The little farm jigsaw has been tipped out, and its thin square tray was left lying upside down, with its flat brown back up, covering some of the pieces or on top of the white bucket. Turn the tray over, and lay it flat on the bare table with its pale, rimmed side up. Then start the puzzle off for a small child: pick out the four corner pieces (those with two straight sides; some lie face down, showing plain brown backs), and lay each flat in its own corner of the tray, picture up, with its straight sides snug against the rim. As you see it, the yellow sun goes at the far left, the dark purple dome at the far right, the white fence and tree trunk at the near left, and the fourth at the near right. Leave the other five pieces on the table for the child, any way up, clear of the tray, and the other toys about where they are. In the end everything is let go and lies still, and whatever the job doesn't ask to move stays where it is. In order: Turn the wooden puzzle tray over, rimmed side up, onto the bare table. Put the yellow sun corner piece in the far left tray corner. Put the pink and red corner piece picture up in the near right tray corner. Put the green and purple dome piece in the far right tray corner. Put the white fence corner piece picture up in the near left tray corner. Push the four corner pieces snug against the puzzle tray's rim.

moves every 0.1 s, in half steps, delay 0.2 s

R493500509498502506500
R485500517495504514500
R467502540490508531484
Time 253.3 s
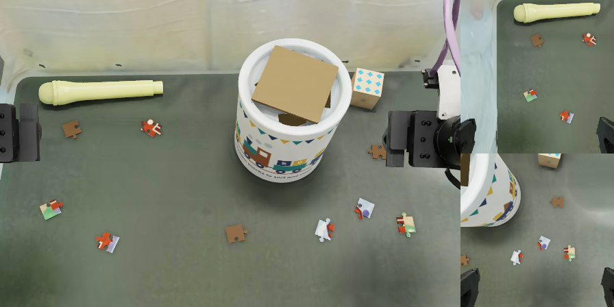C565 R572643325498590543600503499090 L432641325497589546600501505090

R450496558485512547484
R427492575478518564474
R410494584469522576482
R401496579465524579478
R401500569461524577487
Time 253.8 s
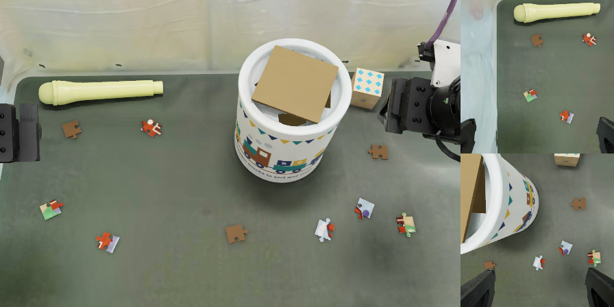C565 R564645341474591532594531487054 L432641325497589546600501505090

R409504544466520562488
R420506532471518550494
R437508512480512533500
R450508507488508523500
R466506506495504514500
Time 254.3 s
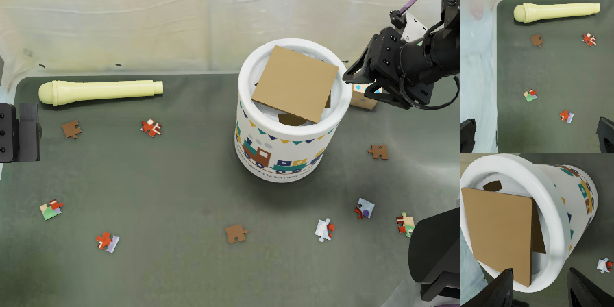C565 R552649350451585521579553470039 L432641325497589546600501505090

R474510504497502510500
R482504501499500508500
R484498499498500506500
R486494499498498506500
R486494497
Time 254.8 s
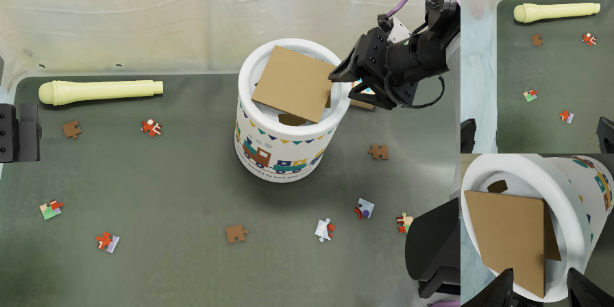C565 R549651352449583521577555467039 L432641325497589546600501505090

R486494497
R486494497
R486494497
R486494497
R488494497
R494496496
R498496498
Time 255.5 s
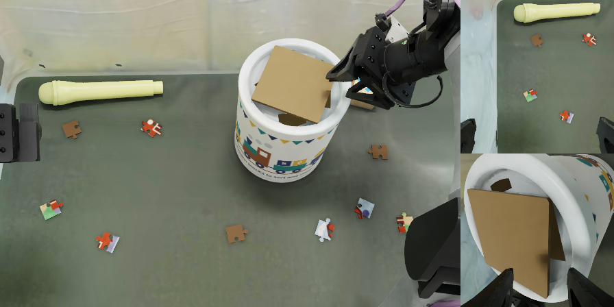C565 R547650351447582520576557468039 L432641325497589546600501505090

hold
hold
hold
hold
R498504502
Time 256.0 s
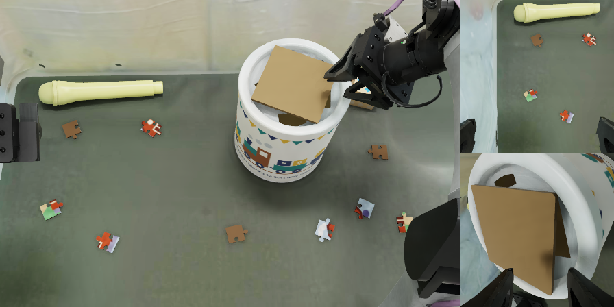C565 R547650351446582519576557468039 L432641325497589546600501505090

R494508502
R488516503
R484524505502498500500
R488522503
R490516505
R492510507
R494508502
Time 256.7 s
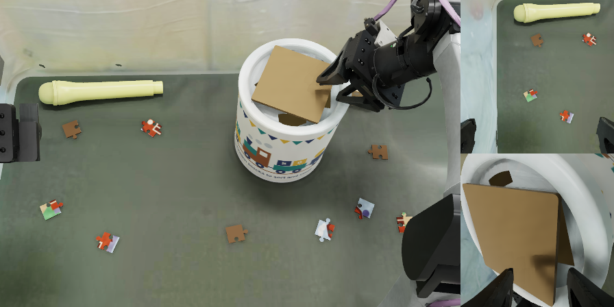C565 R545653352446582518576557468039 L432641325497589546600501505090

R494508500
R494508500
R492508501
R490508501
R492504501
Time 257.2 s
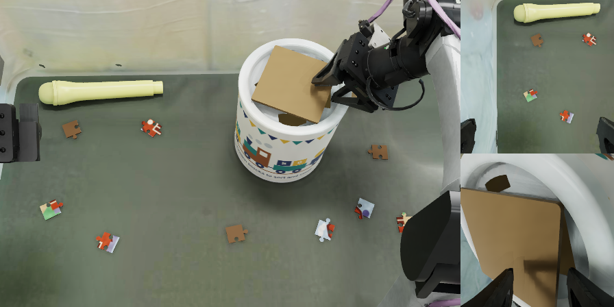C565 R543656353446582518575557467039 L432641325497589546600501505090

R494502500
hold
R500496498
R502496496
R502496496
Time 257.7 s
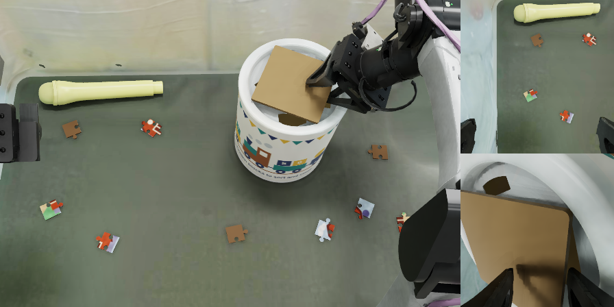C565 R542658353445582518575557468039 L432641325497589546600501505090

R502494496
R502492496
R502492496
R502492494
R502492494
R502492494
R502490494
R502490494
R502490496
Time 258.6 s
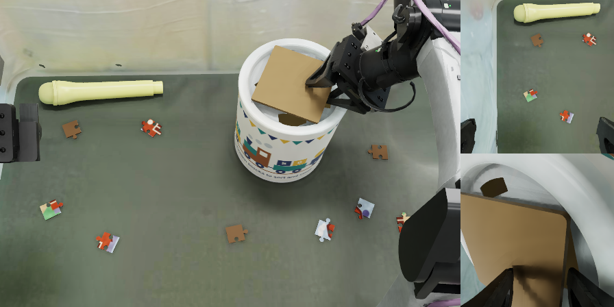C565 R542658353445582518575557468039 L432641325497589546600501505090

R502494498
R502496498
R502496498
R502496498
R502496498
R502498498
hold
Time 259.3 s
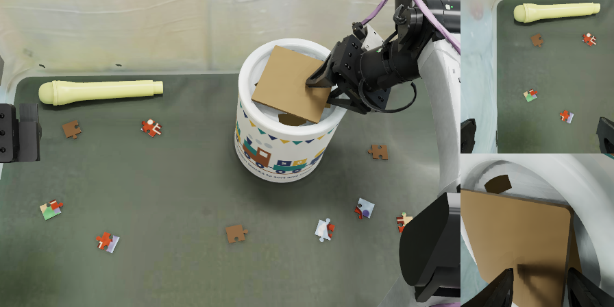C565 R541657353445582519575558468039 L432641325497589546600501505090

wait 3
R500500500500500502500
R498500502502500506500
R496494502505500518500
R494484502510500529500
R492472505515500539500
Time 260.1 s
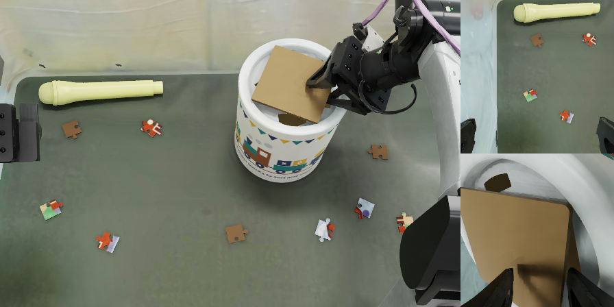C565 R541658352444580519574559469039 L432641325497589546600501505090

R495460508519500543500
R493454511521498545494
R489450511523496545494
R485448509521496543494
R485446509521496539500
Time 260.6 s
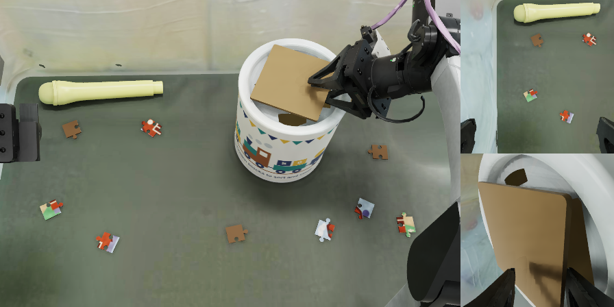C565 R540654353428564526558576472033 L432641325497589546600501505090

R483446511521496537494
R483450511518498535495
R485458511514498529491
R487464511512498525494
R493472511507498518489
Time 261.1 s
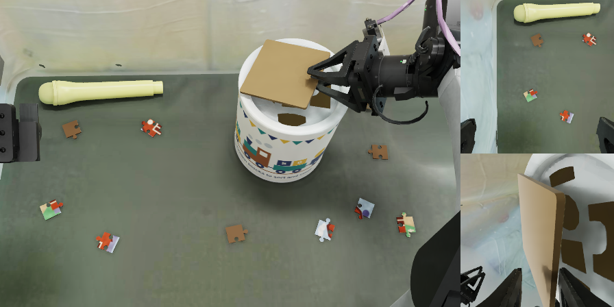C565 R537648353419550530546587479023 L432641325497589546600501505090

R494480506505498510491
R496484504502500506491
R498486504502500502495
R502488506502500502492
R502488504
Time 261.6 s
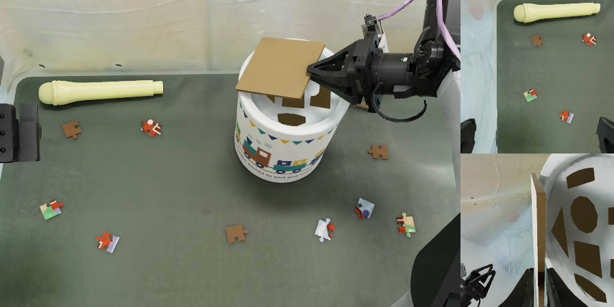C565 R537647354417546531542589480005 L432641325497589546600501505090

R502488504
R502488504
R502488504
R502488504
R502488504
R502490504
R500496504
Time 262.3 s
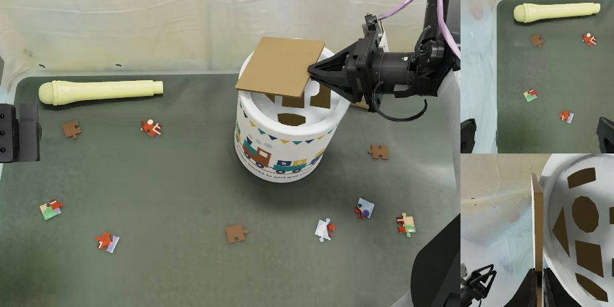C565 R537646354417546531542589480004 L432641325497589546600501505090

hold
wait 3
R500494502
R498488502
R488480501500496498497
R480476497500494496497
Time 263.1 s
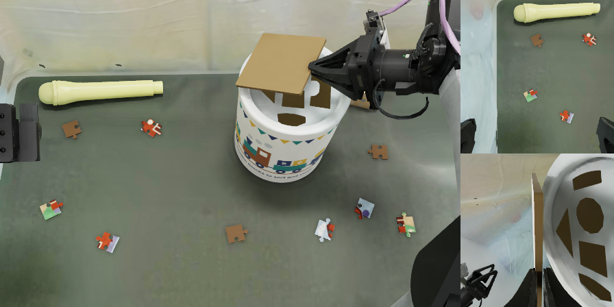C565 R537644355417546532542589481004 L432641325497589546600501505090

R457478489499488492497
R436488480499482486497
R414506468500474474497
R401518463504468464497
R397540459511462451497
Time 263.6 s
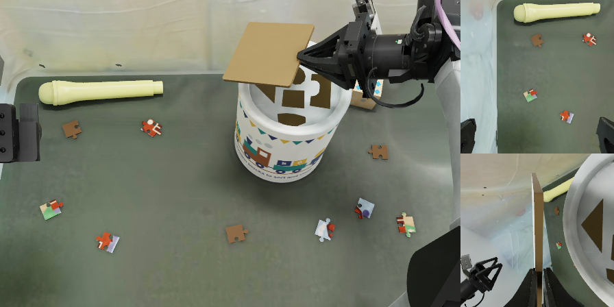C565 R527636352416548526547588490004 L432641325497589546600501505090

R399558459516458443497
R409582462524456434497
R420596467531456430497
R432608475539454425497
R439610484545452425497
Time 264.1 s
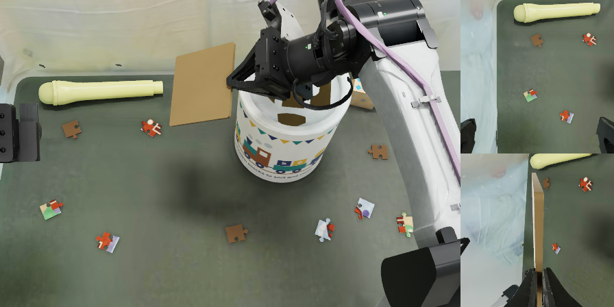C565 R501643340431572508572565523004 L432641325497589546600501505090

R447616492551452424497
R452620499555452426497
R456622503559450428497
R458622507561450428497
R459618513563450427497
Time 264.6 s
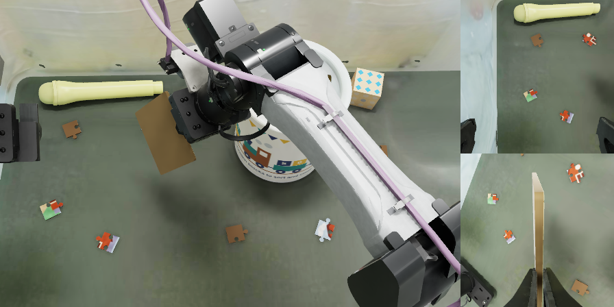C565 R487659333459591512575526561004 L432641325497589546600501505090

R457612515565450429497
R457602515569452431497
R457594515572452433497
R457580515572456435497
R457570517574460437497
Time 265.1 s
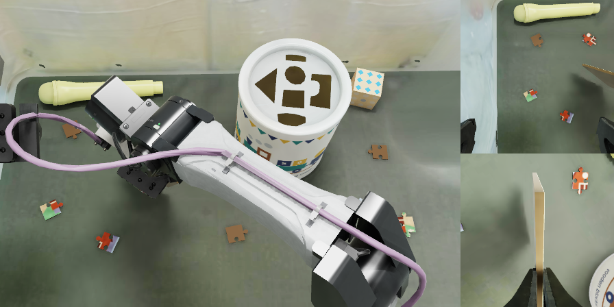C565 R475679328488593534546475585004 L432641325497589546600501505090

R463562519570468443497
R473558516567474449497
R487550517555486460497
R499548516546492469497
R507542518533500480497
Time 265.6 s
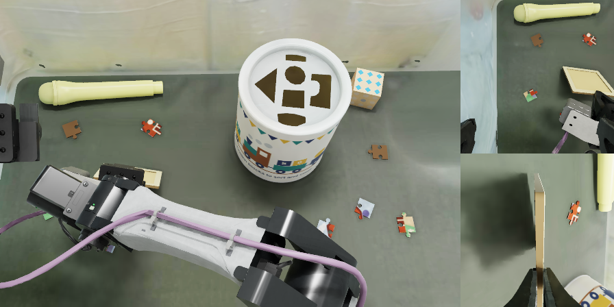C565 R464691326501575566509434575004 L432641325497589546600501505090

R513540513525502486498
R513534509517504489498
R514532505511504491497
R514530503509502489497
R514528501507502489497
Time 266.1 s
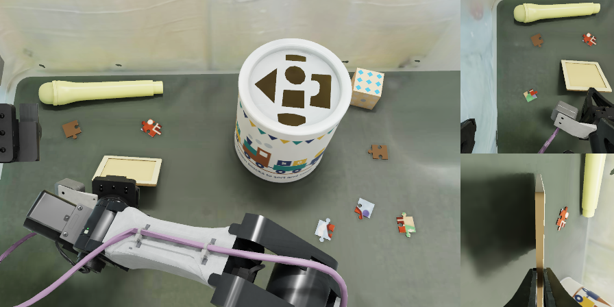C565 R464694328503568573506427568004 L432641325497589546600501505090

R516528501505502490497
R516528499505502490497
R516526499505504490497
R516526499505504490497
R516526499505504490497
R516528499505504490497
R516526499505504490497
R516524499503502492497
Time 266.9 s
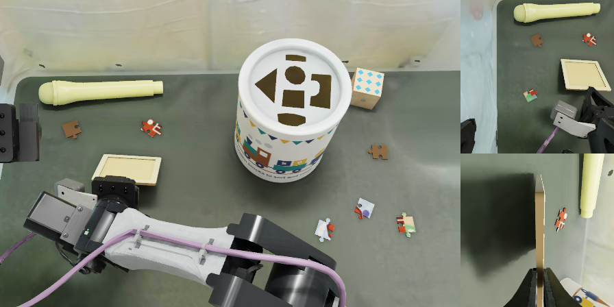C565 R464694328503567574506425566004 L432641325497589546600501505090

R516524499502502494497
R516522499502502494497
R514522497500502494497
R514522497500502494497
R514522497500502494497
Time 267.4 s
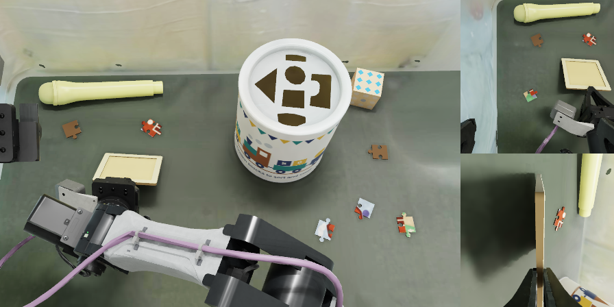C565 R464695328504565576505424565004 L432641325497589546600501505090

R514522497500502494497
R514522497500502494497
R514522497500502494497
R514520497500502494497
R512520495498502494497
R510518495496500494497
R508516495496500494497
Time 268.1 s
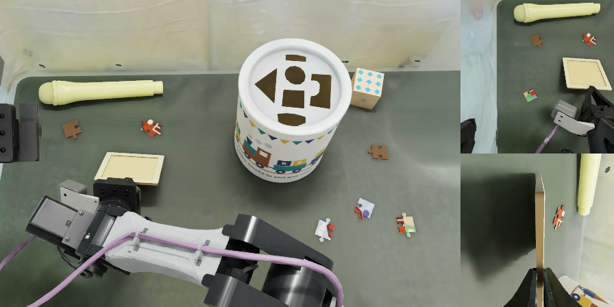C565 R465695329505564577505423564004 L432641325497589546600501505090

R508516495496500496497
R508516495496500496497
R508516495496500496497
R506516496494500496497
R506516494494500496497
R506516494494500496509
R506516494494500496500
R506516494494500496514
R506516494496500496500
R504510496498500498505
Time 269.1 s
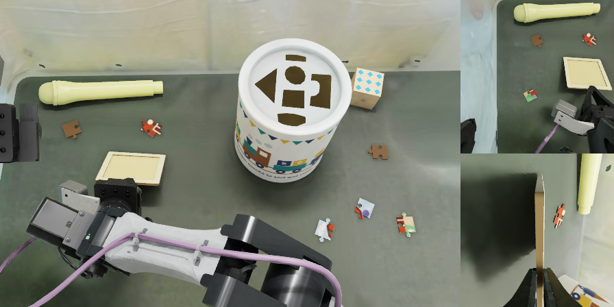C565 R465697328506565576504424565010 L432641325497589546600501505090

R498498500
R494498500502502504508
R492504501500502506510
R492514497496502504516
R492520495492500507511
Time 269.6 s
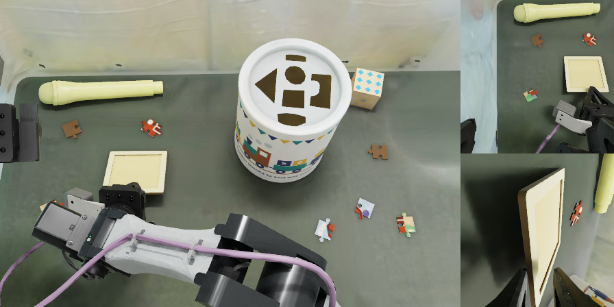C565 R467702326508568573502427569027 L432641325497589546600501505090

R491520493486500507512
R491518491480500507506
R489508485476502508505
R487500481474502508500
R483474485479502513500 L498514500498506504500
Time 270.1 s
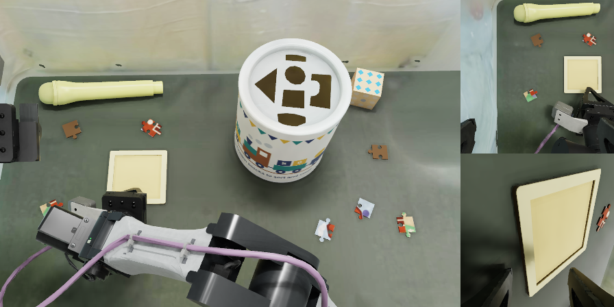C565 R467709322507577563502437577042 L432641325497589546600501505090

R483462485481502513500 L498528502496512506500
R487442491487504519500 L494560504491528515491
R487422493492506525500 L490580507488542523491
R504410498494514532500 L485610513484562531486
R519400507495524540500 L481626517485576537491
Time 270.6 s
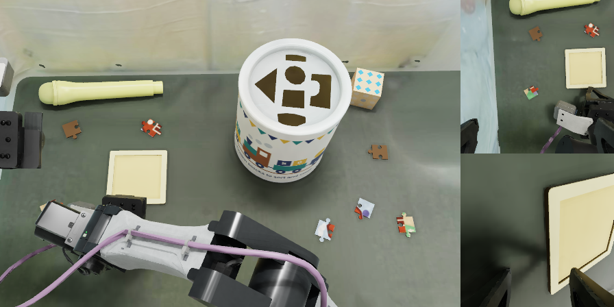C565 R466709318506585553505447585042 L432649324498592540600504495081

R547418507489538543500 L478642524483588539486
R563438506483548543500 L474648528483594539490
R574460501477556542507 L474646530482596535487
R578468499475562542507 L474642530484594531491
R578470497475568544507 L476626526486582525491
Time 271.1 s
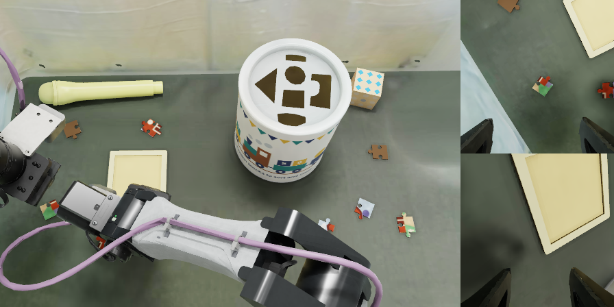C565 R480701317501591541538462584047 L430682325498597522580515441058

R578470495475572544500 L479616519485570517495
R576470495475576544500 L485588511487552511500
R574470495475578544500 L488568505486536505500
R570476495477576540505 L492544499490520503500
R568480493476576536505 L495532492490512501500
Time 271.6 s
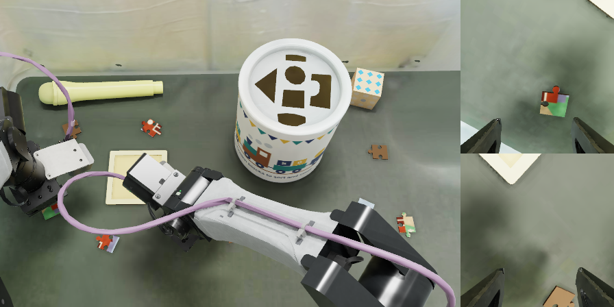C565 R498702316499597523575486564052 L428701327498599513554512416051

R554490494480564527500 L495520490492506501500
R544498495481554521500 L497514488494504500500
R524504496487538513500 L497510486494502498500
R512506497492524507500 L499510486
R500502502496512504500 L499510486494500498500
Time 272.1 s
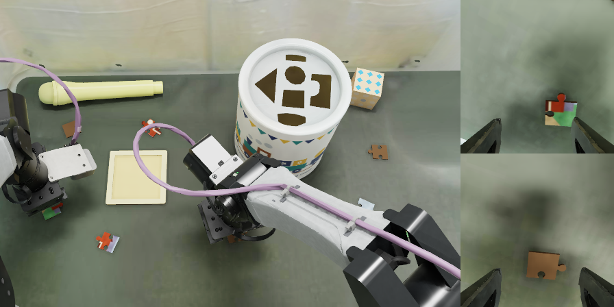C565 R512705313495600507596503528057 L427704328497599511549511414051

R500504504498506500500 L501510486494500498500
R498500506 L501510486494500498500
R499494510 L501510486494500498500
R495488514506500504500 L501510484494500498500
R495486514508500503500 L501510484494500498500
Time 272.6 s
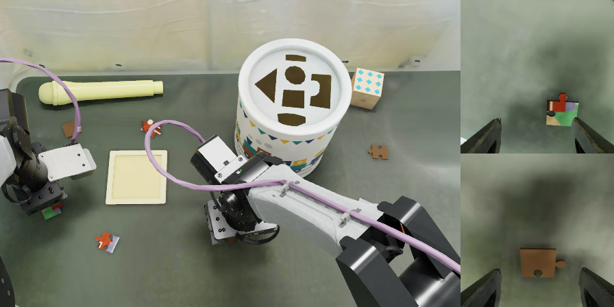C565 R512708311496600503597504523057 L427704328497599511549511414051

R495486514508500503500 L501508486494500498500
R497486514508500503500 L499506488
R497486514508500503500 L499506490
R497486514508500503500 L499506490
R495486514508500503500 L499506490
R495486514508500503500 L499506490
R495486514508500503500 L499506490
R497486514508500503500 L499506490
R497486514508498503500 L499504492
R497486514506498504500 L502504494
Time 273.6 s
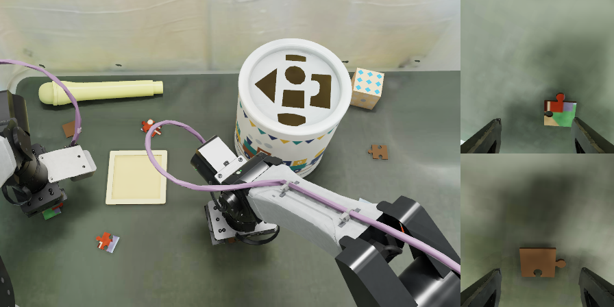C565 R512708311496600503597504522057 L427705327497599511550510414051

R497486512506498504500 L502502494
R497486512506500504500 L502502494
R495486512508500503500 L502502494
R497486512506498502500 L502502494
R497486512506498502500 L502502494
R495486512506498504500 L502502494
R495486514508498503500 L502502494
R495486514508498503500 L502502494
R495486514508498503500 L502502494
R495486512506498504500 L502502494
R495486512506498504500 L500502496
R495486512506498504500
R495486512506498504500
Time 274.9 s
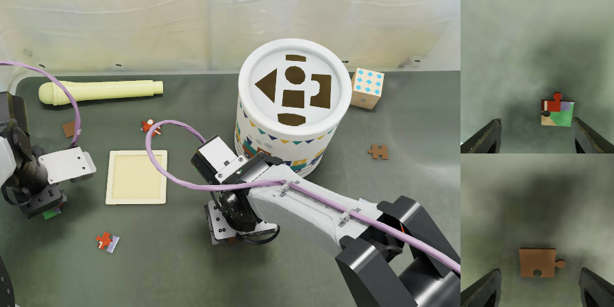C565 R513708311496600503598504522057 L427705326498600509549509414051

R495486512508498503500
R495486512508498503500
R497490510506498502500 L502504498498500500500
R499496508504498500500 L502510494496500498500
R500506506500498498500 L501520488492500499500
R500514502498498496500 L501526482490500499500
R500516502496498496500 L501522484490500499500
R498510504 L501518488492498499500
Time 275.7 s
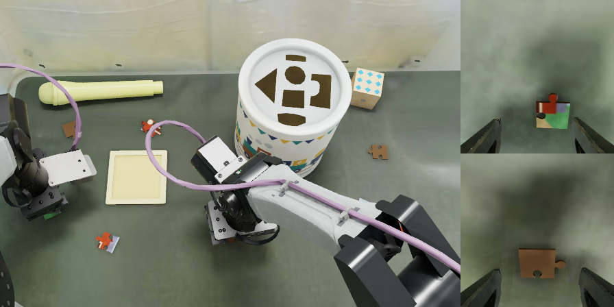C565 R513709311497600501598503522057 L427708324499600505549505413051

R496506506500498500500 L499514492494498498500
R496504506 L499514492494498498500
R496504506500498500500 L500512494
R498504506 L502512494496500500500
R498506506500498498500 L502512494494500500500
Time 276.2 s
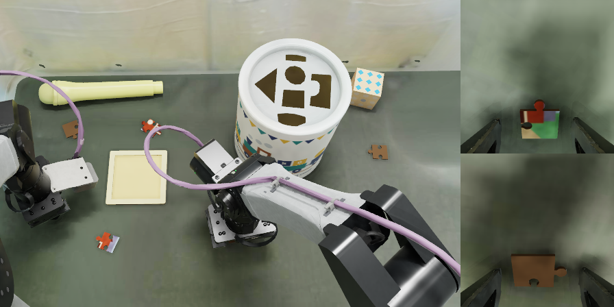C565 R513713310499600498598501522057 L427712322500600500550500413051

R498506506 L502510496
R500506506 L500508498
R500506506 L500506498
R500506506 L502506498
R500506506 L502506500
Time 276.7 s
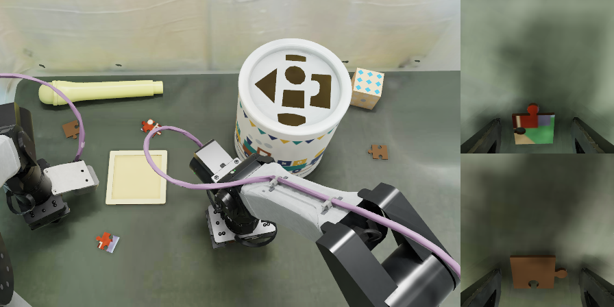C565 R513713310499600497598501522057 L427713321500600498550498413051

R500506506 L502506498
R500506506 L500506500
R500506506 L500506498
R500506506 L500506500
R500506506 L502506500
R498506506 L500506500498500500470
R499504508 L500504500498500500470
R497502510504498500500 L502504498498500498484
R497500512 L504504496498500498494
R495498514506498502500 L504504496498500498494
R495496516508498501500 L504504496496500498494
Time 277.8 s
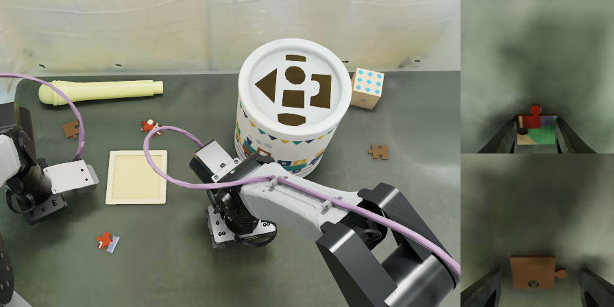C565 R513713310499600497598501522057 L427713322500600499550499413027

R495500514506498502500 L502496498500500500504
R497502512 L502488502504500500500
R497502512 L501468510510500503500
R497502512 L499450516518498505500
R497502512 L510430527526490506500
R497502512 L522424535530482504500
R497502512 L549436535526466498500
R497502512 L575450535522452492500
R497502512 L601468535515432485500
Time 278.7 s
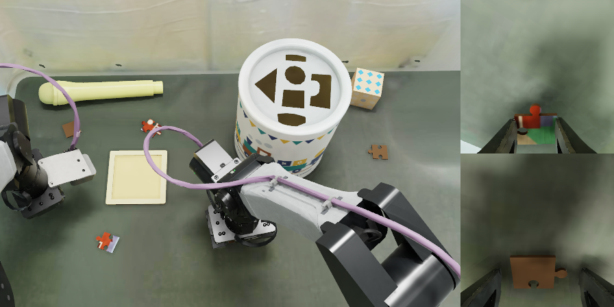C565 R513713310499600497598501522057 L429703326496599512555512417027

R497502512 L613474536511416479500
R497502512 L619476540508404477500
R497502512 L622476548506396476500
R497502512 L619484546502394476500
R497502512 L615490540500394476500
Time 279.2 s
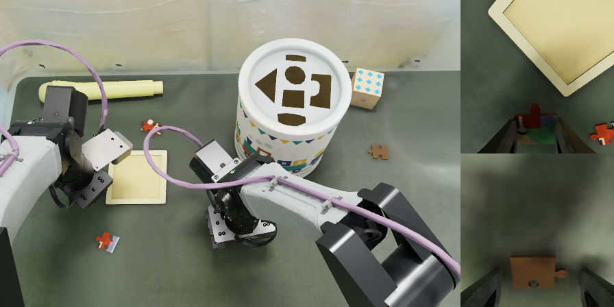C565 R513713310499600497598501522057 L451700330500599514583507445027

R497504512 L596500531497406482500
R497502512 L580506527495418486500
R497502512 L553514518493438490500
R497502512 L535516512494456494500
R497502512 L521510509496472496500
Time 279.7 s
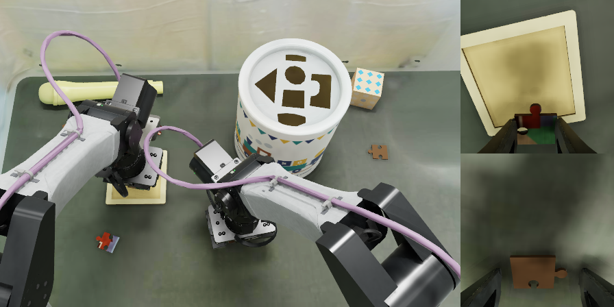C565 R513713310499600497598501522057 L469704333501600508600499491027

R497504512 L517506511498484498500
R497502512 L517496515502490498500
R497502512 L517490517504494496500
R497502512 L517486517506498496500
R497502512 L517486517506498496500
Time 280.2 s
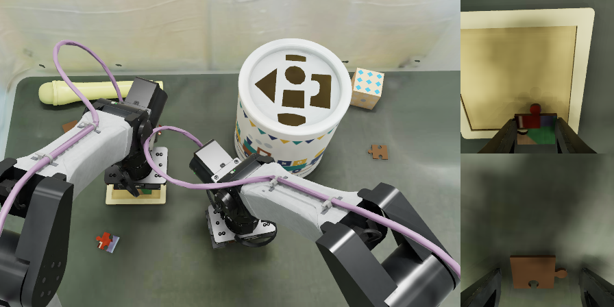C565 R513713310499600497598501522057 L469708332500600503600500503027

R497502512 L515486515506498498500
R497502512 L515488515506498498500
R497502512 L515486515506498498500
R497504512 L515486515506498498500
R497502512 L515488515506500498500
R497502512 L515486515506500498500
R497504512 L515488515506500498500
R497502512 L515486515506500498500
R497502512 L515486515506500498500
R497502512 L515488515506500498500
R497502512 L515488517506500498500
R497502512 L515488515506500498500
R497502512 L515486517506500498500
R497504512 L515486517506500498500
R497502512 L515488515506500498500
R497502512 L515488515506500498500
R497502512 L515488515506500498500
R497502512 L515488515506500498500
R497502512 L515488515506500498500
R497502512 L513488515506498498500
R497502512 L509492509
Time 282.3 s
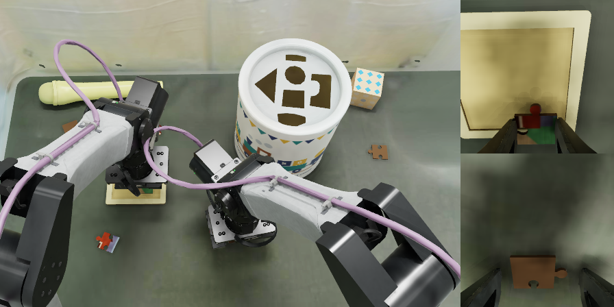C565 R513713310499600497598501522057 L470707333501600505600499503027

R497502512 L504496506
R497502512 L502498504
R497502512 L502498504
R497502512504498500474 L502502502500500498500
R497502512504498500474 L502508500498500498500
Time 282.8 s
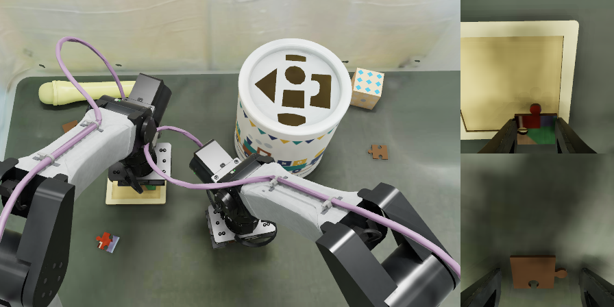C565 R513713310499600497598501522057 L471706334501600505600499503027

R495500512504498502486 L504518496494500498500
R495500510504498502495 L504528494490500501500
R495500510504498502495 L502530494490500501500
R495500510504498502495 L502524494492500501500
R493492513506498504505 L502514496
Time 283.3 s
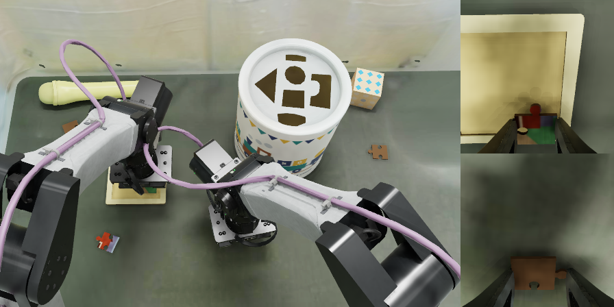C565 R514713310500600498598500522037 L471710333501600501600499503027

R491484515508498505500 L502508498
R485466521515498511500 L502506500
R482448525519498517500 L502506500
R474424524526500530500 L502506500498500498514
R469406522531500540500 L502506500498500498509
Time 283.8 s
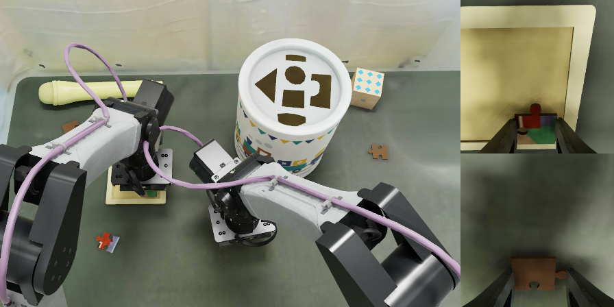C565 R513712311498600500598502522037 L471711332500600499600500503027

R465406512530500556500 L502504500500500498506
R462410507527502566500
R458420503526498580500 L500492504504500498500
R452420501528496590500 L502482506508500497500
R448416508535490598500 L505462512516500495500
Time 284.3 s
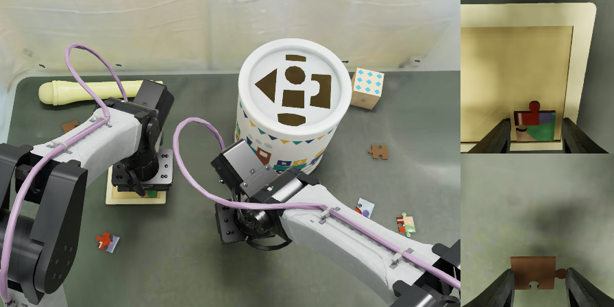C565 R511699309469594513594528521037 L471712332501600498600499503037

R447406514541486601500 L507442518521502491500
R446394524551478601500 L511422519531506482500
R448384528559472598500 L513418513534510476500
R452376527571462593500 L516432499536520469500
R458368527578456589500 L516446493538526463500
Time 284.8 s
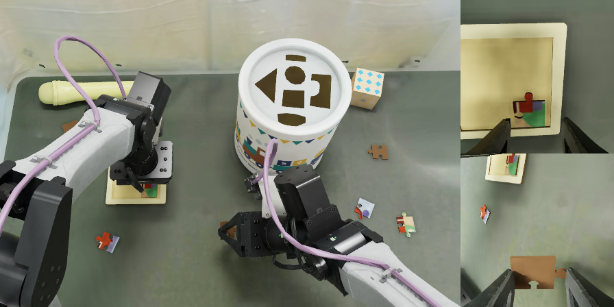C565 R508694307426563522567569527037 L473701335508599511600492502037

R463364523586448578500 L517460489541534461500
R471362518593444570500 L523462490547540459500
R477366510594444558500 L532460494555548458500
R484378501591448546500 L534454498561550460500
R490394495579458535500 L536452500567552461500
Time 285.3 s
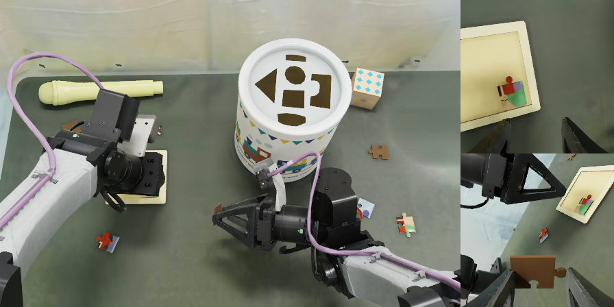C565 R503683311403519515525577559037 L475695329532591527594472482037

R494408498570466525500 L536448500574554465500
R498432498551478517500 L536444500578554469505
R498450500539486511500 L536440500582554472505
R498464502529494508500 L536436498589556476500
R498470506522498506500 L534434494593556478500
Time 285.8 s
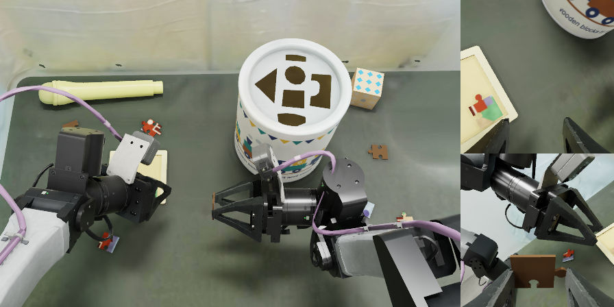C565 R502673310400503499501560580037 L479690325559569542578466448041

R501470508520500505500 L531432490595556481500
R501474510518500505500 L531430488599556485500
R499474510518500505500 L531428486603556487500
R499474510518500505500 L529428480606556491500
R499474510518500505500 L526430476608556493500
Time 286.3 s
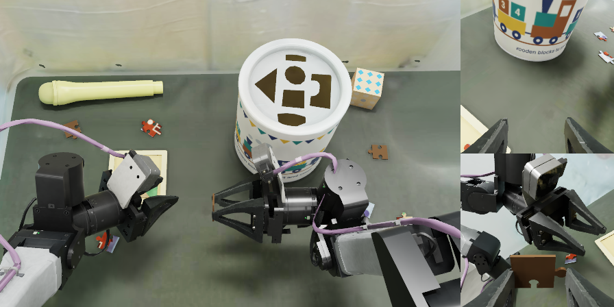C565 R501672310400502498500558581037 L484684322579540547555489417041

R499476510518500505500 L526430472608556495500
R499476510516502503500 L526432468610556496505
R501476512516502503500 L523434462612556498505
R501476512516502503500 L521438458614556498500
R499474512518502505500 L519442453612556498500
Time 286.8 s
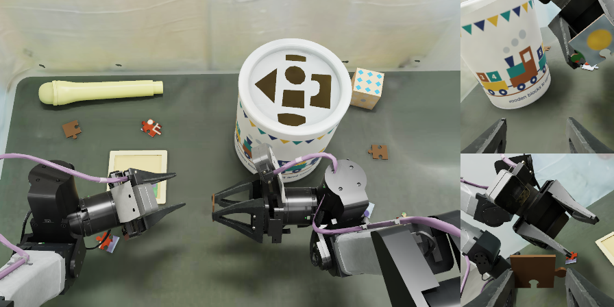C565 R501672310400502498499559581037 L489676319594512532525539411046

R499472512520502505500 L519448455602552499500
R499472512520502505500 L521448458596548499500
R499474512518502505500 L522456468580538498500
R499474512518502505500 L522468472562530500500
R499474512518502505500 L519482479540520499500
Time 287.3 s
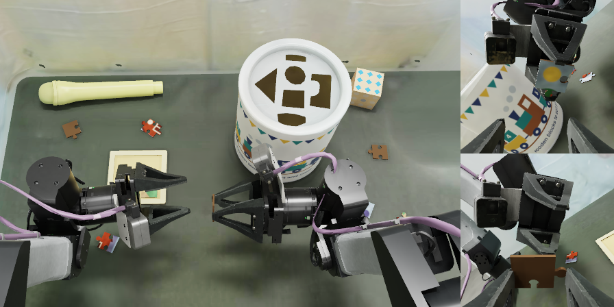C565 R501672310400502498499559581037 L493669314600501508504577436046

R499474512518502505500 L513484485528512500500
R499476512518502503500 L507490491520506499500
R499476512518502503500 L504492494514502499500
R499476512516502503500 L502494494512502499500
R499474512518502505500 L500494494508502499500
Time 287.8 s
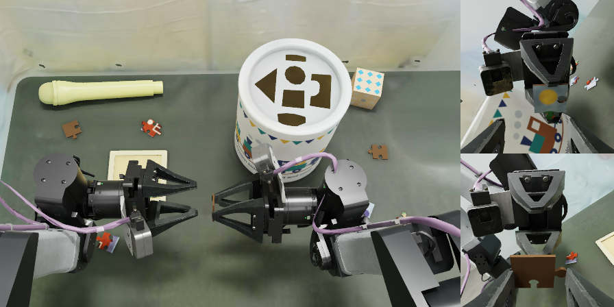C565 R501672310400502498499559581037 L495668312600500502501583445046

R499472512520502505500 L500496494506502500500
R499472512520502505500 L500496494506502500500
R499474512518502505500 L500496494506502500500
R499474512518502505500 L500496494506502500500
R499474512518502505500 L500496494506502500500
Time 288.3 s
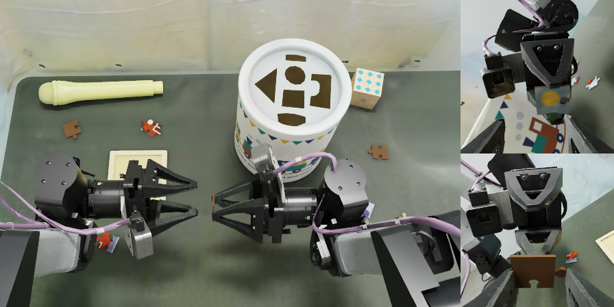C565 R501672310400502498499559581037 L495668312600500502501584446046

R499474512518502505500 L500496494
R499476512518502503500 L500498496
R499476512518502503500
R499476510516502503500
R501474512518502505500
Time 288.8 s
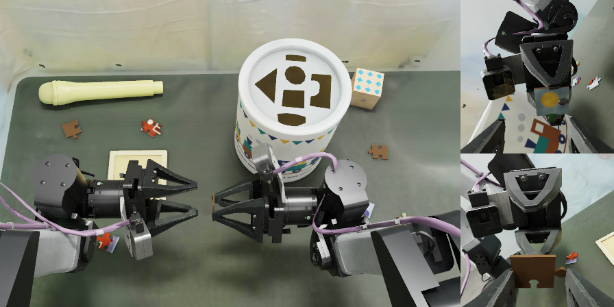C565 R501672310400502498499559581037 L495667312600500501501585448046

R499472512520502505500
R499472512520502505500
R499474512518502505500
R499474512518502505500
R499474512518502505500
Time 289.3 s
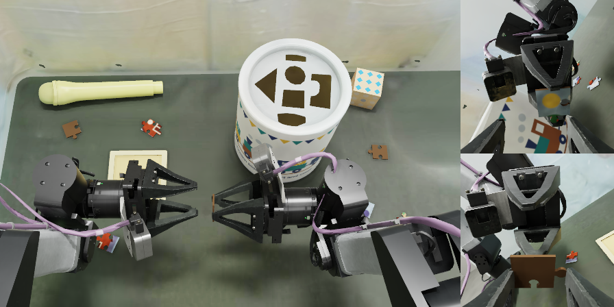C565 R501672310400502498499559581037 L495667312600500501501585448046

R499474512518502505500
R499476512518502503500
R501476512518502503500
R499476512516502503500
R499474512518502505500
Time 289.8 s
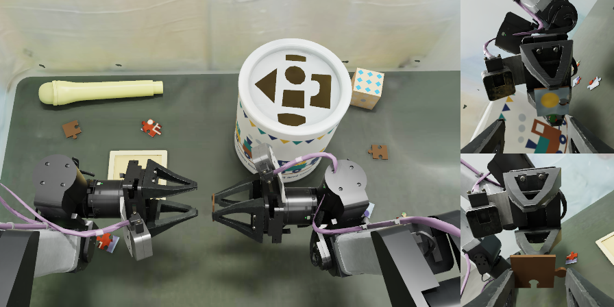C565 R501672310400502498499559581037 L495667312600500501501585448046

R499472512520502505500
R499474512520502505500
R499476512518502505500
R499476512518502505500
R499476512518502503500
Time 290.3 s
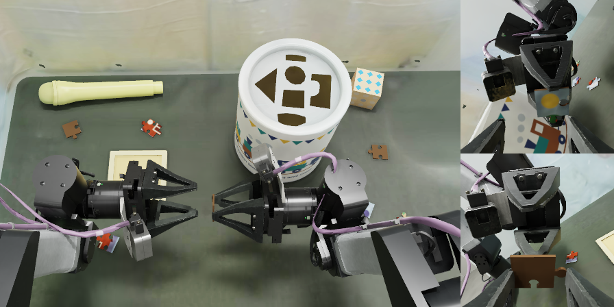C565 R501672310400502498499559581037 L495667312600500501501585448046

R501476512518502503500
R499476512516502503500
R499472512520502505500
R499472512520502505500
R499472512520502505500
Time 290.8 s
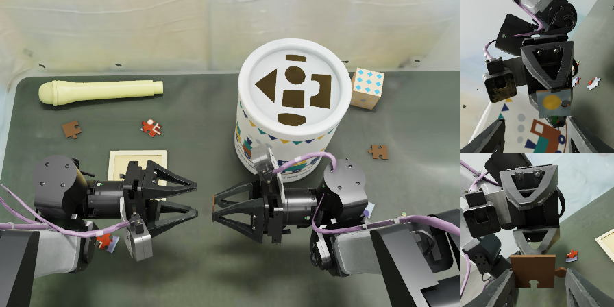C565 R501673310400502498499560580037 L495667312600500501501585448046

R499472512520502505500
R499472512520502505500
R501472512520502505500
R501474510518502505500
R500480506514502503500
R500484504512502501500
R500486504510502501500
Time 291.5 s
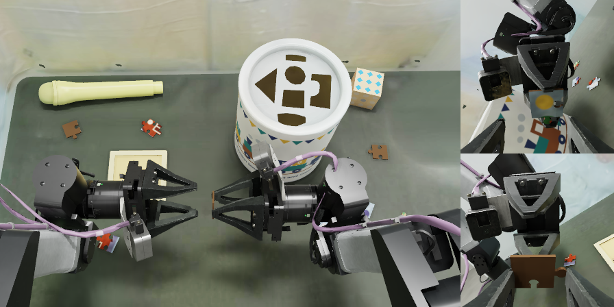C565 R501671311400501498499556583037 L495667312600500501501585448046

R500486504508502501500
R500490506508502501500
R500490506508502501500
R500490506508502501500
R500490506508502501500
R500490506508500501500
R500490504506500502500
R500492504
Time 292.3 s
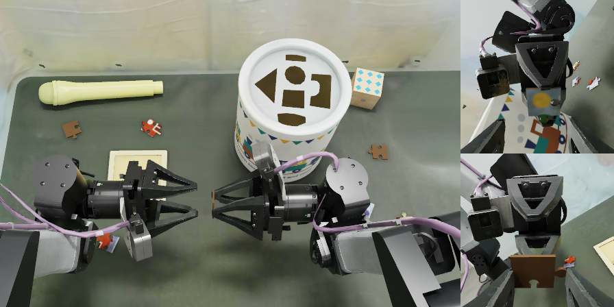C565 R501670311400501498499555584037 L495667311600500501501585448046

R500496500
hold
hold
hold
hold
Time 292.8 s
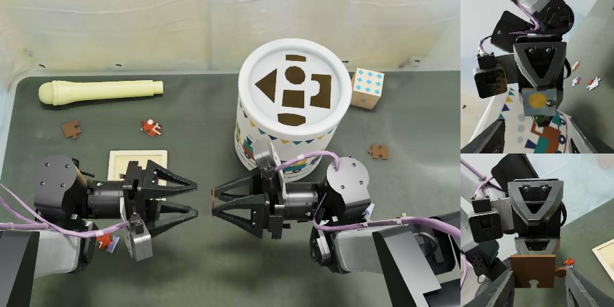C565 R501669311400501498499553585037 L495667311600500501501585448046

L506502500
L512502499
L520504501498500500500
L522506504
L521508509496496500500
L517508513496494500500
L515508515496492500500
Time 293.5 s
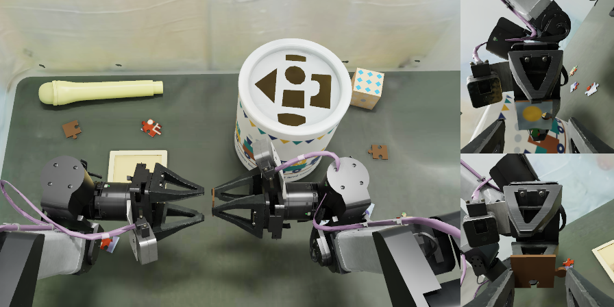C565 R501669311400501498499553585037 L499667310600500497499585448046

L517508515496492500500
L515506513496494500500
L511506513496494500500
L509506513496494500500
L507506514496494500500
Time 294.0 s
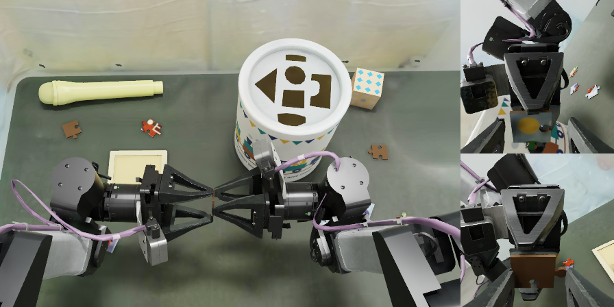C565 R501669311400501498499553585037 L502668310600500498499585447046

L505504514
L503504514496496500475
L501504512496496500475
L501504512496496500486
L503508510494496500494
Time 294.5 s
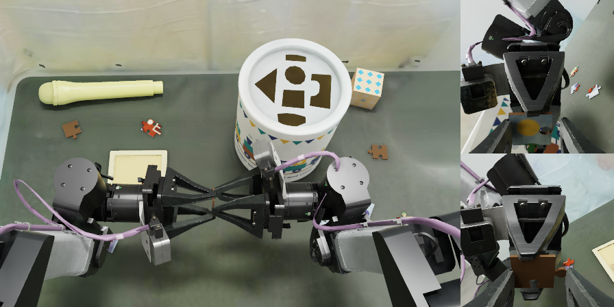C565 R501669311400501497498553585037 L502668310600500499500586448028

L503508510494496500494
L501508510494496500494
L501508510494498500504
L501508510494498500500
L503508510494498500500
L503508510494496500500
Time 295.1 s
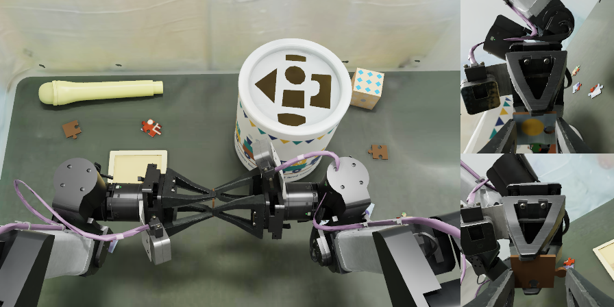C565 R501669311400501498498553585037 L502668310600500499500586448028

L501508510494496500500
L501508510494496500500
L501508510494498500500
L501508510494498500500
L501508510494498500500
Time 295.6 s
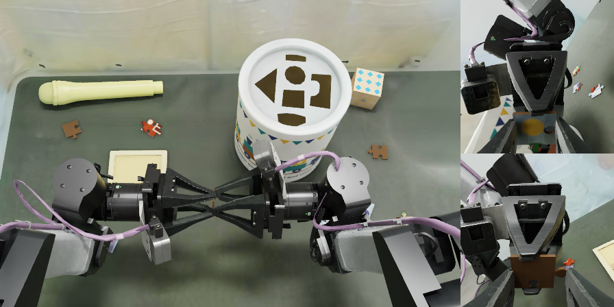C565 R501669311400501498498553585037 L502667310600499499500586449028

L503508510494496502500
L501508510494496502500
L501508510492496503500
L501510510492498501500
L501510510492498501500
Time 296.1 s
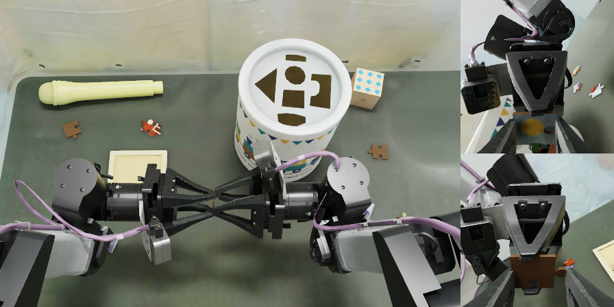C565 R501669311400500497498553585037 L502667310600499499500586449028

L501510510492498501500
L501510510492496501500
L501510510492496501500
L501510510492496503500
L501510510492496503500
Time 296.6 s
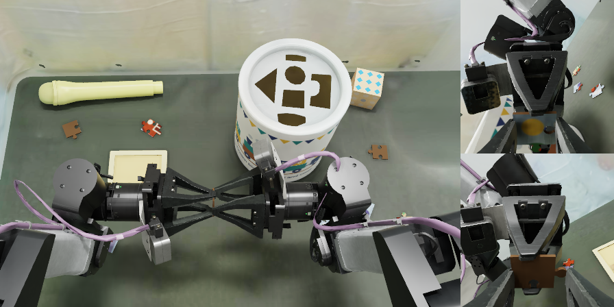C565 R501669311400500498498552585037 L502667310600499499500586449028

L501510510492498503500
L501510510492498501500
L501510510492498501500
L501510510492496501500
L501510510494496500500
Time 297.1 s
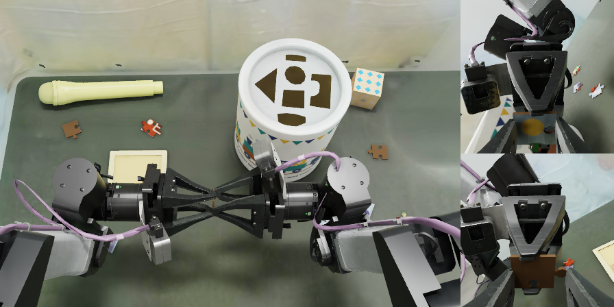C565 R501669311400500498498553585037 L502667310600499499500586449028

L501508510494496500500
L501508510494498500500
L501510510494498502500
L501510510494496502500
R500500500500500500519 L501510510492496503500
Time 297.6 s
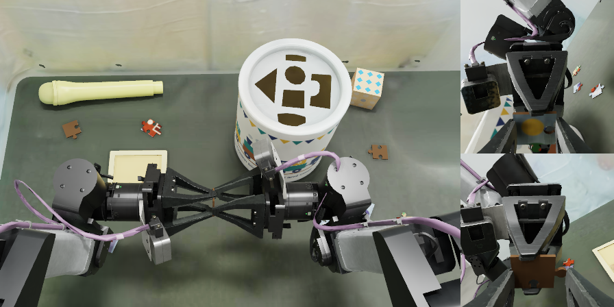C565 R501669311400500498498553585037 L502667310600499499500586449028

R500500500500500500519 L501510510492496501500
R500500500500500500512 L501508510494498500500
L501506510
L501504510
L501504510
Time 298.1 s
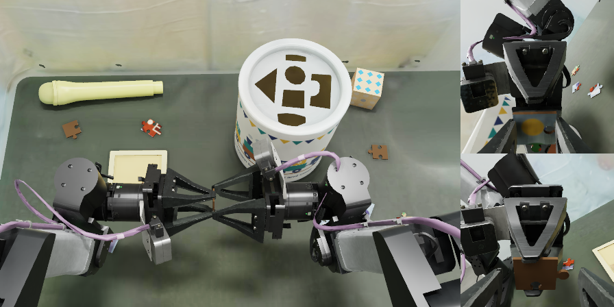C565 R501669311400500498498553585055 L502668310600500499500585448028

L501504510
L501502510
R506500502 L497504510496496500500
R514500501 L493504511496496500500
R528502504498508498500 L485506513488492501500
R540506503494514498500 L477508514482488501500
R556516502484528495500 L467514520468478502500
R568532501474540494500 L462518525454470503500
R577542509463556491500 L460526535438460502500
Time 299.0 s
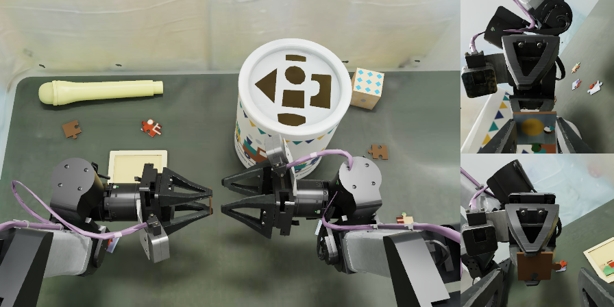C565 R507668313400500506505552585055 L500669311600500503502583444028

R579552519455568487500 L459534545424450503500
R582562524447574484500 L459544551414444502500
R586576526438578480500 L456548555408440502500
R590592526430576477500 L454554555406440502500
R594606522422574475500 L452558553402440503500
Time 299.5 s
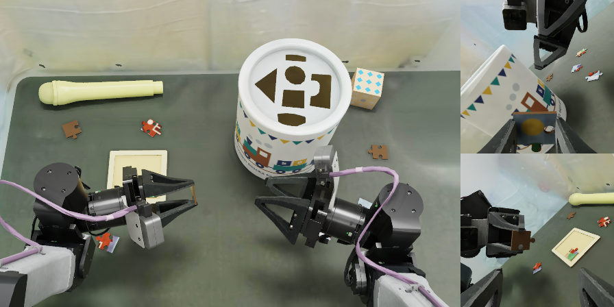C565 R525669318414511549544563563055 L492672318595509531521555419027

R596608519420568471500 L450558554404440503500
R597596517424564467500 L448552558408438504500
R597588511427556463500 L448550556412438506500
R597584505429550459500 L445548552414440508500
R598582503427544457500 L445548548416440510500
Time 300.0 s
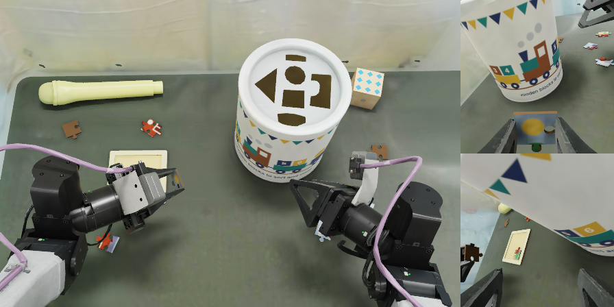C565 R540679323441543569570569517055 L486679325582531549546515413027

R600582499427538453500 L445546544421440511500
R602576495428532451500 L445552540421442513500
R602570491430526449500 L446554536423442515500
R597564489432518449500 L446552534425442519500
R593564486430514451500 L448546532429444523500
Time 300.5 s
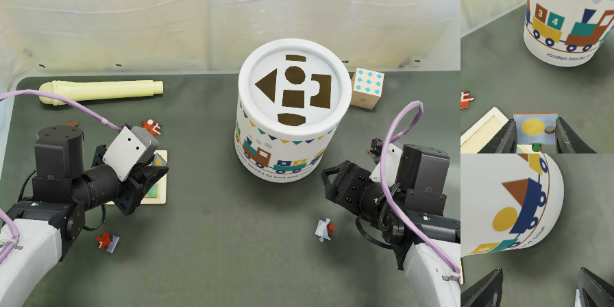C565 R558690329474580554584546473055 L477685335561559552573483433027

R578566475435508456496 L448544530434446527500
R566566467437504464500 L446544528436446528500
R543562459448500476500 L444544524438446532500
R529556458457498485500 L443544522440446536500
R515542461467496492500 L445544516444450538500
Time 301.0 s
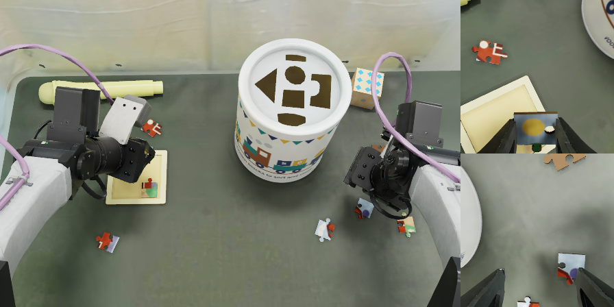C565 R571700330497597524589513456052 L469692343537585539591476467027

R508532467474496496500 L447544512449454540500
R504520474482496497500 L450546501454462537500
R502514478486498497500 L456548497458468535500
R502512478486498499500 L465546488466476526500
R500512478486498499500 L473544486471482522500
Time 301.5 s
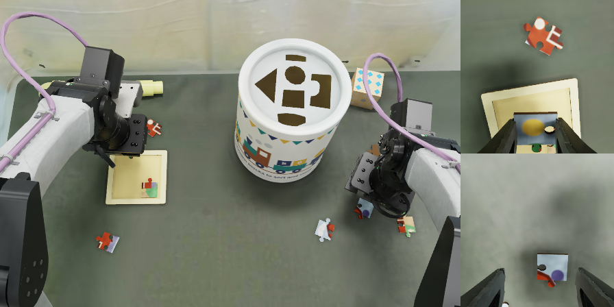C565 R573704328500599515589506456052 L462701348510598517600491497027

R500512478486498499500 L479532485479488515500
R500512478488498499500 L485524489485494511500
R501512480488498499500 L490512495491496509500
R501512480488498501500 L492508499492496507500
R501512480488498501500 L492504501494496506500
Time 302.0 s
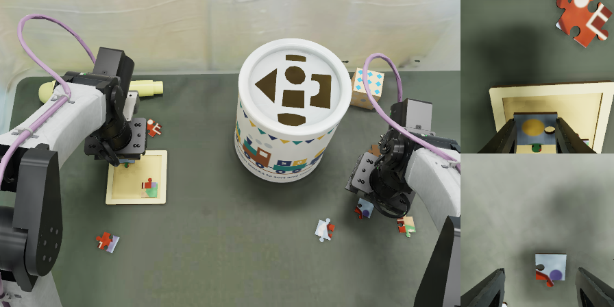C565 R573704328501599514589506455052 L460706346504600508600496502027

R501512480488498501500 L494506500494496506500
R499512480488498501500 L494504500494498506500
R499512480488498501500 L494504500494498504500
R499510482488498501500 L494506500494498504500
R501508484490498501500 L494506500494498504500
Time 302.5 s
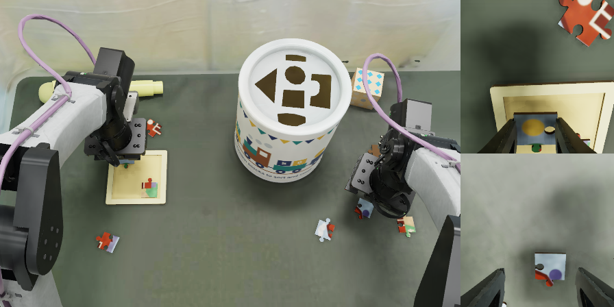C565 R573705327501599513589505455052 L460706346503600507600496502027

R501508484492498499500 L494506500494498504500
R499508484492498499500 L494506500494498504500
R501508486492498501500 L494504500496498504500
R499508486492498501500 L494504500496498504500
R499508486492498501500 L494504500496498504500
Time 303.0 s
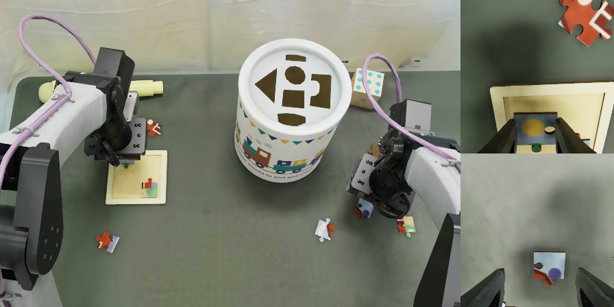C565 R573705327501599512589505456052 L460706346503600507600496502027

R499508486492498501500 L494504500496498504500
R499508486492498501500 L494504500496498504500
R499508486492498501500 L494504500496498504500
R499506486492498501500 L494504500496498504500
R499504490 L494502500
R502502494 L496502498
R502500496 L496502498
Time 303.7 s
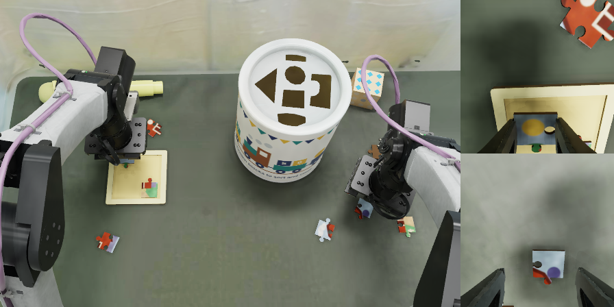C565 R573706326500599510590504456052 L460707346503600506600497502027

L496502498
L496502498
L496502498
L496502498
hold
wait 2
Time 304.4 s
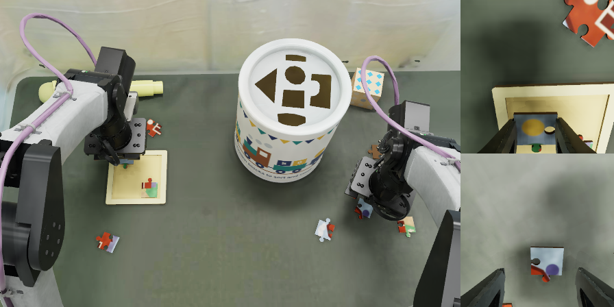C565 R573706325500600509590504456052 L459707346502600505600498503027

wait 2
R500508498498500500500 L500504500
R500514494494500500500 L498508498498500502500
R501526488488500501500 L496518494494498504500
R501536482484500501500 L493526492492498505500
R499534482484500501500 L495526490492498505500
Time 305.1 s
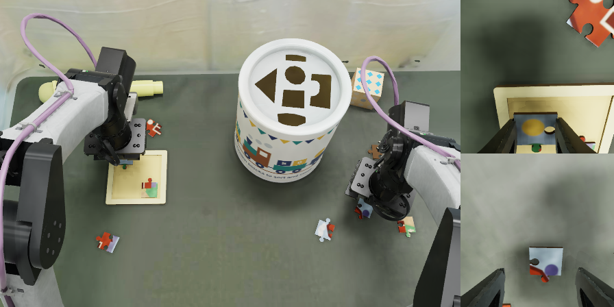C565 R573707325500600507590503456052 L459708346501600504600499504027

R499528484488500501500 L497520492492500503500
R499518488492500501500 L498512494
R499514492494500500500 L500508496
R497510492 L500504496
R498508494
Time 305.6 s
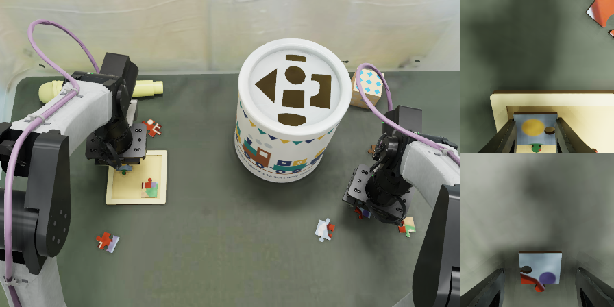C565 R573712322500600499590500456052 L458712345499600500600501504027

R498504496 L500502498500500500514
R498504496 L500502498500500500509
R498504496 L500502498500500500506
R498504496
R498504496 L500492500502500500500
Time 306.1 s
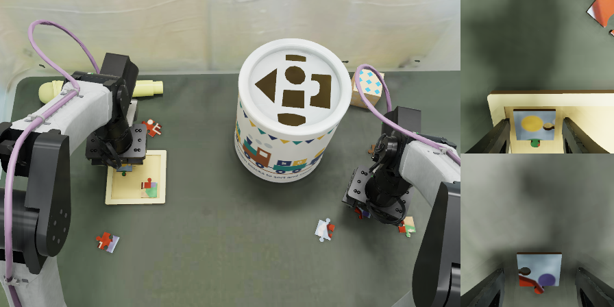C565 R573712322499600498590500456052 L458712345499600500600501504037

R498504496 L500484502504500500500
R498504496 L499464510512502499500
R498504496 L499444516518504499500
R500502496 L490428527522516498500
L480418533526526498500
R500502496 L465432541520546503505
L447444546517558507505
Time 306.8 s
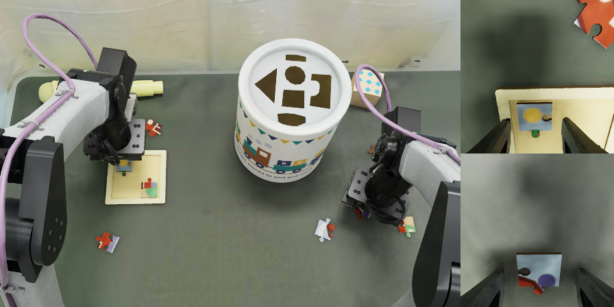C565 R573713322499600498590500456052 L458705347500600507600500500037

L433462549509576509506
L427478547505590514500
L425494543499598514506
R500502496 L424506537495604516500
R500502496 L428508535493604515505
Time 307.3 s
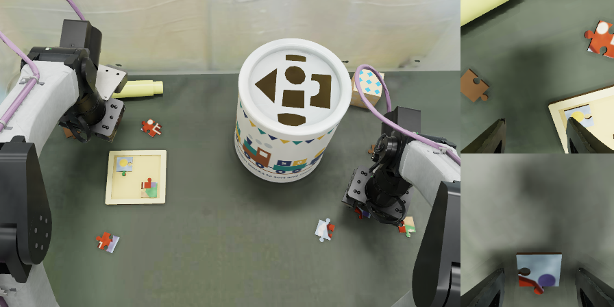C565 R573713322499600498590500456052 L445698358499599515592507462046

L434508535493602513500
L446514526491588509500
L457522515490576507500
L476530502488556503500
L486532495488542499500
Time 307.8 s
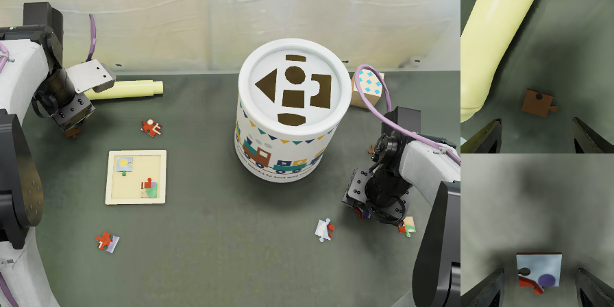C565 R573713322499600498590500456052 L432701365497599512560511421050

L494526494490526499500
L496520494494516496500
L498510496496508496500
L498502498498506496500
hold
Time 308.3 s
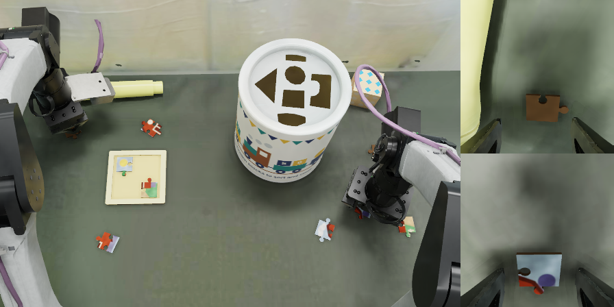C565 R573713322499600498590500456052 L431706365498600506546506411050

hold
hold
hold
hold
hold
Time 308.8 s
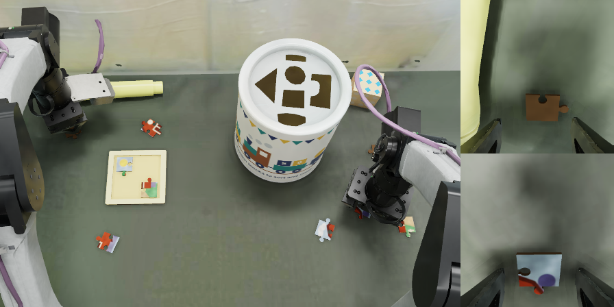C565 R573713322499600498590500456052 L430706364498600505545506411050

L504502500
L504502500
hold
hold
hold
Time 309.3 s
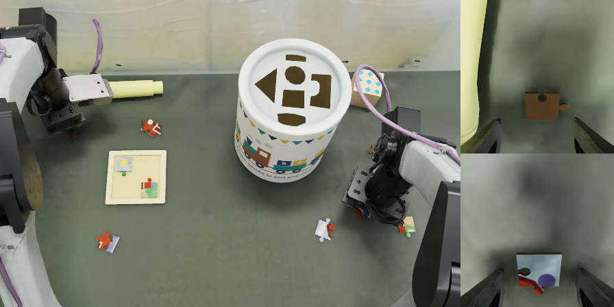C565 R573713322499600498590500456052 L430706364499600505544505410050

R500502498500500500470 L502506498
R500502498500500500470 L502512496498498500500
R500502496498500498485 L501524492494498498500
R500502498498500500495 L503536488490498499500
R500502498498500500495 L503538488490498499500
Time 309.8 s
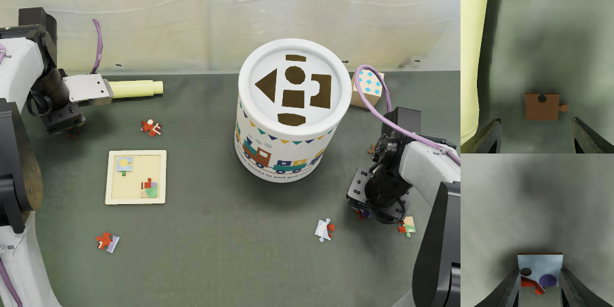C565 R573713322499600499590500456028 L430707364500600504544504410050

R502502496498502500495 L503532488492498499500
R500492500502500498505 L501518492
R500482504506500498500 L502512494496498500500
R503458514516500497500 L502510494
R505440520524502494500 L502510496
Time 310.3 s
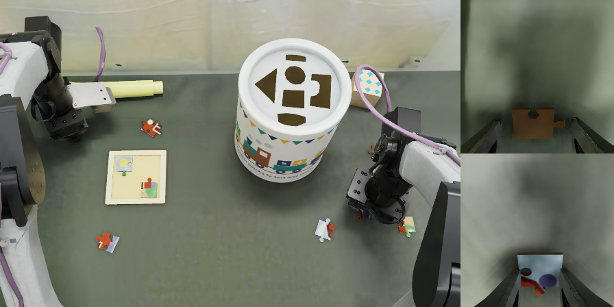C565 R573713322499600499590500456028 L431712363500600500544500410050

R506438524524502496500 L502506496
R504440524522502496500 L500504496
R503448520518502497500 L500504496
R503450520516500497500 L502504496
R504448522518502497500 L502504496
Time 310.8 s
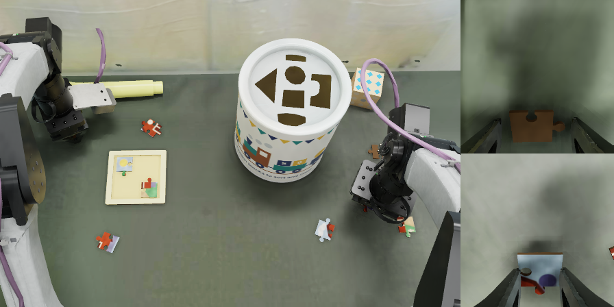C565 R573705324502600508590502456028 L431713362500600499544499410050

R504450524518502497500 L500504496
R504456524516502497500 L502504496
R506456524514502499500 L502504496
R504456526514502499500 L502504496
R504452528516502499500 L502504496
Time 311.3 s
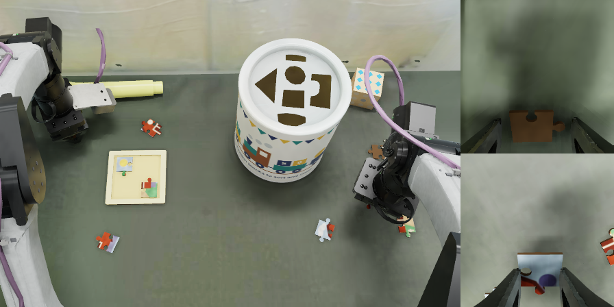C565 R574702324503599512590503456028 L431713362500600499544499410050

R502450528518500499500 L502504496
R504454528516500499500 L500504496
R502460526514500499500 L502504496
R502464526512500499500 L500504498
R502468524512500499500 L500504496
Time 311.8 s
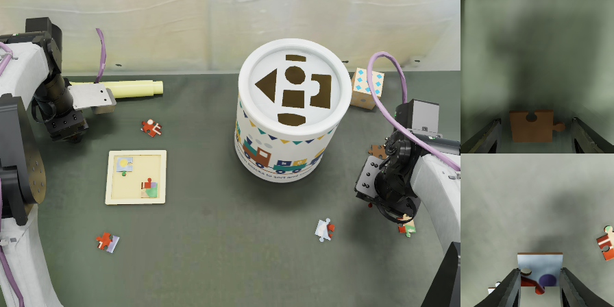C565 R574699324503599513590503456028 L431713362500600499544499410050

R502468524512502499500 L500504496
R502468524512502499500 L500504496
R502468526514502499500 L502504498
R504468526514502499500 L500504496
R504468526514502499500 L500504496
R504468526514502499500 L502504498
R502468526514500499500 L500504496
R502468526514500499500 L502504496
R502472524512500499500 L500504496
R501478520510500499500 L500504498
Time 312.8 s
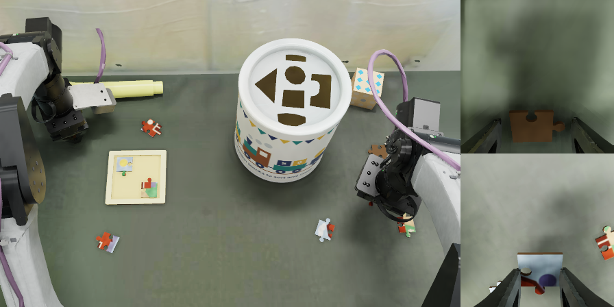C565 R574698325503599514590504456028 L431713362500600499544499410050

R501478518508500499500 L500504498
R501478518508500499500 L500504496
R501478518508500499500 L502504496
R501480516508502499500 L502504496
R503482516508502499500 L500504496
R503484514508502499500 L500504496
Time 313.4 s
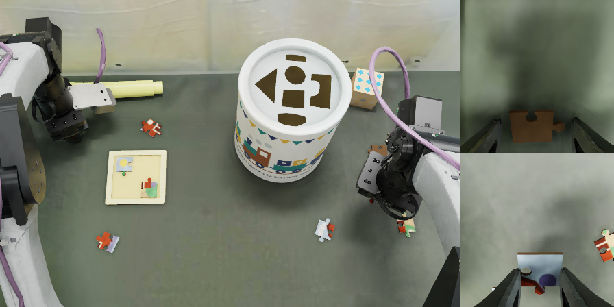C565 R574697325503599515590504456028 L431713362500600499544499410050

R501486512506502500500 L500504496
R501486512506500500500 L500504496
R501486512506500500500 L500504498
R501486510506502500500 L500504498
R501486510506500500500 L500504496
R501486510506502500500 L500504498
R490486501506498500500 L500504496498500500479
R479488491506496502500 L500504496498500500479
R452490469504488502500 L502504496498500500489
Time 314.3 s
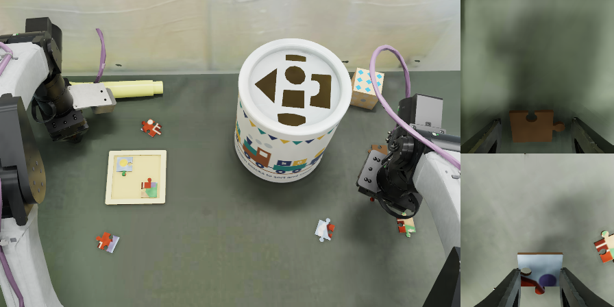C565 R574697326503599516590504456028 L431713363500600499545499411041

R428498445500482502500 L502504496498500500494
R396504421498470504500 L502504496498500500494
R381506408496462504500 L502504496498500500494
R369508407494452504500 L500496498500500500504
R366508411492446505500 L500488500502500502500
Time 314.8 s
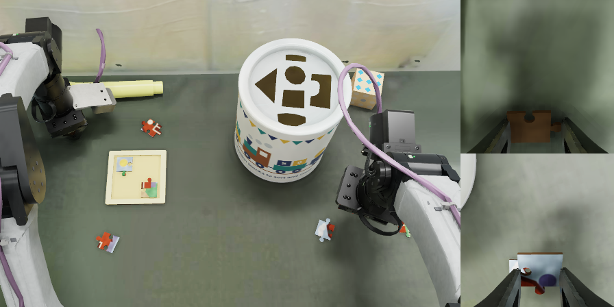C565 R558695316499598519596506474028 L431713363500600499545499411037

R361512429492444503500 L500466504508498501500
R358512444490446503500 L499446508514498503500
R354514474492460503500 L496424506520486503500
R350510506492472503500 L496404506526476502500
R343500547498488506500 L496402498528454498500
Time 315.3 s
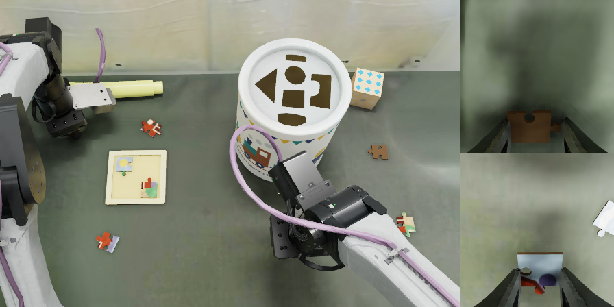C565 R530697301493599510598505517028 L431711362500600500546500411037

R341498571501500508500 L493414490526438496500
R350500587498510506500 L494438476521420491500
R358504594496516504500 L494452470517408487500
R371506601496520502500 L496456466517400483500
R381508600494522500500 L496452470519396483500
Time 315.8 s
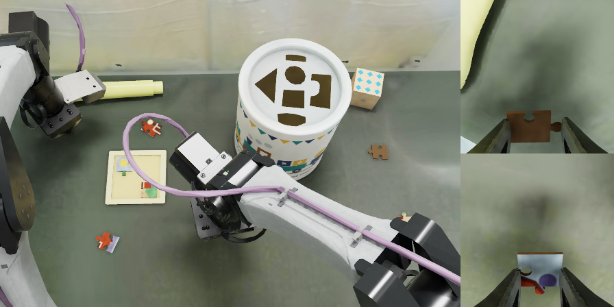C565 R499698316492599509597506522028 L430701356500600507575505434037

R394512598492522499500 L496450470521394483500
R404516595490524497500 L496448472521394483500
R429526575485522493500 L496450472519392483500
R450536558483520489500 L494454472519392481500
R480546525481514487500 L494456470517392481500
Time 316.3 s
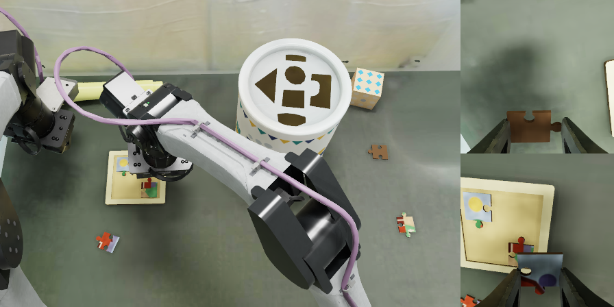C565 R471699342489599511599510509028 L430696345503599512600497498037

R502552506481510485500 L494458468517394479500
R519546489481508485500 L494458474515404481500
R517538487485506489500 L495462480515414483500
R511526489489504493500 L495468488513434489500
R508520493492504497500 L495474492511450491500
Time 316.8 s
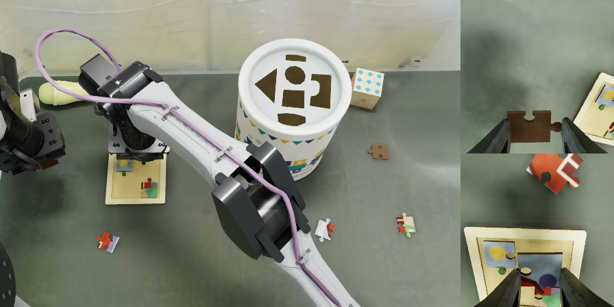C565 R469705345495600505600504505028 L429692337505599516586487550037

R504518496494502496500 L496476500512468495500
R504518498494502498500 L494478506512480499500
R504518498496502498500 L495478508512490501500
R504518498496502498500 L495480508512494503500
R504518498496502498500 L495480508512498503500
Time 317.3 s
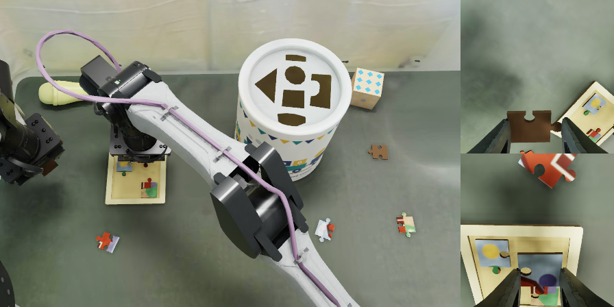C565 R470705344496600503600504504028 L429691335506598517572484567037

R504518498496502498500 L495480508512498505500
R504518498496502498500 L495478508512498505500
R504518498496502498500 L495478508512498505500
R504518498 L493478509512500505500
R504518498 L493478509512500505500
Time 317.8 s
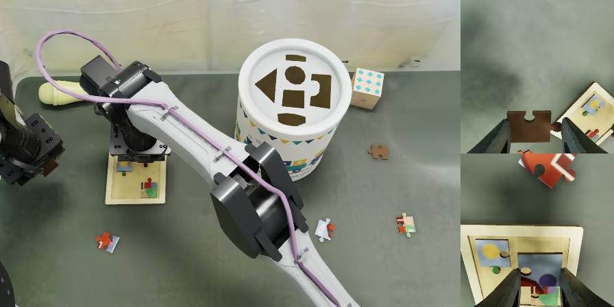C565 R470705344496600503600504504028 L430691335506598517572484568037

R504516496 L493480509510500505500
R502510498 L495480508510500505500
R500504498 L495478508512500505500
L493478509512500505500
L493480509510500505500
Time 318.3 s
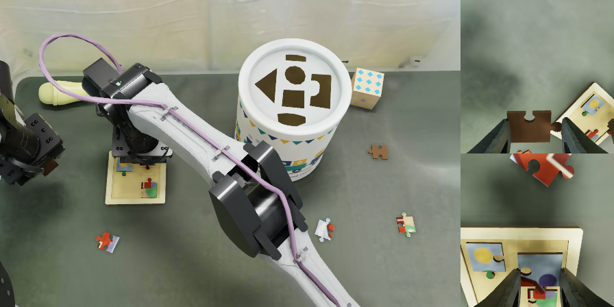C565 R470707344497600502600503503028 L430691335506598517572484568037

L493480509510500505500
L493480509510500505500
L493480509510500505500
L493480509510500505500
L495482508510500505500
L494486506508500503500
L496496502
hold
L496502500
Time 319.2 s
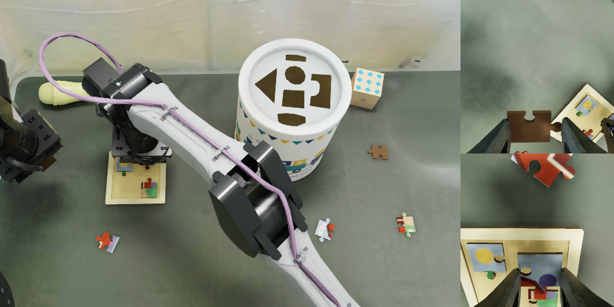C565 R470707344497600502600503503028 L429688336505597522572481567037

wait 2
R502506498498500498500
R502512496496500496500
R504520494494500494500
R505522492494500494500
R504512494
R502502496
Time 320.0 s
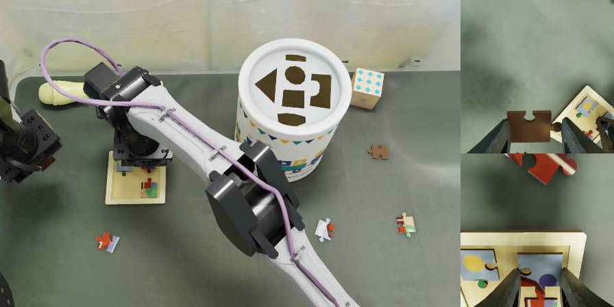C565 R471712343500600499600500503028 L429688337505597522572481567037

hold
hold
R502500498498498498514
R502500498498498498510
R502498498498498498507
R502498498
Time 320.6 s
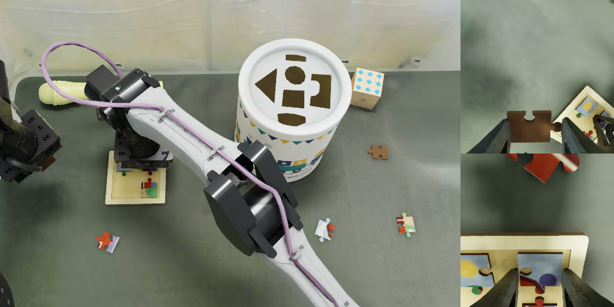C565 R471712343500600498600500503039 L429688336505597522571481567037

R500490498500498500500
R500480500502498502500
R498460500505498508500 L508498497506498496500
R496440500509498513500 L518496495509494491500
R497416492512498527500 L535488490521486483500
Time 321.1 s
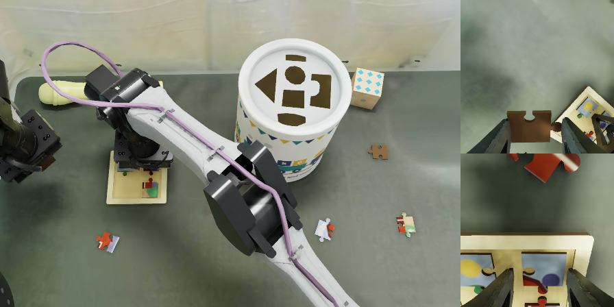C565 R471712343500600498600500503038 L429689336505597523571481567037

R495392488515496541500 L551478490532480472500
R495376480521492565500 L575468489545476457500
R487372479526488582500 L592460494554474444500
R488384467531480596500 L604456497557478432500
R479392463533472604500 L610450500557482426500
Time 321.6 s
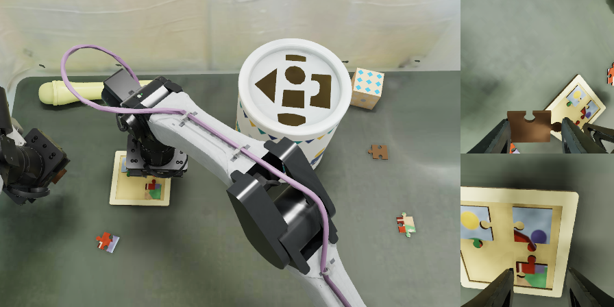C565 R479702332478598498598522503038 L439687328518588544557455569037

R477398461542466609505 L614446502553492420500
R475392464548462611505 L618440502550502418500
R480382465558456608500 L620434498547516419500
R484372467564454608500 L620430492543526419500
R494366466573452603500 L619424488537540423500
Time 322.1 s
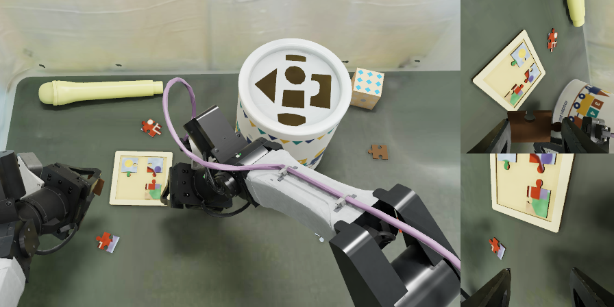C565 R486697318435576502575564515043 L457683323544561566527421555037

R505366462581450599500 L621422482533550426500
R520364465590450590500 L621418476527562432500
R534364468598452585500 L620418468524570436500
R555366480605458575506 L616420464518580445500
R571372485611462565506 L611420456519586451500
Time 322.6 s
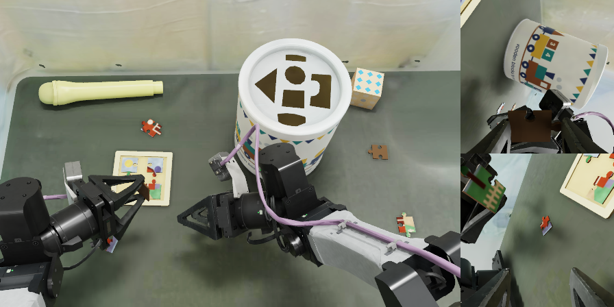C565 R492686310406533503531582548043 L478677319579526556501409541037

R572384493610470549500 L599424457519582463500
R566402493603476535500 L589424458522578470500
R543430489582482522500 L570428469525562480500
R527450490565486514500 L554444476521548487500
R509462487547488507500 L533462480515530491500
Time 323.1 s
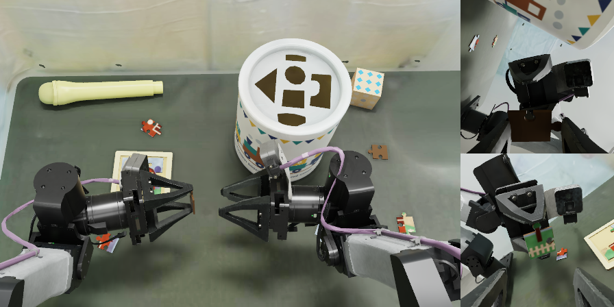C565 R507671313400504503505554584049 L496671313599505515498410543037

R499468490534492504500 L521478487510520495500
R495476492526494502500 L514484493506512498500
R496476496522496502500 L512486495506510498500
R498476498520498503500 L510488497506510498500
R498476498520498503500 L508488499506508498500
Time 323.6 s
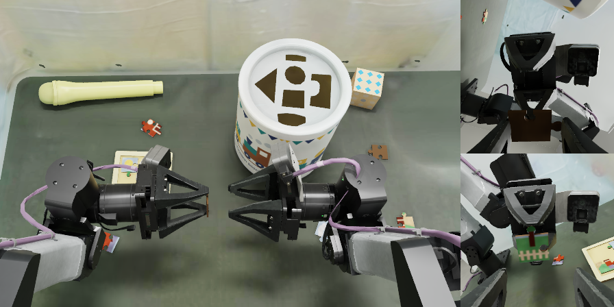C565 R508669311400502500501544590049 L500668311600502505500408539037

R498476498520498503500 L508490499504508498500
R498476498520498503500 L508490499504508498500
R498476498518498503500 L508490499504508500500
R498476498518498503500 L508492499504508500500
R498476498518498503500 L508490499504508500500
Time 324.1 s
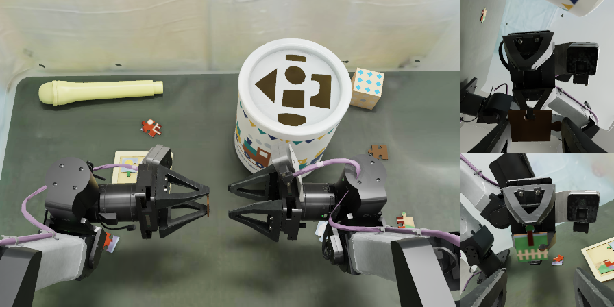C565 R508669311400502500501544590049 L500667311600501505499408539037

R498478498518498503500 L508490497506508500500
R498478498516498503500 L508490497506508500500
R498478498516498503500 L508488497508506497500
R498480498514498503500 L508488497508506497500
R498482498514498501500 L508488497508506497500
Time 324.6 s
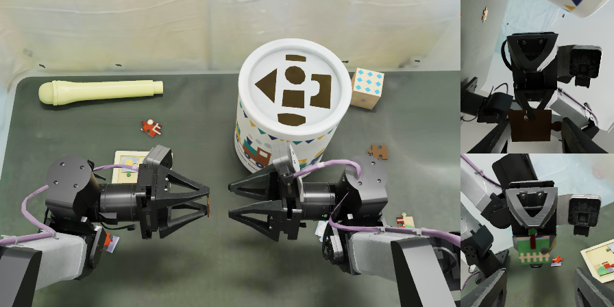C565 R508669312400501500500542591049 L500668311600501504500408540037

R498484498512498501500 L508492497504506500500
R498484498512498501500 L508494497502506500500
R498482498514498503500 L508496497502508500500
R498482498514498503500 L508494497504508500500
R498482498514498501500 L508492497504506500500
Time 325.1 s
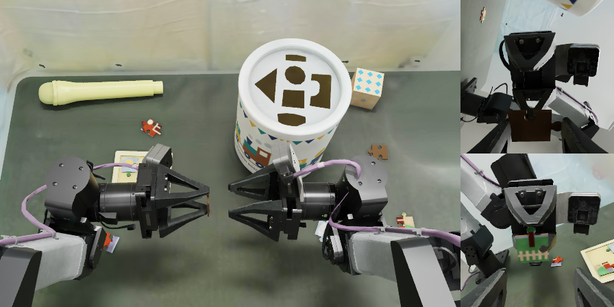C565 R508669312400501500500542591049 L500667311600501504499408539037

R500484498512498501500 L508492499504506500500
R500482498512498501500 L508492499504506500500
R498480498514498501500 L508492499506506500500
R498480498514498501500 L508490499506506500500
R498480498516498503500 L508490499506506498500
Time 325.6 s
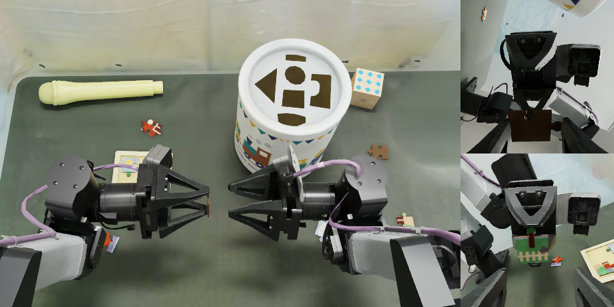C565 R508669312400501500500543590049 L500667311600501504499408539037

R498478498516498503500 L508490499506506498500
R498478498516498503500 L508490499506506498500
R500482498514498501500 L508492497504506500500
R494484498512498501500 L508494497504506500500
R490484497512498501500 L508494497504506500500
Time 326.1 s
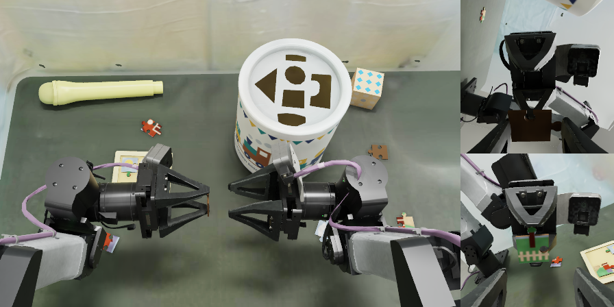C565 R508669312400501500500541591049 L500667311600501504499408538037

R478484496512498503500 L508492497504506500500
R472484496512498503500 L508492497504506500500
R474486500512500503500 L508492497504506500500
R478486504510502501500 L508492497506506500500
R478484506510504501500 L508492499506506500500
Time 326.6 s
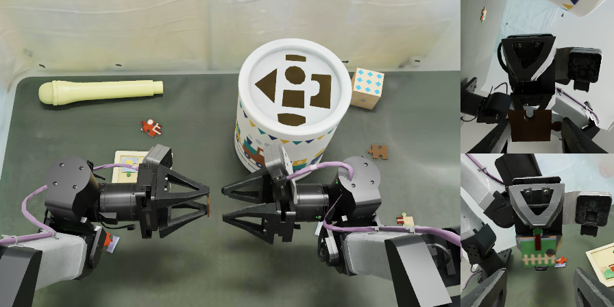C565 R504669310400501497498542591049 L500667311600501504499408539037

R478484504510504501500 L508490499506506500500
R482482505512502503500 L508490497506506500500
R484482507512502503500 L508490499506506500500
R482482507512502503500 L508490499506506498500
R482480507512502503500 L508490499506506498500
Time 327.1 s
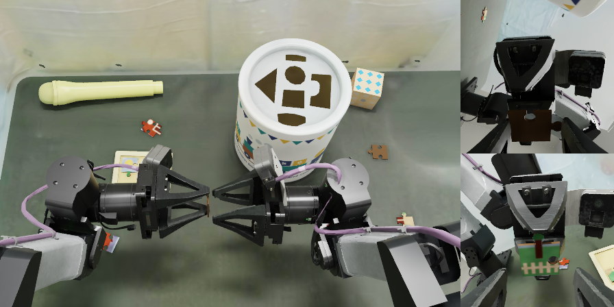C565 R501670309400502498499543590049 L500667311600501504500408539037

R486478507514502503500 L508490499506506498500
R491476509514502503500 L508492497504506500500
R493478509514502503500 L508494497504506500500
R493476509514502503473 L508494497502506500500
R492476507514500505473 L508494497504506500500
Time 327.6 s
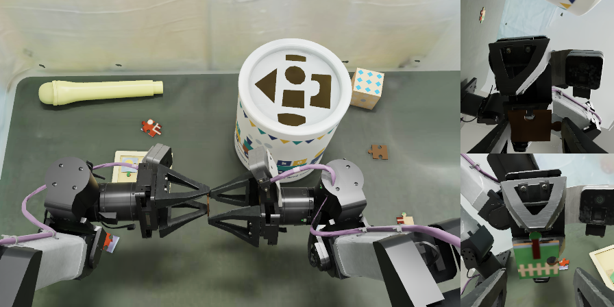C565 R500671309400502498499544590049 L500667311600501504499408538037

R494476506514500505486 L508492497504506500500
R494476506514500505500 L510492493506510500500
R495476508514502503500 L510490493506510500500
R495476508514502503500 L510490493506510500500
R495476508514502503500 L510490493506510500500
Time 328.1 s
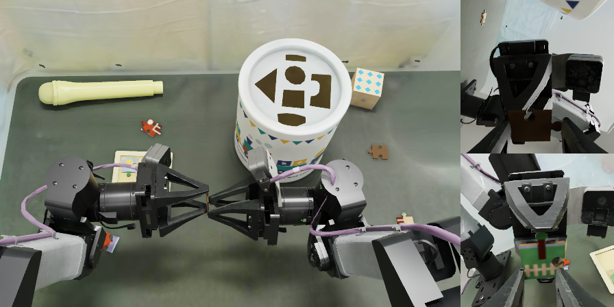C565 R500671309400502498499544590023 L500667312600501506499408539037

R495474508514502505500 L510490493506510498500
R493474509514502505500 L510488493506510498500
R495474508516502505500 L510488493506510498500
R495476508514502503500 L509490491506510500500
R495478508514502503500 L509492491504510500500
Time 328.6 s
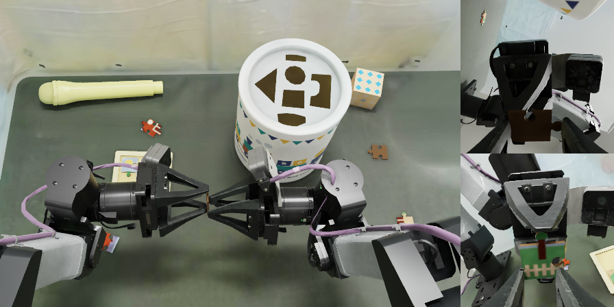C565 R500670309400502498499544590023 L500667312600501506499408539037

R495478508512502503500 L510492493504510500500
R495476508514502503500 L510490493506510500500
R495476508514502503500 L510490493506510500500
R495476508514502503500 L510490493506510500500
R495474508516502505500 L510488493506510498500
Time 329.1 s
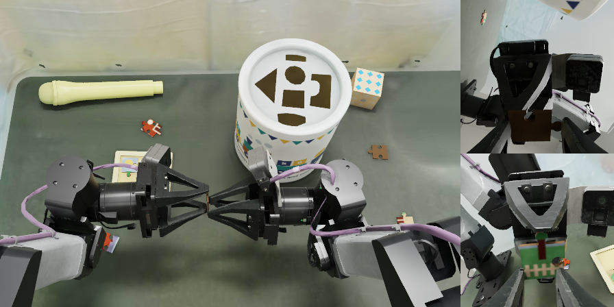C565 R500671309400502498499545589023 L500668312600501506499408539037

R495474508516502505500 L510488493506510498500
R495474508516502505500 L510488493506510498500
R495476508514502503500 L509490491506510500500
R495478508514502503500 L510492493506510500500
R495478508514502503500 L510492493504510500500
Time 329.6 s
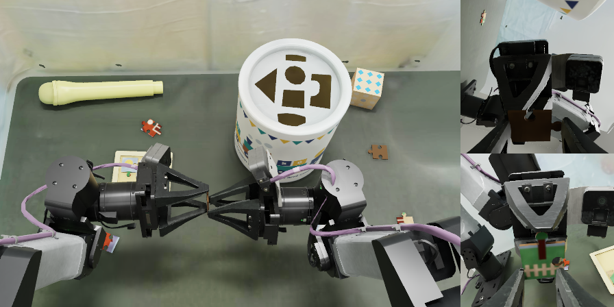C565 R500670309400502498499544590023 L500667312600501506499408539037

R495476508514502503500 L510490493506510500500
R495476508514502503500 L510490493506510498500
R495476508514502503500 L509490491506510498500
R495476508516502505500 L510488493506510498500
R495476508516502505500 L509488491506510500500
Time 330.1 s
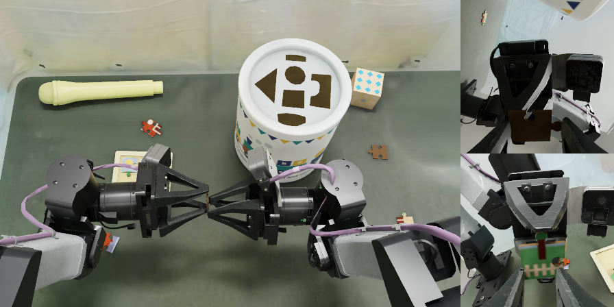C565 R500671309400502498499545590023 L500668312600501506499408539037

R494476506514502503500 L509490491506510500500
R494476506514502503500 L509490491506510500500
R495476508514502503500 L509490491506510500500
R495476508514502503500 L509490491506510498500
R495474508514502503500 L509490491506510498500
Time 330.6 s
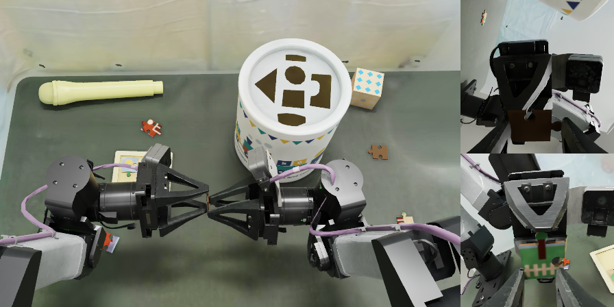C565 R500671309400502498499544590023 L500668312600501506499408540037

R495474508516502505500 L509488491506510498500
R495476508516502503500 L509488491508510499500
R494476506514502503500 L509490491506510500500
R494476506514502503500 L509490491506510500500
R495474508514502505506 L509490491506510498500
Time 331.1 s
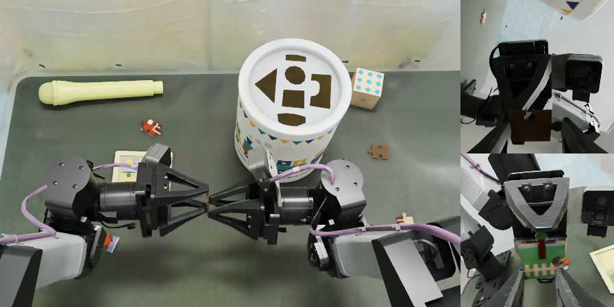C565 R500671309400502498499544590023 L500668312600501506499408540037

R495474508516502505506 L509488491508510497500
R495474508516502505500 L509488491508510497500
R495478508514502503500 L509492491506510500500
R495478508512502503500 L509492491504510500500
R495478508512502503500 L509494491504510500500
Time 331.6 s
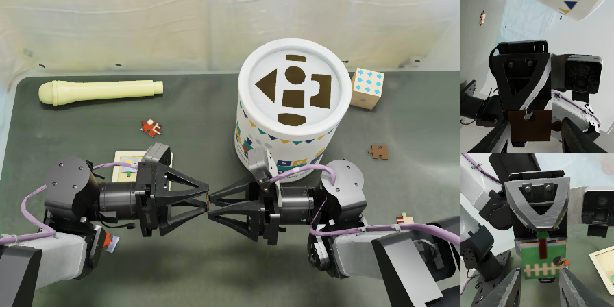C565 R500670309400502498499543590028 L500667312600501506499408538037

R495478508512502503515 L509492491504510500500
R495478508514502503515 L509492491504510500500
R493476511512502503515 L509490489506512500500
R493476513512502503507 L507490491506510500500
R493474515512500503500 L508490493506510500500
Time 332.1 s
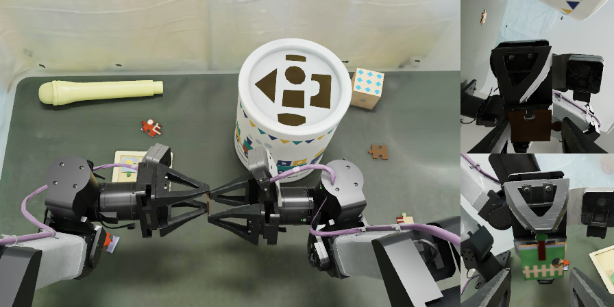C565 R500671310400502498499544590046 L500667312600501505499408539037

R493474515512500503500 L508490495506508498500
R495476512512500503500 L508490497506508498500
R495480508510500503500 L508490497506508498500
R495480508510500503500 L508492497504508500500
R495480508510500503500 L508494495504508500500
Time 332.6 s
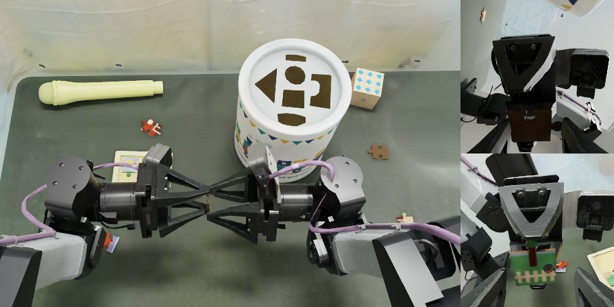C565 R500670311400502498499544590049 L500667311600501505499408538037

R494478506512500503500 L508494497504508500500
R496478506512500503500 L508492497504508500500
R494478506512500503500 L508492497506506500500
R494478506512500503500 L508490497506506500500
R494478506512500503500 L508490497506506500500
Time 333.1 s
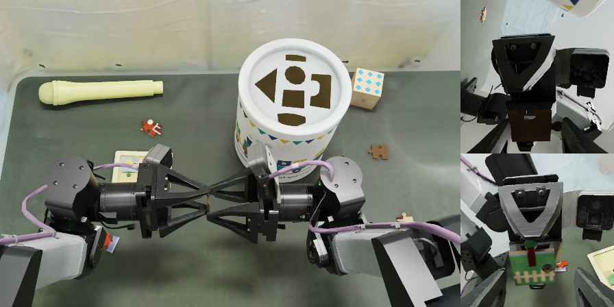C565 R500670311400502498499544590049 L500667311600501504499408539037

R494478506512500503500 L508490497506506500500
R494478506512500503500 L508490497506506500500
R496478506512500503500 L508492497506506498500
R496478506512500503500 L508490497506506498500
R496482504510500503500 L508492497504506498500
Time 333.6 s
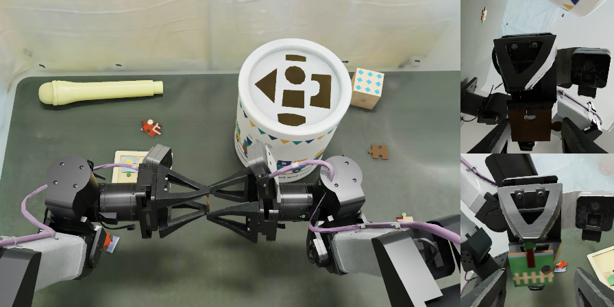C565 R499669311400502498499543590049 L500667311600501504499408538037

R498484502510500503500 L508494497502506500500
R498486502508500503500 L508496497502506500500
R498486500508500503500 L508496497502506500500
R498486500508500501500 L508494497504506500500
R498488500506500502500 L508494497504506500500
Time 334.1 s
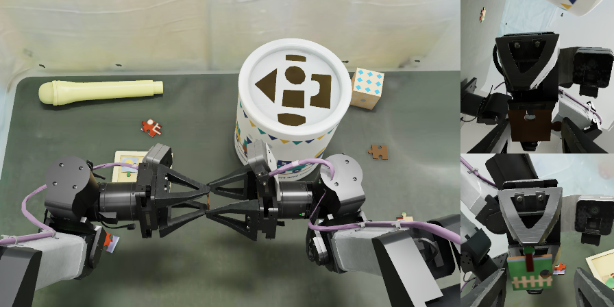C565 R499669311400501498499542591049 L500667311600501504499408538037

R498490500506500502500 L508494497504506500500
R498488502508500501500 L508494497504506500500
R498488500508500501500 L508492497504506500500
R498488500508500501500 L506492500504506500500
R498488500508500501500 L506492500504506500500
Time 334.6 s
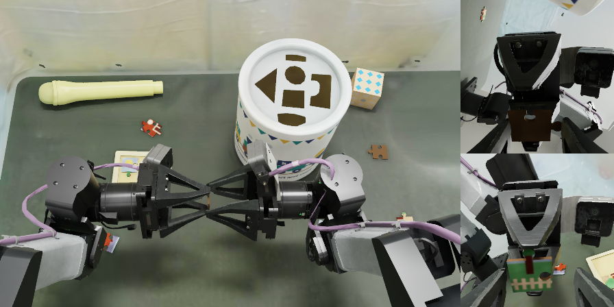C565 R499669311400501498499542591049 L500667311600501504500408539037

R498486500508500501500 L506490500506506500500
R498486500508500501473 L506492500506506500500
R498486500508500503473 L504490500506506498500
R498486502510500503485 L504490498506506498500
R499488508508504501494 L506490494506508498500
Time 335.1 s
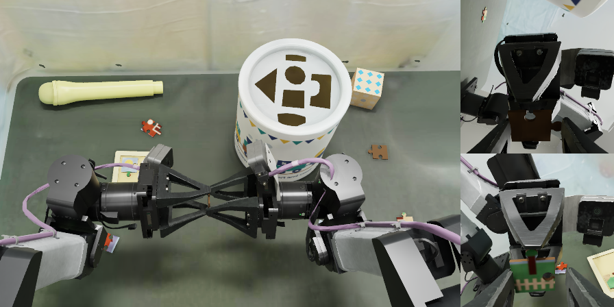C565 R499669311400501497498542591028 L500667312600501505499408539037

R498490506506504502494 L506492494506508500500
R498492506506504502495 L506492494506508500500
R498492506506504502505 L506492494506508500500
R498492506506504502500 L506492494506508500500
R498492506506504502500 L506492494506508500500
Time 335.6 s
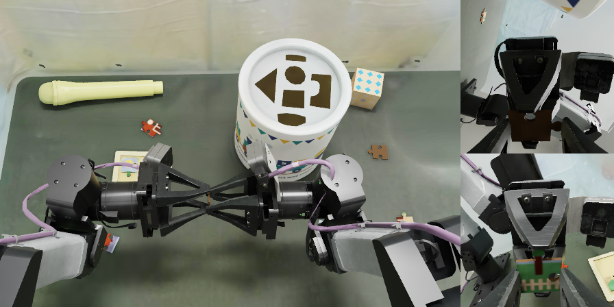C565 R499668311400501497498541591028 L500667312600501505499408539037

R498492506506504502500 L506492494506508498500
R498492506506504502500 L506492494506508498500
R498492506 L506492494506508500500
R498494506 L505494492504508500500
R498494504 L505494492504508500500
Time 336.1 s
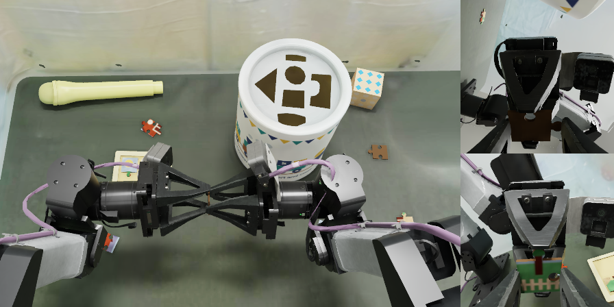C565 R499668311400501497498541591028 L500667312600501505499408539037

R498494504 L505494492504508500500
R498494504 L505494492504508500500
R498494504 L505494492504508500500
R498494504 L506494494504508500500
R498494506 L505494492504508500500
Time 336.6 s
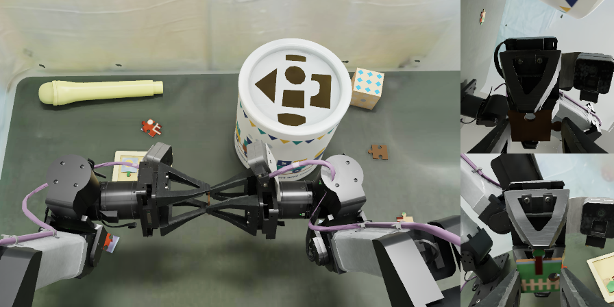C565 R499668311400501497498540591028 L500667312600501505499408538037

R498496504 L505494492504508500500
R498494504 L505494492504508500500
R498496504 L505496492504508498500
R498496504 L505496492504508498518
R498496504 L505496492504508498518
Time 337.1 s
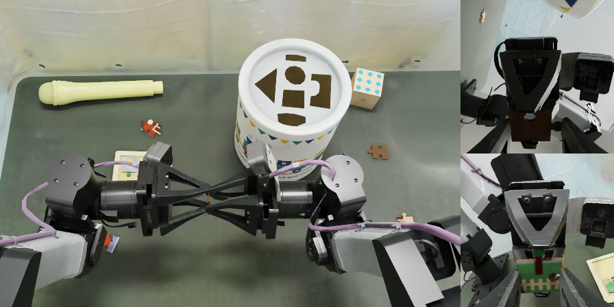C565 R499668311400501498498540592028 L500667312600501505499408538037

R500496502 L505496492502506500511
R502496496 L504498496
R502496494
R501496492500494500500
R501496492500494500500
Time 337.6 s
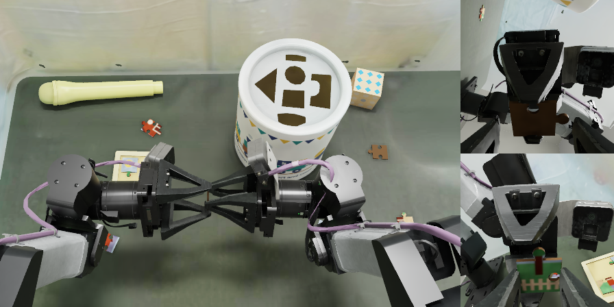C565 R499668313400501501502540592028 L501666311600501503500407537053

R501496492502492500500
R505496492500492500500 L494496500
R509496491500492500500 L488496501
R505504490492494499500 L474500502498496500500
R499508488484494495500 L460504503496488500500
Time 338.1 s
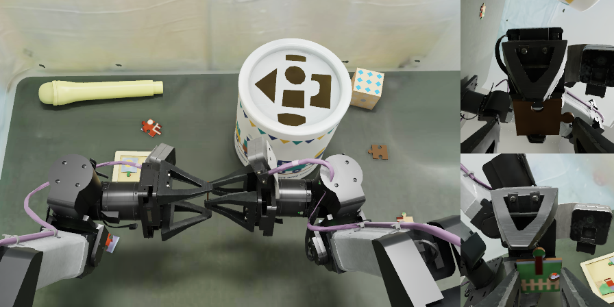C565 R499668313400501502502539592028 L501666310600501501500407537053

R479518491463498491500 L442514500486472503500
R466528494447502486500 L431526493476460504500
R440542502430508473500 L425538489464446508500
R429554511415516464500 L421552495455432513500
R427562521412526450500 L418566498443426518494
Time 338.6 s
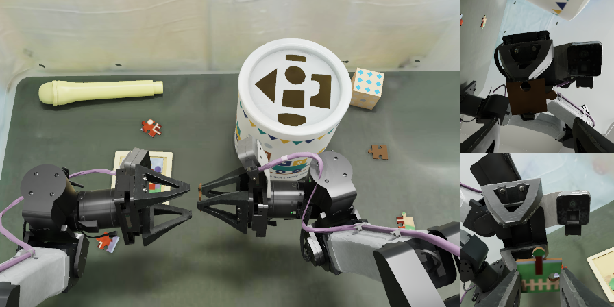C565 R493670312400507502505554584028 L490666309598502518495408540053

R434574527410532440500 L416584498431422521494
R442584530413538430500 L414604496417426524495
R450590532416540422500 L413608490410430526500
R456606529424540413500 L411598486408438530500
R466614524427542407500 L410590476412446534500
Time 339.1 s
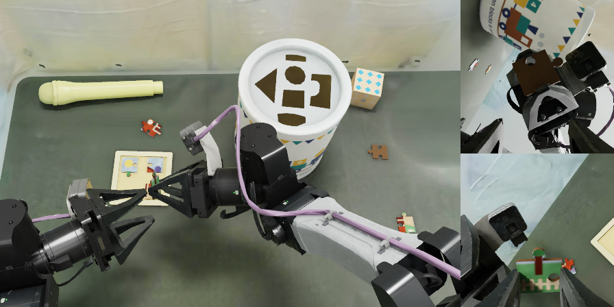C565 R473676321410543510542577548028 L473672310576527559482421559047

R473614520439540400500 L412586470414458536495
R479608517447540395500 L413586464412468536495
R489604515459536395500 L423576463420480532495
R501602510465534394500 L431562463430488529500
R522602498471528400500 L447546464447494522500
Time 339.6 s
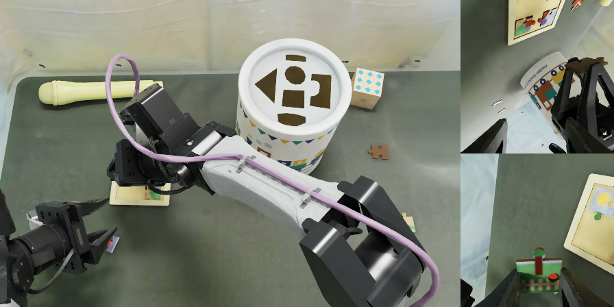C565 R458687330443581510581554520028 L459682309554565554478449583041

R535600490474524408500 L460534469459498517500
R554590476475518426500 L476526474473498510500
R562580472476514440500 L487514479482498507500
R564562468477510455500 L491510485488496503500
R550546472482508469500 L491508489490496503500
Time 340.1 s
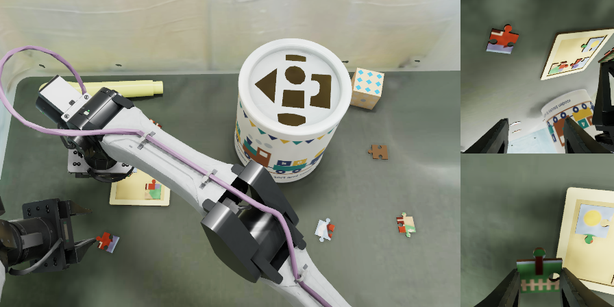C565 R453701334484598509599515507028 L452688306547580538482466592040

R538532473483506479500 L491506491490496501500
R528524476485504487500 L491506491492496501500
R521524479487504489500 L493504492492496501500
R521524479487504491500 L493504492492496501500
R519524479487504491500 L493504492492496501500
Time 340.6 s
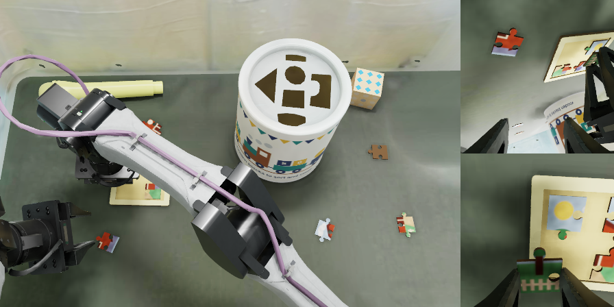C565 R456704334493600507600507505028 L452688305546580538482467593040

R519526479485502491500 L493504492492496501500
R519524479487502491500 L493504492492496501500
R519524479487502491500 L493504492492496501500
R519524479487502491500 L493504492492496501500
R519524479485502491500 L496504494492496501500
R519524479485502491500 L498504494494496500500
R519524479485502491500 L498504496
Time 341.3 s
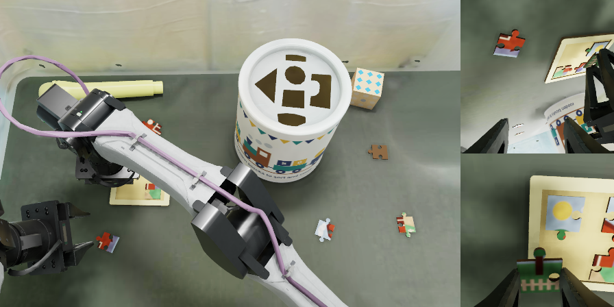C565 R457704333494600507600506504028 L452688305546581536482469593040

R517524481487502493500
R517524481487502493500
R513522483488502495500
R515522483487502493500
R515522483487502493500
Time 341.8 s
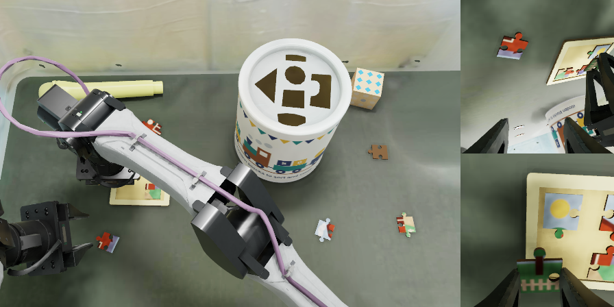C565 R457704333494600506600505504028 L451689305545582536482469593040

R513522483488502495500
R511518485490502495500
R509516485490502497500
R509516485490502497500
R509516485490502497500
R509516485490502497500
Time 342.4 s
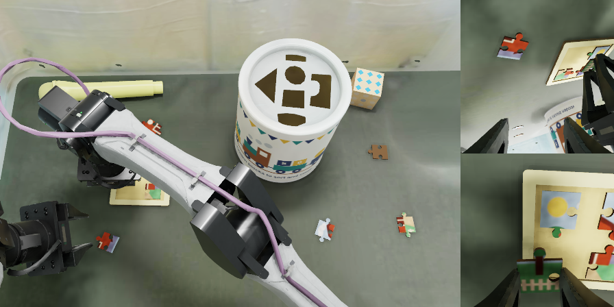C565 R458705333495600506600504504028 L451689305545582536481470593040

R509516485490502497500
R509516487490502497500
R511516489492502497500
R509514491494502496500
R508510495496502496500
R504504498
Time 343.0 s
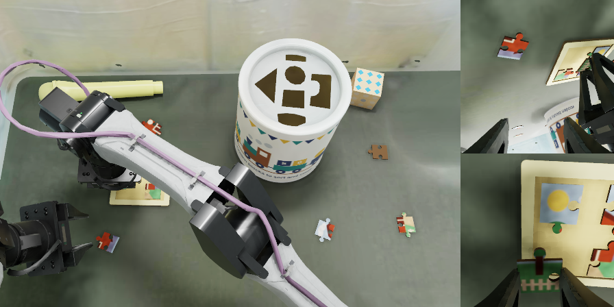C565 R458706331496600502600504504028 L451689305545582536481470593040

R504504500
R504502500
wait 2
R504506500498502498500
R506510498496504496500
R510518493494506494500
R513524491493508492500
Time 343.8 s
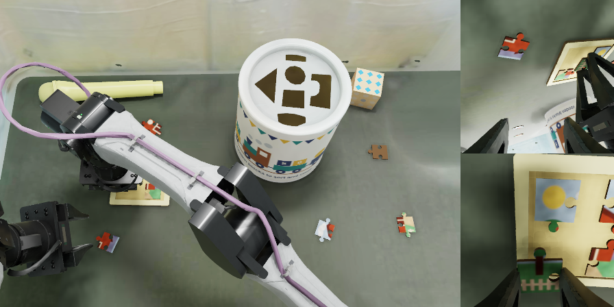C565 R459707331497600501600503503028 L451689304545582536481470593040

R512522493493508492500
R512522493494506494500
R510520493494504494500
R506512496496504496500
R506508498
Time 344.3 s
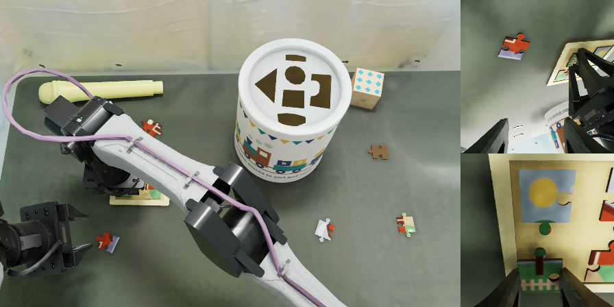C565 R460711329501600498600499500028 L451689304545582536481470593040

R504504500
R504500500500502500514
R502500500500500500510
R502500502500500500507
hold
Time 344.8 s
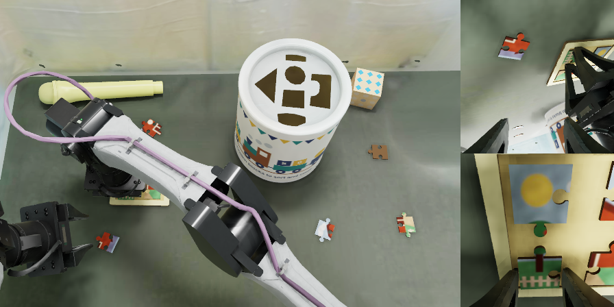C565 R461712329503600497600497499039 L451689304545582536481470593040

R496484504502500504500
R492468505505500508500
R491438509507504514500 L501502512498508502500
R487408513511508521500 L500506524496514504500
R495404514508530528493 L500512552495528510489
R501408518502550532493 L498512582497540516489
R511434517492570535487 L492514621498552524482
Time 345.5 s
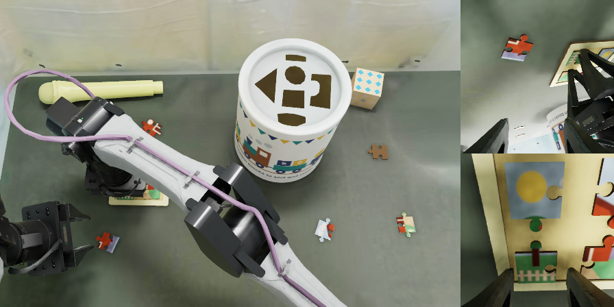C565 R461708328499600498600501496036 L452691305547583529484476596035

R518460523486586535491 L490522643498558528488
R521476521480594533487 L492524651500560530484
R513474521478596534491 L496530643496560530490
R506466522476596536489 L508530610494550524492
R506460522476596536494 L516530581489544521500
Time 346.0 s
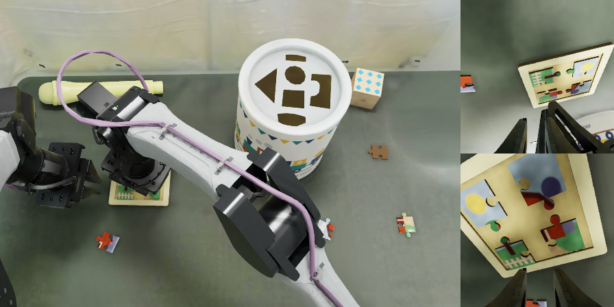C565 R469706329486599491585508448015 L452697332542591507521483596007

R503464518478584532491 L529528540487530515495
R499468516480574527494 L539524519487522511500
R487476515485550521500 L542520501488514507500
R483482511491530515500 L540516499490508505500
R483482509497516510500 L530512500492502505500
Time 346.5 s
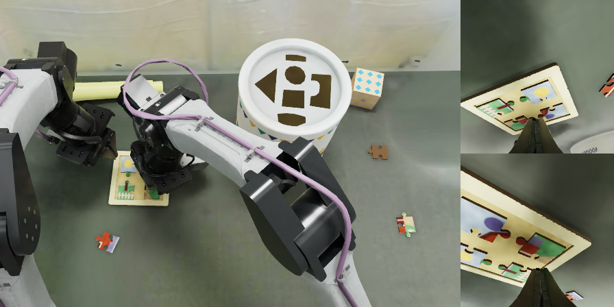C565 R472707330470594487548503412000 L457702343534594495541490591000

R486488507499508508500 L524510502494500502500
R490488507500504506500 L516506505
R492488507500502506500 L511506507
R494488506 L507506508
R494488506 L507506508
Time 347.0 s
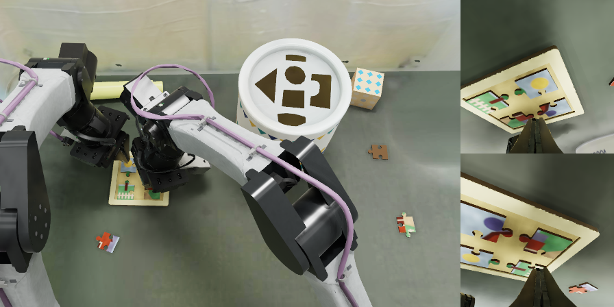C565 R471706330466593487542503409000 L461703342533594492541493591000

R494490506 L507504508
R494488506 L507504508
R496490506 L507504508
R496490506 L507504508
R496490506 L507504508
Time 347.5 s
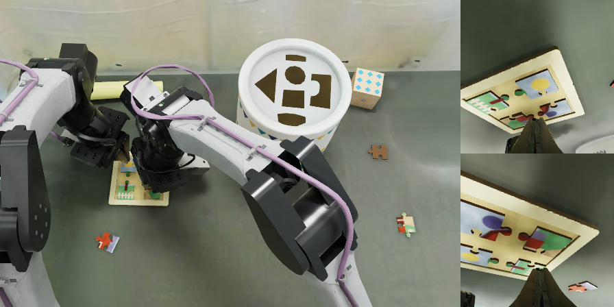C565 R471706330466593487542502409000 L461703342533594492541493591000

R496490506 L506502506
R496490506 L504502502
R496490506
R496490506
R496490506
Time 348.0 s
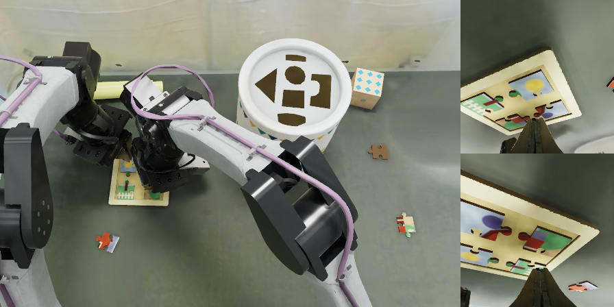C565 R470706330466593486542502409000 L461704343533594492542494591000

R496490506
R498490506
R498490506
R498490506
R498490506
R498490506
R498490506
R498492506
R498492504
R496492502
R496492502
R496492502
R496498502500502502500 L502506500498500500500
R496506500 L502514498494500498500
R496516498496504502500 L504522496492500497500
R496524496494504502500 L504526494490500495500
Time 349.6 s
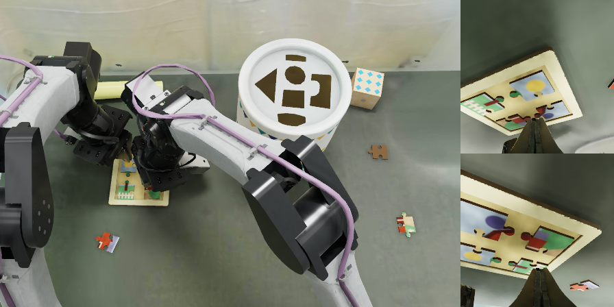C565 R470706331464593487541503409000 L462705343532594490542495591000

R500530494492504501500 L504524494489500493500
R503536492490504499500 L504518498491500493500
R507542489490504497500 L506514498493500492500
R509548487490502495500 L506510496493500492500
R511548485489502493500 L506510494493500492500
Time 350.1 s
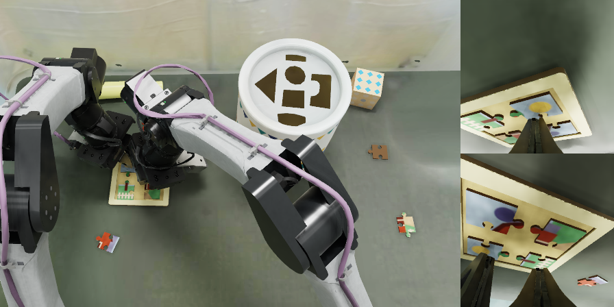C565 R468706332461591487539504408000 L462710342533593484542500591000

R511544485489502493500 L506508494495500492500
R513542485489500493500 L505508492495502492500
R511536485491500493500 L503508492495502492500
R511534487492500495500 L503508492496502494500
R511530487494500494500 L504508494498500494500
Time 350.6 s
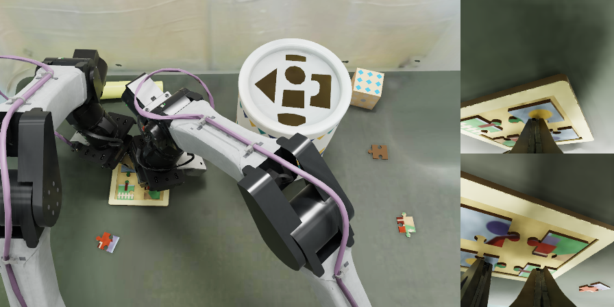C565 R468708332462591486538502408000 L462711342534592482542502591000

R511530487494500494500 L501508492498500494500
R511530487494500494500 L501508492498500494500
R511530487494500494500 L501508492498500494500
R513530487493500492500 L501508492498500494500
R513530485491500493500 L501508492498500494500
R513530485491500493500 L501508492
R511530487494500494500 L501508492
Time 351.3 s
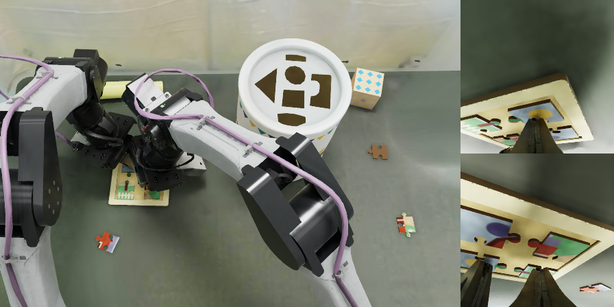C565 R468708332461591486538502408000 L463711342535592482542502591000

R511530487494500494500 L500508494
R511530487494500494500 L500508494
R513532485491500493500 L500508494
R513530485491500493500 L500508494
R513530485491500493500 L500508494
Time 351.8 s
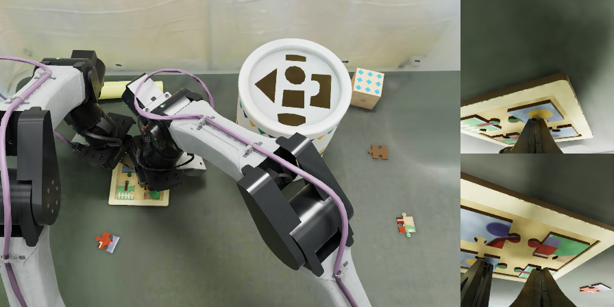C565 R468709332461591486538502408000 L463711342537591482542501591000

R511530487494500494500 L500508494
R511530487494500494500 L500508494
R511530487494500494500 L500508494
R513530485491500493500 L500508494
R513530485491500493500 L500508494
R513530485491500493500 L500508494
R511530487494500494500 L500508494
R511530487494500494500 L500508494
R511528487494500494500 L500508494
R509522489494500494500 L500508494
R509522489496500496500 L500508494
R507520491496500496500 L500508494
R507520491496500496500 L500508494
R507518491496500496500 L500508494
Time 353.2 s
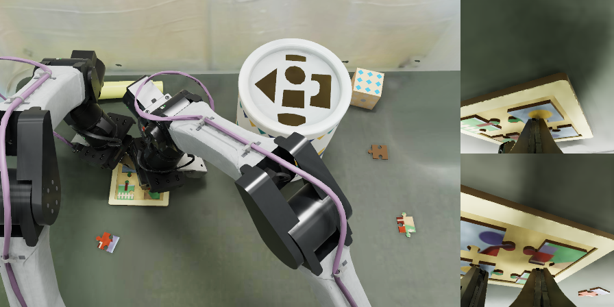C565 R469710331462591485538500408000 L463711342537591482542501591000

R507520491496500496500 L500508494
R507522491496500496500 L500508494
R507522491494500494500 L500508494
R509522489494500494500 L500508494
R507522491496500496500 L500508494
R506516494 L500508494
R506516494 L500508494
R507516491 L500508494
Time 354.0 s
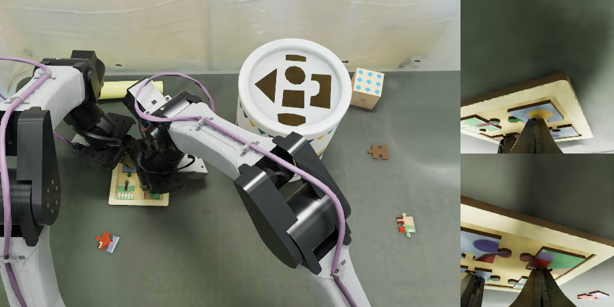C565 R469711331462591484538500408000 L463711342537591482542501591000

R507516491 L500508494
R507516491 L500508494
R507516491 L500508494
R507516491 L500508494
R507516491496500496500 L500508494
R507516491 L500508494
R507516491 L500508494
R507516491 L500508494
R508516493 L500508494
R508516493 L500508494
R508516493 L500508494
R507516491 L500508494
R508516493 L500508494
R506514494 L500508494
R506514494 L500508494
R506514494 L500508494
R506514494 L500508494
R506514494 L500508494
R506514494 L498508494
R506514494 L500508494
R509514491498500494500 L496508496498502506500
R511516491499500490500 L492510499501502510500
R519518485497498486500 L484512503503502514500
R527520482497498482500 L476514508505500518500
R537520479495498480500 L469514514507500516500
R545520477492496476500 L463514521511498515500
R548520475490496477500 L460512525513498515500
R554520470490496475500 L456514527513498517500
R550518468488494475500 L456512529515498517500
R548518465488494477500 L456512531515498517500
R545516457484494477500 L461512539519498517500
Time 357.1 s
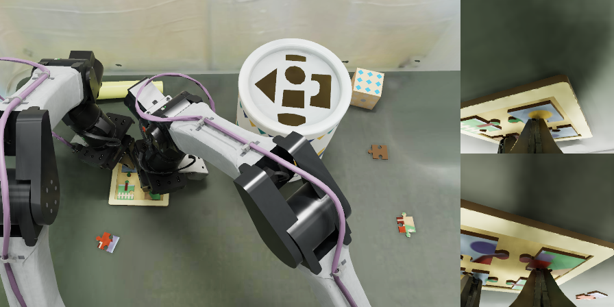C565 R469711330463591483539499408000 L462711342538591483541500591000

R539514455483494481500 L465512547521496517500
R539514453483494481500 L465512549523496516500
R537514455483494481500 L465510551523496516500
R542516463485494481500 L461512545521496517500
R546516471489496479500 L455512541519498517500
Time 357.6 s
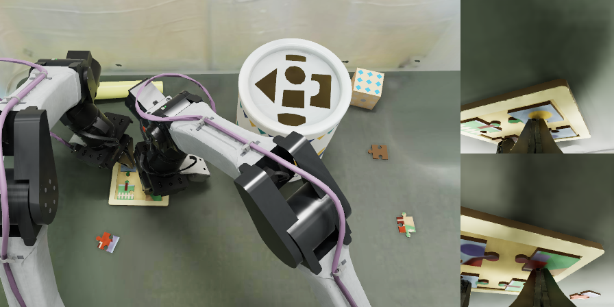C565 R470711329464591481540496408000 L462711343539591483540499591000

R551518478492496476500 L448512536517498517500
R553520482494496474500 L444512528515500519500
R555520484494496474500 L443512522513502519500
R559520488496498472500 L445512516509502519500
R555520484494498474500 L453512519511502519500
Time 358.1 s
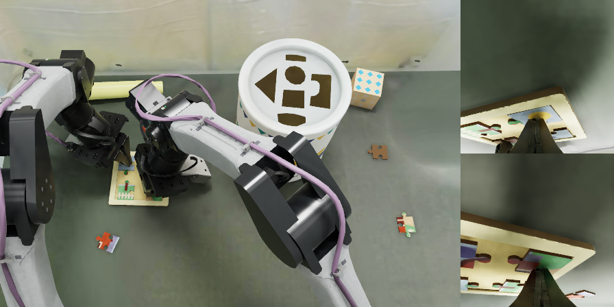C565 R471711328465591479541495409000 L460711344540590486540497592000

R553518478492496476500 L458512525511500521500
R548516473488496477500 L464512533515498521500
R544514465487496479500 L469512540517496519500
R541514461485496481500 L471512544519496519500
R539514459485496481500 L471512546521496519500
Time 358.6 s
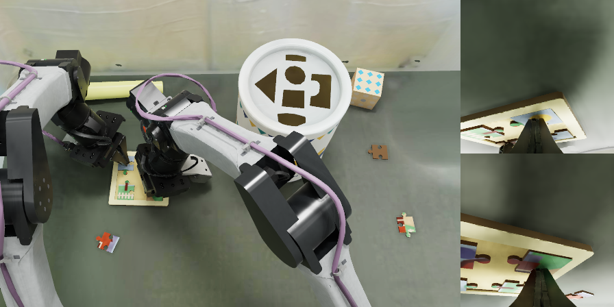C565 R471711328465591479541494409000 L459711344540590486540496592000

R539514461485496481500 L471510546521496519500
R539514461485496481500 L471512546521496519500
R540512465487496481500 L471506546521496519500
R538510469489496483500 L471502546523496518500
R535500478495496484500 L469484548527496520500
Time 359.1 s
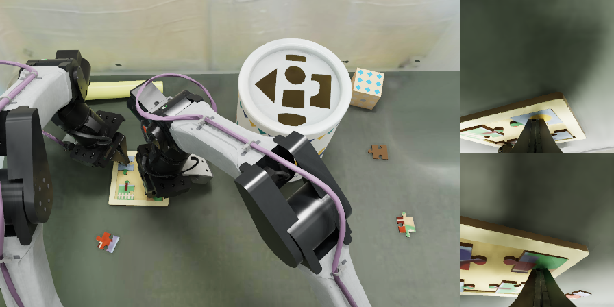C565 R472711327466591478541493409000 L459711344540591486540497592000

R533490484499498484500 L469466548531496520500
R526474498505496488500 L468450532531488520500
R521456515511494491500 L469432510529478516500
R509442539518488497500 L480430475521466507500
R492428565524480504500 L489434461514458501500
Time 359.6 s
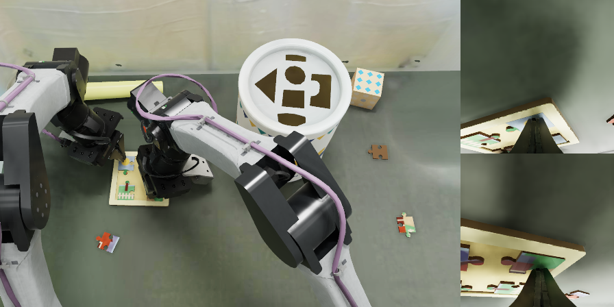C565 R473710327469592478542492410000 L456708343535594496536491593000

R486436559521482509500 L492452478512468501500
R488464555517480507500 L507472483506470500500
R493490545508476501500 L519484483502470498500
R491504541506476500500 L533494480500474498500
R494504534506480500500 L542494495500482498500
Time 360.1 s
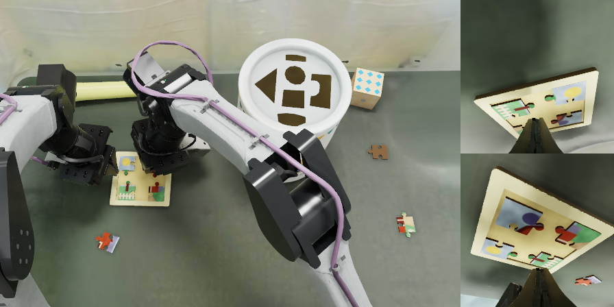C565 R470703338466593484549503413000 L456706334535594500520493598000

R503506512502486498500 L541498511502488500500
R504506502500490498500 L533502516502492500500
R502502500500492498500 L519504511500492500500
R502504502500494498500 L511510507498494500500
R500502502 L506508506498494500500
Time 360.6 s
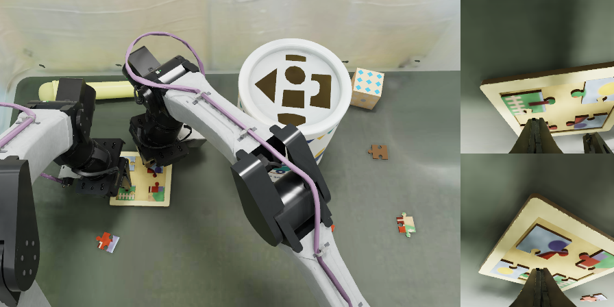C565 R470709341469593481555500416000 L462709331535594496514499599000

R500500504502496500500 L504506506
R500500504502496500500 L506504506500496500500
R500506502500496500500 L506504504500498500500
R500506502 L504506504
R500506502500496500500 L504506504498498500500
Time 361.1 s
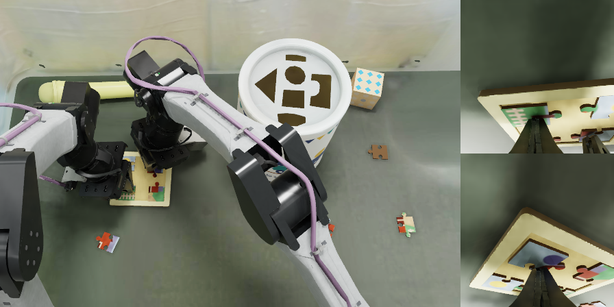C565 R471711341470593479555499416000 L463711330535593495513501599000

R502510502 L504508502
R502510502 L504508502
R502510502500496498500 L504508504
R502510502 L504508504
R502510502 L504508504
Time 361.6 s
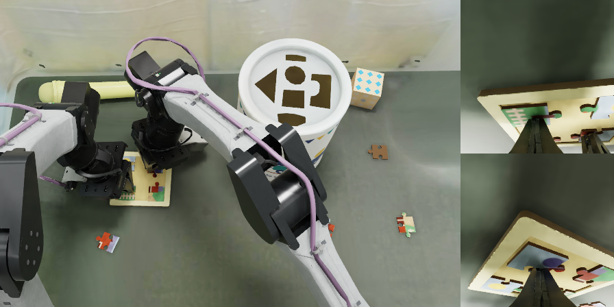C565 R471711341470593479555499416000 L463711330535593495513501599000

R502510502 L504506504
R502510502 L504508502
R502510502 L504508502
R500510500 L504508504
R500510500 L504508504
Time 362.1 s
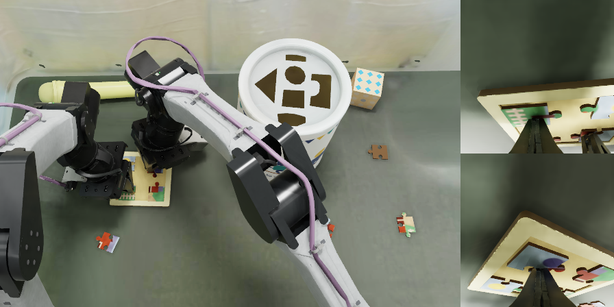C565 R471711341470593478555498417000 L463711330535593495513501599000

R500510500 L504508504
R504510502504498496500 L502508502498498502500
R508512503503496492500 L498508500496498506500
R517514507505496488500 L490510497497498510500
R525516510509498485500 L482510495495500514500
R533516514509498485500 L476510494495500512500
R539516515507498483500 L467510490495500512500
R543516517507496483500 L463510489493500513500
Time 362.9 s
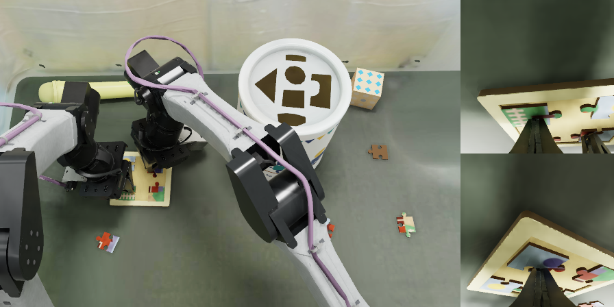C565 R471711341470593477556498417000 L463711330535593495513501599000

R549516519507498483500 L457510487493500513500
R550516521507500483500 L459510485493500513500
R548516523507502483500 L461510485491500513500
R542516529509504485500 L470508478489502511500
R538516533509504489500 L474506472487504509500
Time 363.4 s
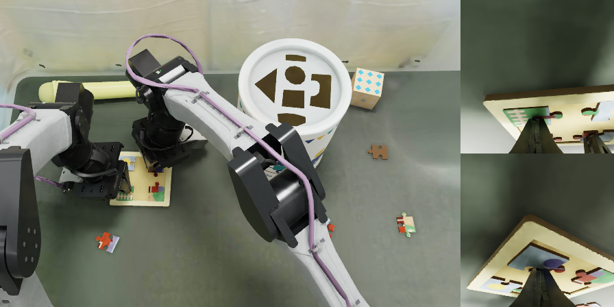C565 R471711341470593477558499418000 L461711330538592494513501599000

R535514540511506491500 L476506466484504507500
R531514544514506493500 L479504461482502505500
R531514540513504491500 L479504463482502507500
R530516534511504491500 L480504465483502509500
R536516524509502487500 L474506474487500513500
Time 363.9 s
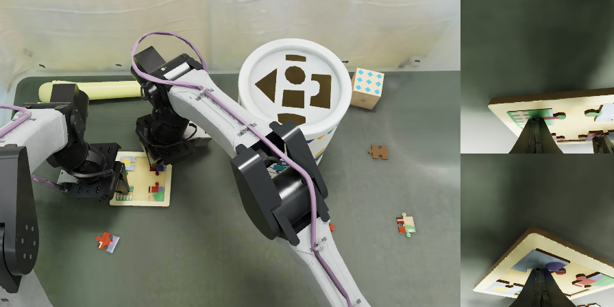C565 R473711343469593478557499418000 L460711329540591492515502599000

R539516515507500485500 L469508480489498515500
R545516509503498482500 L463508485491498519500
R548516505503498480500 L459510491495498520500
R550516503501500480500 L457510493496498522500
R550516503500500478500 L457510493496498522500
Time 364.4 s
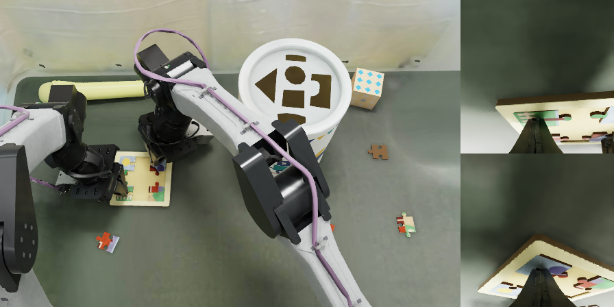C565 R473711344469593478558500418000 L460711328540591492515502599000

R549516507503502480500 L461510489493500521500
R545516513503502482500 L465508484493500517500
R539516519505504486500 L468506478489500513500
R534514528509506487500 L472504470487502509500
R532514530509506489500 L476504470487502509500
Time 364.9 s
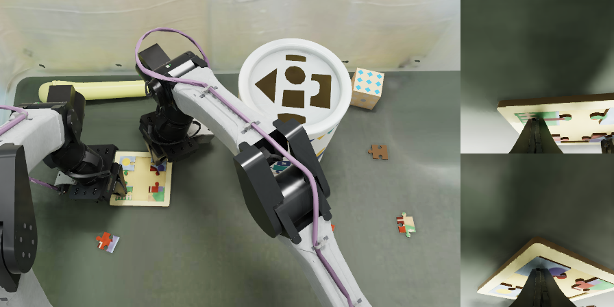C565 R474711344469593478558500418000 L459711328540591492515503599000

R530514532509506491500 L480504467484502507500
R530514530509506491500 L482504471487502509500
R528514530509506489500 L482504471487502509500
R528512526509504489500 L482502475489500511500
R528508524509504491500 L483500479491500511500
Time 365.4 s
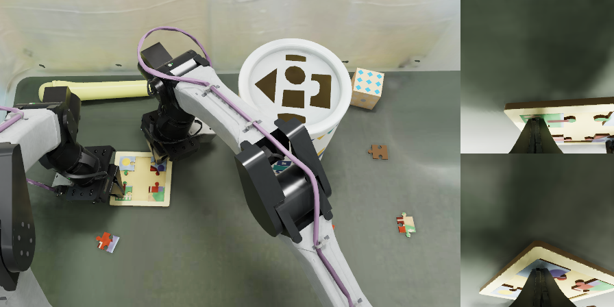C565 R475711345469593479557500418000 L459711328541591491516503599000

R524492524512504493514 L481490487497498510500
R522478525514502495505 L480480497503498512500
R521452515518500493513 L472454508511496515514
R518426503519498491508 L463430519519494519510
R517394483523492486539 L444398524524490526538
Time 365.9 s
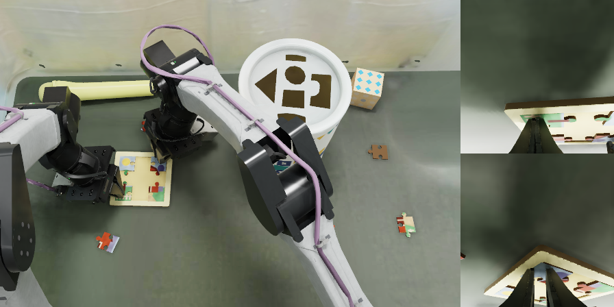C565 R476711346469593480556501417008 L458711328540591491516503599002

R511364463525488486531 L428376527524488530530
R506352447525484484540 L415376524516486535540
R503360434523480482531 L409384514507484538535
R508392443517484483532 L424412499500486532537
R515416457513488485517 L437430490496488528521
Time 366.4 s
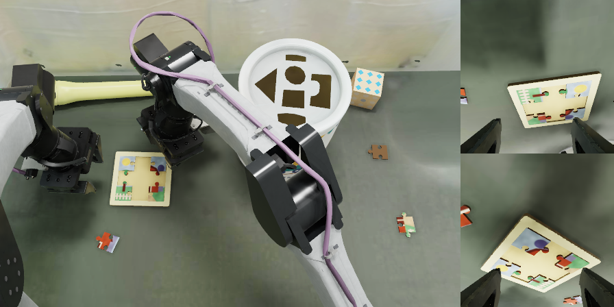C565 R478697341481597488562503422073 L446694333526597504510493599068

R517434479511494491507 L459448489497492520508
R512438493512496497500 L474456496501494514500
R504436500512498503500 L482462501505496510500
R498436500513498507500 L484466505507496510500
R496438500513498507500 L484466507509496509500
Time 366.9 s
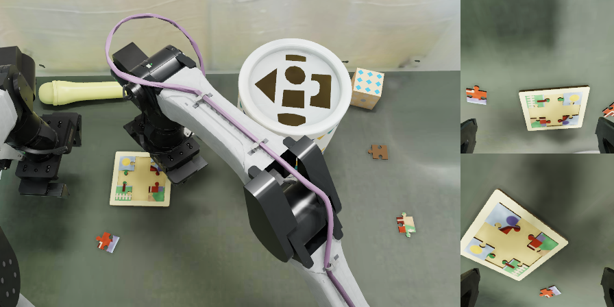C565 R480694335491599488565497424090 L441689330518598499508500600088

R496438500513498507500 L485466509511496509500
R496438500513498507500 L485466511511496507500
R496438500513498507500 L487466511511496507500
R496438500513498507500 L487466511511496507500
R494438500513498509500 L487466511511496507500
R494442500513498509500 L487466511511496507500
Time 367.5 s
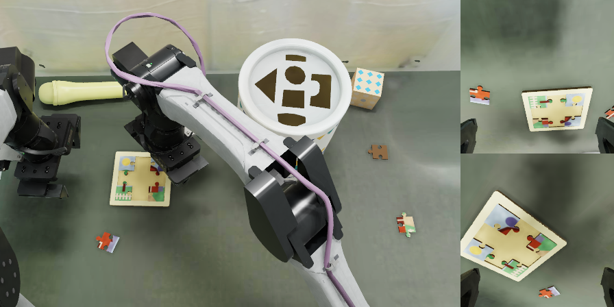C565 R480694335491599488565497424090 L440689330518598498508500600088

R494456500509498507500 L487466511511496507500
R496474500506498504500 L487466511511496507500
R498486500 L487466511511496507500
R498486500 L489468509511496507500
R498486500 L492476507506496506500
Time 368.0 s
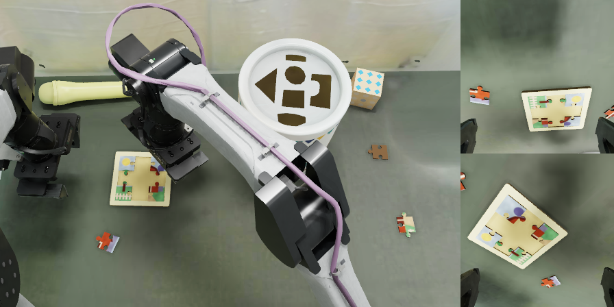C565 R480688335488599492566502425090 L440688331517599500507499600088

R498486500 L496488502
R498486500
R498486500
R498486500
R498486500
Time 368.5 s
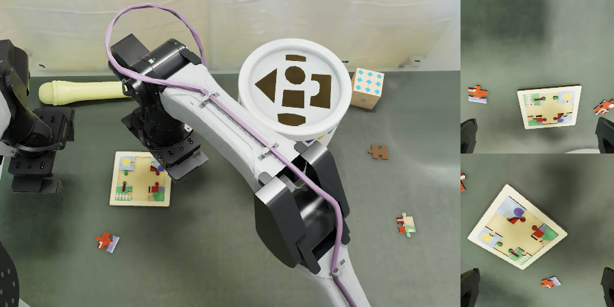C565 R480688335489599492566502425090 L439685331515599503506496600088

R498486500
R498488500
R498488500
R498492500
hold
hold
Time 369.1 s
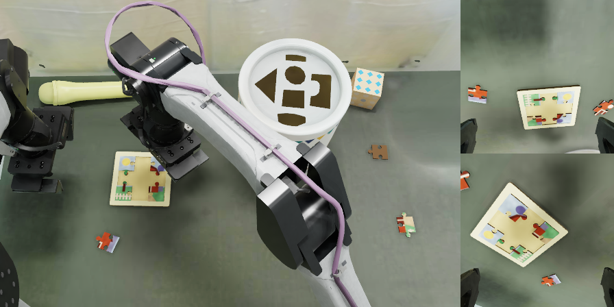C565 R480687335488599493566503425090 L439685332514599503506496600088

hold
R494508506498504502488 L506508504502504498492
R491516511498506504488 L513514507502506496492
R479536521497512510464 L529528516503510490474
R472556532493518515470 L544542525505514484478
R467578540489522517460 L560558532504520478460
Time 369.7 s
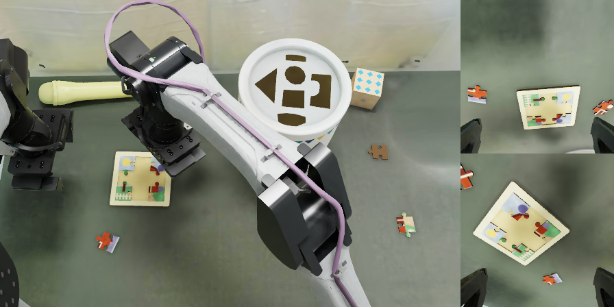C565 R479686336486599495566505425064 L439685332514599504506496600071

R465598541485524515467 L572568533506524474468
R474596536485520511479 L562558528506522476482
R478590530487518509486 L560556526506520476478
R480580523487516509490 L558556526504520476480
R487578515486514505491 L553560516500518478481
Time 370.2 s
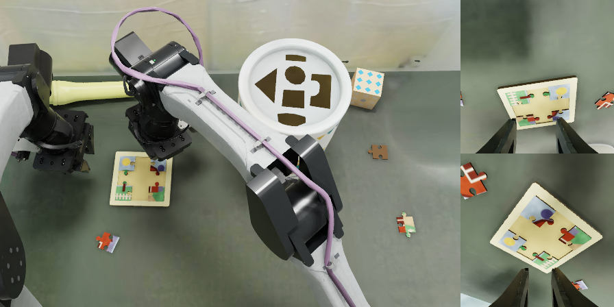C565 R473695342478597494559508420010 L448694338525597503514493599018

R497582508484512499500 L549560509497516480491
R502582502484510497500 L534550498495510484500
R506578500484508495500 L525546490493508488500
R508574499486508495500 L519544485491506491500
R510570497486508495500 L519542483489506491500
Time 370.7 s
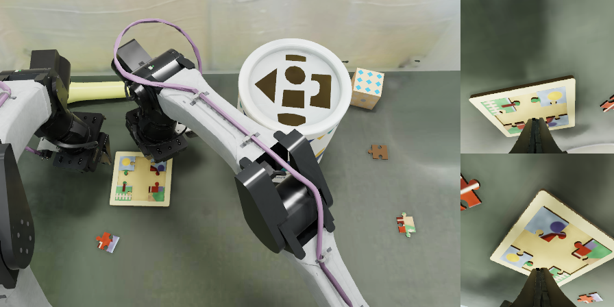C565 R471702343477597491557506418000 L453703340532595499519494598000

R508562499488508495500 L517538483489506493500
R510558497488508497500 L517534483491506493500
R510558497488506495500 L517530483491506493500
R510556497488506495500 L517530483491506493500
R512558495488506495500 L517528483491506493500
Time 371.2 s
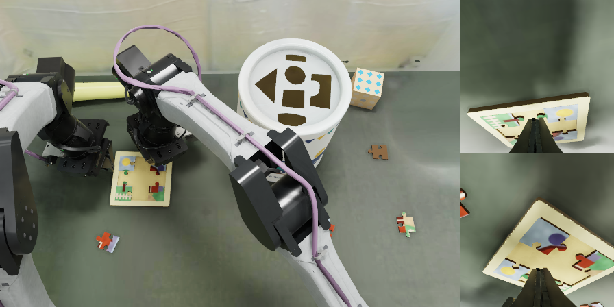C565 R471705343478597489556504417000 L453708339533594495520499598000

R510554497488506495500 L517526483493506492500
R510548497490506497500 L517520487495504492500
R510546497490506497500 L517518487495504492500
R510544497490506497500 L517518487495504492500
R510546497490506497500 L517516487495504492500
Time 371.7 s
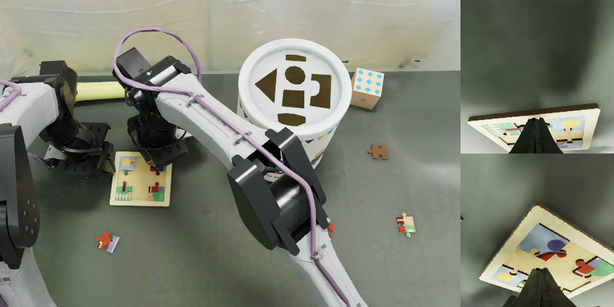C565 R472707342478597489556503417000 L453710338534594492520501598000

R510546497490506497500 L515514487497504492500
R510546497490506497500 L515514487497504492500
R510544497490506497500 L515514487498504494500
R510544497490506497500 L515514487496504494500
R510542497490506497500 L515514487496504494500
R508536495490506497500 L515514485496504494500
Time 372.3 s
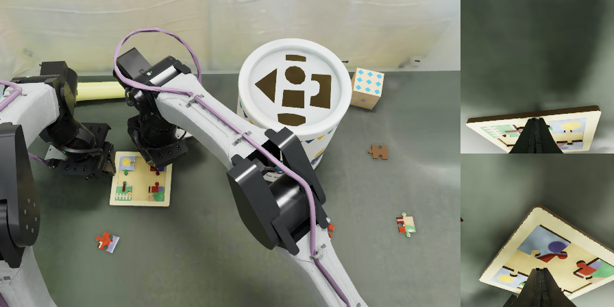C565 R472709343479597488556502417000 L453710339534594492520501598000

R508532495492506499500 L515514485496504494500
R508532495492506499500 L515514485496504494500
R508530495492506499500 L515514485496504494500
R508528495492506499500 L515514485496504494500
R508528495492504497500 L513512487498504494500
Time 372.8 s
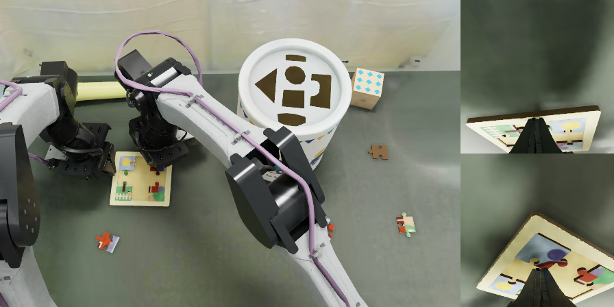C565 R472709343479597487556502417000 L454710338534594492520501598000

R508528495492504497500 L509508491498504494500
R508528495492504497500 L506508494
R508528495492504497500 L506508494
R508528495492504497500 L504508494
R508528495492504497500 L504508494
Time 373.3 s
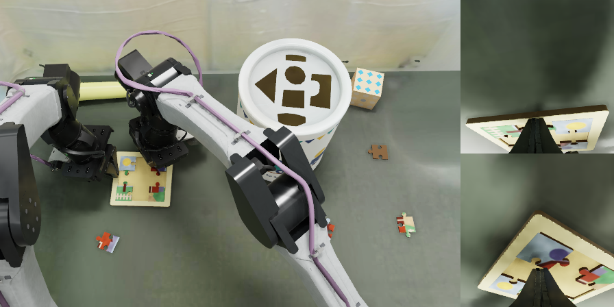C565 R472709343478597487556502417000 L455711338536593491522501598000

R508522497494504498500 L504508494
R506512498 L504508494
R504512498 L502508494
R504512498 L502508494
R506512498 L502508494
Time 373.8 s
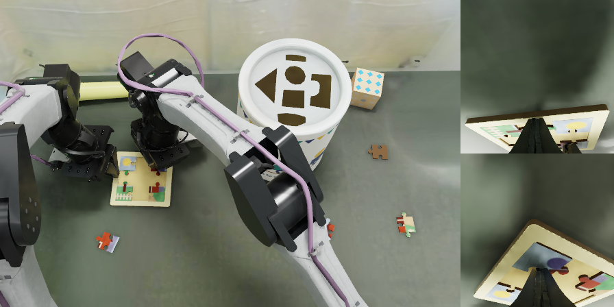C565 R472711342478597485554499416000 L455711338536593491522501598000

R506512498 L502508494
R504512498 L502508494
R506514498498502496500 L502508494
R506514498500502494500 L501510492
R510518499501502492500 L501510492
R512520499501500490500 L501510492
R518520499501500490500 L499510492
R524520500499500488500 L499510492
R524520500499500488500 L499510492
R530520500499498488500 L499510492
R536520502497498486500 L499510492
R538520501497498486500 L499510492
R538520501497498486500 L499510492
R536520502497498486500 L499510492
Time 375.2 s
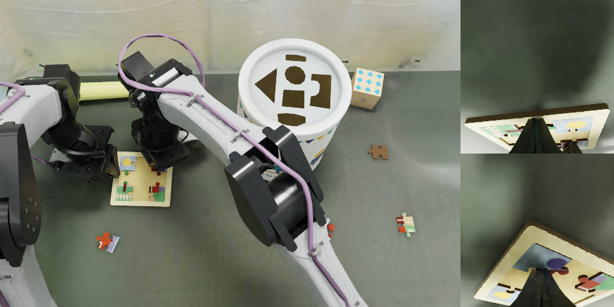C565 R474711343479597485553498415000 L455711338537593491522501597000

R530520498499496488500 L500510494
R528520498499496488500 L499510492
R526520498499496488500 L499510492
R526520498499498488500 L499510492
R526520498499498488500 L499510492
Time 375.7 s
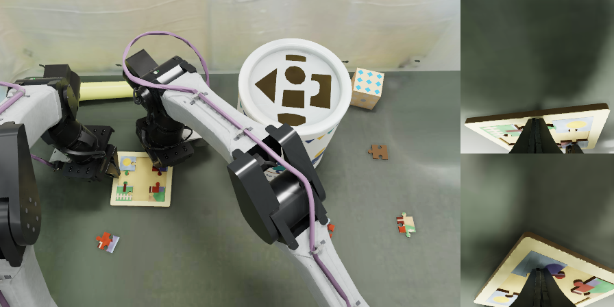C565 R475711343480597484554498416000 L455711338537593491522501597000

R524520498499498488500 L499510492
R524520498499498488500 L499510492
R524520498499498488500 L499510492
R524520498499498488500 L499510492
R524520498499498490500 L499510492
R524518498499498490500 L499510492
R522518496499498490500 L499510492
R522518496499498490500 L499510492
R522518496499498490500 L499510492
R522518496499498490500 L499510492
R522518496499498490500 L499510492
R522518496499500490500 L499510492
R520514497497500490500 L499510492
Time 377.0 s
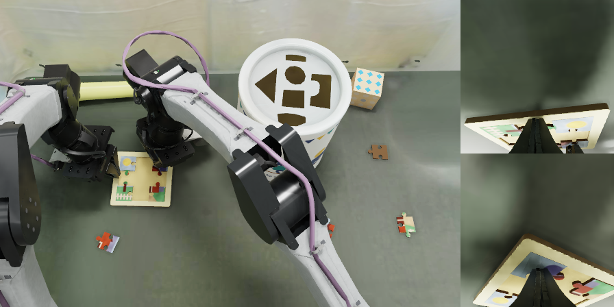C565 R475711343480597484554498416000 L455711338537593491522501597000

R520508497497500490500 L499510492
R520496497497500490500 L499510492
R518484497497500490500 L499510492
R507474485500502494500 L499510492
R494462476502502502500 L499510492
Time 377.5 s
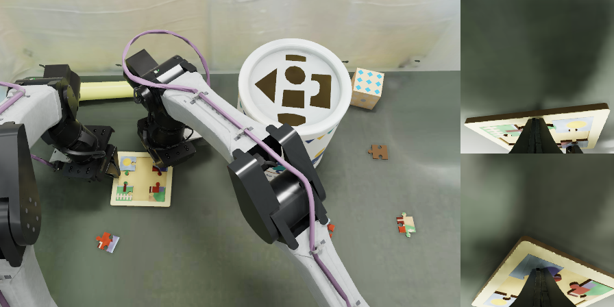C565 R477711343484597484554495416000 L456711338537592491522501598000

R475462452505506512500 L499510492
R467462430507512518500 L499510492
R455468425509512521500 L497510492
R439472436512512525500 L499510492
R440482466510510523500 L499510492
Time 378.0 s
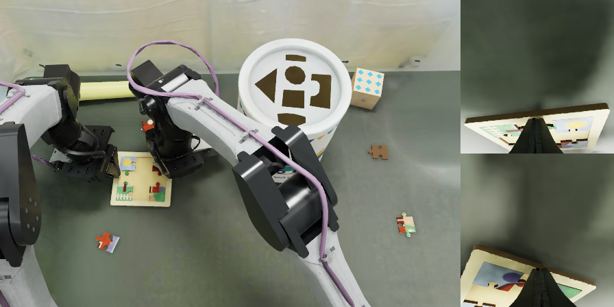C565 R480711332487598484550493414000 L456711338537592491522501598000

R451492483505508520500 L499510492
R459498491501506516500 L499510492
R465502488499502514500 L499510492
R467506488497500512500 L497510492
R467510486497500512500 L497510492
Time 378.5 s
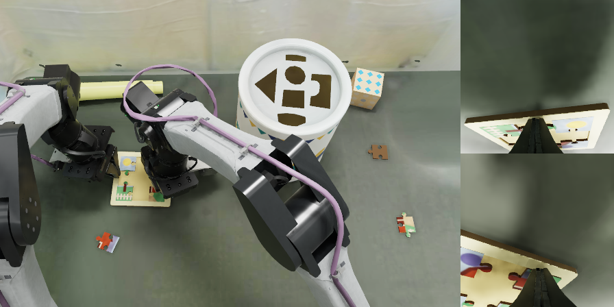C565 R478711330484598487547496412000 L456711338537592491522501598000

R467512486497500512500 L499510492
R467512486497500512500 L499510492
R467512486497500512500 L499510492
R467512486497500512500 L497510492
R469514486499500510500 L498510494
R469514486499500508500 L499510492
R473514486500500506500 L497510492
R475514484500498504500 L498510494
R483516481498498502500 L499510492
R489516481498498500500 L499510492
R487516481 L497510492
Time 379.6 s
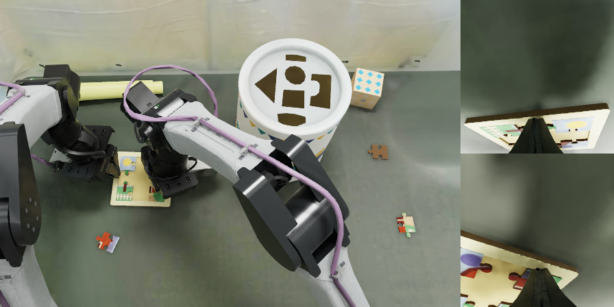C565 R478711330484598487547496412000 L456711338537592491522501597000

R493516480496496500500 L497510492
R499516480494496498500 L497510492
R500516478494496498500 L499510492
R502516478494496496500 L499510492
R504516478492496497500 L499510492
R504516478492496497500 L497510492
R504516478492496497500 L497510492
R504516478492496497500 L497510492
R504516478492496497500 L499510492
R504516478492496497500 L499510492
R504516478492496497500 L498510494
R504516478492496497500 L497510492
R504516478492496497500 L499510492
R504516478492496497500 L497510492
R504516478492496497500 L497510492
R504512478492496497500 L498510494
R504510478492496497500 L497510492
R505498480492496497500 L498502494
R505488482492498497500 L498496494
R512466475494496494514 L492476495496500504514
R514442473498496496513 L486454495499498508510
R525410462504494496540 L466420496501498516539
R535380455512494497532 L446386506508498526530
R540360445516492499540 L433364513514496533540
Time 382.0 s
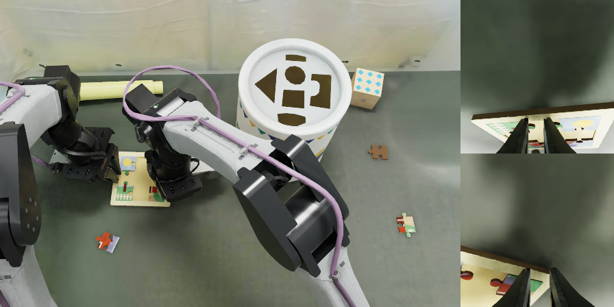C565 R483710326492598483547489412028 L455710335536592487522505597024

R540360441518490501533 L422362507515496537535
R530392448514490501534 L427392495508494534537
R525424456510492501518 L439418488504494528520
R510454471506494502507 L457446487501496520508
R501466480504496506500 L469456492503496514500
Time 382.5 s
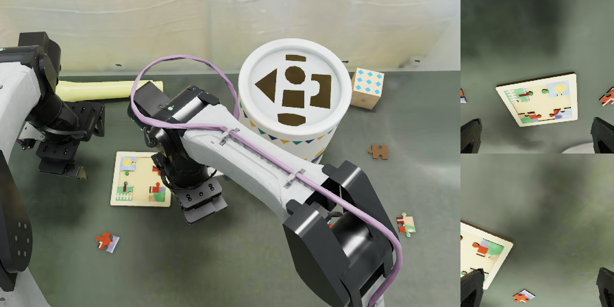C565 R492691318497600491550494413089 L446692338521597494521501598088

R491468487505496508500 L476460498505496510500
R487468487505496510500 L478460504509496509500
R485468489505496512500 L478462508509496509500
R483468489505496512500 L478462508511496507500
R483468489505496512500 L480462507511496507500
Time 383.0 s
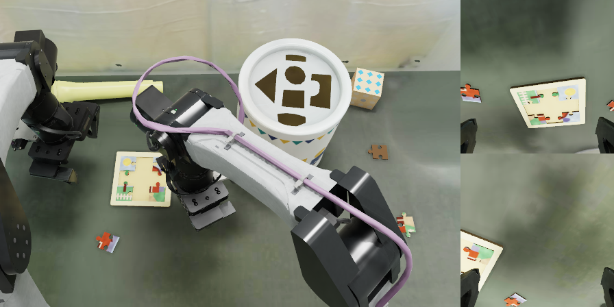C565 R494691317500600491550492414089 L445691336519598491521505598088

R483468489505496512500 L480464507511496507500
R483468489505496512500 L480464507511496507500
R483468489505496512500 L480464507511496507500
R485470489503496512500 L480464507511496507500
R489478493501498510500 L480464507511496507500
R494492496 L484466507509498507500
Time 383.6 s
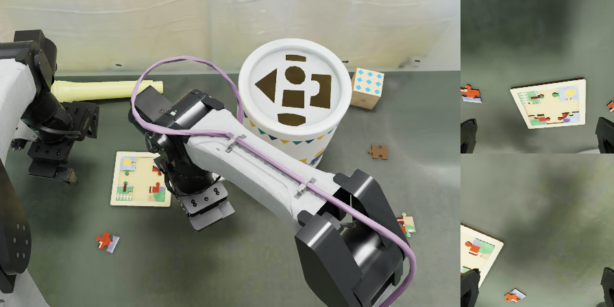C565 R493688316498600493551495414089 L445690337518598491521505598088

R496500496 L490476505506498506500
R496502496 L496492500
R496502498
R496502498
R496500498
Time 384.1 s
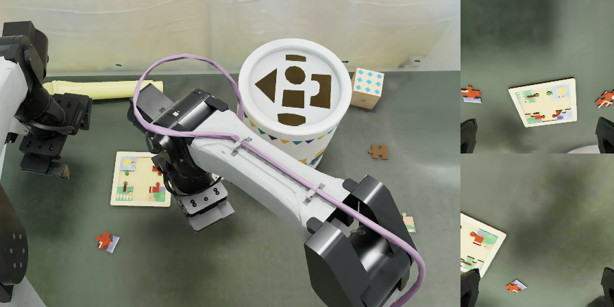C565 R493687316496600493552496414089 L443686338515599496520501598088

R496502498
R496500498
R496500498
R496502498
R496502498
R496502498
R496500498
R488506503498500504493 L508508499500500496489
R481510509498502506493 L514516501501502492489
R463522523499504512475 L532534506505504486465
R446534536499504518479 L549548513511504479470
R429548549500506524460 L560556522514506475460
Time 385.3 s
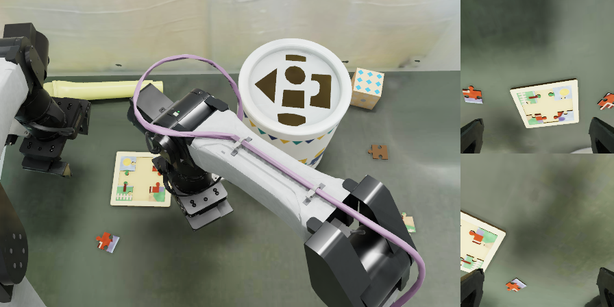C565 R492687316494600493552497414073 L443688337516599495520502598064

R418554558500506528470 L564554530518506473467
R422546554502506526484 L558544534518506475479
R422544558502508528477 L552546530514504475484
R424544559502508528478 L548550527508504477488
R439536548502508522489 L539544519505504482500
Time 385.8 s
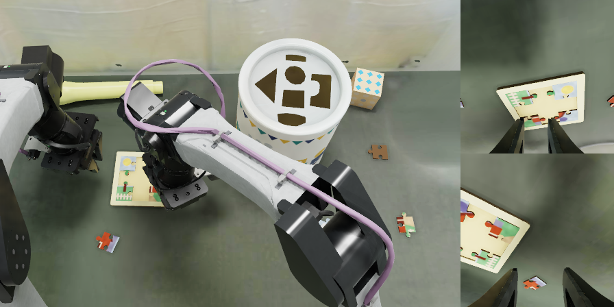C565 R481695322483598492552502414022 L451697337528596499521494598009

R451538541499508516490 L533546510499504486496
R460538535497508512490 L524544504495502488500
R468542528497508508500 L520548499489502491500
R479548521494506504500 L520554493485502491500
R489546515492506501500 L517550491487502491500
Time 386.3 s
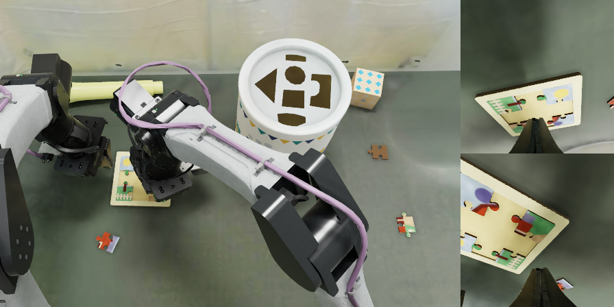C565 R473702327476597492550505414000 L454703338533595499521494597000

R493542513494506500500 L518540493489502493500
R493536513494506500500 L518532495491502493500
R493532513496506500500 L518530495493502492500
R495534510494506500500 L516528497493502492500
R495536510494506500500 L516524497495502492500
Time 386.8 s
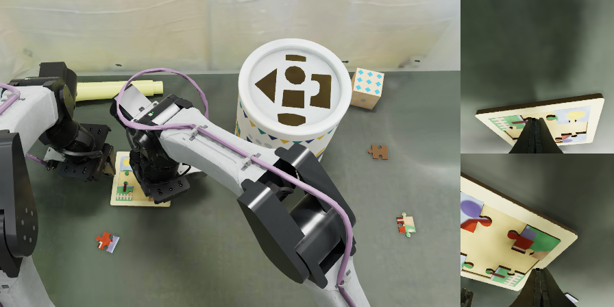C565 R473707326478597489550501414000 L454709337533594493521500598000

R495534510496506500500 L516524497495502492500
R497532512496506500500 L516522497495502492500
R497528512496506500500 L516520497495502492500
R497528510496506500500 L516520497496502494500
R497524510496506500500 L516518497496502494500
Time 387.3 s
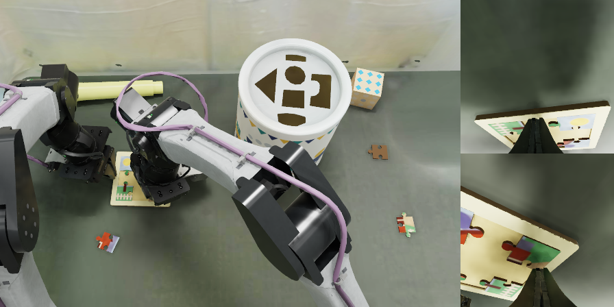C565 R474710326479597487550500414000 L454710337534594491521501598000

R497522510496506500500 L516516497498502494500
R497520510496506500500 L516516497498502494500
R497520510496506500500 L516516497496502494500
R497520510496506500500 L516516497496502494500
R497520512496506500500 L516516497498502494500
R495520512496506500500 L516516497498502494500
R497516510 L516516499496502494500
R497512508 L516516497496502494500
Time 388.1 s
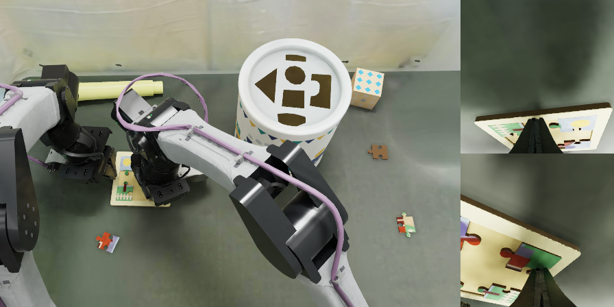C565 R474711326479597486550498413000 L454710337534594491521501598000

R498512506 L516516497496502494500
R496512506 L514516499498502494500
R496512506 L514516497498502494500
R498512506 L516516499498502494500
R498512506 L516516497496502494500
R498512506 L516516497496502494500
R498512506 L516516497496502494500
R498512506 L516516497496502494500
R496512506 L514516497496502494500
R498512506 L512512499498502494500
R500512504 L510508501
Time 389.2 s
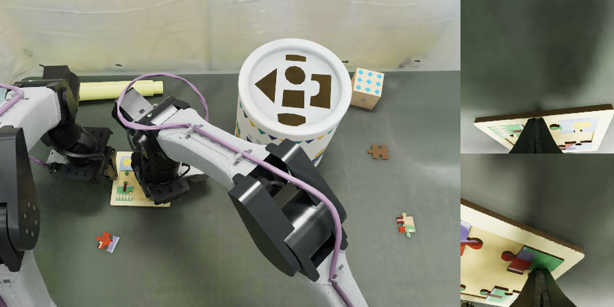C565 R473711327478597486548498413000 L455711336534593490522502598000

R500510502 L510508501
R500510502 L510508501
R500510502 L510508501
R500510502 L510508501
R500510502 L510508501
R502512502 L510508501
R502512502504500496500 L510508501
R504514500504500494500 L510508501
R508516499505500492500 L510508501
R516516499503500490500 L510508501
R522516498503500488500 L510508501
R528516498501498486500 L510508499
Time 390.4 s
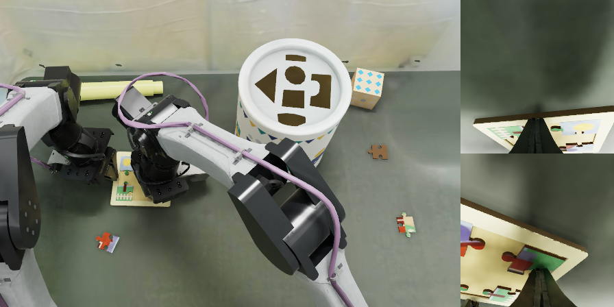C565 R473711327478596485547498412000 L455711336534593490522502598000

R532516496501498484500 L510508501
R532516496501498484500 L510508501
R532516492499498484500 L510508499
R534516492499498484500 L510508501
R534516492499498484500 L508508499
R534516492499496484500 L508508499
R534516492499496484500 L508508499
R534516492499496484500 L508508501
R534516492499496484500 L508508499
R534516492499496484500 L508508501
R534516492499498484500 L508508499
R534516492499498484500 L508508499
R534516492499496484500 L508508499
R534516492499496484500 L508508499
R536516492499496484500 L508508501
R537516491497496482500 L508508499
R541516489497496482500 L508508499
R545516489495496480500 L508508499
R547516489495496480500 L506508500
R549516487493496480500 L506508500
R547516487493496480500 L504508500
R547516487495496480500 L502508500
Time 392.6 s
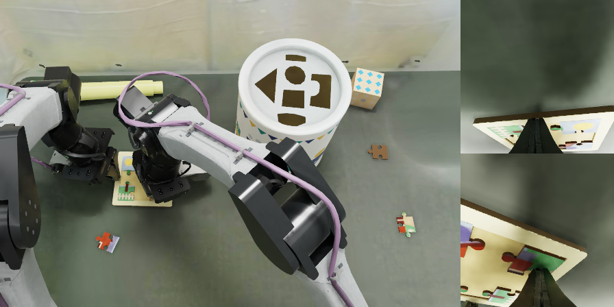C565 R474711327479597485548496412000 L456711336536593490521502598000

R543516487495496482500 L500508500
R539516487495496482500 L500508500
R539516487495496484500 L500508500
R537516487495496484500 L500508500
R537516487495496484500 L500508500
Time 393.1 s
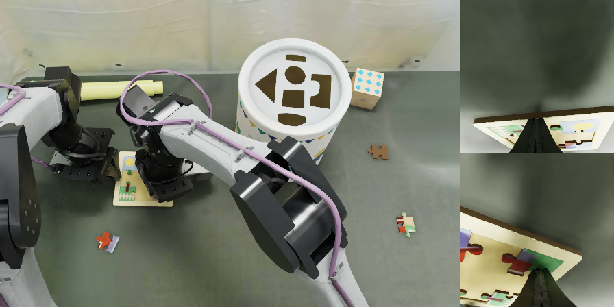C565 R475711327481597484548495412000 L456711336537592490521502598000

R537516487495496484500 L500508500
R537516487495496484500 L500508500
R537516487495496484500 L500508500
R535516488495498484500 L498508500
R533516488495498484500 L498508500
R531516488495500484500 L498508500
R531516488497500484500 L498508500
R529516488497500486500 L496508500
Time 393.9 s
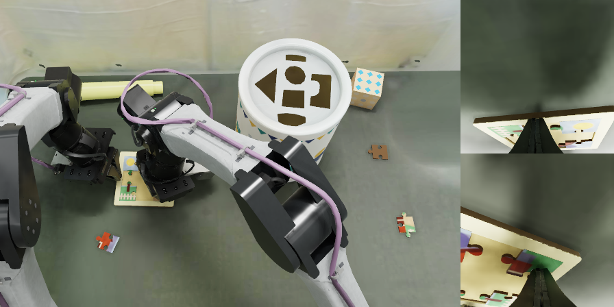C565 R476711327481597484549495413000 L456711336538592490521502598000

R529516488497500486500 L496508500
R529512488495500486500 L496508500
R529510488495500486500 L496508500
R527502488497500486500 L496506500
R525494490497500486500 L496506500
R525474490497500486514 L494494500500502504514
R521454491499498486510 L494486500500502504505
R514422495505498490538 L482462501503500508513
R504394500512496495529 L470440504505498514509
R504380500516494497540 L448408504506496522540
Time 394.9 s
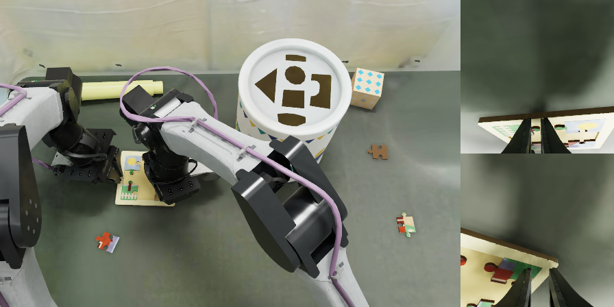C565 R481709326491598482548488413025 L457711336538592489522503598007

R508368497518494499533 L430382505510496529532
R502378496518494503538 L424386501510494531540
R496398494516494505521 L429408493506494530531
R491422491513494507509 L443436484502496524519
R487438491511496507500 L453450483499496520500
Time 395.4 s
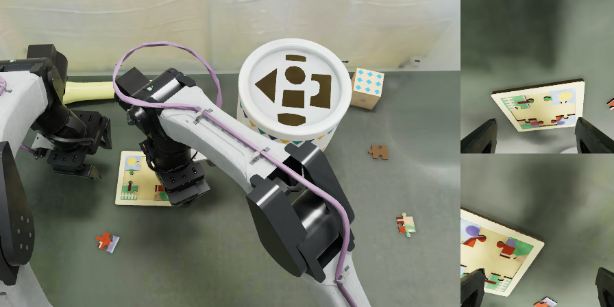C565 R485696327498599487548489413090 L449696339528596495520500598073

R486440495511496509500 L457454487501496518500
R482440497511496511500 L462452495505496516500
R478440500511496513500 L464452496507498516513
R478444498511496515500 L464452498507498516513
R478446498511496515500 L464452498507498516507
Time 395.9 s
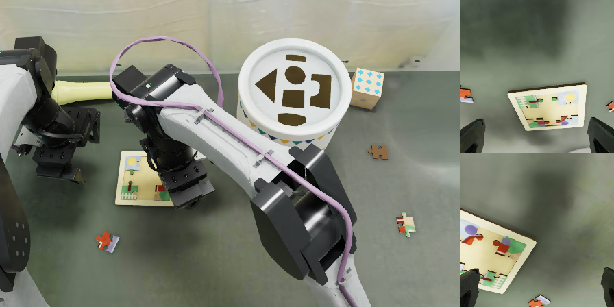C565 R486694326502599487549488413090 L446693337523597492519504598082

R478448498511496515500 L462452499509496515500
R478448498511496515500 L466456496509496513500
R476448498511496515500 L470460496507496512500
R478448498511496515500 L474464498507498512500
R478448498511496515500 L476466500507498510500
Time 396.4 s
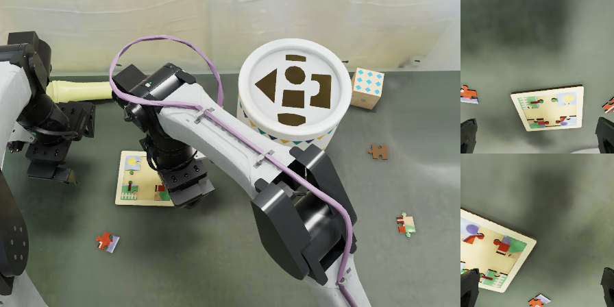C565 R486694326502599487549488413090 L444691337520598493518503598088

R478448498511496515500 L476468500507498510500
R478448498511496515500 L476468500507498510500
R478448498511496515500 L476468500507498510500
R478454498509496513500 L476468500507498510500
R482468499507498510500 L476468500507498510500
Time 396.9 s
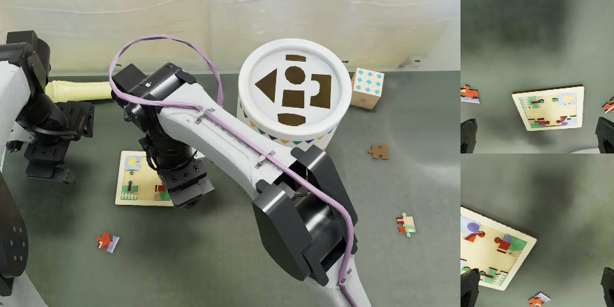C565 R486691326500599489549490414090 L444690336520598493518504598088

R488488503502500506500 L476468500507498510500
R492498503 L476468500507498510500
R494498502 L480472501507498508500
R494498502 L488482499504500506500
R494498502 L496494498
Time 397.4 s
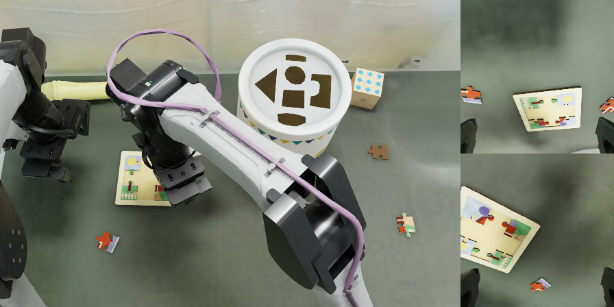C565 R484688326497600492551494414090 L441687337517598495517502599088

R492498503
R492498503
R494498502
R494498502
R494498502
R494498502
R494498502
R494498502
R494500502
R496502500
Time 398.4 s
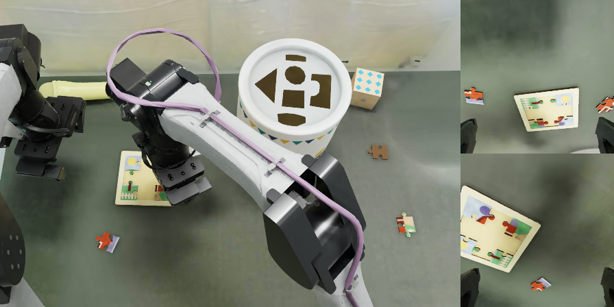C565 R484687326497600492551495414090 L441686337515599496516502599088

hold
hold
hold
hold
hold
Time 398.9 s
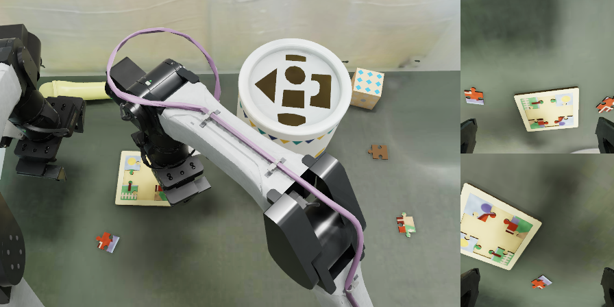C565 R484687326496600492551495414090 L441686337515599496517502599088

hold
hold
hold
hold
hold
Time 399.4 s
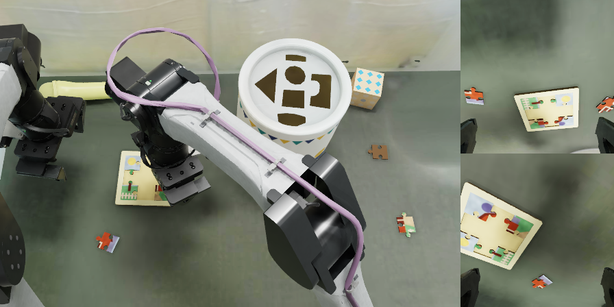C565 R483687326496600492551495414090 L441686337515599496517502599088

hold
hold
hold
hold
hold
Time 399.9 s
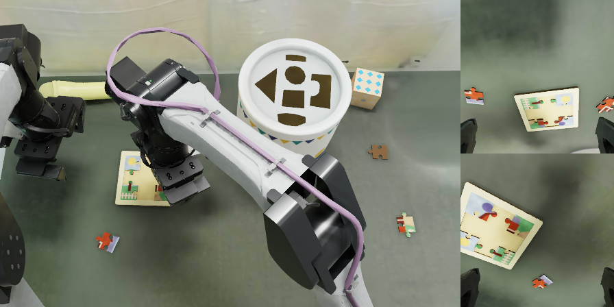C565 R483687326496600492551495414090 L441686337515599496517502599088

done
